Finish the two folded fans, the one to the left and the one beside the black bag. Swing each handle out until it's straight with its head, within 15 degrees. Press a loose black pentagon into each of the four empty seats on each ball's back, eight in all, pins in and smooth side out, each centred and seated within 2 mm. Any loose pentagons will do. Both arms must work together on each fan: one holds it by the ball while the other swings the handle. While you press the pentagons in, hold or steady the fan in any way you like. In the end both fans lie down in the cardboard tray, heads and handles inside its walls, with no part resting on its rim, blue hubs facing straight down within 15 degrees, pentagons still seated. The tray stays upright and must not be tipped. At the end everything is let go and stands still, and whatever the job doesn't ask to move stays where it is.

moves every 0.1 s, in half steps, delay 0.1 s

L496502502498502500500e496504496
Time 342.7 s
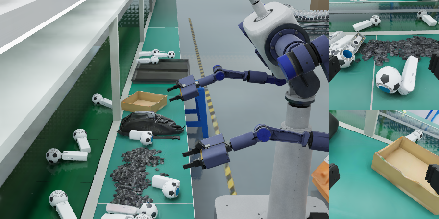C521 R506688800407538501488469594082e659668818 L517678589407536503503500600082e672661586

L490512506496504496500e484512486
L478516514492510492500e466524475
L468520520486518488500e445534463
L462522527482522484500e429538453
L459524533478528482500e413538445
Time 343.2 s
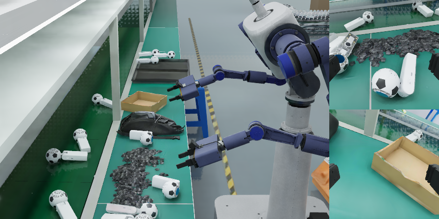C521 R506688800407538501488469594082e659668818 L511681595411545510516510598082e660667579

L459524535474536482500e401534440
L465522535470540482500e393528436
L472518528464544481500e385520432
L482514518460548479500e383510434
L488508508460548481500e385498434
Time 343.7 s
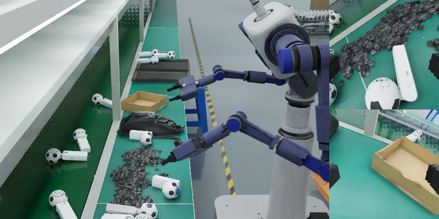C521 R506688800407538501488469594082e659668818 L503687604429566525558533575082e633673563

L498506496460548481500e393488436
L504500482460548483500e401480442
L508496474464544485500e415474447
L513494468470536484500e427472455
L511492468476528486500e441476465
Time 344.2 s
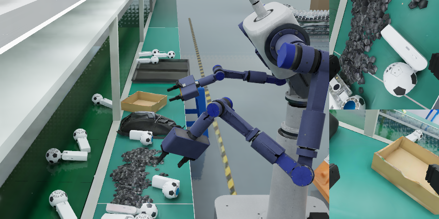C521 R506688800407538501488469594082e659668818 L506687600453585524587541528082e608669549

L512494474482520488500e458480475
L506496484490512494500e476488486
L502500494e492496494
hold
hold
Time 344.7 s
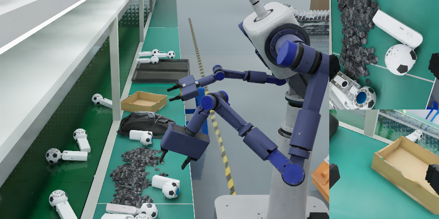C521 R506688800407538501488469594082e659668818 L507686597460589520591538514082e598666545

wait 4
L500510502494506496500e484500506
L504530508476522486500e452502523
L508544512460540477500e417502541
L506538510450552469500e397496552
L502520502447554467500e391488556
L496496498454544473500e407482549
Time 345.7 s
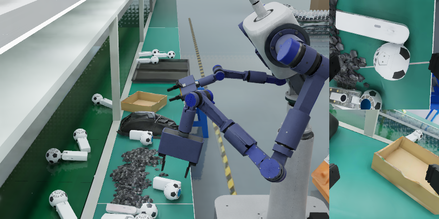C521 R506688800407538501488469594082e659668818 L510695597486599494594512467082e583665552

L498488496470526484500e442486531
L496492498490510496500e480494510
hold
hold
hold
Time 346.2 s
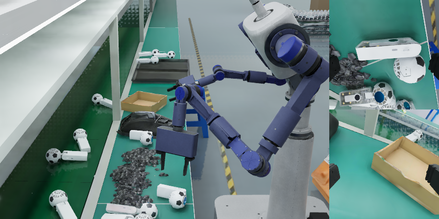C521 R506688800407538501488469594082e659668818 L509694597491598483589501455082e573662556

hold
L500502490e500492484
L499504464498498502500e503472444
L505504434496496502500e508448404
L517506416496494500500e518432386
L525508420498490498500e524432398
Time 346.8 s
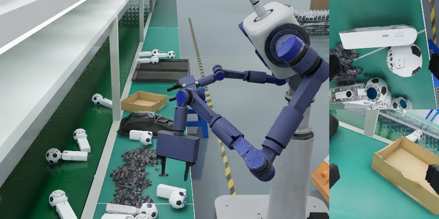C521 R506688800407538501488469594082e659668818 L511696585491598481591500458082e574655544

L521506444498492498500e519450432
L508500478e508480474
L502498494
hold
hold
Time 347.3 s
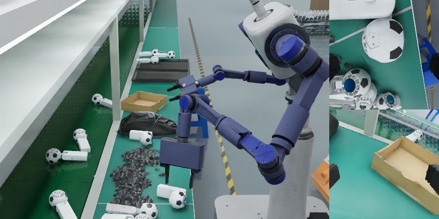C521 R506688800407538501488469594082e659668818 L514696578492597479592499461082e577647532

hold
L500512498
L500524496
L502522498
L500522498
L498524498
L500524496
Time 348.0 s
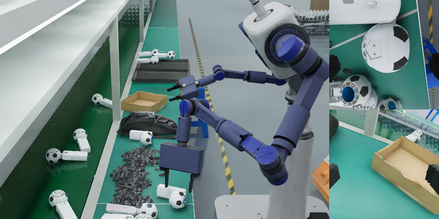C521 R506688800407538501488469594082e659668818 L513702578492598480592500461082e579648532

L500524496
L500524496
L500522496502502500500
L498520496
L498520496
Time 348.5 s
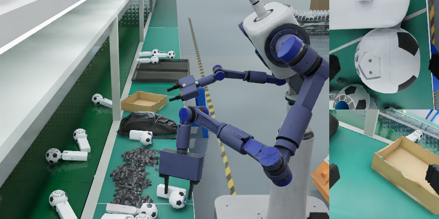C521 R506688800407538501488469594082e659668818 L513708577492598481592500460082e581649532

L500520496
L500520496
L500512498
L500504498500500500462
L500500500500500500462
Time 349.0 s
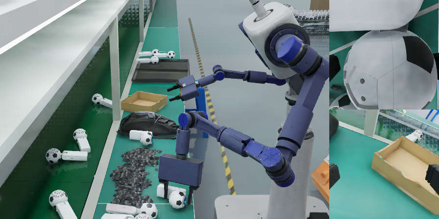C521 R506688800407538501488469594082e659668818 L512711576492598481592500460069e582649532

L500500500500500500476
L500500500500500500487
L500500500500500500487
L500500500500500500487
L498488500
L498476500
L498480500
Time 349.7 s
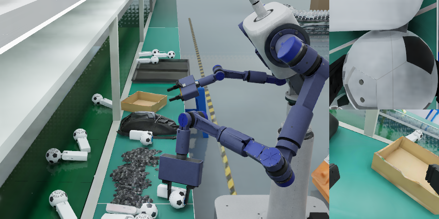C521 R506688800407538501488469594082e659668818 L513710576492598481592500460058e582649532

L498482500
L498480500
L498476500
L500476500
L500486500
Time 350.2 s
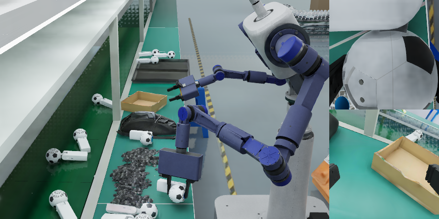C521 R506688800407538501488469594082e659668818 L512704576492598481592499460058e580648531

hold
hold
hold
L494502518502506502490e496506508
L483506566510522508490e494520524
L472508628520540516490e495538544
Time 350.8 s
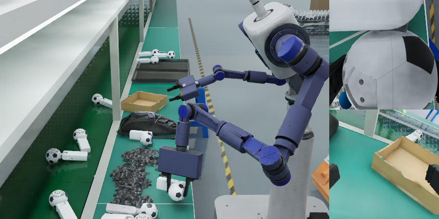C521 R506688800407538501488469594082e659668818 L510704581488598484589503454058e580650535

L467500687528556524490e495554566
L474480728532566531490e499562584
L484452752537568539490e505564594
L494420760539568547490e512562602
L510394744539562549490e520556604
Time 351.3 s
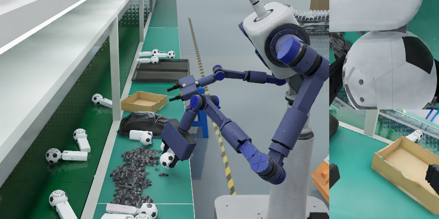C521 R506688800407538501488469594082e659668818 L504694642460586530538546420058e580664554

L519376708535550547490e524546598
L523378664529538544490e523536586
L520396618525528536490e521524566
L513436566514516522490e515514538
L504478522504504508490e504504514
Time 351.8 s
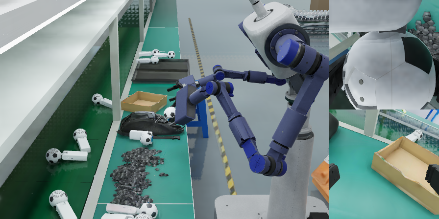C521 R506688800407538501488469594082e659668818 L508666682449558564490569429058e585673574

L502496504
hold
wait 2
R494502498498500498500e492504498
R478508490490502494500e472516492
R458512475480502490500e444530483
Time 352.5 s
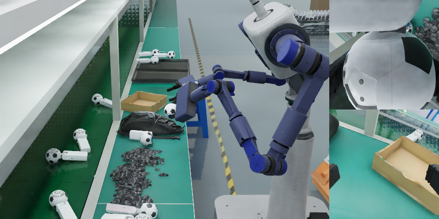C521 R504689799408540500488472595082e654670817 L508666682449558564489569429058e585673575

R439512455470498484500e416538477
R425504429464492481500e390542472
R416486401460486481500e367538466
R418462373458478479500e355530462
R428436353458468479500e343516462
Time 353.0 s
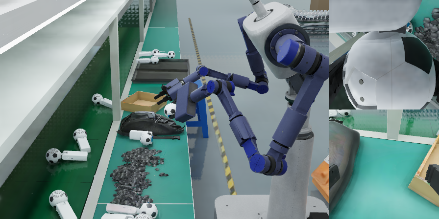C521 R485689777419553476477509597082e626678809 L508666682449558564489569429058e585673575

R440404343462460485500e341502462
R464390343468454487500e347488462
R482376352474452490500e355476464
R502380374480454492500e376468470
R516392400486460496500e398466476
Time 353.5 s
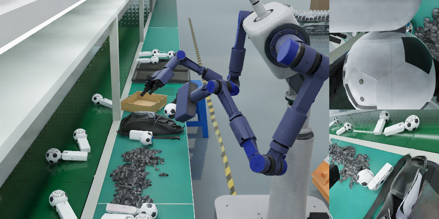C521 R478662737447550432445540573082e590677801 L508666682449558564489569429058e585673575

R519418430492468498500e428472481
R511452462496480500500e456482489
R504480488498492502500e486494496
hold
hold
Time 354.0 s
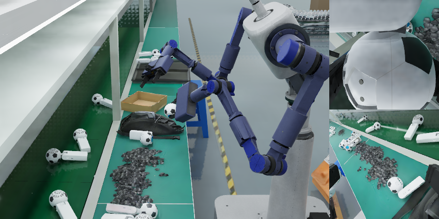C521 R480650727459547422434543561082e575671796 L508666682449558564489569429058e585673575

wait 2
R500504492500498496500e494498494
R502512474502494486500e474488480
R507520450506486472500e449474465
R519522426509476462500e429458451
R535516413513470456500e417442439
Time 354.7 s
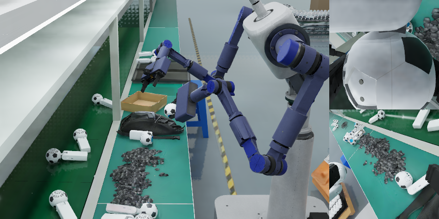C521 R483655717478557420437554556082e566665790 L508666682449558564489569429058e585673575

R555510409521464452500e413428431
R571498417531460450500e413414427
R581486437537460453500e421406427
R583476459541464459500e435406431
R578468481545468465500e449408437
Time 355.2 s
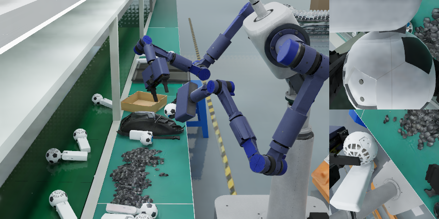C521 R502655699534575444447565555082e547645773 L508666682449558564489569429058e585673575

R566466495542472473500e461418447
R548470501534480481500e475438462
R526480504522490490500e486462478
R508490502506498496500e496488492
hold
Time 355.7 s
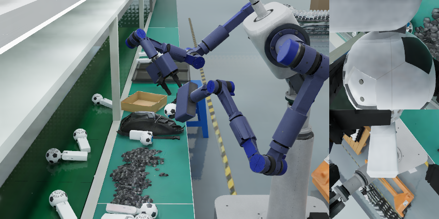C521 R513649698553579470448558563082e539631763 L508666682449558564489569429058e585673575

hold
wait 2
R508510496
R516518494
R512512496
R512512496e492504528
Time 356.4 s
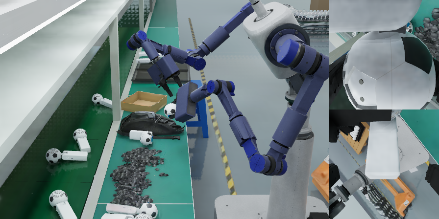C521 R515651698553579470449558563082e541633763 L508666682449558564489569429058e585673575

R516518496e493506534
R516522498
R516518496
R516520494
R514520494e494502528
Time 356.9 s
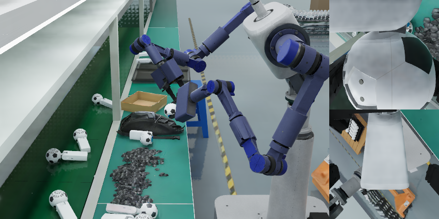C521 R520656696553579470448558563082e541636767 L508666682449558564489569429058e585673575

R514518494e491498532
R512518494
R506510496500498500460
R502502500500498500460
R500500500500500502461
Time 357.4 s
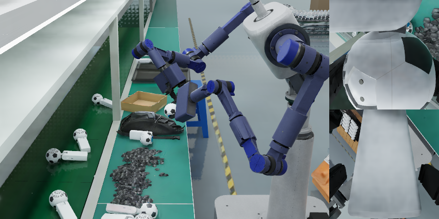C521 R522659695553579471448558563052e541637771 L508666682449558564489569429058e585673575

R500500500500500500478
R500500500500500500489
R500500500500500500489
R500500500500500500489
R506504504492510510490
R512508508484518520490
R516514508482520522490e531558576
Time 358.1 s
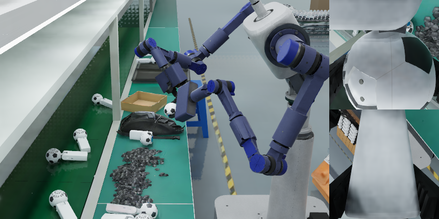C521 R523660696545581463448557563042e545643776 L508665682448557564489569429058e585673575

R516514506482520522490e533554577
R514516506482520522490
R516518504482520522490
R516516502482520522490
R514518500480520522490
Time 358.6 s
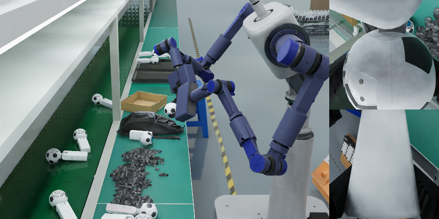C521 R528663696518580443448557563042e558658792 L508665682448557564489570429058e585673575

R516518500480520522490
R518520500482520520490
R516520498482520520490
R514518496482522522490
R512518494482522522490
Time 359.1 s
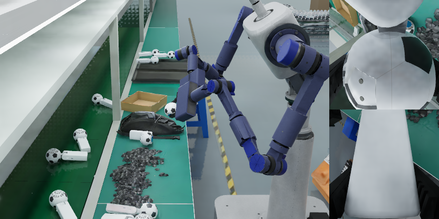C521 R531668695489569428448557563042e580671803 L509665683449557564489570429058e585673576

R514520494482520522490
R512518494482520522490
R510518492482520520490
R508514496490512510490
R506512496492510510490
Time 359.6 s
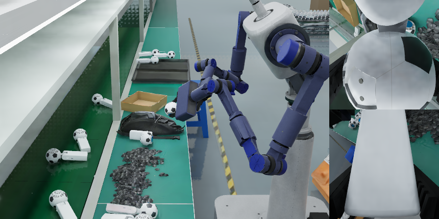C521 R533672693464553423448557564042e606678809 L509665683449557564489570429058e585673576

R506512492488514516490
R508512494488512512490
R504512494490510510490
R504514494492510510490
R504510494492510510490
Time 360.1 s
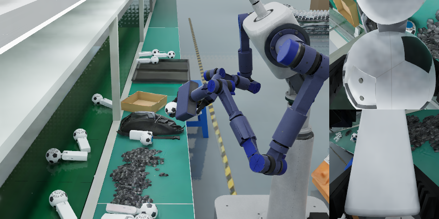C521 R533674692450540423448556564042e622678810 L509665683449557565489570430058e585673576

R504510494492510508490
R504508496494506506490
R502506496494506506490
R500506494494508506490
R502506494494508506490
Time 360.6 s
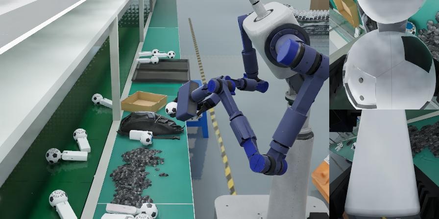C521 R534676690442531425448556564042e632677809 L509665683449557565489570430058e585674576

R502506496494506508490
R502506494492506508490
R502504496494506506490
R502506496496506506490
R500506494494506506490
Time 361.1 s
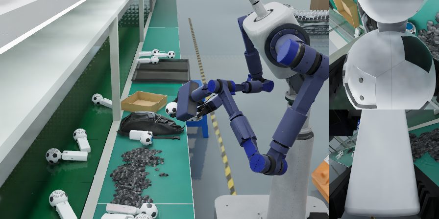C521 R534677689435523427448556564042e638677807 L510665684450557565489570430058e585674576

R502504494492508508490
R502504494494508508490
R502506494494506506490
R500504494494506506490
R500502496
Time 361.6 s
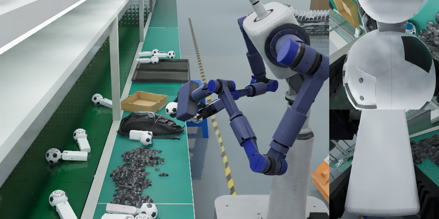C521 R534678688429514431448556564042e642676805 L510665684450557565489570430058e585674576

hold
hold
hold
L498500500500500500518
L498500500500500500518
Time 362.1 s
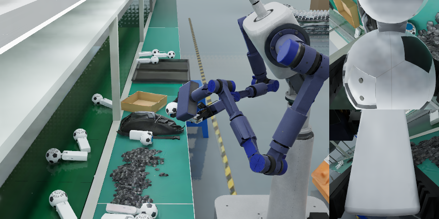C521 R534679687429514431448557564042e643676804 L509665683449557565489570430066e585674576

L500500500502500500510
hold
hold
hold
L504496490
L508492482
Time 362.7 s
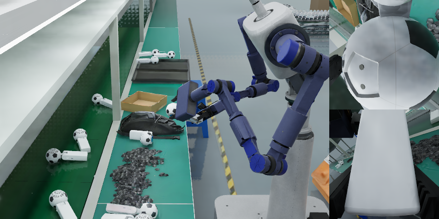C521 R534679687429514431448557564042e643676804 L509665682449557565489570430075e586673575

L508492484
L510490486
L512486484
L508492490
L508492490
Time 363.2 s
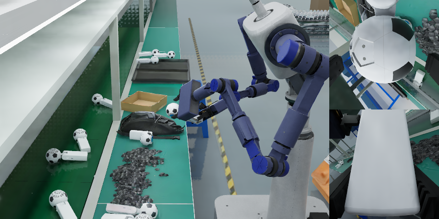C521 R534679687429514431448557564042e643676804 L511662678449556565489570430075e587673572

L514486486
L514484484500500500493
L514486484500500498493
L512488484500500498460
L512488486500500500460
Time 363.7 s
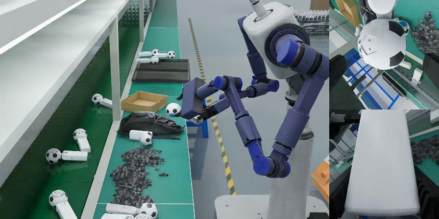C521 R534679687429514431448557564042e643676804 L515659674449557565489570429056e587673570

L506492492500498500470
L502498498500500500487
L500500500500500500495
hold
hold
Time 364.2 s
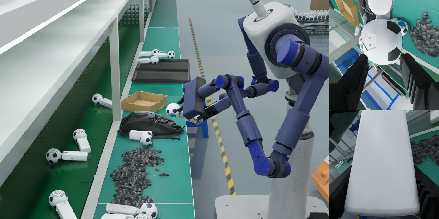C521 R534679687429514431448557564042e643676804 L515658673449557564489570429028e585672569

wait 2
L494506490496500496500e484492494
L481516462484498486500e444474483
L473514440476496480500e416460475
L475504448480496486500e430462479
L488496478492498496500e470482492
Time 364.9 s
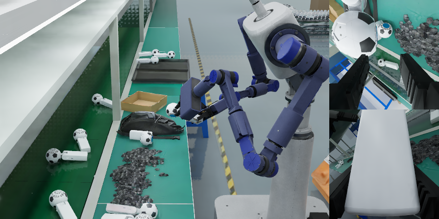C521 R534679687429514431448557564042e643676804 L512660663455571555498560420027e577668566

L496496496
hold
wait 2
L496514494496498494500e492496502
L484548474486492480500e474486502
L469580446471484466500e452474505
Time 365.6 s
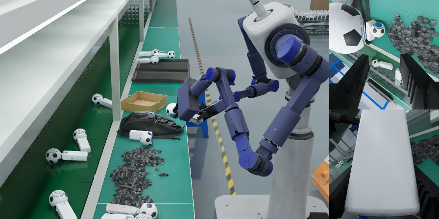C521 R534679687429514431448557564042e643676804 L510665660459577549505555417027e570664565

L463590423461478457500e436464507
L466578403459472453500e430456507
L476556392459470453500e432452505
L484528400463472457500e438452507
L489510420471476466500e452460507
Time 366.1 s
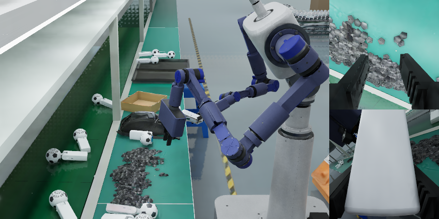C521 R534679687429514431448557564042e643676804 L503684633492599508543511411027e556654566

L493498452482486482500e470474502
L498498482494496494500e488490500
hold
hold
hold
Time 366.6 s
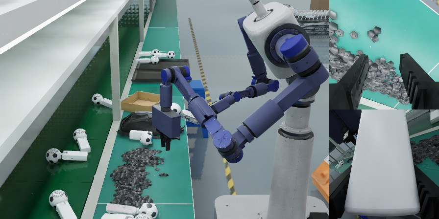C521 R534679687429514431448557564042e641676802 L502684627499600500549500413027e551650567

hold
R490508494496500492490e490504492
R460522477484502468490e467512463
R433528453471502444490e441520429
R425520433463502431490e423518409
R433500423459500429490e418510403
R453484429465496441490e429502417
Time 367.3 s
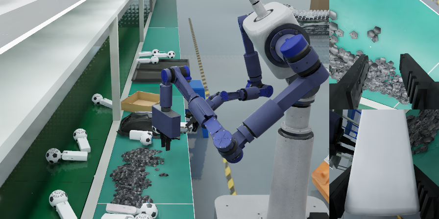C521 R520685674440529426489589544042e630679789 L502684627499600500549500413027e551650567

R473480450477496462490e453498447
R490490480492498486490e482498478
R498498496
hold
hold
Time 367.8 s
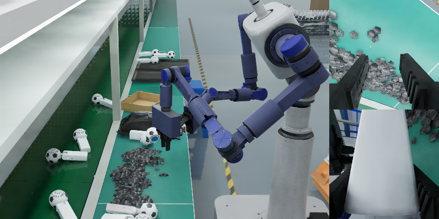C521 R516683668446532422504594535042e622679779 L502684627499600500549500413027e551650567

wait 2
R496504498496502492490e498500494
R486514490486504472490e488498480
R476520478473506450490e475494462
R472518470463508433490e465492451
R471508464457508423490e459488447
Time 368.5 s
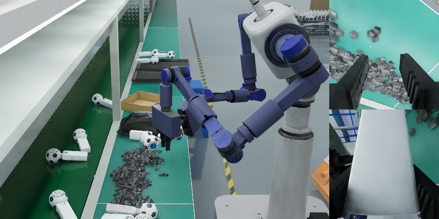C521 R512687664454534418539591516042e617678772 L502684627499600500549500413027e551650567

R473494460455506423490e457484445
R479482462457504429490e461484449
R486478470465502445490e469486460
R492484480480502468490e482490476
R496492492492500488490e494496490
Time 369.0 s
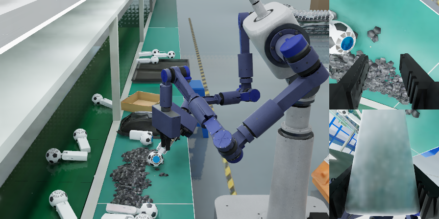C521 R507684656468527409583555487042e609675761 L502684627499600500549500413027e551650567

hold
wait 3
R502502498
R504504496
R504504494
R504502492
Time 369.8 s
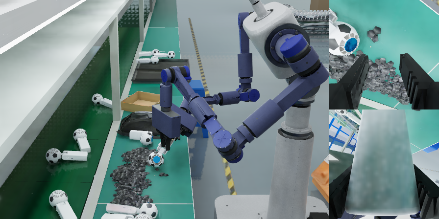C521 R507684655469527409583554487042e608674760 L502684627499600500549500413027e551650567

R504502494
R504504494
R504504494
hold
hold
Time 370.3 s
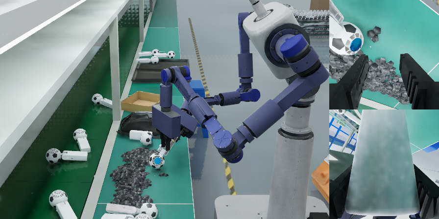C521 R508685653469526409583554487042e609674759 L502684627499600500549500413027e551650567

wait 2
R498506504
R496512508
R496510506
R496508502
R500508500
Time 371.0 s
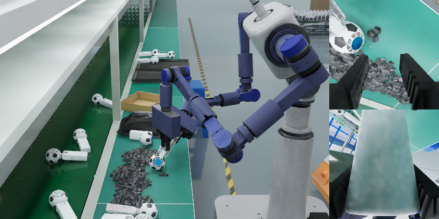C521 R508687654469526409584553487042e609674760 L502684627499600500549500413027e551650567

R500510500
R500508500
R500506500
R500506500
hold
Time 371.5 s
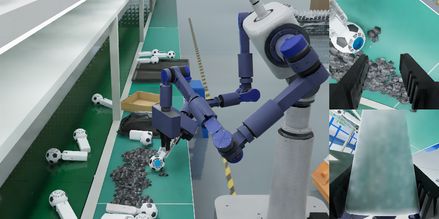C521 R508687653469525408583553486042e609674760 L502684627499600500549500413027e551650567

R502488498
R502478496
R502476496
R500474498
R498472500
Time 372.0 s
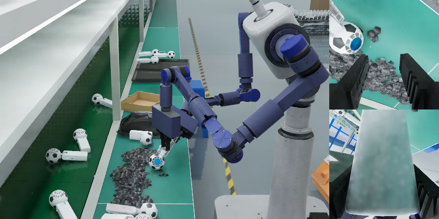C521 R508685654468527409584553487042e609674759 L502684627499600500549500413027e551650567

R500484500
R500484498
R500476500
R500484500
R500496500
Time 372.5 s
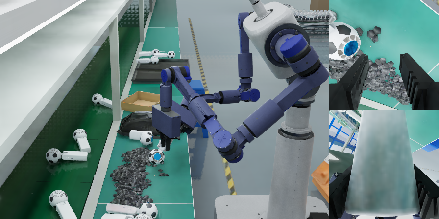C521 R508680654468527409583553487042e608674759 L502684627499600500549500413027e551650567

hold
hold
R502500502502498504490e500502504
R508504512508494514490e494508522
R518508526514486528490e489514548
R527516542523476542490e479518570
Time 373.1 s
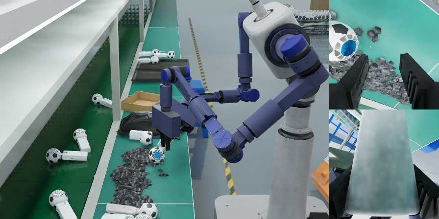C521 R510679656470528409578563494042e607675765 L502684627499600500549500413027e551650567

R533520553527470550490e473518588
R539526563529466556490e470516604
R547532575531460560490e466510619
R551536585533456559490e462500627
R553538591533454559490e460490629
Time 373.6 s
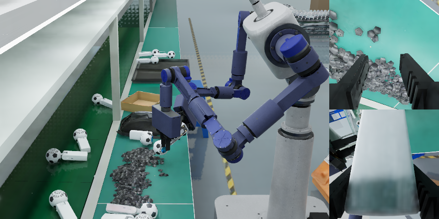C521 R522686673485541410529589536042e599678791 L502684627499600500549500413027e551650567

R556540597533452555490e464480629
R556538597531452550490e466472619
R551534595527454544490e472466610
R545530589523458538490e478464598
R537524577518466530490e485466580
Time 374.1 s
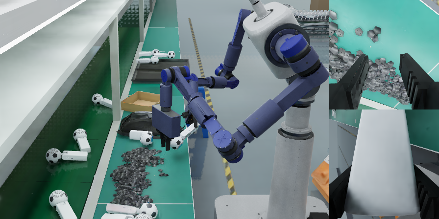C521 R536694698500560420468575557042e591672820 L502684627499600500549500413027e551650567

R529518560512476520490e491472558
R517510536506486512490e495484534
R506504514504494504490e496494512
hold
hold
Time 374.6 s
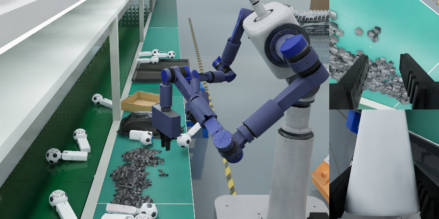C521 R540697707504566425454568557042e589667830 L502684627499600500549500413027e551650567

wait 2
R498500494498502498490e500502498
R488498478496512492490e500506486
R477494458492522486490e500512472
R471490438486528482490e499516460
R465488427482534476490e499518452
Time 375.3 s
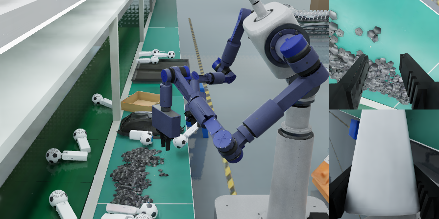C521 R535695698498561420469575558042e589669825 L502684627499600500549500413027e551650567

R463484419480538470490e499520444
R463480415478538468490e499518438
R465476415478536468490e499516436
R467474421478534468490e501514438
R473474426478530472490e501510444
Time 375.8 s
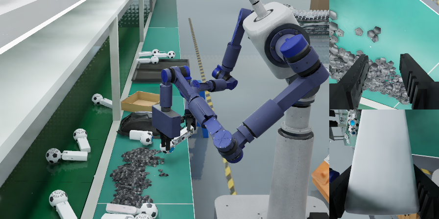C521 R526691678485547413511588546042e589673812 L502684627499600500549500413027e551650567

R479478438480524476490e501508454
R485480454486516482490e501504464
R492488474492510490490e500502478
R498494490e502500494
hold
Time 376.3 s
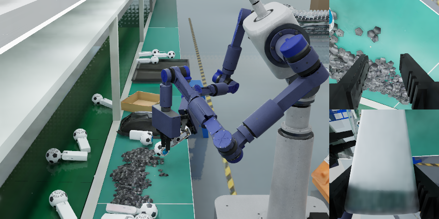C521 R522687666476538411533590529042e589675802 L502684627499600500549500413027e551650567

hold
hold
hold
R498500498498502496490e500500496
R492498488494508490490e508504486
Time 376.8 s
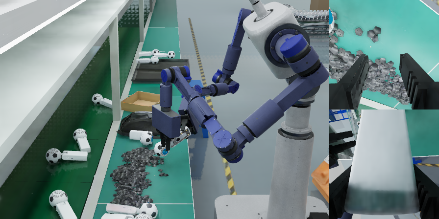C521 R521687666476538411534590529042e590675800 L502684627499600500549500413027e551650567

R488496478490518480490e516508470
R484494468486524470490e523510458
R479490462479528466490e527510448
R477488460475530462490e531508444
R479488462475530460490e533506441
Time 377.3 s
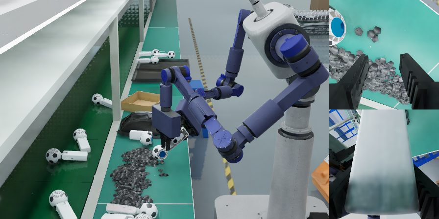C521 R517684657465532412562578504042e595677790 L502684627499600500549500413027e551650567

R479486464475530462490e533504441
R482488468475528464490e531500446
R484490474478524470490e527500454
R488492480484516478490e519498464
R494494488490510486490e512498478
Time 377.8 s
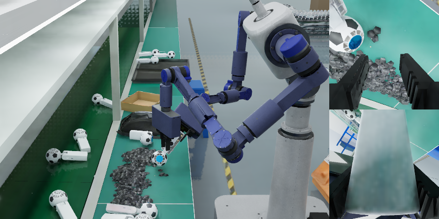C521 R512682650454527415580554473042e602678778 L502684627499600500549500413027e551650567

R498496496496504494490e504500492
hold
hold
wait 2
R500504500
R500508498
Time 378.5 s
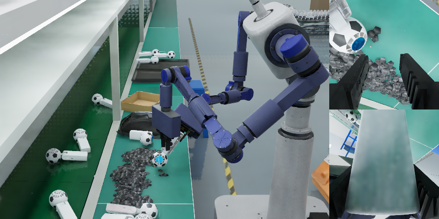C521 R512682650453526416580552471042e603678776 L502684627499600500549500413027e551650567

R500510498
R500508500
R502504500
R500506500
R500508500
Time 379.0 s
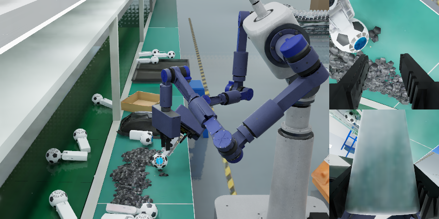C521 R512683649452526416580552470042e603678776 L502684627499600500549500413027e551650567

R500508500
R500508498
R500506500
R500502500
hold
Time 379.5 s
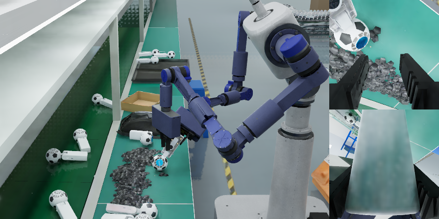C521 R512685649453526416581551470042e603678777 L502684627499600500549500413027e551650567

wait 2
R500502502
R500504502
R502506502
R502506502
R500504502
hold
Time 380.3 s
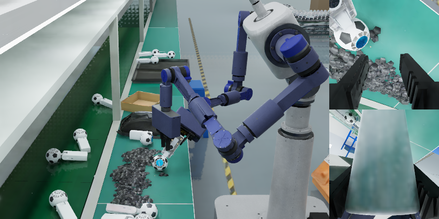C521 R512686649453526416580552470042e603678778 L502684627499600500549500413027e551650567

hold
hold
R500504500
R500506500
R500506500
R500506500
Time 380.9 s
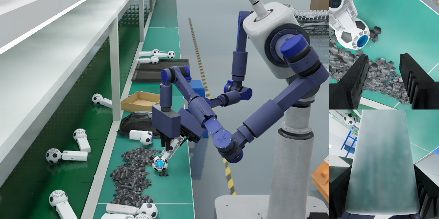C521 R512687649453526416580552470042e602678778 L502684627499600500549500413027e551650567

hold
hold
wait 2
R500504500
R502506500
R502506500
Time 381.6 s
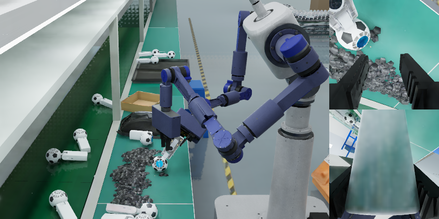C521 R512687649452525416580551470042e602678779 L502684627499600500549500413027e551650567

hold
hold
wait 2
R500504502
R500506502
hold
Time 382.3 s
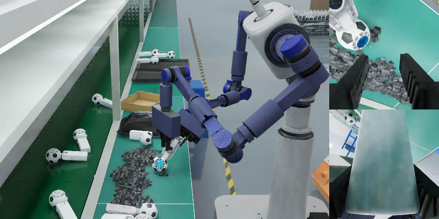C521 R512687649452524416580552470042e602678779 L502684627499600500549500413027e551650567

hold
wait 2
R500488500
R500478500
R500482498
R500484500
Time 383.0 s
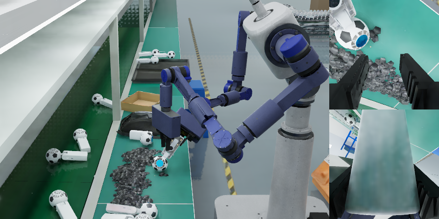C521 R513687650453526416581552471042e603678778 L502684627499600500549500413027e551650567

R500476500
R500474500
R500474500
R498474500
R500474500
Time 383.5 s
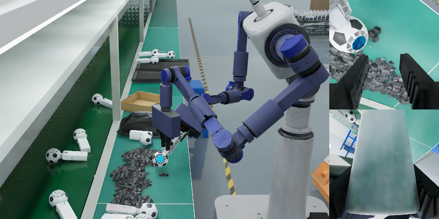C521 R513681650453527416581551471042e604678776 L502684627499600500549500413027e551650567

R500486500
R500496500
R500498500
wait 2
R500498500500500502490e498500504
R504500504504496508490e492500512
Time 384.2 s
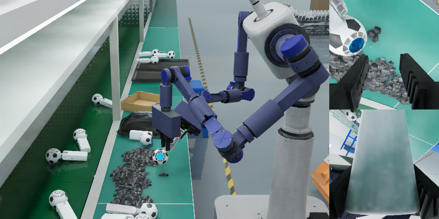C521 R513679650453526416580552471042e604678776 L502684627499600500549500413027e551650567

R510502508508490514490e486502522
R514506512512486518490e479502532
R518508518516482524490e473500542
R522512524520478530490e467500553
R524516528523474534490e461496561
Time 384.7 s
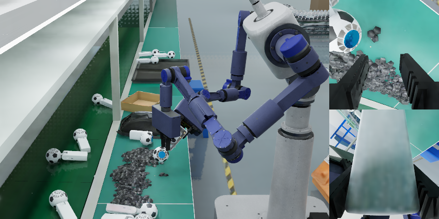C521 R517680653460529413571570491042e599677785 L502684627499600500549500413027e551650567

R527520536525472536490e459492567
R529522544527470538490e457488573
R529524550527468540490e455482577
R531526556527466540490e455478581
R531530562527464540490e455472583
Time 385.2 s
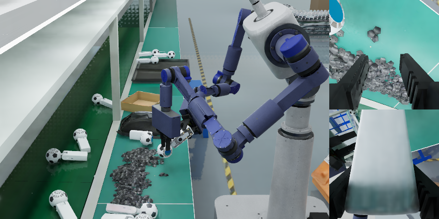C521 R525686665475539411538588528042e588674804 L502684627499600500549500413027e551650567

R529530568527464540490e457466583
R527530574525464538490e459462583
R527528576523462534490e463458579
R525526580522464532490e467456575
R521522580520468530490e473454570
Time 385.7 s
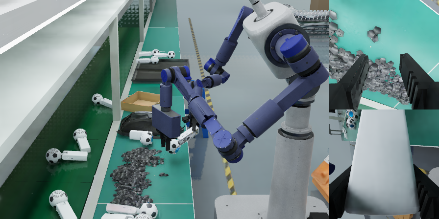C521 R534693684491553415491584553042e578664824 L502684627499600500549500413027e551650567

R521520576518468528490e477454564
R519516572516470524490e481456558
R515512564514474520490e485460550
R513510556510480516490e489464542
R511508546508484512490e493470536
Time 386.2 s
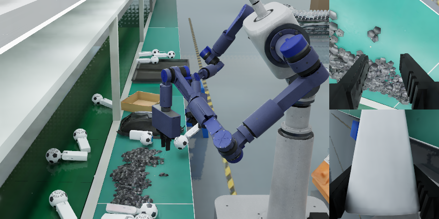C521 R539697702500563422459571557042e573654838 L502684627499600500549500413027e551650567

R507504534506488508490e494478524
R504502518502492504490e496488512
R502502506e498496504
hold
hold
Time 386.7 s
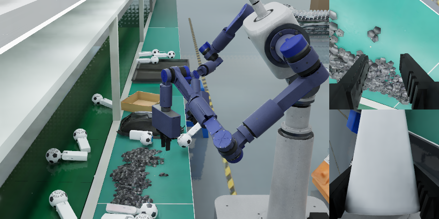C521 R540697706503565424453568556042e572650843 L502684627499600500549500413027e551650567

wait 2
L500502502500496500500e500500504
L496512504500486500500e502504506
L492524506500472500500e506508510
L492534510500460498500e510514514
L492542512502454498500e512518516
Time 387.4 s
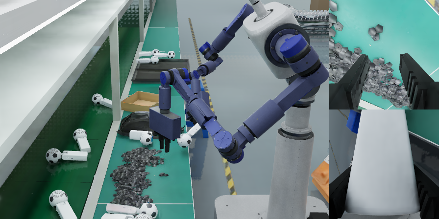C521 R540697706503565424453568556042e572650843 L501688628500600500566500424027e552652568

L492548512500448500500e516520516
L494552512500444500500e516522518
L494554512500444500500e518522518
L496554512500448498500e516520518
L496548510500454500500e516518516
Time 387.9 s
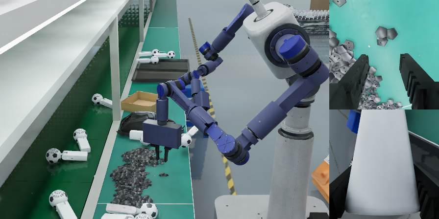C521 R540697706503565424453568556042e572650843 L498702632500600500594500467027e556657572

L498540506498460500500e514516514
L500530504498470500500e510512512
L502518504500482500500e506506506
L502508502500494500500e502502502
hold
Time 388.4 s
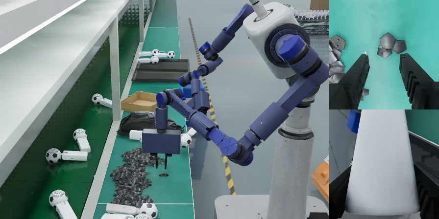C521 R540697706503565424453568556042e572650843 L498709633499600500599501490027e559660575

hold
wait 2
L500506504508490500490
L500512508514480500490
L502516508514478500487
L504516510514478500490
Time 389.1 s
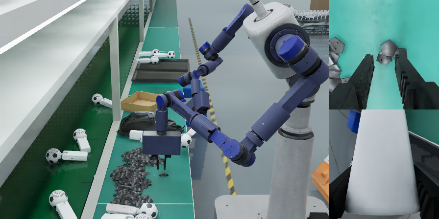C521 R540697706503565424453568556042e572650843 L498711635499600508600501502013e562662574

L504516510514478500486
L504516512516478502490
L504516508510488500500
L506516500
L502512498
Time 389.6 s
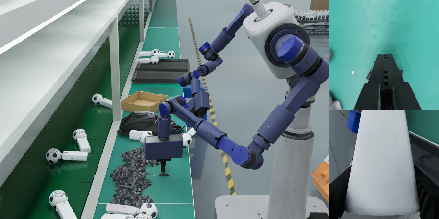C521 R540697706503565424453568556042e572650843 L499715637497598518599500516000e568665574

L500510500
L496504508
L496500512
L494498514
L496500508
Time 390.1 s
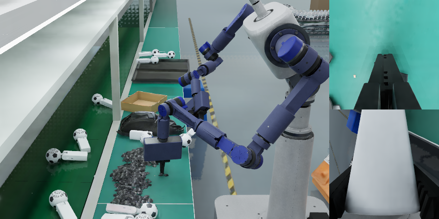C521 R540697706503565424453568556042e572650843 L498716638497598517599500516000e568665574

L498500508
L498500512
L498500510
L500490506
L502478502
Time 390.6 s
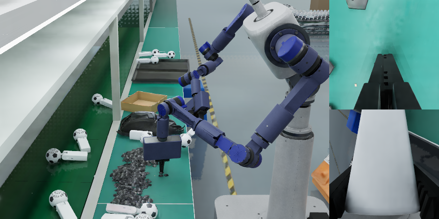C521 R540697706503565424453568556042e572650843 L498716640497599517599500516000e566665577

L502484496490500500527
L500494492482500498527
L500496496488500498517
L500494494486500498500
L500492492480500496500
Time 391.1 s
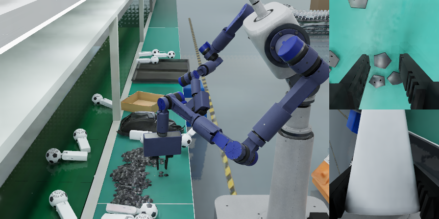C521 R540697706503565424453568556042e572650843 L499713639499600505599500516026e563663579

L498492498488500498500
L498496500
hold
hold
L502512498500504500500
L502522494500506500500
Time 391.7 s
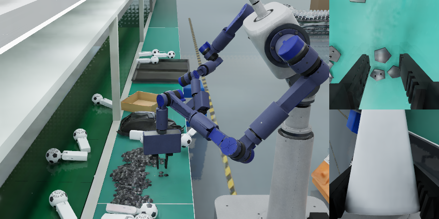C521 R540697706503565424453568556042e572650843 L498712639499600501599501515026e560662581

L502520492500506500500
L502516494
L500514496
L498512498
L500512500
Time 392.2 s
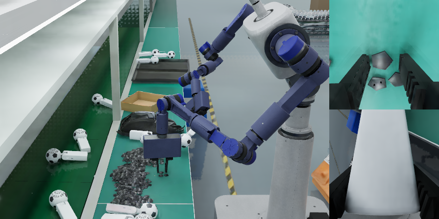C521 R540697706503565424453568556042e572650843 L498717638499600501599501512026e561662580

L502506500500500500487
L500500500500500500487
L500502500500500500493
hold
hold
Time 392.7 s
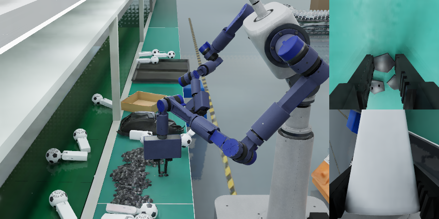C521 R540697706503565424453568556042e572650843 L499717638500600501599500512018e561662580

hold
L496490500500500500506
L496478500
L498476500
L498476502
L498474504
L500484502
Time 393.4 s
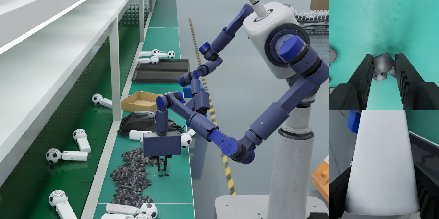C521 R540697706503565424453568556042e572650843 L498712637500600500599500512018e560662580

L500484502
L500476502
L500484502
L500494502
hold
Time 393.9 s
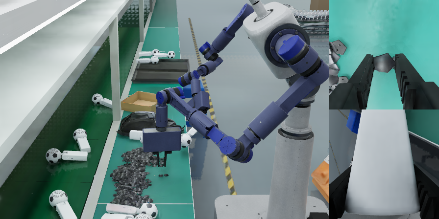C521 R540697706503565424453568556042e572650843 L498709637500600500599500512018e560662583

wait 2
L512496524500502502500e506508516
L543484583502502510500e527526556
L582458647508500518500e556542599
L609426680518496522500e578546629
L611404666526488522500e590536631
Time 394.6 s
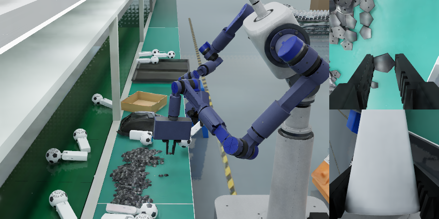C521 R540697706503565424453568556042e572650843 L513699664487599506598512515018e568666597

L592402627528482516500e584520611
L557432573520486508500e555508573
L524472528508496502500e522502530
L506496504
hold
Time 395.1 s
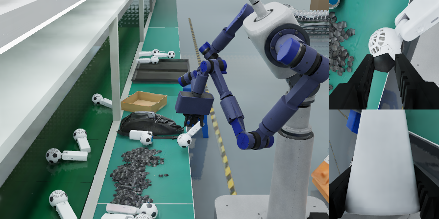C521 R540697706503565424453568556042e572650843 L526684683478596519595517525018e581671616

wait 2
L498508500
L496514500
L498516498500498498500
L500512498
L500510500
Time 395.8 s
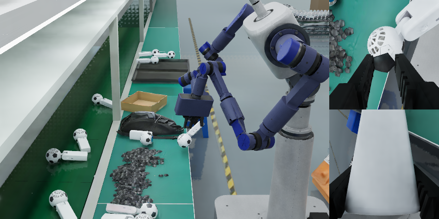C521 R540697706503565424453568556042e572650843 L526686683479596519595516526018e582671615

L498510500500498498500
L498512500
L500510500
L500508500502498498500
L500510500
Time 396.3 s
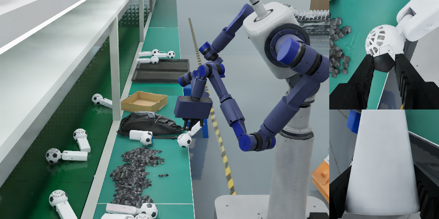C521 R540697706503565424453568556042e572650843 L525689683480596519595515527018e583672615

L500510500
L500510500
L500510500
L500508500500498498500
L500508500
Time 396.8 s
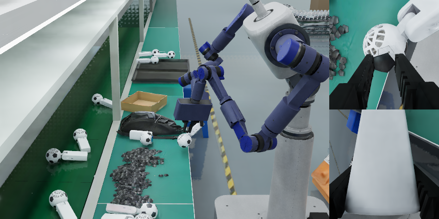C521 R540697706503565424453568556042e572650843 L525691683481596519595514528018e584672614

L498510500
L498510500
L500508500502498498500
L502506500
hold
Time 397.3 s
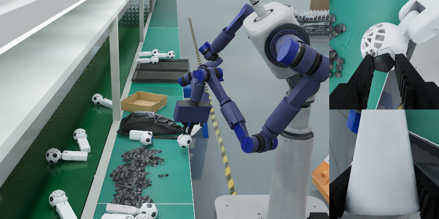C521 R540697706503565424453568556042e572650843 L525693683481596520595512529018e584672614

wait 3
L500498504
L502498508
L502500508
hold
hold
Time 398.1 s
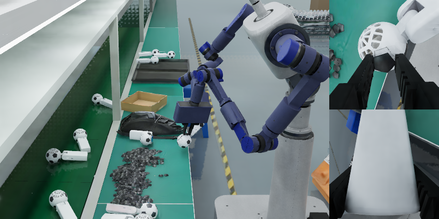C521 R540697706503565424453568556042e572650843 L525694683482596520595512530018e585673614

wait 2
L498500502
L496502502
L498510500
L498514498
L496514500
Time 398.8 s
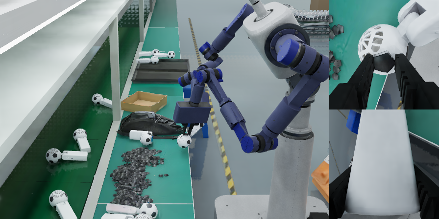C521 R540697706503565424453568556042e572650843 L525695684481596520595512530018e585673614

L498512502
L500506500
L498502500
L498502500498502500514
L500500500498502500508
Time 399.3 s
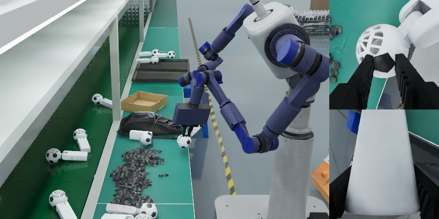C521 R540698707503565424453568557042e572650843 L525697684482596520595512530025e585673613

hold
hold
hold
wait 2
L500488500
L502476500
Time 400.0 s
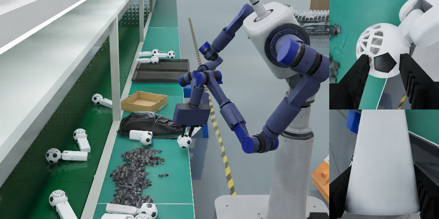C521 R540698707503565424453568556042e572650843 L525697684482597519595512529027e585673614

L502478500
L502480500
L504478498
L504478496
L504482498
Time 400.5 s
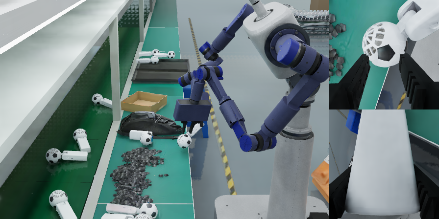C521 R540698707503565424453568556042e572650843 L526691683482597518595512529027e583672615

L502490500
hold
hold
hold
L484510482494500496500e484496492
L449526447484500490500e448486477
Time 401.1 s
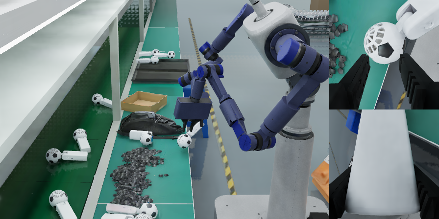C521 R540698707503565424453568556042e572650843 L525690682483597517595512529027e581671615

L441524439484500490500e442482473
L468508469492498496500e470490484
L494500494
hold
hold
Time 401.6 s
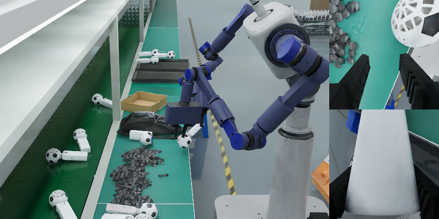C521 R540698707503565424453568556042e572650843 L517693674487599510595510529027e572668610

hold
L490512492498500498500e490496490
L464538473494496492500e461486467
L433562447490490488500e435472445
L417566423488484486500e425462433
L419554415490480486500e431460439
L443530439494484490500e455470461
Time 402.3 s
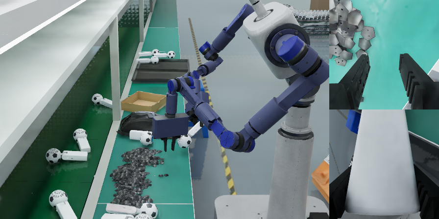C521 R540698707503565424453568556042e572650843 L502707660498600501592501538027e561663601

L476508474498494496500e480486484
L494500494
hold
hold
hold
L502506502494490498491
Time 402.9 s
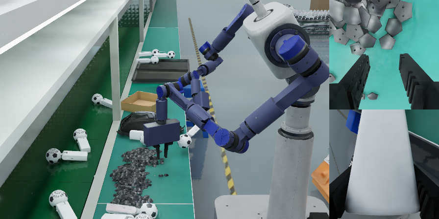C521 R540698707503565424453568556042e572650843 L498709656500600500591500541027e556660598

L504512504488480494491
L504514506488478492487
L502516506488478492490
L502516506488480490486
L502516506488480490490
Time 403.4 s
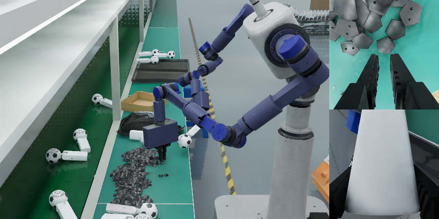C521 R540698707503565424453568556042e572650843 L499713657508599489581500559000e555658604

L502514504492488496500
L502514504
L502512502
L502510500
L506506492
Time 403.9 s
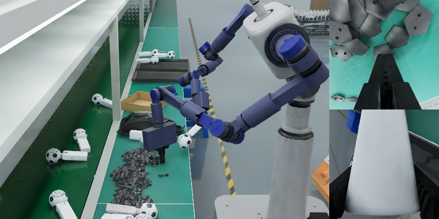C521 R540698707503565424453568556042e572650843 L499716657511598486578501563000e554656608

L510502484
L508500490
L508502488
L510502488
L508502492
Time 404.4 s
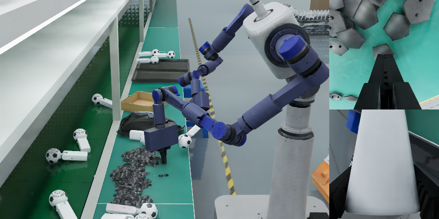C521 R540698707503565424453568556042e572650843 L501715656510599487578501562000e555658606

L508502492
L510502490
L506502492
L506502492
L508502492
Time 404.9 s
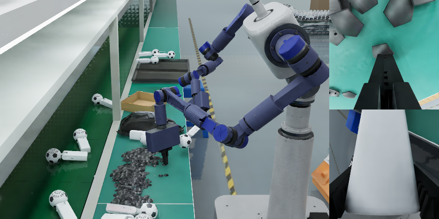C521 R540698707503565424453568556042e572650843 L503716654510599487578501563000e557659604

L506502494
L502490500
L498478504
L498484504
L496494502508500506527
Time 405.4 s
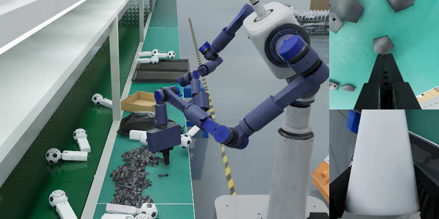C521 R540698707503565424453568556042e572650843 L504714652511598486578501563000e558660602

L496498502516500514527
L498496502518500514517
L496494502516500514500
L498498502508500508500
hold
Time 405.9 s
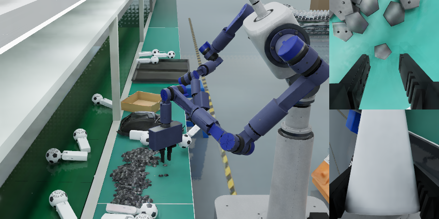C521 R540698707503565424453568556042e572650843 L503712654500600500578501563026e562664596

hold
hold
L500512500500512500500
L502524500500524500500
L502518498500516500500
L500510498
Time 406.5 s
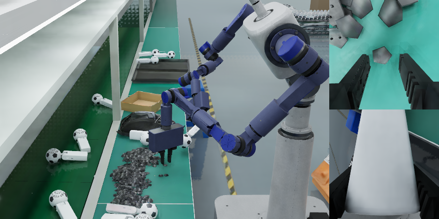C521 R540698707503565424453568556042e572650843 L503715654499600500584501554026e562664595

L500510500
L500512500
L498510498
L500506498500502500487
L500502498500502500487
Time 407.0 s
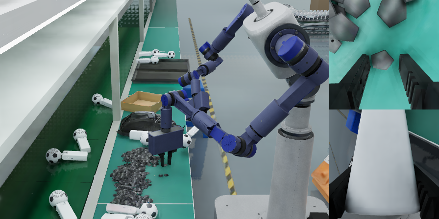C521 R540698707503565424453568556042e572650843 L503717654500600500585500553020e563664594

L500500500500500500494
hold
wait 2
L498490500500500500506
L498478502
L498476504
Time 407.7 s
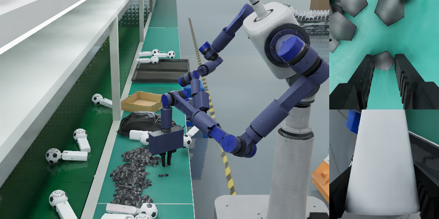C521 R540698707503565424453568556042e572650843 L503716654500600500585500553018e563664594

L498474504
L500472502
L500472500
L500472500
L498472500
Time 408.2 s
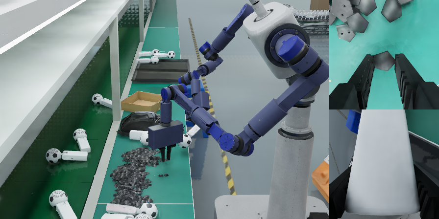C521 R540698707503565424453568556042e572650843 L502709653500600499585501553018e560663595

L498472500
L500472500
L500472500
L500484502
L500496502
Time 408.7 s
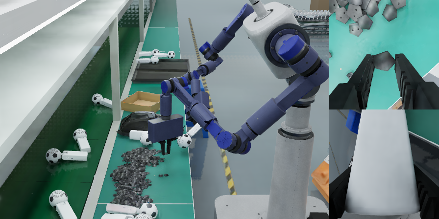C521 R540698707503565424453568556042e572650843 L502702653500600499585501553018e558661595

hold
hold
L502502500502496496500e496498498
L506508504506486486500e490492494
L512510508512474476500e482486490
L516504512517464468500e478484484
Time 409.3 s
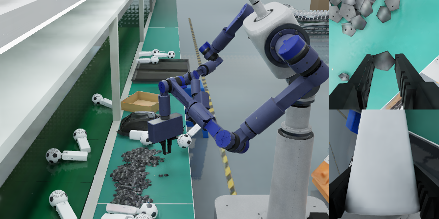C521 R540698707503565424453568556042e572650843 L505703656510599505578489562018e556660595

L516496516519458460500e474480482
L514486520517458458500e472478484
L508476518515462462500e476480484
L504474518514470470500e482484486
L502482512508482482500e490490490
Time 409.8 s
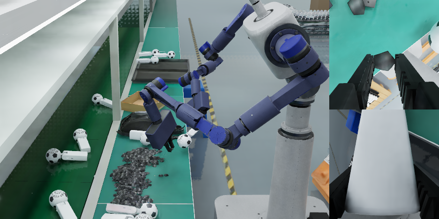C521 R540698707503565424453568556042e572650843 L508700660538588529541456580018e551655591

L500492504504492494500e496496496
hold
hold
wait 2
L504502502500498498500e500500498
L510506510506490492500e504502486
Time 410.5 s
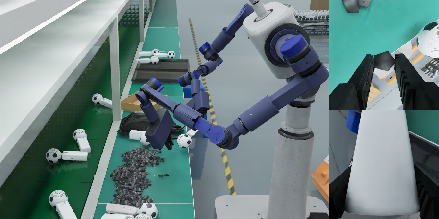C521 R540698707503565424453568556042e572650843 L508698661540586532536453581018e550654589

L518508520512478482500e510506472
L526508528514468474500e513508462
L530506530515460466500e519510452
L528502528517454460500e523510446
L522494526515452456500e525508444
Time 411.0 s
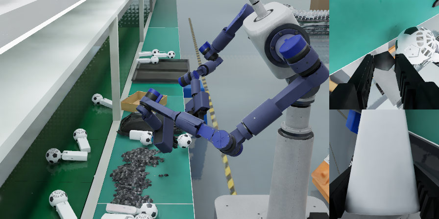C521 R540698707503565424453568556042e572650843 L515699669546568557494438578018e553656580

L516490522513452454500e523506448
L506488514511456454500e523504452
L500488506509462460500e521502458
L498490504508470470500e517502468
L496498498504482482500e512502480
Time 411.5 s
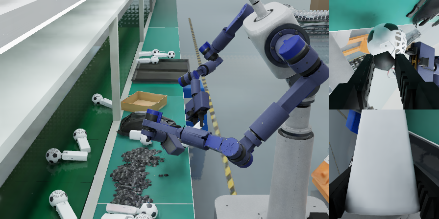C521 R540698707503565424453568556042e572650843 L517696673541543580442444560018e558657568

L498500500502494492500e502500496
hold
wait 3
L502502504
L504504508
L504504510
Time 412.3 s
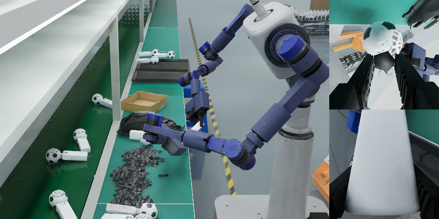C521 R540698707503565424453568556042e572650843 L517697673540541582439446558018e560657566

L504504508
L502504506
L502504506
L502504506
L502504506
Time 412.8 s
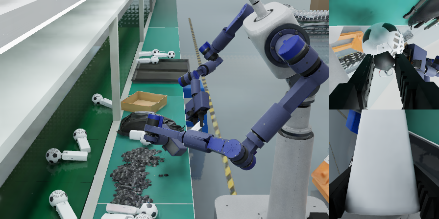C521 R540698707503565424453568556042e572650843 L517698675540541582439446558018e560658567

L504504508
L504504506
L502504504
L502504506
L504504508
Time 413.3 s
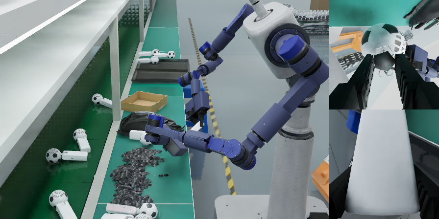C521 R540698707503565424453568556042e572650843 L518699676540541582439446558018e560658568

L504504508
L502502504
hold
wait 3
L504500506
L506500510
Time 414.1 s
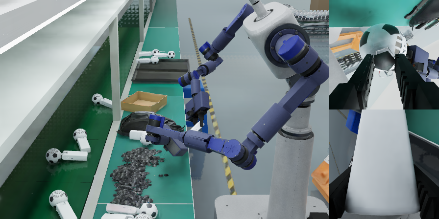C521 R540698707503565424453568556042e572650843 L519699678540541582438446557018e560659569

L506502510
L506504510
L506506510
L506506510
L502502506
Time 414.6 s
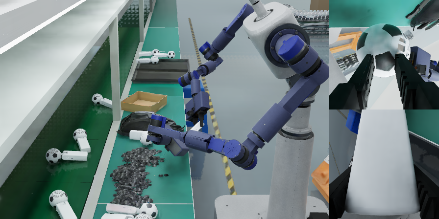C521 R540698707503565424453568557042e572650843 L520701680540542582439446558018e561660570

hold
L502500500500500500514
L502500500500500500509
hold
hold
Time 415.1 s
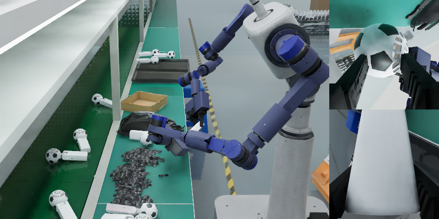C521 R540698707503565424453568557042e572650843 L520701680540542582439446558028e561660570

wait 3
L496496496
L492494490
L492494488
L492494490
L492494492
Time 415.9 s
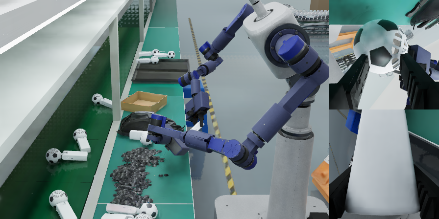C521 R540698707503565424453568557042e572650843 L520699680541541582439446558028e561659570

L492494492
L496496496
L496492492
L492484486
L492482488
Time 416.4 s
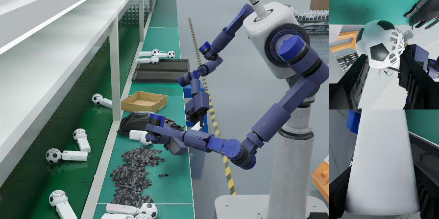C521 R540698707503565424453568557042e572650843 L518697677540541582439446558028e560658569

L494482492
L498490496
hold
hold
hold
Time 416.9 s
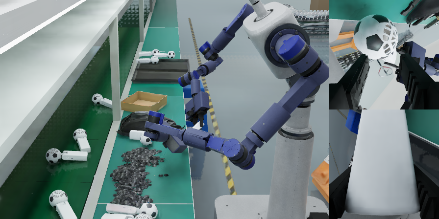C521 R540698707503565424453568557042e572650843 L518695676540541582439446558028e559658568

L500502498498502504500e498498500
L508510492496508510500e498500502
L516522484492518520500e500500502
L522532476486526528500e500502504
L521538466485530536500e502502504
L515540456483536542500e502504502
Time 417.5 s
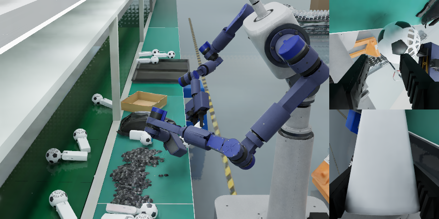C521 R540698707503565424453568557042e572650843 L521701670543557570463441572028e559658568

L507542446477540544500e500502506
L497540438475540544500e502504506
L485532434475542546500e502504506
L475522430473542546500e502504506
L465512429471538544500e502504506
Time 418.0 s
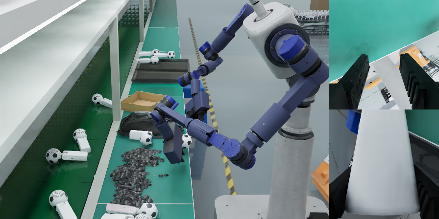C521 R540698707503565424453568557042e572650843 L519711653533587536518456588028e560658569

L459500433471536540500e502504506
L457490437473532536500e502504506
L457482441475526532500e504504504
L461478449476522528500e502502502
L469478458480518524500e502502502
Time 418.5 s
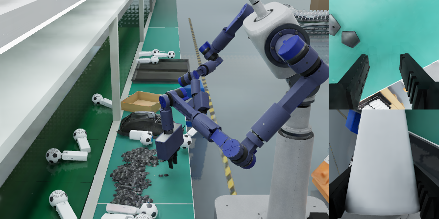C521 R540698707503565424453568557042e572650843 L508708636508600506553491585028e560659571

L478482470486512516500e502502502
L488488484492506508500e500502502
L496494496e500500500
hold
hold
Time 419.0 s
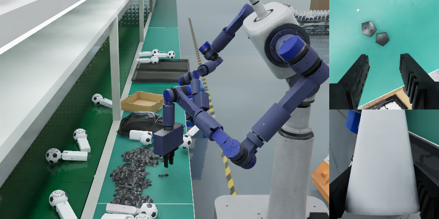C521 R540698707503565424453568557042e571649843 L505705632500600499558500582028e561660572

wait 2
R498502500506494514490 L496506498500484502500
R496506500510488528490 L494512498500466500500
R494506502510486532490 L498514500500462500500
R494506506512486532490 L498512502500462500500
R494506506512486532490 L498514502500462500500
R492506504510486532490 L496514504500464500500
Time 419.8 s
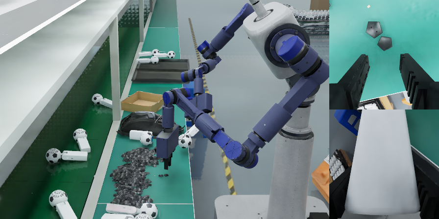C521 R539699708493572431430545555042e569648842 L504708632499600499526501597027e563662575

R490506506510486532490 L498514504500464500500
R490506506510486532490 L498514502500464500500
R492506504512486532490 L498514502500464500500
R492504504512486532490 L498514502500462500500
R490504504510484532490 L498514502500462500500
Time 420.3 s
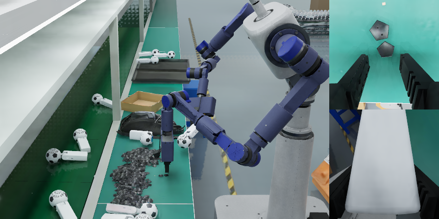C521 R536701709479575438413515548042e567648842 L503712633499600499490501599027e566665579

R488504506510484532490 L498514502500462500500
R488502506512486530490 L496514502500464500500
R490500504512486530490 L498514502500464500500
R488500504510486532490 L500512500500478500500
R488502504510486532490 L500512502502492500500
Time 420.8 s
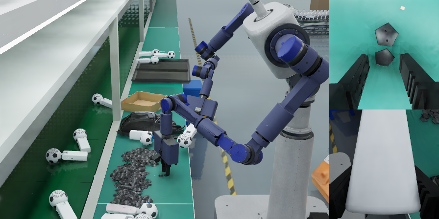C521 R533701711465574442408483534042e567648841 L503715633500600499460501591027e569668583

R492502502510486532490 L500512500
R494502502510486532490 L502512498
R490498502512486532490 L500506498498500500486
R488496502512486530490 L500502498498500500486
R490496500510486530490 L500500500500500500493
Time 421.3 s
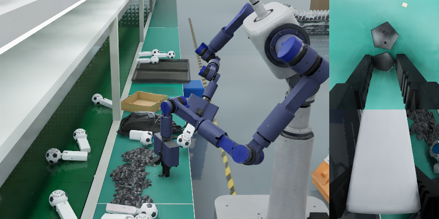C521 R530701712451567444414453518042e568649841 L502717634499600500458500591018e570668583

R490496502510486532490
R490496502510486532490
R488496502510486530490
R490498502508488524490 L498494500500500500506
R494498502506492516490 L498488500
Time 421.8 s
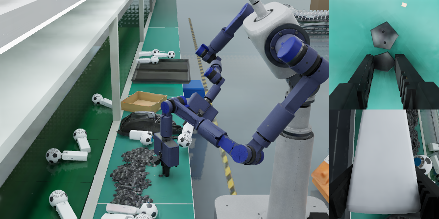C521 R527699711442557442429429502042e569649841 L503717633500600499458500591018e570668584

R494500504506494512490 L500488502
R494500504504496512490 L498488502
R494500504502496510490 L498490502
R498502502502496506490 L498494502
R498500500504496508490 L498492500
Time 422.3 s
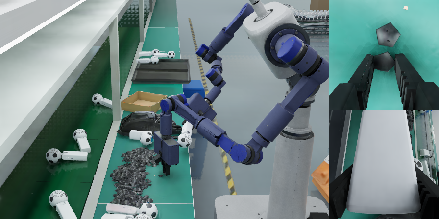C521 R526699712439554442436423496042e570649842 L502715633500600499458501591018e569668584

R496498500504496512490 L498492500
R496496500504496512490 L498492502
R496498500504494512490 L500490500
R496498500504494512490 L500490500
R498498500502496508490 L500494500
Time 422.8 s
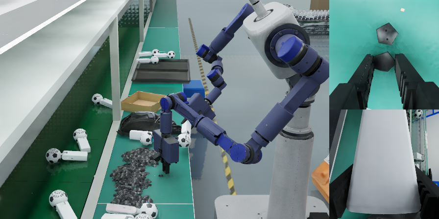C521 R525698712436549441446417490042e570649842 L502713633500600499458501591018e568667584

L500494500
L500492502
L498492500
L498492500
L500492500
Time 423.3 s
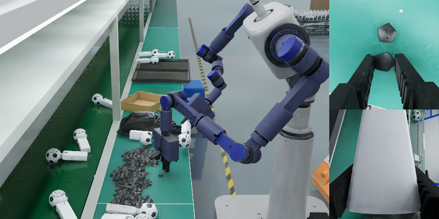C521 R525698712436548440447416489042e571649843 L502711633500600499458501591018e568667584

L500494500
hold
hold
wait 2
L502496512500504500500e498500506
L507488536502518498500e492498524
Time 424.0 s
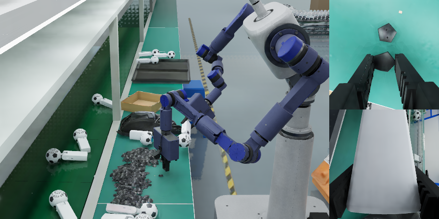C521 R525698712436548440447416489042e571649843 L502710634500600499458501591018e567667587

L515478568502538498500e487496544
L523466596504554500500e483492560
L530456612504564500500e481486572
L536448619502570500500e479482584
L540440621502572500500e481478588
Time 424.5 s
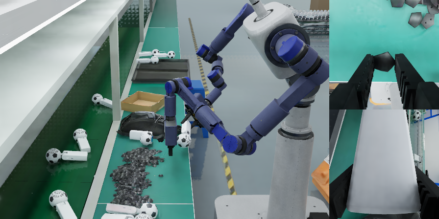C521 R525698712436548440447416489042e571649843 L509700659501600501511499599018e563664601

L542438613502572502500e485474584
L542442601502566504500e491474576
L539450581500556502500e495476564
L531460560500544502500e497480550
L519474536500526502500e498488528
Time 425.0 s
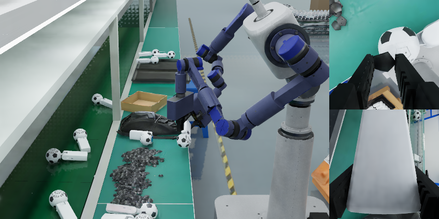C521 R525698712436548440447416489042e571649843 L520686683500600501564499577018e561659619

L506490514500508500500e498494510
hold
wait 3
L502508500
L504514498
L504512498
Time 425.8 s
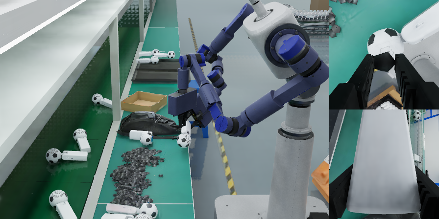C521 R525698712436548440447416489042e571649843 L521686685500600501567499574018e560657621

L502512498
L502510498e492500484
L502508498e490498482
L500508498
L502508500
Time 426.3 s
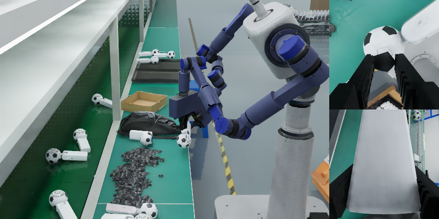C521 R525698712436548440447416489042e571649843 L522688685500600501567499574018e560658619

L504508500
L504510500
L502508500e492498488
L502506500e490498486
L500506498
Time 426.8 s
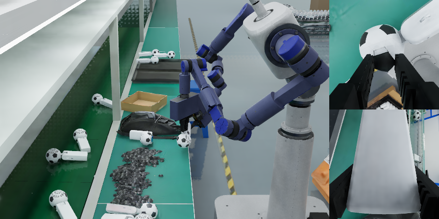C521 R525698712436548440447416489042e571649843 L523691685501600501567499574018e560658617

L502508498
L504510500
L504510500
L502506498
hold
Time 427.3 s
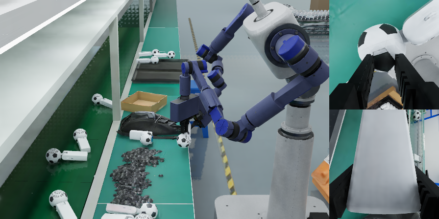C521 R525698712436548440447416489042e571649843 L523692685500600501567499574018e560659616

Le492496492
Le492496492
hold
hold
hold
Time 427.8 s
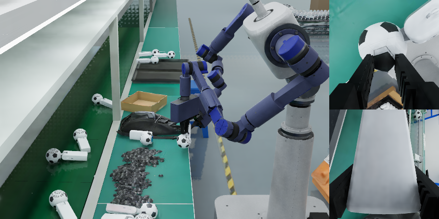C521 R525698712436548441447416489042e571649843 L523693685500600501567499574018e560659615

hold
L496500500
L492500500
L492498500
L496500500
L498500500
hold
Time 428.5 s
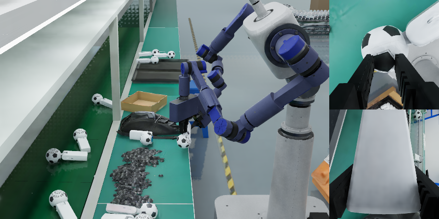C521 R525698712436548441447416489042e571649843 L522693685500600502567499574018e559658615

hold
L504506500
L508512500
L506514498
L502514498
L500512498
L500512500
L500508500
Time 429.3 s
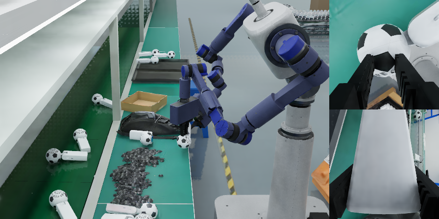C521 R525699712436548441447416489042e571649843 L523696685500600502567499574018e560659614

hold
L502500500500500500514
L500500500500500500509
hold
hold
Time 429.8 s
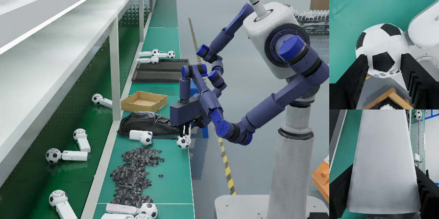C521 R525699712436548441447416489042e571649843 L523696685500600502567499574028e560659614

hold
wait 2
L500488500
L500476502
L498476504
L498478502500500502517e482488498
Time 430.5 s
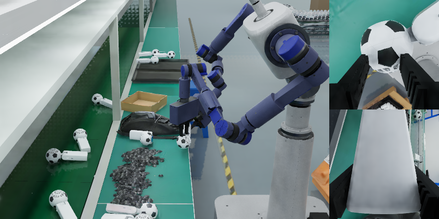C521 R525699712436548441447416489042e571649843 L522694684500600501567499574028e559659614

L500476502500500502517e482486496
L498478500500500500540
L498480500500500500537
L498490502500500500524
L498498500500500500507
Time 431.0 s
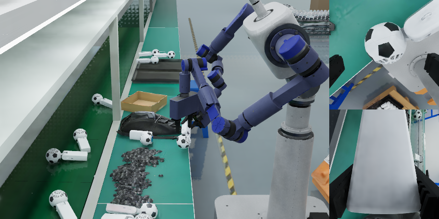C521 R525699712436548441447416489042e571649843 L522689684500600501567500574081e556656615

hold
hold
R496498506500502498490e498498502
R484492522500506496490e498488514
R469480544500510494490e500476528
R455468563498514490490e503464542
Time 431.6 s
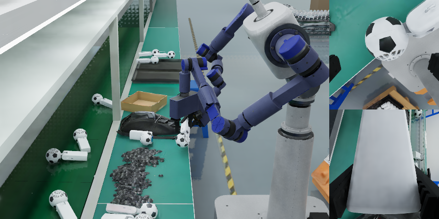C521 R523697715435550442444417491042e571647845 L522689684500600501567500574081e556656615

R449456577496518488490e505452552
R447442589496520488490e507442560
R450428597496520488490e513432566
R456414597494518488490e519424568
R466406597492518490490e525418568
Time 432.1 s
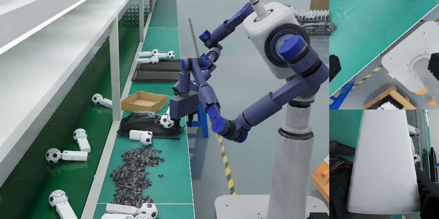C521 R509679740432556452434425506042e574630861 L522689684500600501567500574081e556656615

R477400590492516492490e531416564
R491396582494514492490e537416557
R505398574496512494490e543416553
R519406562496508494490e547418545
R527418554498506494490e549424539
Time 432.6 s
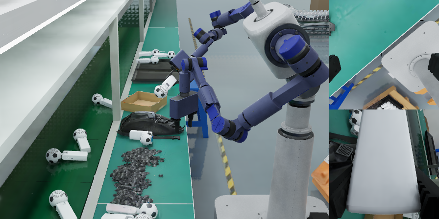C521 R508652761431558457430431519042e584609876 L522689684500600501567500574081e556656615

R533430543498504496490e548432531
R533444535500504498490e546442525
R530458528e536454517
R524470518500502498490e528466512
R512484512e514480506
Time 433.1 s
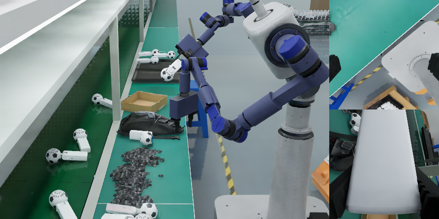C521 R516638769431560459429433521042e594595882 L522689684500600501567500574081e556656615

R504494504e504494502
hold
hold
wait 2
R496504504502500498490e496502500
R482518514502502492490e496506498
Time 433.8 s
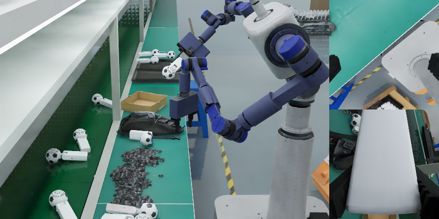C521 R517637770431560459429433521042e595594883 L522689684500600501567500574081e556656615

R468536530502506484490e496512498
R459554547502508476490e498518498
R451568557500508472490e498522498
R449580567497510466490e498526496
R449584575493512464490e498530496
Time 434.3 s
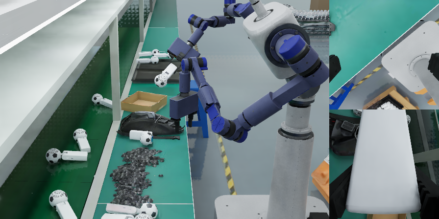C521 R505653784444575464417450525042e595598883 L522689684500600501567500574081e556656615

R455584579487512464490e502532496
R459588587483512464490e506534496
R461582591480512470490e508534496
R464576597478514476490e510532496
R472574598476516478490e512532496
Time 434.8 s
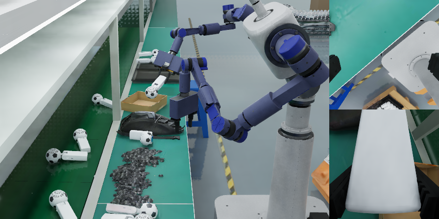C521 R494675808463582456410481539042e596606882 L522689684500600501567500574081e556656615

R472564602478518484490e512530496
R480554596478518490490e514528496
R483548592482516496490e514524498
R489538578486514498490e512518498
R493526560490512498490e508512498
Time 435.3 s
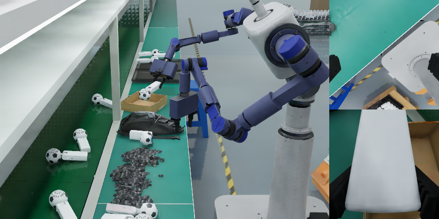C521 R488688833462576447416496554042e599613881 L522689684500600501567500574081e556656615

R499518536494508498490e506508500
R500506512e504504500
hold
hold
hold
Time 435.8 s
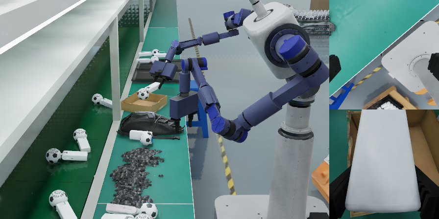C521 R487690837460575446418498557042e600615880 L522689684500600501567500574081e556656615

hold
R502512500506498498490
R506524500510496494490
R504514498506498496490
R502516498
R502524500
R502520500
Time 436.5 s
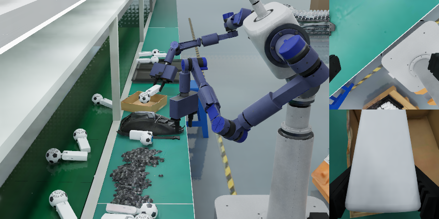C521 R488695837464578449417498556042e599617880 L522689684500600501567500574081e556656615

R500520500
R500526498
R500516498
R500516500
R500524500
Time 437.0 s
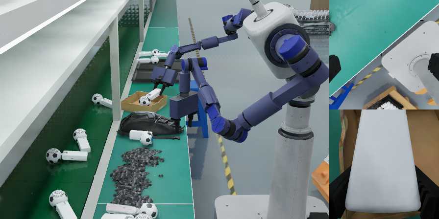C521 R488700837464578449417498556042e599620878 L522689684500600501567500574081e556656615

R500516498
R502512500
R502516502
R502516502
R500512502
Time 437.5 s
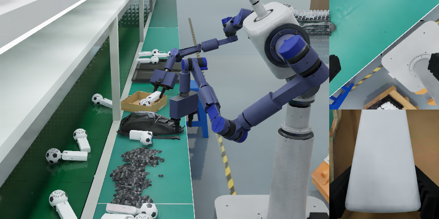C521 R489705837464578449417498556042e598623877 L522689684500600501567500574081e556656615

R502512502
R502512502
R500508500500498500514
R500502500500498500513
R500500500500500500506
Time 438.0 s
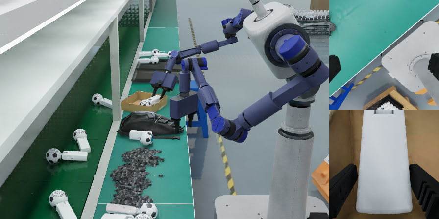C521 R489707837464577448417498555054e598624876 L522689684500600501567500574081e556656615

hold
hold
hold
R500488502
R502476502
R502478504
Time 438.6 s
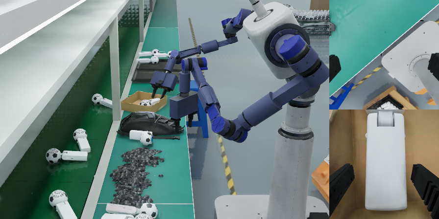C521 R489705837464578448417498555054e598623877 L522689684500600501567499574081e556656615

R502478504
R502474504
R502474504
R502474504
R504474506500500500509
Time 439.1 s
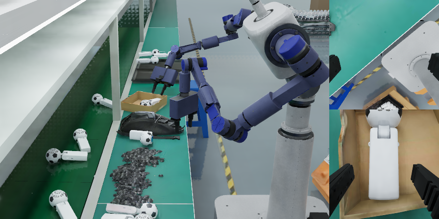C521 R489698838464578448417498555054e599618879 L522689684500600501567499574081e556656615

R504474506500500500509
R504476506500500500511
R504474506500500500507
R502486504
hold
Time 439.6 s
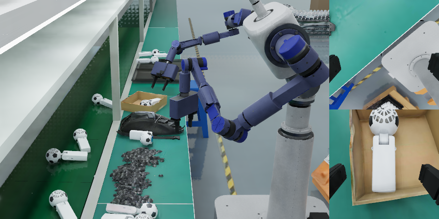C521 R490692840464578448417498555070e600613881 L522689684500600501567499574081e556656615

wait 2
L498500500e500500500
L494502504502504500500e500500500
L488504508506508498500e500500500
L480504510508512498500e498498500
L472504512510518498500e496498500
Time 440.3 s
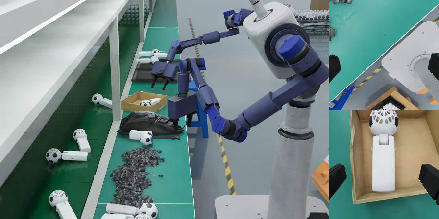C521 R490692840464578448417498555070e601613881 L520689686501600504571496570081e556656615

L468506514512520498500e496498500
L464508515514522498500e496498500
L460508517516524500500e496498500
L456508517518526502500e496496500
L452508517518528502500e496496502
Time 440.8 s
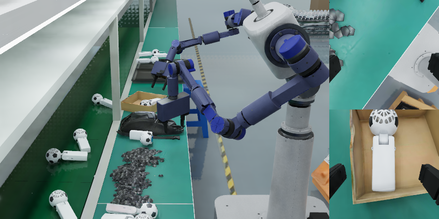C521 R490692840464578448417498555070e601613881 L509691690504598518586487550081e555655615

L450510517520528504500e494496502
L450510517522526506500e496498500
L450510513520526508500e496496500
L450508513520526510500e494496502
L450508513520526510500e494496502
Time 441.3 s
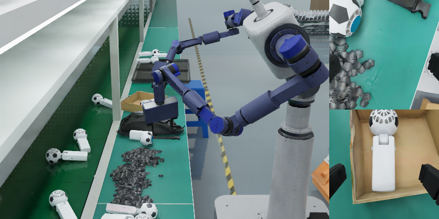C521 R490692840464578448417498555070e601613881 L496694694506593536597486521081e554655615

L452510511518524512500e494496502
L456510509518520514500e498498500
L460510507516520514500e498500500
L464510505514518512500e496496502
L466508505512514512500e496498502
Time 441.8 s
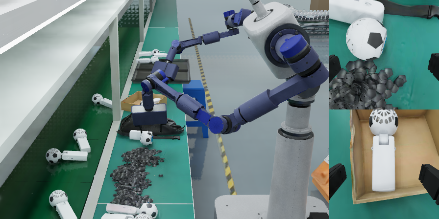C521 R490692840464578448417498555070e601613881 L484697697504587549600496498081e553654615

L472508504510512510500e498498502
L478506502508510508500e498500500
L484504500506506508500e500500500
L492502502504504504500e502502500
Le500500500
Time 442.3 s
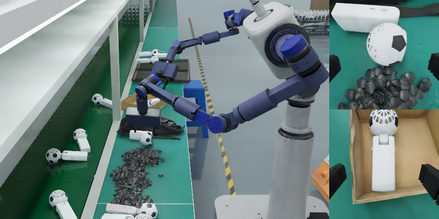C521 R490692840464578448417498555070e601613881 L479698697502583555599504490081e552653616

hold
hold
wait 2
L502510504
L506522508
L506520508
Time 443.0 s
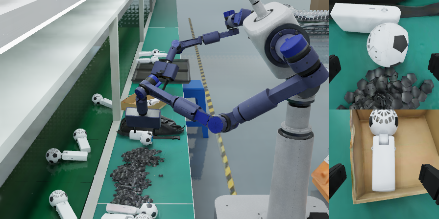C521 R490692840464578448417498555070e601613881 L479700698502583556599504490081e552653616

L504520512498498500500
L502522514
L504522514
L504520514
L502518514
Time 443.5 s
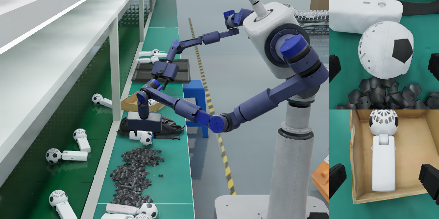C521 R490692840464578448417498555070e601613881 L480705702501584555600504491081e554654618

L500516512
L498514512
L496512512
L498512510
L500514508
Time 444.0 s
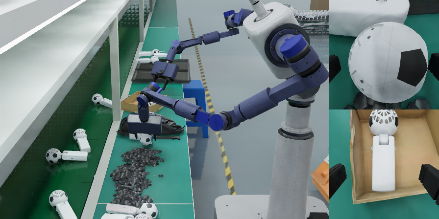C521 R490692840464578448417498555070e601613881 L480709705502584555600504491081e554653621

L500510506
L500504504498500500463
L500500502498500502463
L500500500500500502477
L500500500500500500485
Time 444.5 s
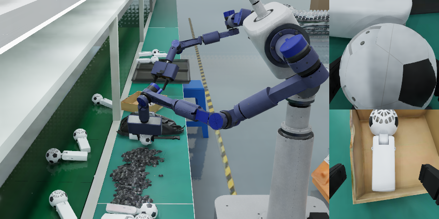C521 R490692840464578448417498555070e601613881 L480711706501584554599505491060e554652622

L500500500500500498485
L500500500500500500485
L500490498
L498480494
L498478496
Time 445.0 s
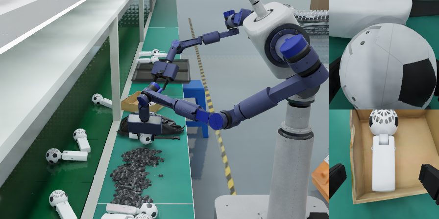C521 R490692840464578448417498555070e601613881 L480709706501584554599505490060e554652622

L500476498
L500476498
L500478500
L498488500e492494492
L498496500e492496492
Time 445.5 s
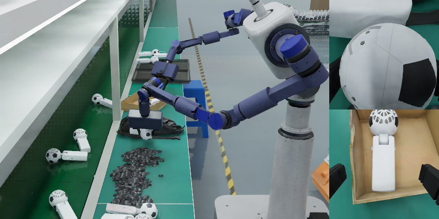C521 R490692840464578448417498555070e601613881 L480703706502584554599504490060e553652621

hold
hold
hold
L500498498502502500490e498500498
L500490496502508504490e494498490
L502480492504518508490e490496482
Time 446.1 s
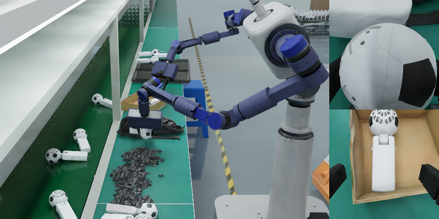C521 R490692840464578448417498555070e601613881 L480702705502584555599506488060e552651618

L504472488508526510490e486496474
L506464482508530514490e481494464
L508458480510536516490e479492456
L514454476512542518490e477490454
L520450474514546520490e479490448
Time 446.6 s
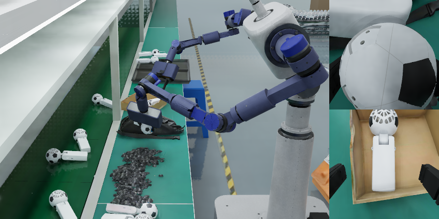C521 R490692840464578448417498555070e601613881 L483692701509579561588522458060e547650609

L528448472514548522490e479488444
L534448469516550522490e481486442
L539450467516550522490e483484442
L543452467518548522490e485484442
L547456467518548520490e487484446
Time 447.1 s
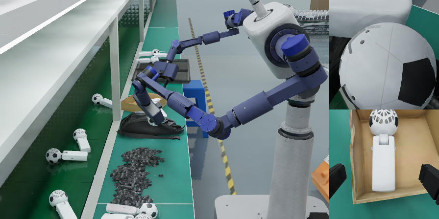C521 R490692840464578448417498555070e601613881 L493679694524572565552547429060e542646595

L547462465516546516490e487482452
L543466467516540516490e489484456
L540470471514534514490e493486460
L536476475512528510490e496488468
L526480482510520506490e498492476
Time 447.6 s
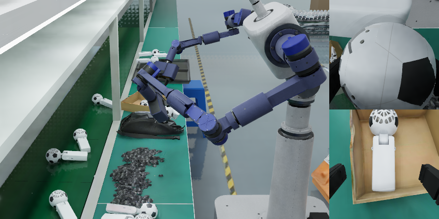C521 R490692840464578448417498555070e601613881 L505670686538567563517562424060e540642584

L514488490506510504490e498494488
L506496496e500498494
hold
hold
hold
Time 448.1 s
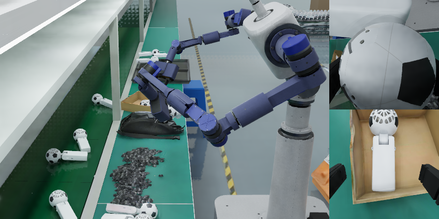C521 R490692840464578448417498555070e599615880 L507669684540567563513564424060e540642581

hold
R500502488498500498500e498506498
R501506458494498492500e488526488
R501508420486496484500e474554474
R500508384482494478500e457578459
R498502354482492474500e441590441
R497494336484490470500e425594423
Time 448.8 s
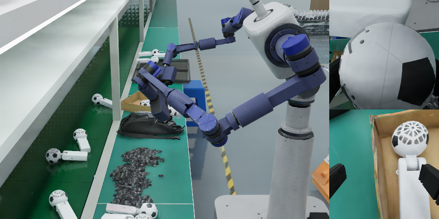C521 R491694816479576438417520552070e590628871 L507669684540566563513564424060e540642581

R497480326485488466500e408590403
R497464320491488464500e398578386
R499450330499488466500e394560376
R502438342505488468500e396540370
R508432358510490470500e404522369
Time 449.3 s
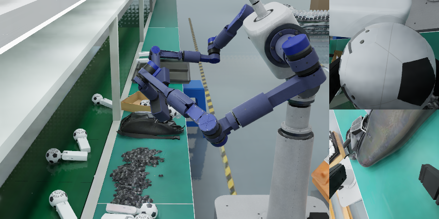C521 R492684771511575435425549544070e567646844 L507669684540566563513564424060e540642581

R510430380514494476500e418508379
R508434402514496482500e434496395
R509450430510496488500e453492421
R507470460506496494500e473494454
R502488484e490496482
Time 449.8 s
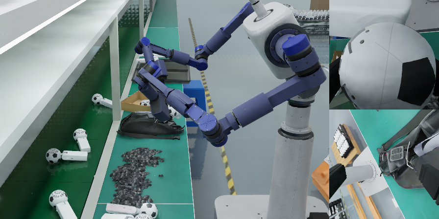C521 R494670749526578444431556546070e551647820 L507669684540566563513564424060e540642581

R500498496
hold
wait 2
R500496480500502494500e492498480
R503482428500506476500e469488428
R518462368503504456500e448472371
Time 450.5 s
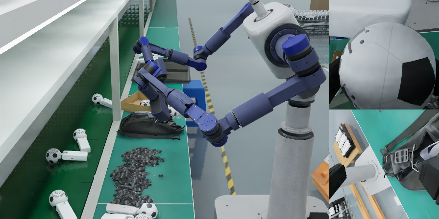C521 R494669742531576443438562549070e547644809 L507669684540566563513564424060e540642581

R541442327509498446500e443452331
R565430323517492448500e457438325
R576432351519488458500e476436350
R557454405514490474500e491454406
R523480462506494490500e497480462
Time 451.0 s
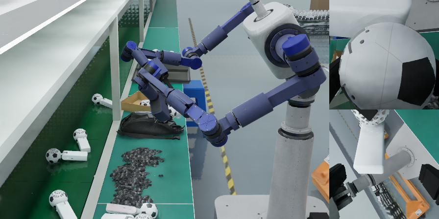C521 R509654703563563455465575556070e538634776 L507669684540566563513564424060e540642581

R504496494
hold
hold
hold
R508506496
R518514490
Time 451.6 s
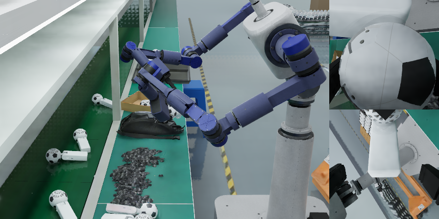C521 R510654703564563456465575557070e537632772 L507669684540566563513564424060e540642581

R514510492
R514510496e502510522
R518514494e502512528
R518518494
R518516492
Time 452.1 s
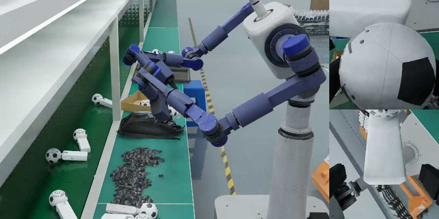C521 R514657700564563457465574557070e539636775 L507669684540566563513564424060e540642581

R518516492
R516516492e502508520
R514514492e498504524
R512514494
R506508496500500500460
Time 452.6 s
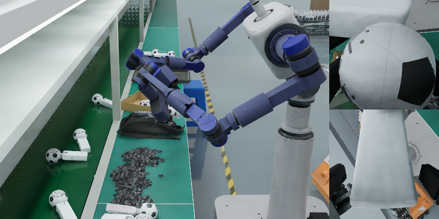C521 R518661698564563457465574557070e540638777 L507669684540566563513564424060e540642581

R502502498500500500460
R500500500500500500474
R500500500500500500488
R500500500500500500489
R500500500500500500489
R508504504494512510490
R514504506488522518490
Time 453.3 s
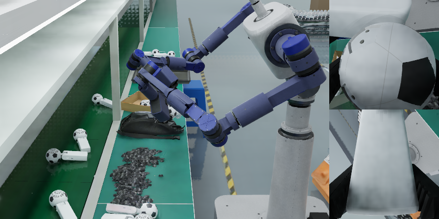C521 R519662698560565454464574557042e543642780 L507669684540566563511565425060e540642581

R516510506488524518490e545564565
R516510504488526518490e549558563
R518512504488526520490
R518514502488526520490
R518514500488526518490
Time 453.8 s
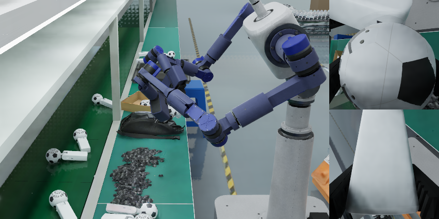C521 R524664698534567434464574557042e557658794 L507668685540566564512565425060e540642581

R516514500488524518490
R516514498488524518490
R514512496490526518490
R516514494490526518490
R516514494488526520490
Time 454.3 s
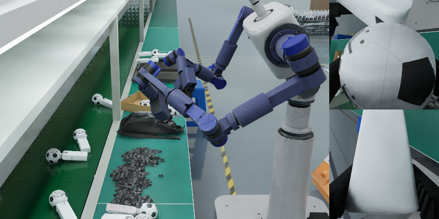C521 R528667697505563422464574557042e577670802 L507668685540566564512565425060e540642581

R516514494488526520490
R516516492488524518490
R510512494494514508490
R508510494494514510490
R510510492490522516490
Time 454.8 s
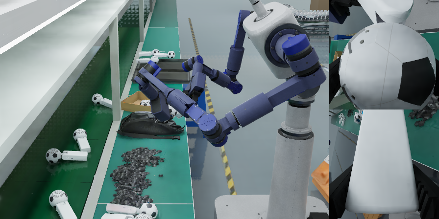C521 R531669695480554418464574557042e599677806 L507668685540566564512565425060e540642581

R510512496494514508490
R506510494494512508490
R506510492492518514490
R508510492492516512490
R506508492494514510490
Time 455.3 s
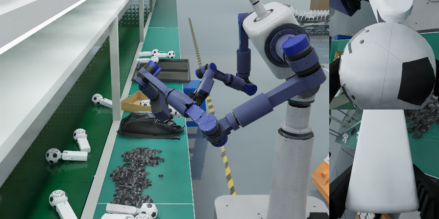C521 R532672693462544419465574557042e617679805 L507668685540566564513565425060e540642582

R504506492494516510490
R504506492494514510490
R504506494494510508490
R502506494496508506490
R502506494496508506490
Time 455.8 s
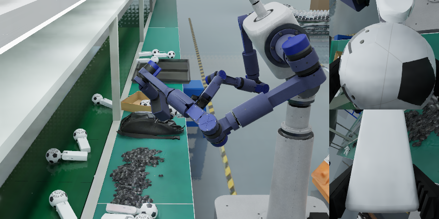C521 R533673691449537422465574557042e631679802 L508668685540566564512565425060e540642582

R502506496496508506490
R502506496496508506490
R500506496496510506490
R500506496496510506490
R502506494496508506490
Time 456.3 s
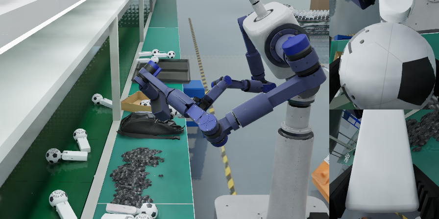C521 R533674690442531425465574558042e639677800 L508668685540566564512565425060e540642582

R502506494496508506490
R502506494496510508490
R500506494496510508490
R500506494496510506490
R502504496498506504490
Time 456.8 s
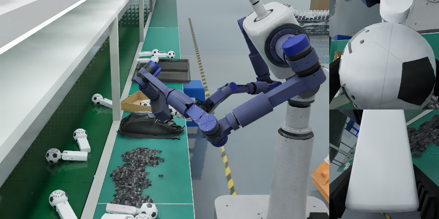C521 R533676688433523430465574558042e647675797 L508668685540566564512565425060e540642582

hold
hold
hold
hold
L498500500500500500516
L498500500500500500516
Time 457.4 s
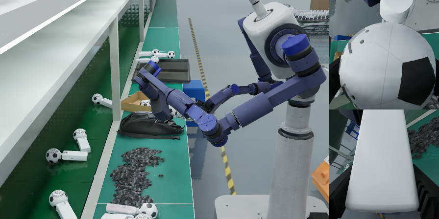C521 R533676688432522430465574558042e648675796 L507669685540566563512565425066e540642582

L500500500500500500509
hold
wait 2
L494492494
L490484486
L490486488
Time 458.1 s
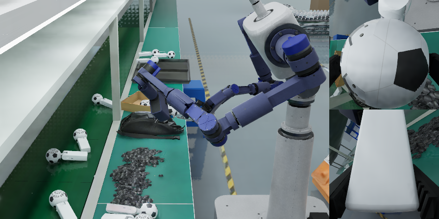C521 R533676688432522430465574558042e648675796 L506667683540566563512564425075e539641581

L492488488
L490484484
L488482482
L490480484
L490482484500500500493
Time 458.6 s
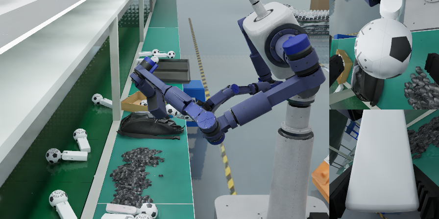C521 R533676688432522430465574558042e648675796 L503663679540566563512564425075e538638579

L490482482500500500493
L490484484500500500460
L490484486500500500460
L494490492500500500471
L498498498500500500487
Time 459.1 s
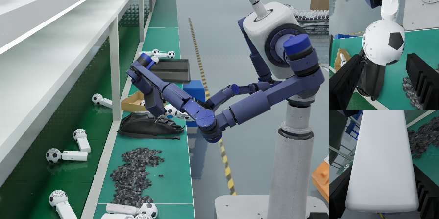C521 R533676688432522430465574558042e648675796 L501659676540566563512564424032e536636578

L500502500500500500494
hold
hold
hold
L502508492496500500500e502502498
L503528468484496502500e508506488
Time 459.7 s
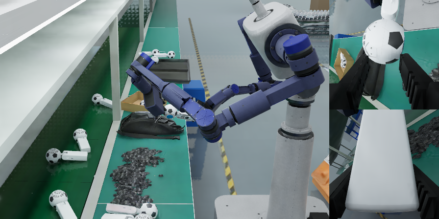C521 R533676688432522430465574558042e648675796 L501659675540567562512564424027e537637576

L505554436468490504500e516514474
L507572408458484507500e523522464
L506576386450480511500e531526456
L504574370446474513500e535524451
L502562364446470517500e539524449
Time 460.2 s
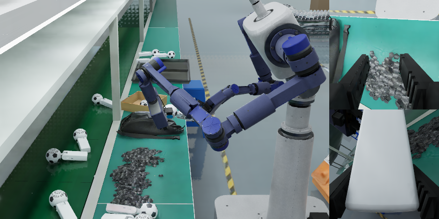C521 R533676688432522430465574558042e648675796 L502677649524590535524530408027e543641568

L502546368450468521500e539522449
L502530378456468521500e537518453
L502518394464472521500e533514461
L503508424474478516500e526510472
L503502456484486508500e514506484
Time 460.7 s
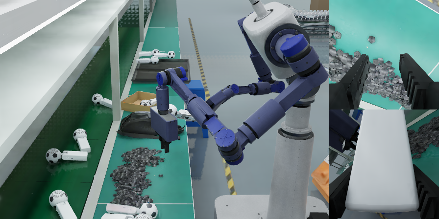C521 R533676688432522430465574558042e648675796 L502684619501600503547502412027e551645557

L502502484494496504500e506502494
hold
hold
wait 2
R492508492496500494490e486504496
R472524472490496478490e450516483
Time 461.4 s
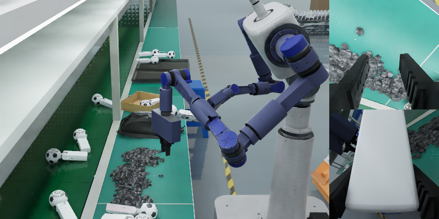C521 R533677687432523430467575557042e643676794 L502684617500600500549500413027e553646555

R447538447481490460490e405526467
R431534427475486446490e365526456
R429518413473482434490e341516450
R429488411473480432490e327500447
R445460415475478436490e335482449
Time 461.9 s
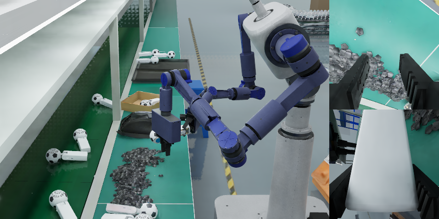C521 R517685668460536416508593536042e614679785 L502684617500600500549500413027e553646555

R461442427481478444490e355470452
R475440446487482456490e387468462
R488458468494488474490e434476477
R494482488498496492490e474490492
R498496498
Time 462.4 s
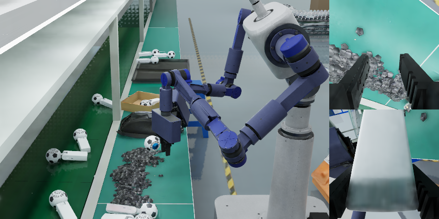C521 R511674656483537409536589529042e588674776 L502684617500600500549500413027e553646555

hold
hold
hold
R496504498500498496490e494498496
R488518494498498484490e484492488
R482532490496498470490e476486478
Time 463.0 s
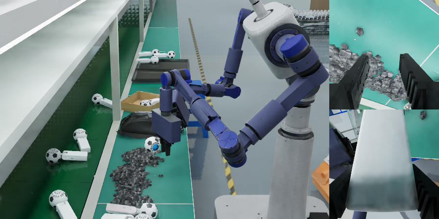C521 R510676655486537408540587529042e585673775 L502684617500600500549500413027e553646555

R478540486493496460490e466480469
R478534482491494452490e459474463
R484524480487494450490e457470461
R490512478485494452490e461472465
R492500480483494456490e465472467
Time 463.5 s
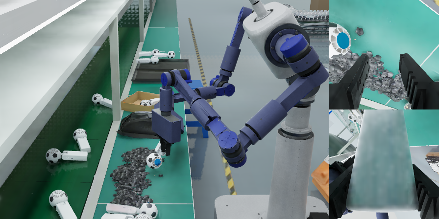C521 R505685651505530405572565524042e577668767 L502684617500600500549500413027e553646555

R496496484485496466490e474476472
R498494490492498480490e486486484
R500496496496498494490e494494494
hold
hold
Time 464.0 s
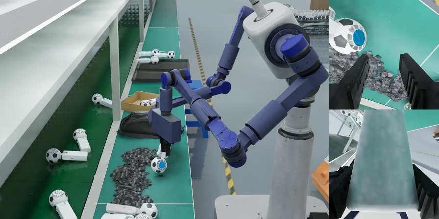C521 R505684648511521403582554521042e572664763 L502684617500600500549500413027e552645556

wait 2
L480498496e492494502
L446494487e478482508
L440492487e476480510
L470496494e486488506
L494498500
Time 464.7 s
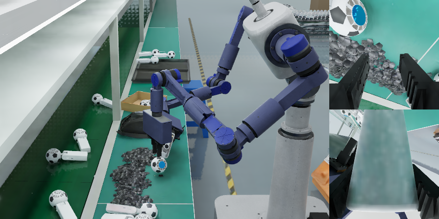C521 R505684648511521403582554521042e572664762 L493684614500600499549499413027e550643556

hold
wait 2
R500504500500498498490
R500506502498496498490
R500506500498496498490
R502508500498496496490
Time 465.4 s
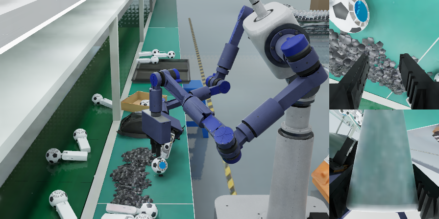C521 R505685649514520403582553523042e571663762 L493684614500600499549499413027e549643556

R502508500
R500504500498498498490
hold
hold
hold
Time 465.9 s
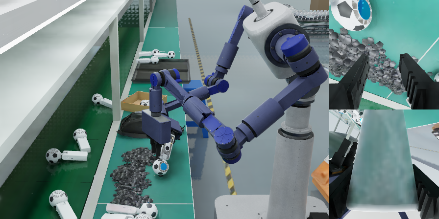C521 R505686649516518403582552523042e569661761 L493684614500600499549499413027e549643556

hold
R500504500
R498506498
R498508498
R498508500
R500508500
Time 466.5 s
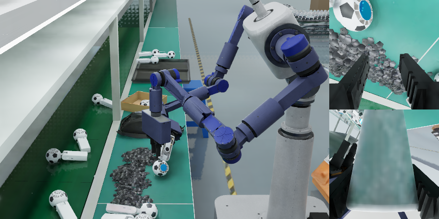C521 R505687648516518403582552523042e569661761 L493684614500600499549500413027e549643556

R500510500
R500510500
R500508500
R500504500
hold
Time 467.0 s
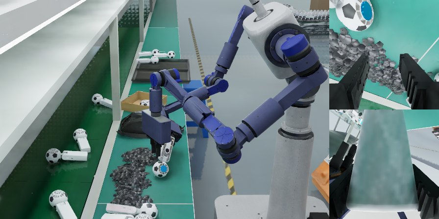C521 R505688648516517403582552523042e569661761 L493684614500600499549500413027e549643556

R504494502
R506486504
R504480502
R502474500
R500484500
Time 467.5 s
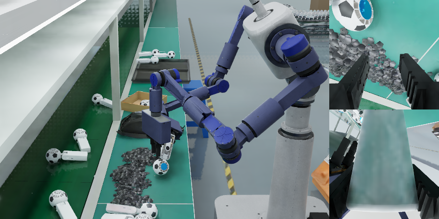C521 R505684648516518403582552523042e570662761 L493684614500600499549500413027e549643556

R500486500
R500476500
R500484500
hold
hold
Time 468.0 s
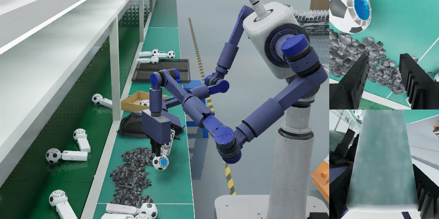C521 R505680648516518403582552523042e570662762 L493684614500600499549500413027e549643556

hold
R504500504500500504490e504504502
R510498510498496512490e512508502
R516498518498492524490e516512502
R522496526499490534490e526518504
R531498538499488542490e534522505
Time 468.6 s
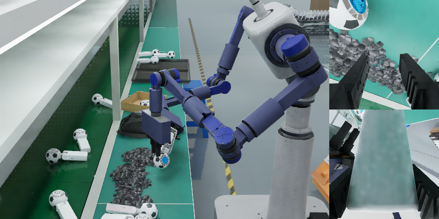C521 R509680652518520404570566527042e574665762 L493684614500600499549500413027e549643556

R535504547501486548490e542524507
R537510557503484554490e546526507
R541516567505482556490e552526509
R541524575509482556490e556526509
R541530581511482556490e558524509
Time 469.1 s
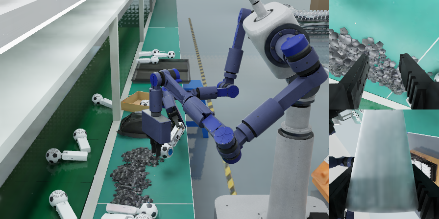C521 R519682668520534408522590538042e586671764 L493684614500600499549500413027e549643556

R541532587513482556490e562524509
R543534591517482552490e560520509
R543534593519482546490e558518509
R541534589519482540490e554514509
R541530583519482534490e548512507
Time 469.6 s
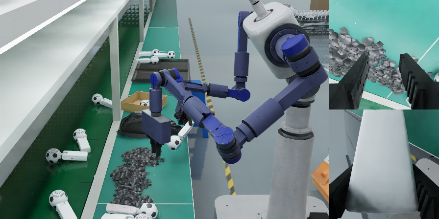C521 R530691693515556418471581550042e601676766 L493684614500600499549500413027e549643556

R537526573518484528490e542508505
R531520562516488522490e536506505
R525512546512492514490e528504504
R514508526506496508490e516502502
R504504508e506502502
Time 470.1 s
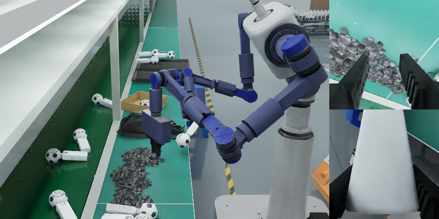C521 R538695707512568428452568556042e610678768 L493684614500600499549500413027e549643557

hold
hold
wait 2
L496514520500502500500e498510518
L485544572502514500500e493530568
L484578634502526500500e496552626
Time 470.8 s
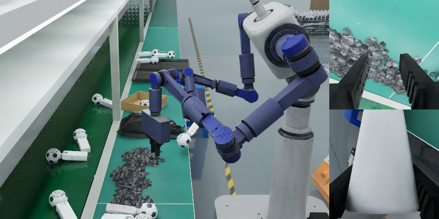C521 R538695708512568428452568556042e610678768 L491688620499600500545500411027e550646566

L499598676502534498500e507560664
L519596688500538498500e523552672
L533574664498534500500e530536650
L530542608500522500500e525518596
L515516544502508500500e511506538
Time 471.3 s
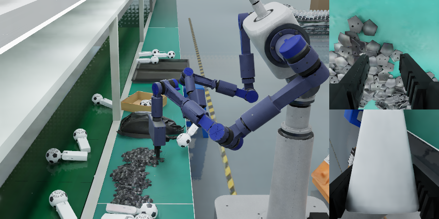C521 R538695708512568428452568556042e610678768 L495708662499600500516500401027e552656598

L502504506
hold
hold
hold
L506506500498492492491
L512510500496482486491
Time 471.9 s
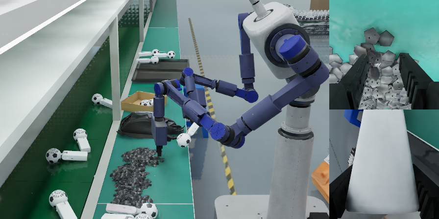C521 R538695708512568428452568556042e610678768 L495709662501600500517500402024e553657602

L514512498496480486487
L514516500498482486490
L514516502498480484486
L516516502498480484490
L510516502498490492500
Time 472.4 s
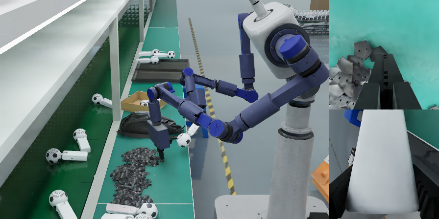C521 R538695708512568428452568556042e610678768 L499714662516599498537492407000e553655607

L504516502
L502514500
L500510500
L508506496
L516502494
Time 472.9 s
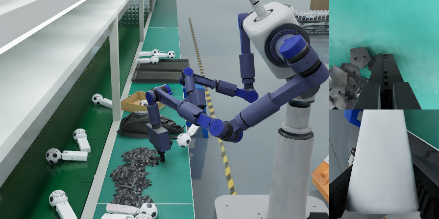C521 R538695708512568428452568556042e610678768 L500716662517599498537492408000e553656607

L520502494
L518500496
L520500498
L522502498
L522502498
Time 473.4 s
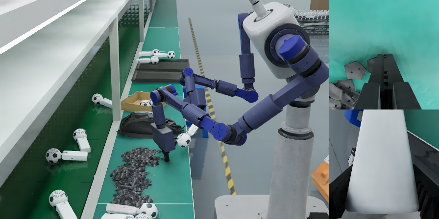C521 R538695708512568428452568556042e610678768 L505716662517599499537492407000e556659606

L520502498
L516502500
L514500500
L514500498
L514502498
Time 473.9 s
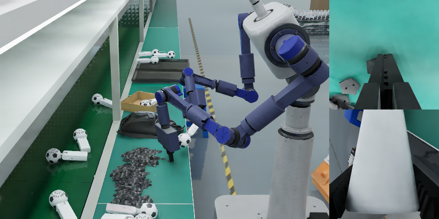C521 R538695708512568428452568556042e610678768 L510716662517599499537492407000e559661605

L512502500
L504490502
L500478506
L500484504
L494494500502500510527
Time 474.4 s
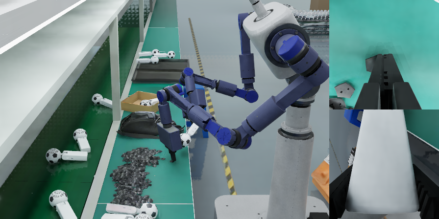C521 R538695708512568428452568556042e610678768 L511714661517598498537491408000e561662603

L492498498502500520527
L494496500502500524517
L492494498502500522500
L496496498500500512500
hold
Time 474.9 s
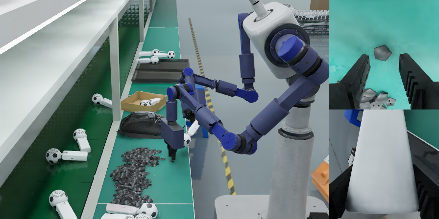C521 R538695708512568428452568556042e610678768 L509712662500600500538500407026e564665600

hold
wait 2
L500510502500504500500
L500520504500508500500
L502518502
L500512498
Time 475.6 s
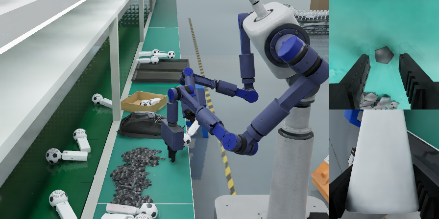C521 R538695708512568428452568556042e610678768 L509715662499600500535500406026e565665600

L498512498
L498512500
L500510500
L500506498500502500487
L500502500500502500487
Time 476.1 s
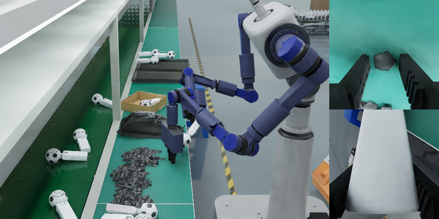C521 R538695708512568428452568556042e610678768 L509717662500600500534500406020e565666599

L500500500500500500494
L504504496
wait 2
L498490502500500500506
L498478504
L498482502
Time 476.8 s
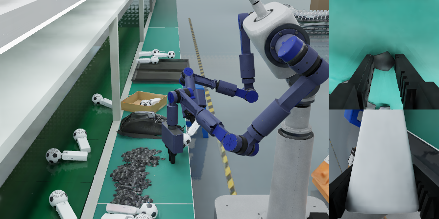C521 R538695708512568428452568556042e610678768 L509716661500600499534499406018e565665599

L498482500
L500480500
L500478500
L500478502
L498488502
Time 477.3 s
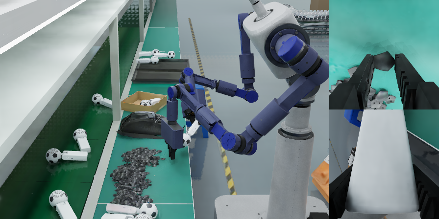C521 R538695708512568428452568556042e610678768 L509711661500600499534499406018e564665600

hold
hold
hold
L502480516504494508500e508506510
L507436552510478524500e529514534
L511402570516466532500e541518551
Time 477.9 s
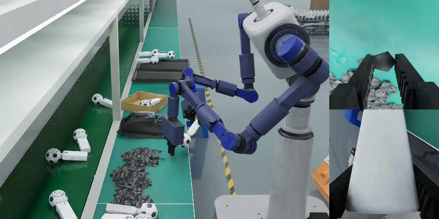C521 R538695708512568428452568556042e610678768 L509703666491600502542506409018e565665602

L511414554516470526500e533512543
L506464520508488510500e516506518
L502494504
hold
hold
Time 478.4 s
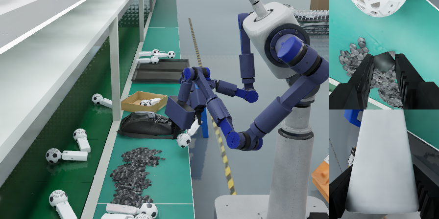C521 R538695708512568428452568556042e610678768 L510692674479597509551519416018e573668611

hold
L520496514500500502500e518508514
L561484539504502504500e557518545
L587470555508504506500e585522565
L571472543506502504500e571514553
L532488519e532504525
L508498506
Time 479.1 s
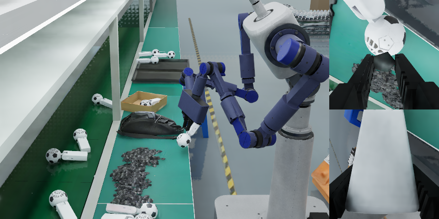C521 R538695708512568428452568556042e610678768 L525687683476596513550523416018e584671619

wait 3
L500506500
L498510500
L498510500
L500510500
L500510500
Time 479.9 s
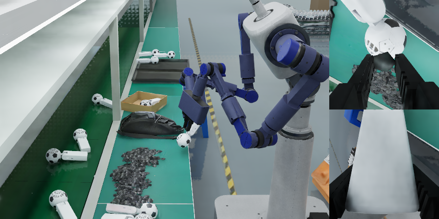C521 R538695708512568428452568556042e610678768 L525689683476596513550524417018e585671620

L500510500
L500508500
L500506500
L500508500
L500510502
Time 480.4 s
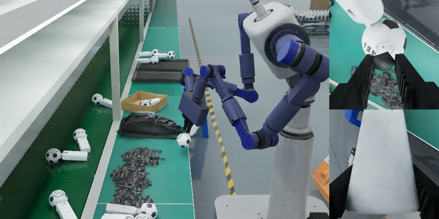C521 R538695708512568428452568556042e610678768 L525691683476596513550524417018e586672619

L500510500
L500508500
L500508502
L500506502
hold
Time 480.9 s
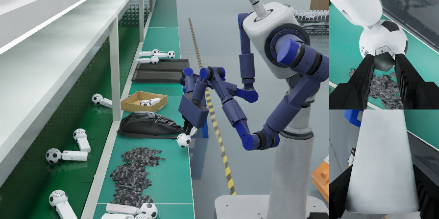C521 R538695708512568428452568556042e610678768 L525693683476596513550524416018e586672618

hold
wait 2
L500504500
L500508502
L500510502
L498510502
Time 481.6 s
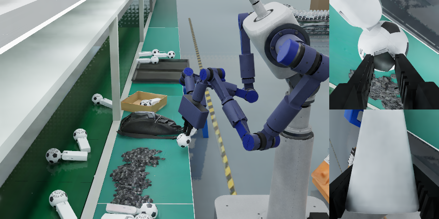C521 R538695708512568428452568556042e610678768 L525694684476596513550524416018e587672618

L496512502
L498512502
L500506502
hold
L500500500500500500514
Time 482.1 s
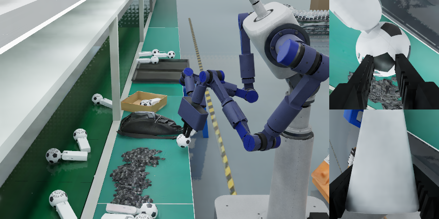C521 R538696708512568428452567556042e610678768 L524696684476596513549524416018e587672617

L498500500500500500509
hold
hold
hold
hold
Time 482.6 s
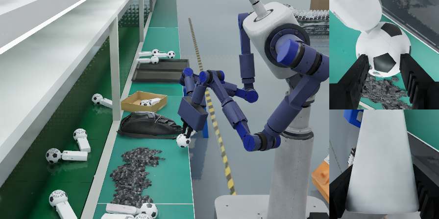C521 R538696708512568428452567556042e610678768 L524696684476596513549524416028e587672617

hold
L502488498
L502476496
L502478498
L502478498
L504476498
L506476498
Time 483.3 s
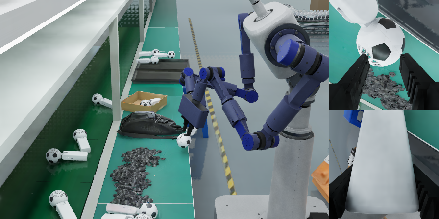C521 R538696708512568428452567556042e610678768 L525692682476596512550522416028e586672618

L506476498
L506476496
L506476496
L506478498
L506478498
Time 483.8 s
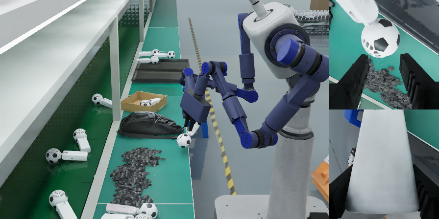C521 R538696708512568428452567556042e610678768 L527685682476596512550522416028e585671620

L502486500
L500496500
hold
hold
L490512482498494498500e490502484
L465540433494482490500e467504443
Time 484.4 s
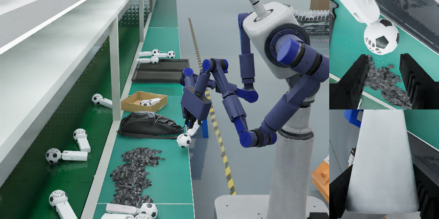C521 R538696708512568428452567556042e610678768 L527684681477596512551523417028e581670616

L434562371492466482500e440502393
L415562325490454480500e428492361
L415542313492450482500e432478357
L429518335496454486500e446472377
L454502393498470492500e467476421
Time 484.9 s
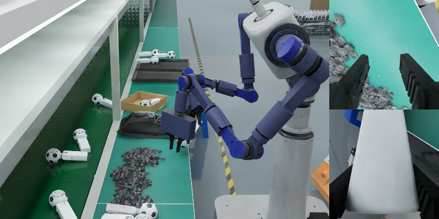C521 R538696708512568428452567556042e610678768 L508697639492600499582506444028e569668592

L481498456498488498500e486490468
L496500492
hold
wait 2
L490508484500500498500e492492482
L461526443498498496500e477474438
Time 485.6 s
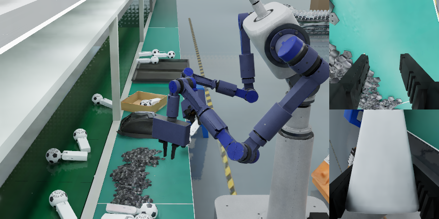C521 R538696708512568428452567556042e610678768 L505698634494600498585505448028e564663578

L432542389498494492500e464450393
L417544339500486492500e466430365
L417528321502476494500e478420364
L433512337504474496500e488424386
L456500389504480500500e499450428
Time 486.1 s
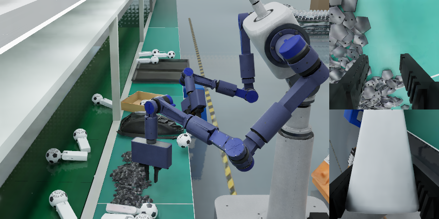C521 R538696708512568428452567556042e610678768 L486707595501600499592499461028e559651554

L483496452502492502500e504480470
L498498492
hold
hold
hold
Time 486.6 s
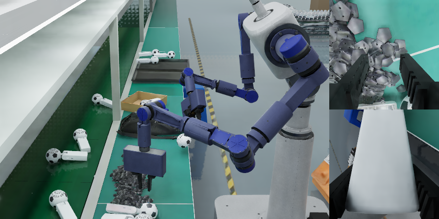C521 R538696708512568428452567556042e610678768 L483707588500600500594500465028e558645547

R498500500506494510490 L502510508504510496490
R496502500510490522490 L506518516508520492490
R498502500508492518490 L504512514508514494495
R498502502508490520490 L504514512508516494490
R494502502510486528490 L508520514510522490491
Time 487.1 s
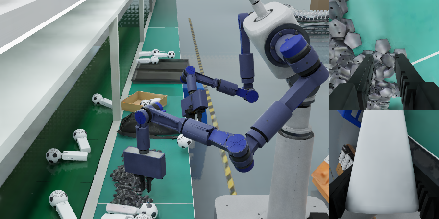C521 R538696708507574433438555556042e611679771 L485710591505600505588498452013e558645548

R498502502508492518490 L504512510506512494500
R498504502508494518490 L504512508506514496489
R496504504510488526490 L508520512510524492490
R498502504508492516490 L504512510506512494500
R498504502508492518490 L502508502
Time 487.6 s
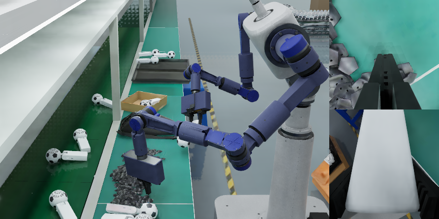C521 R537697709497580440425538554042e612680778 L486714594513599510579496439000e556645550

R496504502510488528490 L504514498
R496504504512488530490 L502512498
R496504504514486530490 L502510500
R498504502514486530490 L508506502
R494504504512486530490 L514502504
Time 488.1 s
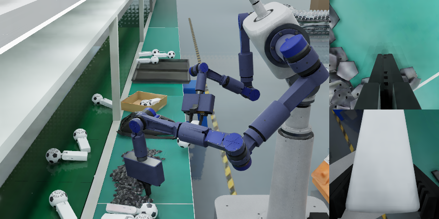C521 R535697709481584449412508546042e614680785 L486715594512599511579497439000e556646550

R494502504512486530490 L516502508
R494502504514486530490 L516504510
R494502504514486530490 L514502510
R494500504512488530490 L514502510
R494500502512488530490 L512502508
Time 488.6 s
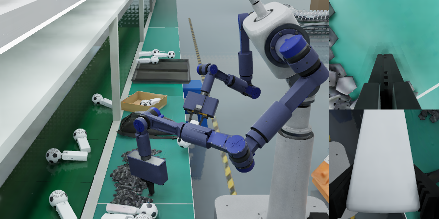C521 R534697710464582455408477533042e617680794 L490716598512599511579497439000e558647550

R492500502514486530490 L510500508
R494500504510490524490 L504494504
R498500502506494516490 L500490502
R498500502506494512490 L498490502
R496500502506494510490 L498490500
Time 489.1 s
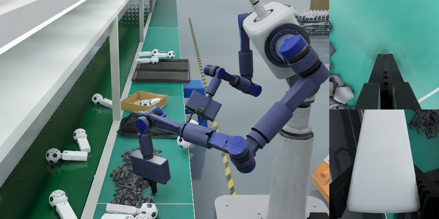C521 R532698710452577458412457522042e619680800 L492715598513599511579496439000e559648550

R496500500504496510490 L498490500
R500500500502498506490 L498494500
R500500500504496508490 L498498498494500508527
R496498500506494514490 L498500496488500514527
R496498502506494514490 L500498494488502514517
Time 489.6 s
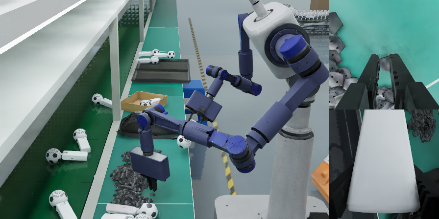C521 R531697710446574460416448516042e620679803 L491713598508599507579498439025e559648549

R498500502504494512490 L498496494488500512500
R498500500504494510490 L496496496490500512500
R496500500508492518490 L498496498496500506500
R492500502512488528490
R494500502514486530490
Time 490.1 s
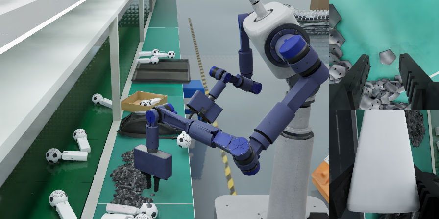C521 R530697711437567460426433505042e621678808 L490712598500600500579500438026e561648548

R494498502512486530490
R494496500512486530490
R494496500514486530490
R498498500508492518490
hold
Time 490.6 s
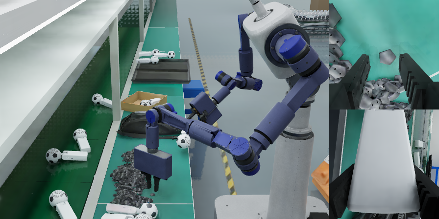C521 R529696711427554459445417489042e623677815 L490712598500600500579500438026e561648548

hold
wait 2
L502512494
L502522490
L502516492
L502510498
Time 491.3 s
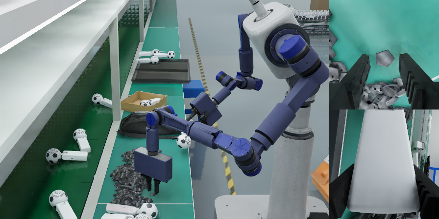C521 R529696711427554459445417489042e624677816 L491715597500600501579500439026e562649547

L502512502
L500512504
L500512502
L500506500500502500487
L500502500500502500487
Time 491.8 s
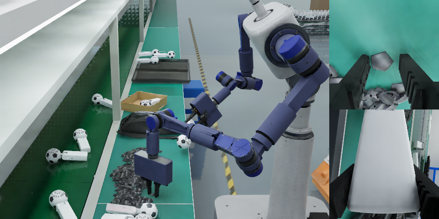C521 R529696711427554459445417489042e624677816 L491717596500600500579500439020e563649547

L500502502500500500494
hold
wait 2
L498488498500500500506
L496476498
L496476498
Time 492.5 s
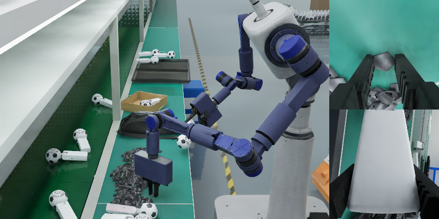C521 R529696711427554459445417489042e624677816 L491716596501600500579499439018e562649547

L498476498
L500474500
L500472500
L498472500
L498484500
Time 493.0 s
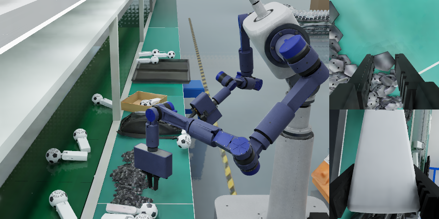C521 R529696711427554459445417489042e624677816 L491709596501600500579500438018e561647547

L500496500
hold
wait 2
L500500514e496504508
L505502550500498498500e489514534
L513502596500494496500e479526566
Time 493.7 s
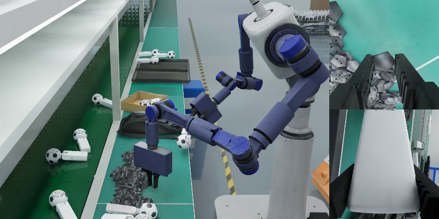C521 R529696711427554459445417489042e624677816 L491708600501600500580499440018e559649552

L524498640500492496500e474536598
L535488667500492496500e474538624
L547476691502490494500e478534646
L561464699502488496500e486526658
L569452693500490498500e498518660
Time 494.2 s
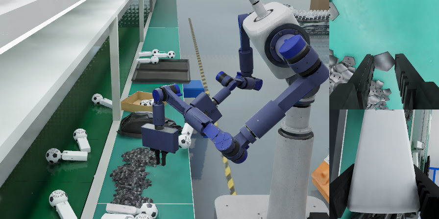C521 R529696711427554459445417489042e624677816 L501703644504600500586496449018e554655583

L575444679500490498500e508506658
L574440657502488498500e516498640
L568442629502490500500e520492620
L553452593500492500500e517490590
L535470555e511492554
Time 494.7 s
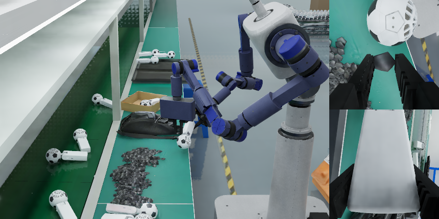C521 R529696711427554459445417489042e624677816 L519689682505600500591495459018e556656615

L512488520e504496520
L502498502
L500500500
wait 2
L500506498
L500510498
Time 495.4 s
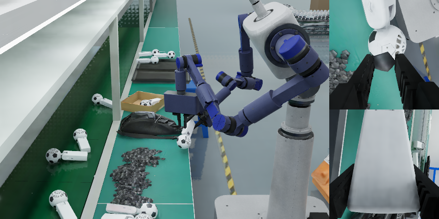C521 R529696711427554459445417489042e624677816 L521687685506600501591495459018e558656620

L502512498
L502510498
L500506498e490498486
L500506500e488496484
L500508498
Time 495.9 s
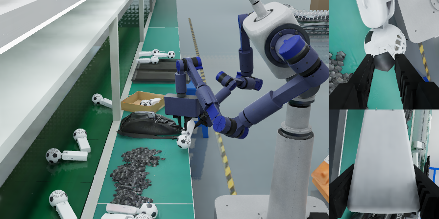C521 R529696711427554459445417489042e624677816 L521690685506600500591495459018e558656618

L502508498
L502508498
L502508498
L502508498
L500508498e492498486
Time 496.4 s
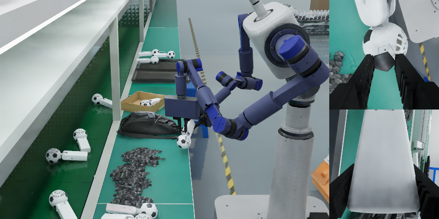C521 R529696711427554459445417489042e624677816 L522692684506600500591495459018e557657617

L502508500e492498486
L500508498
L500508498
L502504498
L502502500
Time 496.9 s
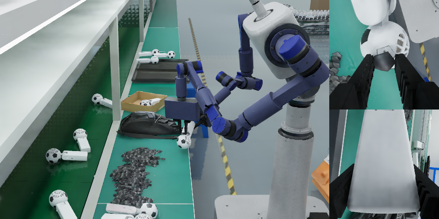C521 R529696711427554459445417489042e624677816 L522694684506600501591495459018e557657615

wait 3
L498502500
L498506500
L500510500
L500512500
L500512500
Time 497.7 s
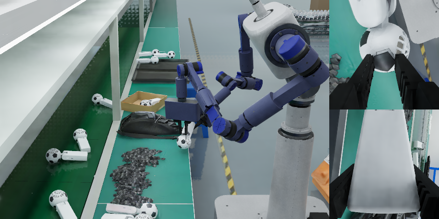C521 R529696711427554459445417489042e624677816 L522695684506600501591495459018e557657615

L500512498
L500508498
hold
L500502500500500500514
L500502500500500500509
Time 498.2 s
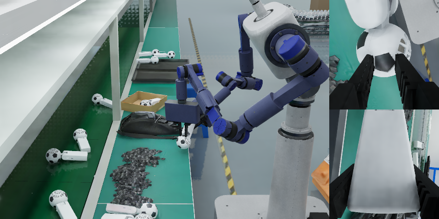C521 R529696711427554459445417489042e624677816 L522697684506600501591495459025e558658614

hold
hold
hold
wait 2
L500488500
L498476502
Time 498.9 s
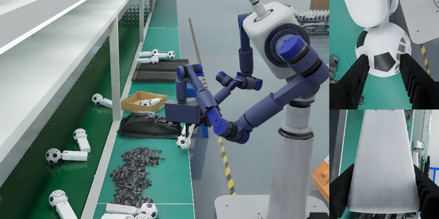C521 R529696711427554459445417489042e624677816 L522697684506600500591495459028e557657614

L498476504
L498476502e482486496
L500476502e482486494
L498478500
L498480500
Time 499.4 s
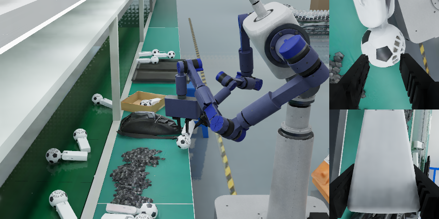C521 R529696711427554459445417489042e624677816 L522691684506600500591495459028e555655615

L498488500
hold
hold
hold
L476500492500492502500e490494494
L417498467496476504500e466474481
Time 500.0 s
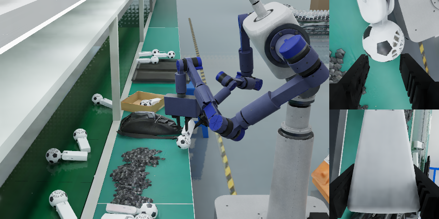C521 R529696711427554459445417489042e624677816 L520689684505600501592495461028e551652613

L357490438496460506500e442452469
L329478415498450508500e433440459
L343468414498454508500e439438463
L397472442500470506500e460456477
L460486477500488502500e486482490
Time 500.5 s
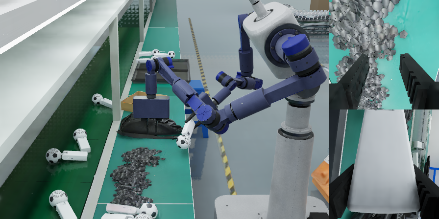C521 R529696711427554459445417489042e624677816 L483684665499600499600501498028e540642607

L492496498
hold
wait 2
R498500498e502500498
R492496492504496506490e504502490
R488492482510490514490e508504480
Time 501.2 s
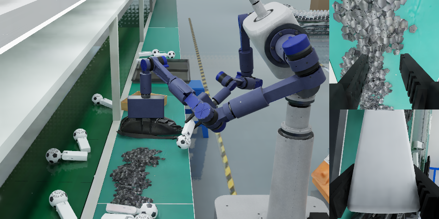C521 R528696710426554459447416486042e624677814 L482684664500600499600500499028e539640605

R482488476514486518490e512506472
R478486472518484522490e513506464
R476486470520484524490e515506460
R476484470522484526490e515506460
R476484472520484526490e515504460
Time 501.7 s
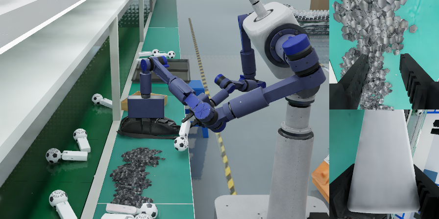C521 R522692703422545456470412463042e627678806 L482684664500600499600500499028e539640605

R478486476520486522490e513502464
R482488480518490518490e509502466
R486490484512494516490e510502474
R492494490506496510490e506500486
R498500496e502500494
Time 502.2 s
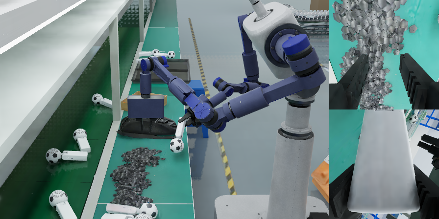C521 R518690699420539455488415449042e630679799 L482684664500600499600500499028e539640605

hold
hold
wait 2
R498498498502500502490e498500496
R494496492508494506490e494502492
R486492482514488512490e488502490
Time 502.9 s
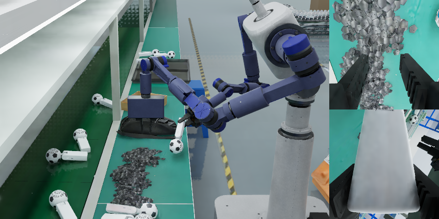C521 R518690698420538454492417445042e629679798 L482684664500600499600500499028e539640605

R480490476518486518490e480504488
R478486472522484522490e476504486
R476484468524482526490e474502484
R474482468524482528490e474502484
R474482470524484526490e474502484
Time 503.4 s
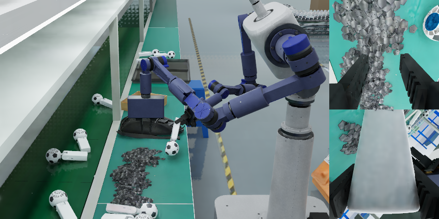C521 R511686690420531449519432429042e624680794 L482684664500600499600500499028e539640605

R476482472522486524490e474502484
R480484476518488522490e480500488
R484488482514490516490e484500490
R490492490508494510490e490500494
R496496498e496500498
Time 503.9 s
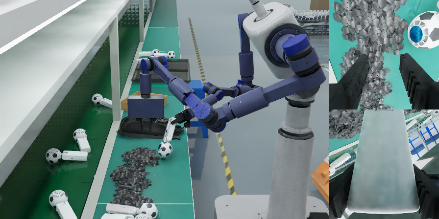C521 R506683685421526445537449423042e619680792 L482684664500600499600500499028e539640605

hold
hold
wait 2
R500504500
R498506500
R498508502
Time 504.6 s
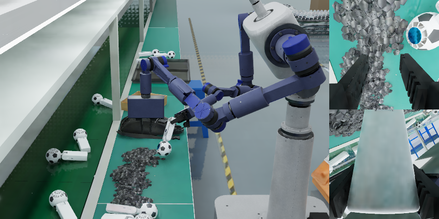C521 R506683685421526445538449423042e619680791 L482684664500600499600500499028e539640605

R498508502
R498508500
R498508500
R498508502
R498506500
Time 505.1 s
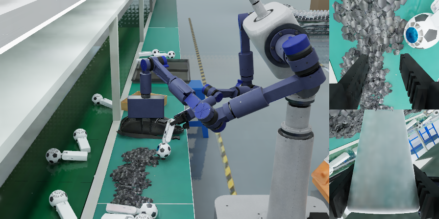C521 R505685685421525445538449423042e619680791 L482684664500600499600500499028e539640605

hold
hold
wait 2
R500504502
R500510502
R500512502
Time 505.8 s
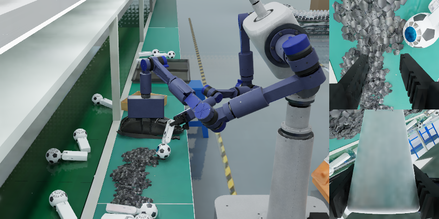C521 R505686685421525444538449423042e619680792 L482684664500600499600500499028e539640605

R502510500
R502510500
R500510500
R500510500
R500510500
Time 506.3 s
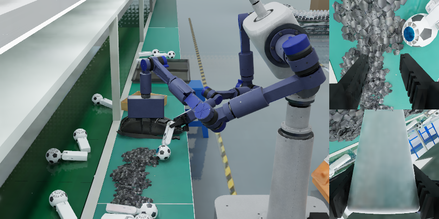C521 R505688685421525444538448423042e619680792 L482684664500600499600500499028e539640605

R500506500
hold
R500490500
R502478498
R502476496
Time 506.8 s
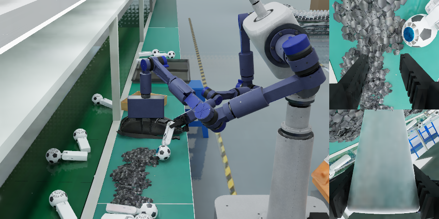C521 R505687685421526445537448423042e619680792 L482684664500600499600500499028e539640605

R500478496
R500474498
R500480498
R500480498
R500476498
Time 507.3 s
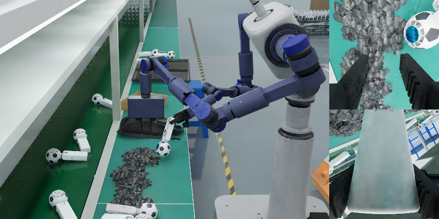C521 R505682685421526445537449422042e618680791 L482684664500600499600500499028e539640605

R500482498
R500494500
hold
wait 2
R500500502500500498490e498500502
R498504506496500494490e490500514
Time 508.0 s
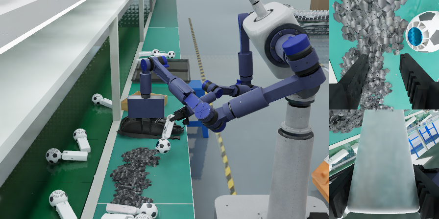C521 R505680685421526445537449423042e616680793 L482684664500600499600500499028e539640605

R496506514490498490490e477500532
R494508524488498486490e465498551
R491510532486498480490e453494563
R489512540484498476490e443488575
R485510550482500472490e435480587
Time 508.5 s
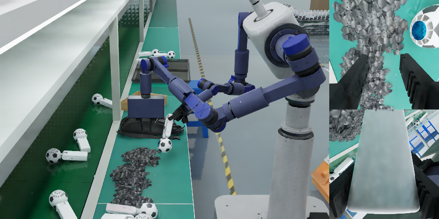C521 R503682691426530440528433431042e607678806 L482684664500600499600500499028e539640605

R483510560482502468490e429468595
R479506570481504464490e428458603
R477502580481506460490e430444607
R477496592481508458490e432432611
R478490602483512456490e438418611
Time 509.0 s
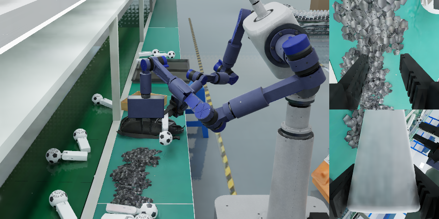C521 R499682711436543436497416446042e589665832 L482684664500600499600500499028e539640605

R478482608485516456490e446408607
R482472610487520456490e456400601
R486466612487524454490e467394595
R490458612487526456490e479390588
R496454608487528458490e493392580
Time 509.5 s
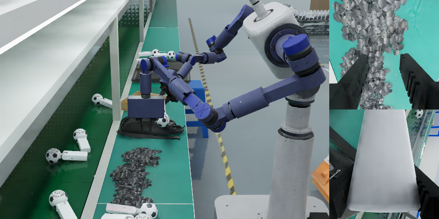C521 R495674740446560441451420465042e579640858 L482684664500600499600500499028e539640605

R502448602487530462490e505396570
R507446594489530464490e513402560
R511448586490530468490e519410552
R511452574490528472490e525420542
R513458562492524476490e525434534
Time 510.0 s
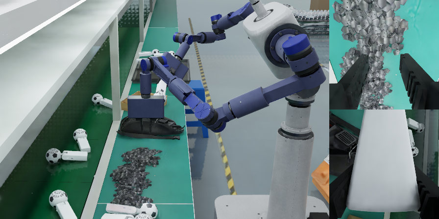C521 R497661763451570448421439493042e581616873 L482684664500600499600500499028e539640605

R513462546492520482490e522448524
R511474534496514486490e518462518
R506486520498508492490e510480510
R502494508e506494504
hold
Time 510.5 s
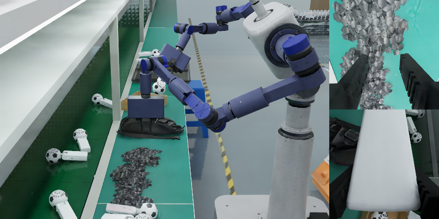C521 R499654771453572450415448505042e585606878 L482684664500600499600500499028e539640605

hold
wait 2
R498502504e500500500
R486512516500502494490e498502498
R471524534500508488490e496504498
R459532549498512486490e496506496
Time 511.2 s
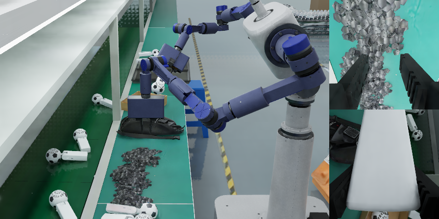C521 R496657775455575451413452507042e585606878 L482684664500600499600500499028e539640605

R451542563498512482490e496508496
R449548577496514478490e494508496
R447554587492518476490e494510496
R449556593490520476490e494512494
R452558601490520478490e494512494
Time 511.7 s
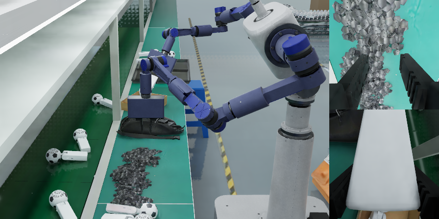C521 R483668794462580453408468521042e584608877 L482684664500600499600500499028e539640605

R458556605488520480490e492512494
R464554607486520480490e492512492
R470550604484520482490e490512492
R474546604486522486490e492512494
R482540598486520490490e494510494
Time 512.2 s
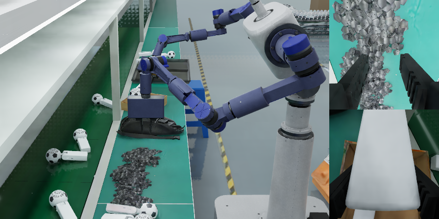C521 R472684826466579449410490543042e581611875 L482684664500600499600500499028e539640605

R485536592488518492490e494510494
R489530582490516494490e494508494
R495522566492514498490e498506496
R499514546494510498490e500504498
R498508526496506498490e498504498
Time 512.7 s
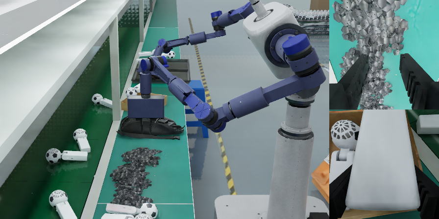C521 R470691846463576447417498555042e580613874 L482684664500600499600500499028e539640605

R500504508e500502500
hold
hold
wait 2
R500506492496500504490
R500512484492500506490
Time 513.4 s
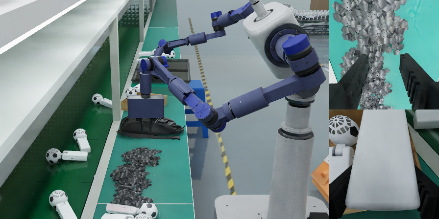C521 R470692846462575446417498556042e580615873 L482684664500600499600500499028e539640605

R502522490492500504490
R502526496
R502528498
R500526500
R500516500
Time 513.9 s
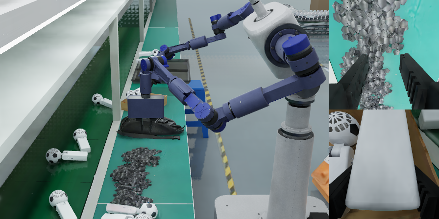C521 R470698845461572443417499556042e580618872 L482684664500600499600500499028e539640605

R500516498
R500524498
R500516500
R500516500
R500524500
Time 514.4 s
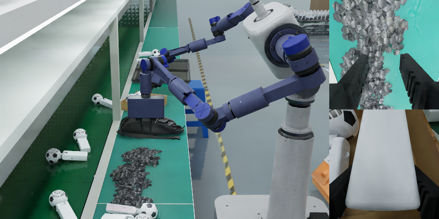C521 R470703845460572443417499556042e579621870 L482684664500600499600500499028e539640605

R500514498
R500512498
R500516500
R500514498
R500512498
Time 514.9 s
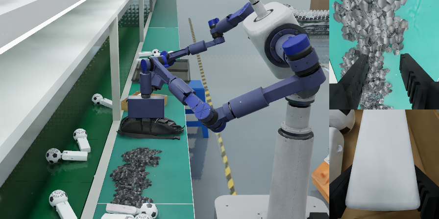C521 R470707844461572443417499556042e578623869 L482684664500600499600500499028e539640605

R500506500498500500514
R500500500498500500513
R500500500500500500506
hold
hold
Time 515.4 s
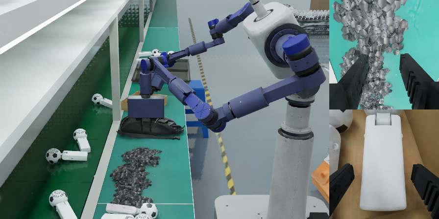C521 R470708845460572443417499556054e578624868 L482684664500600499600500499028e539640605

hold
R502488502
R502476504
R502480504
R502480504
R502474502
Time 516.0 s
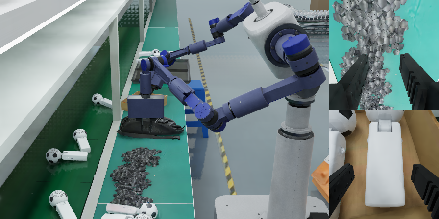C521 R471704845460572443417499556054e579622870 L482684664500600499600500499028e539640605

R504472504
R504474506
R504474508500500502509
R504472506500500502509
R502486504
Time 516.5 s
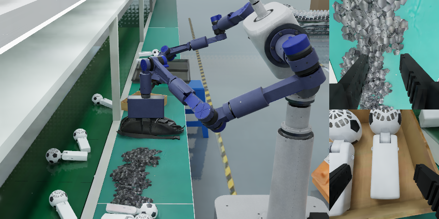C521 R472696846460571442417499556063e582618873 L482684664500600499600500499028e539640605

R502486504500500500507
R502476504500500500507
R500484504
R500496502
hold
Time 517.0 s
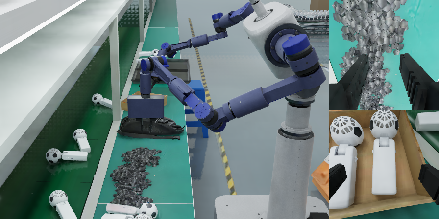C521 R472693847460571443417498556069e583616874 L482684664500600499600500499028e539640605

hold
hold
hold
hold
hold
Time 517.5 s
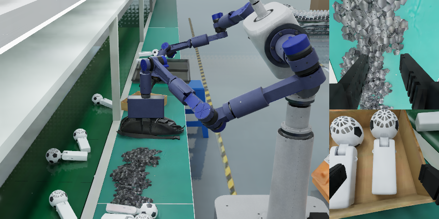C521 R472693847460571443417498556069e583616874 L482684664500600499600500499027e539640605

hold
hold
hold
hold
hold
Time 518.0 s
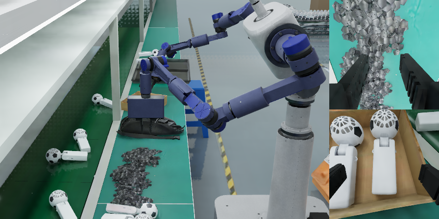C521 R472693847460571443417498556069e583616874 L482684664500600499600500499027e539640605

hold
hold
hold
hold
hold
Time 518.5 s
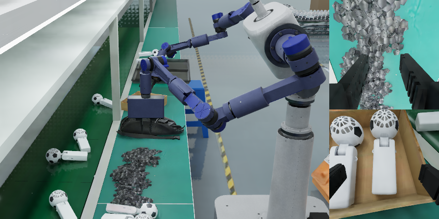C521 R472693847460571443417498556069e583616874 L482684664500600499600500499027e539640605

done
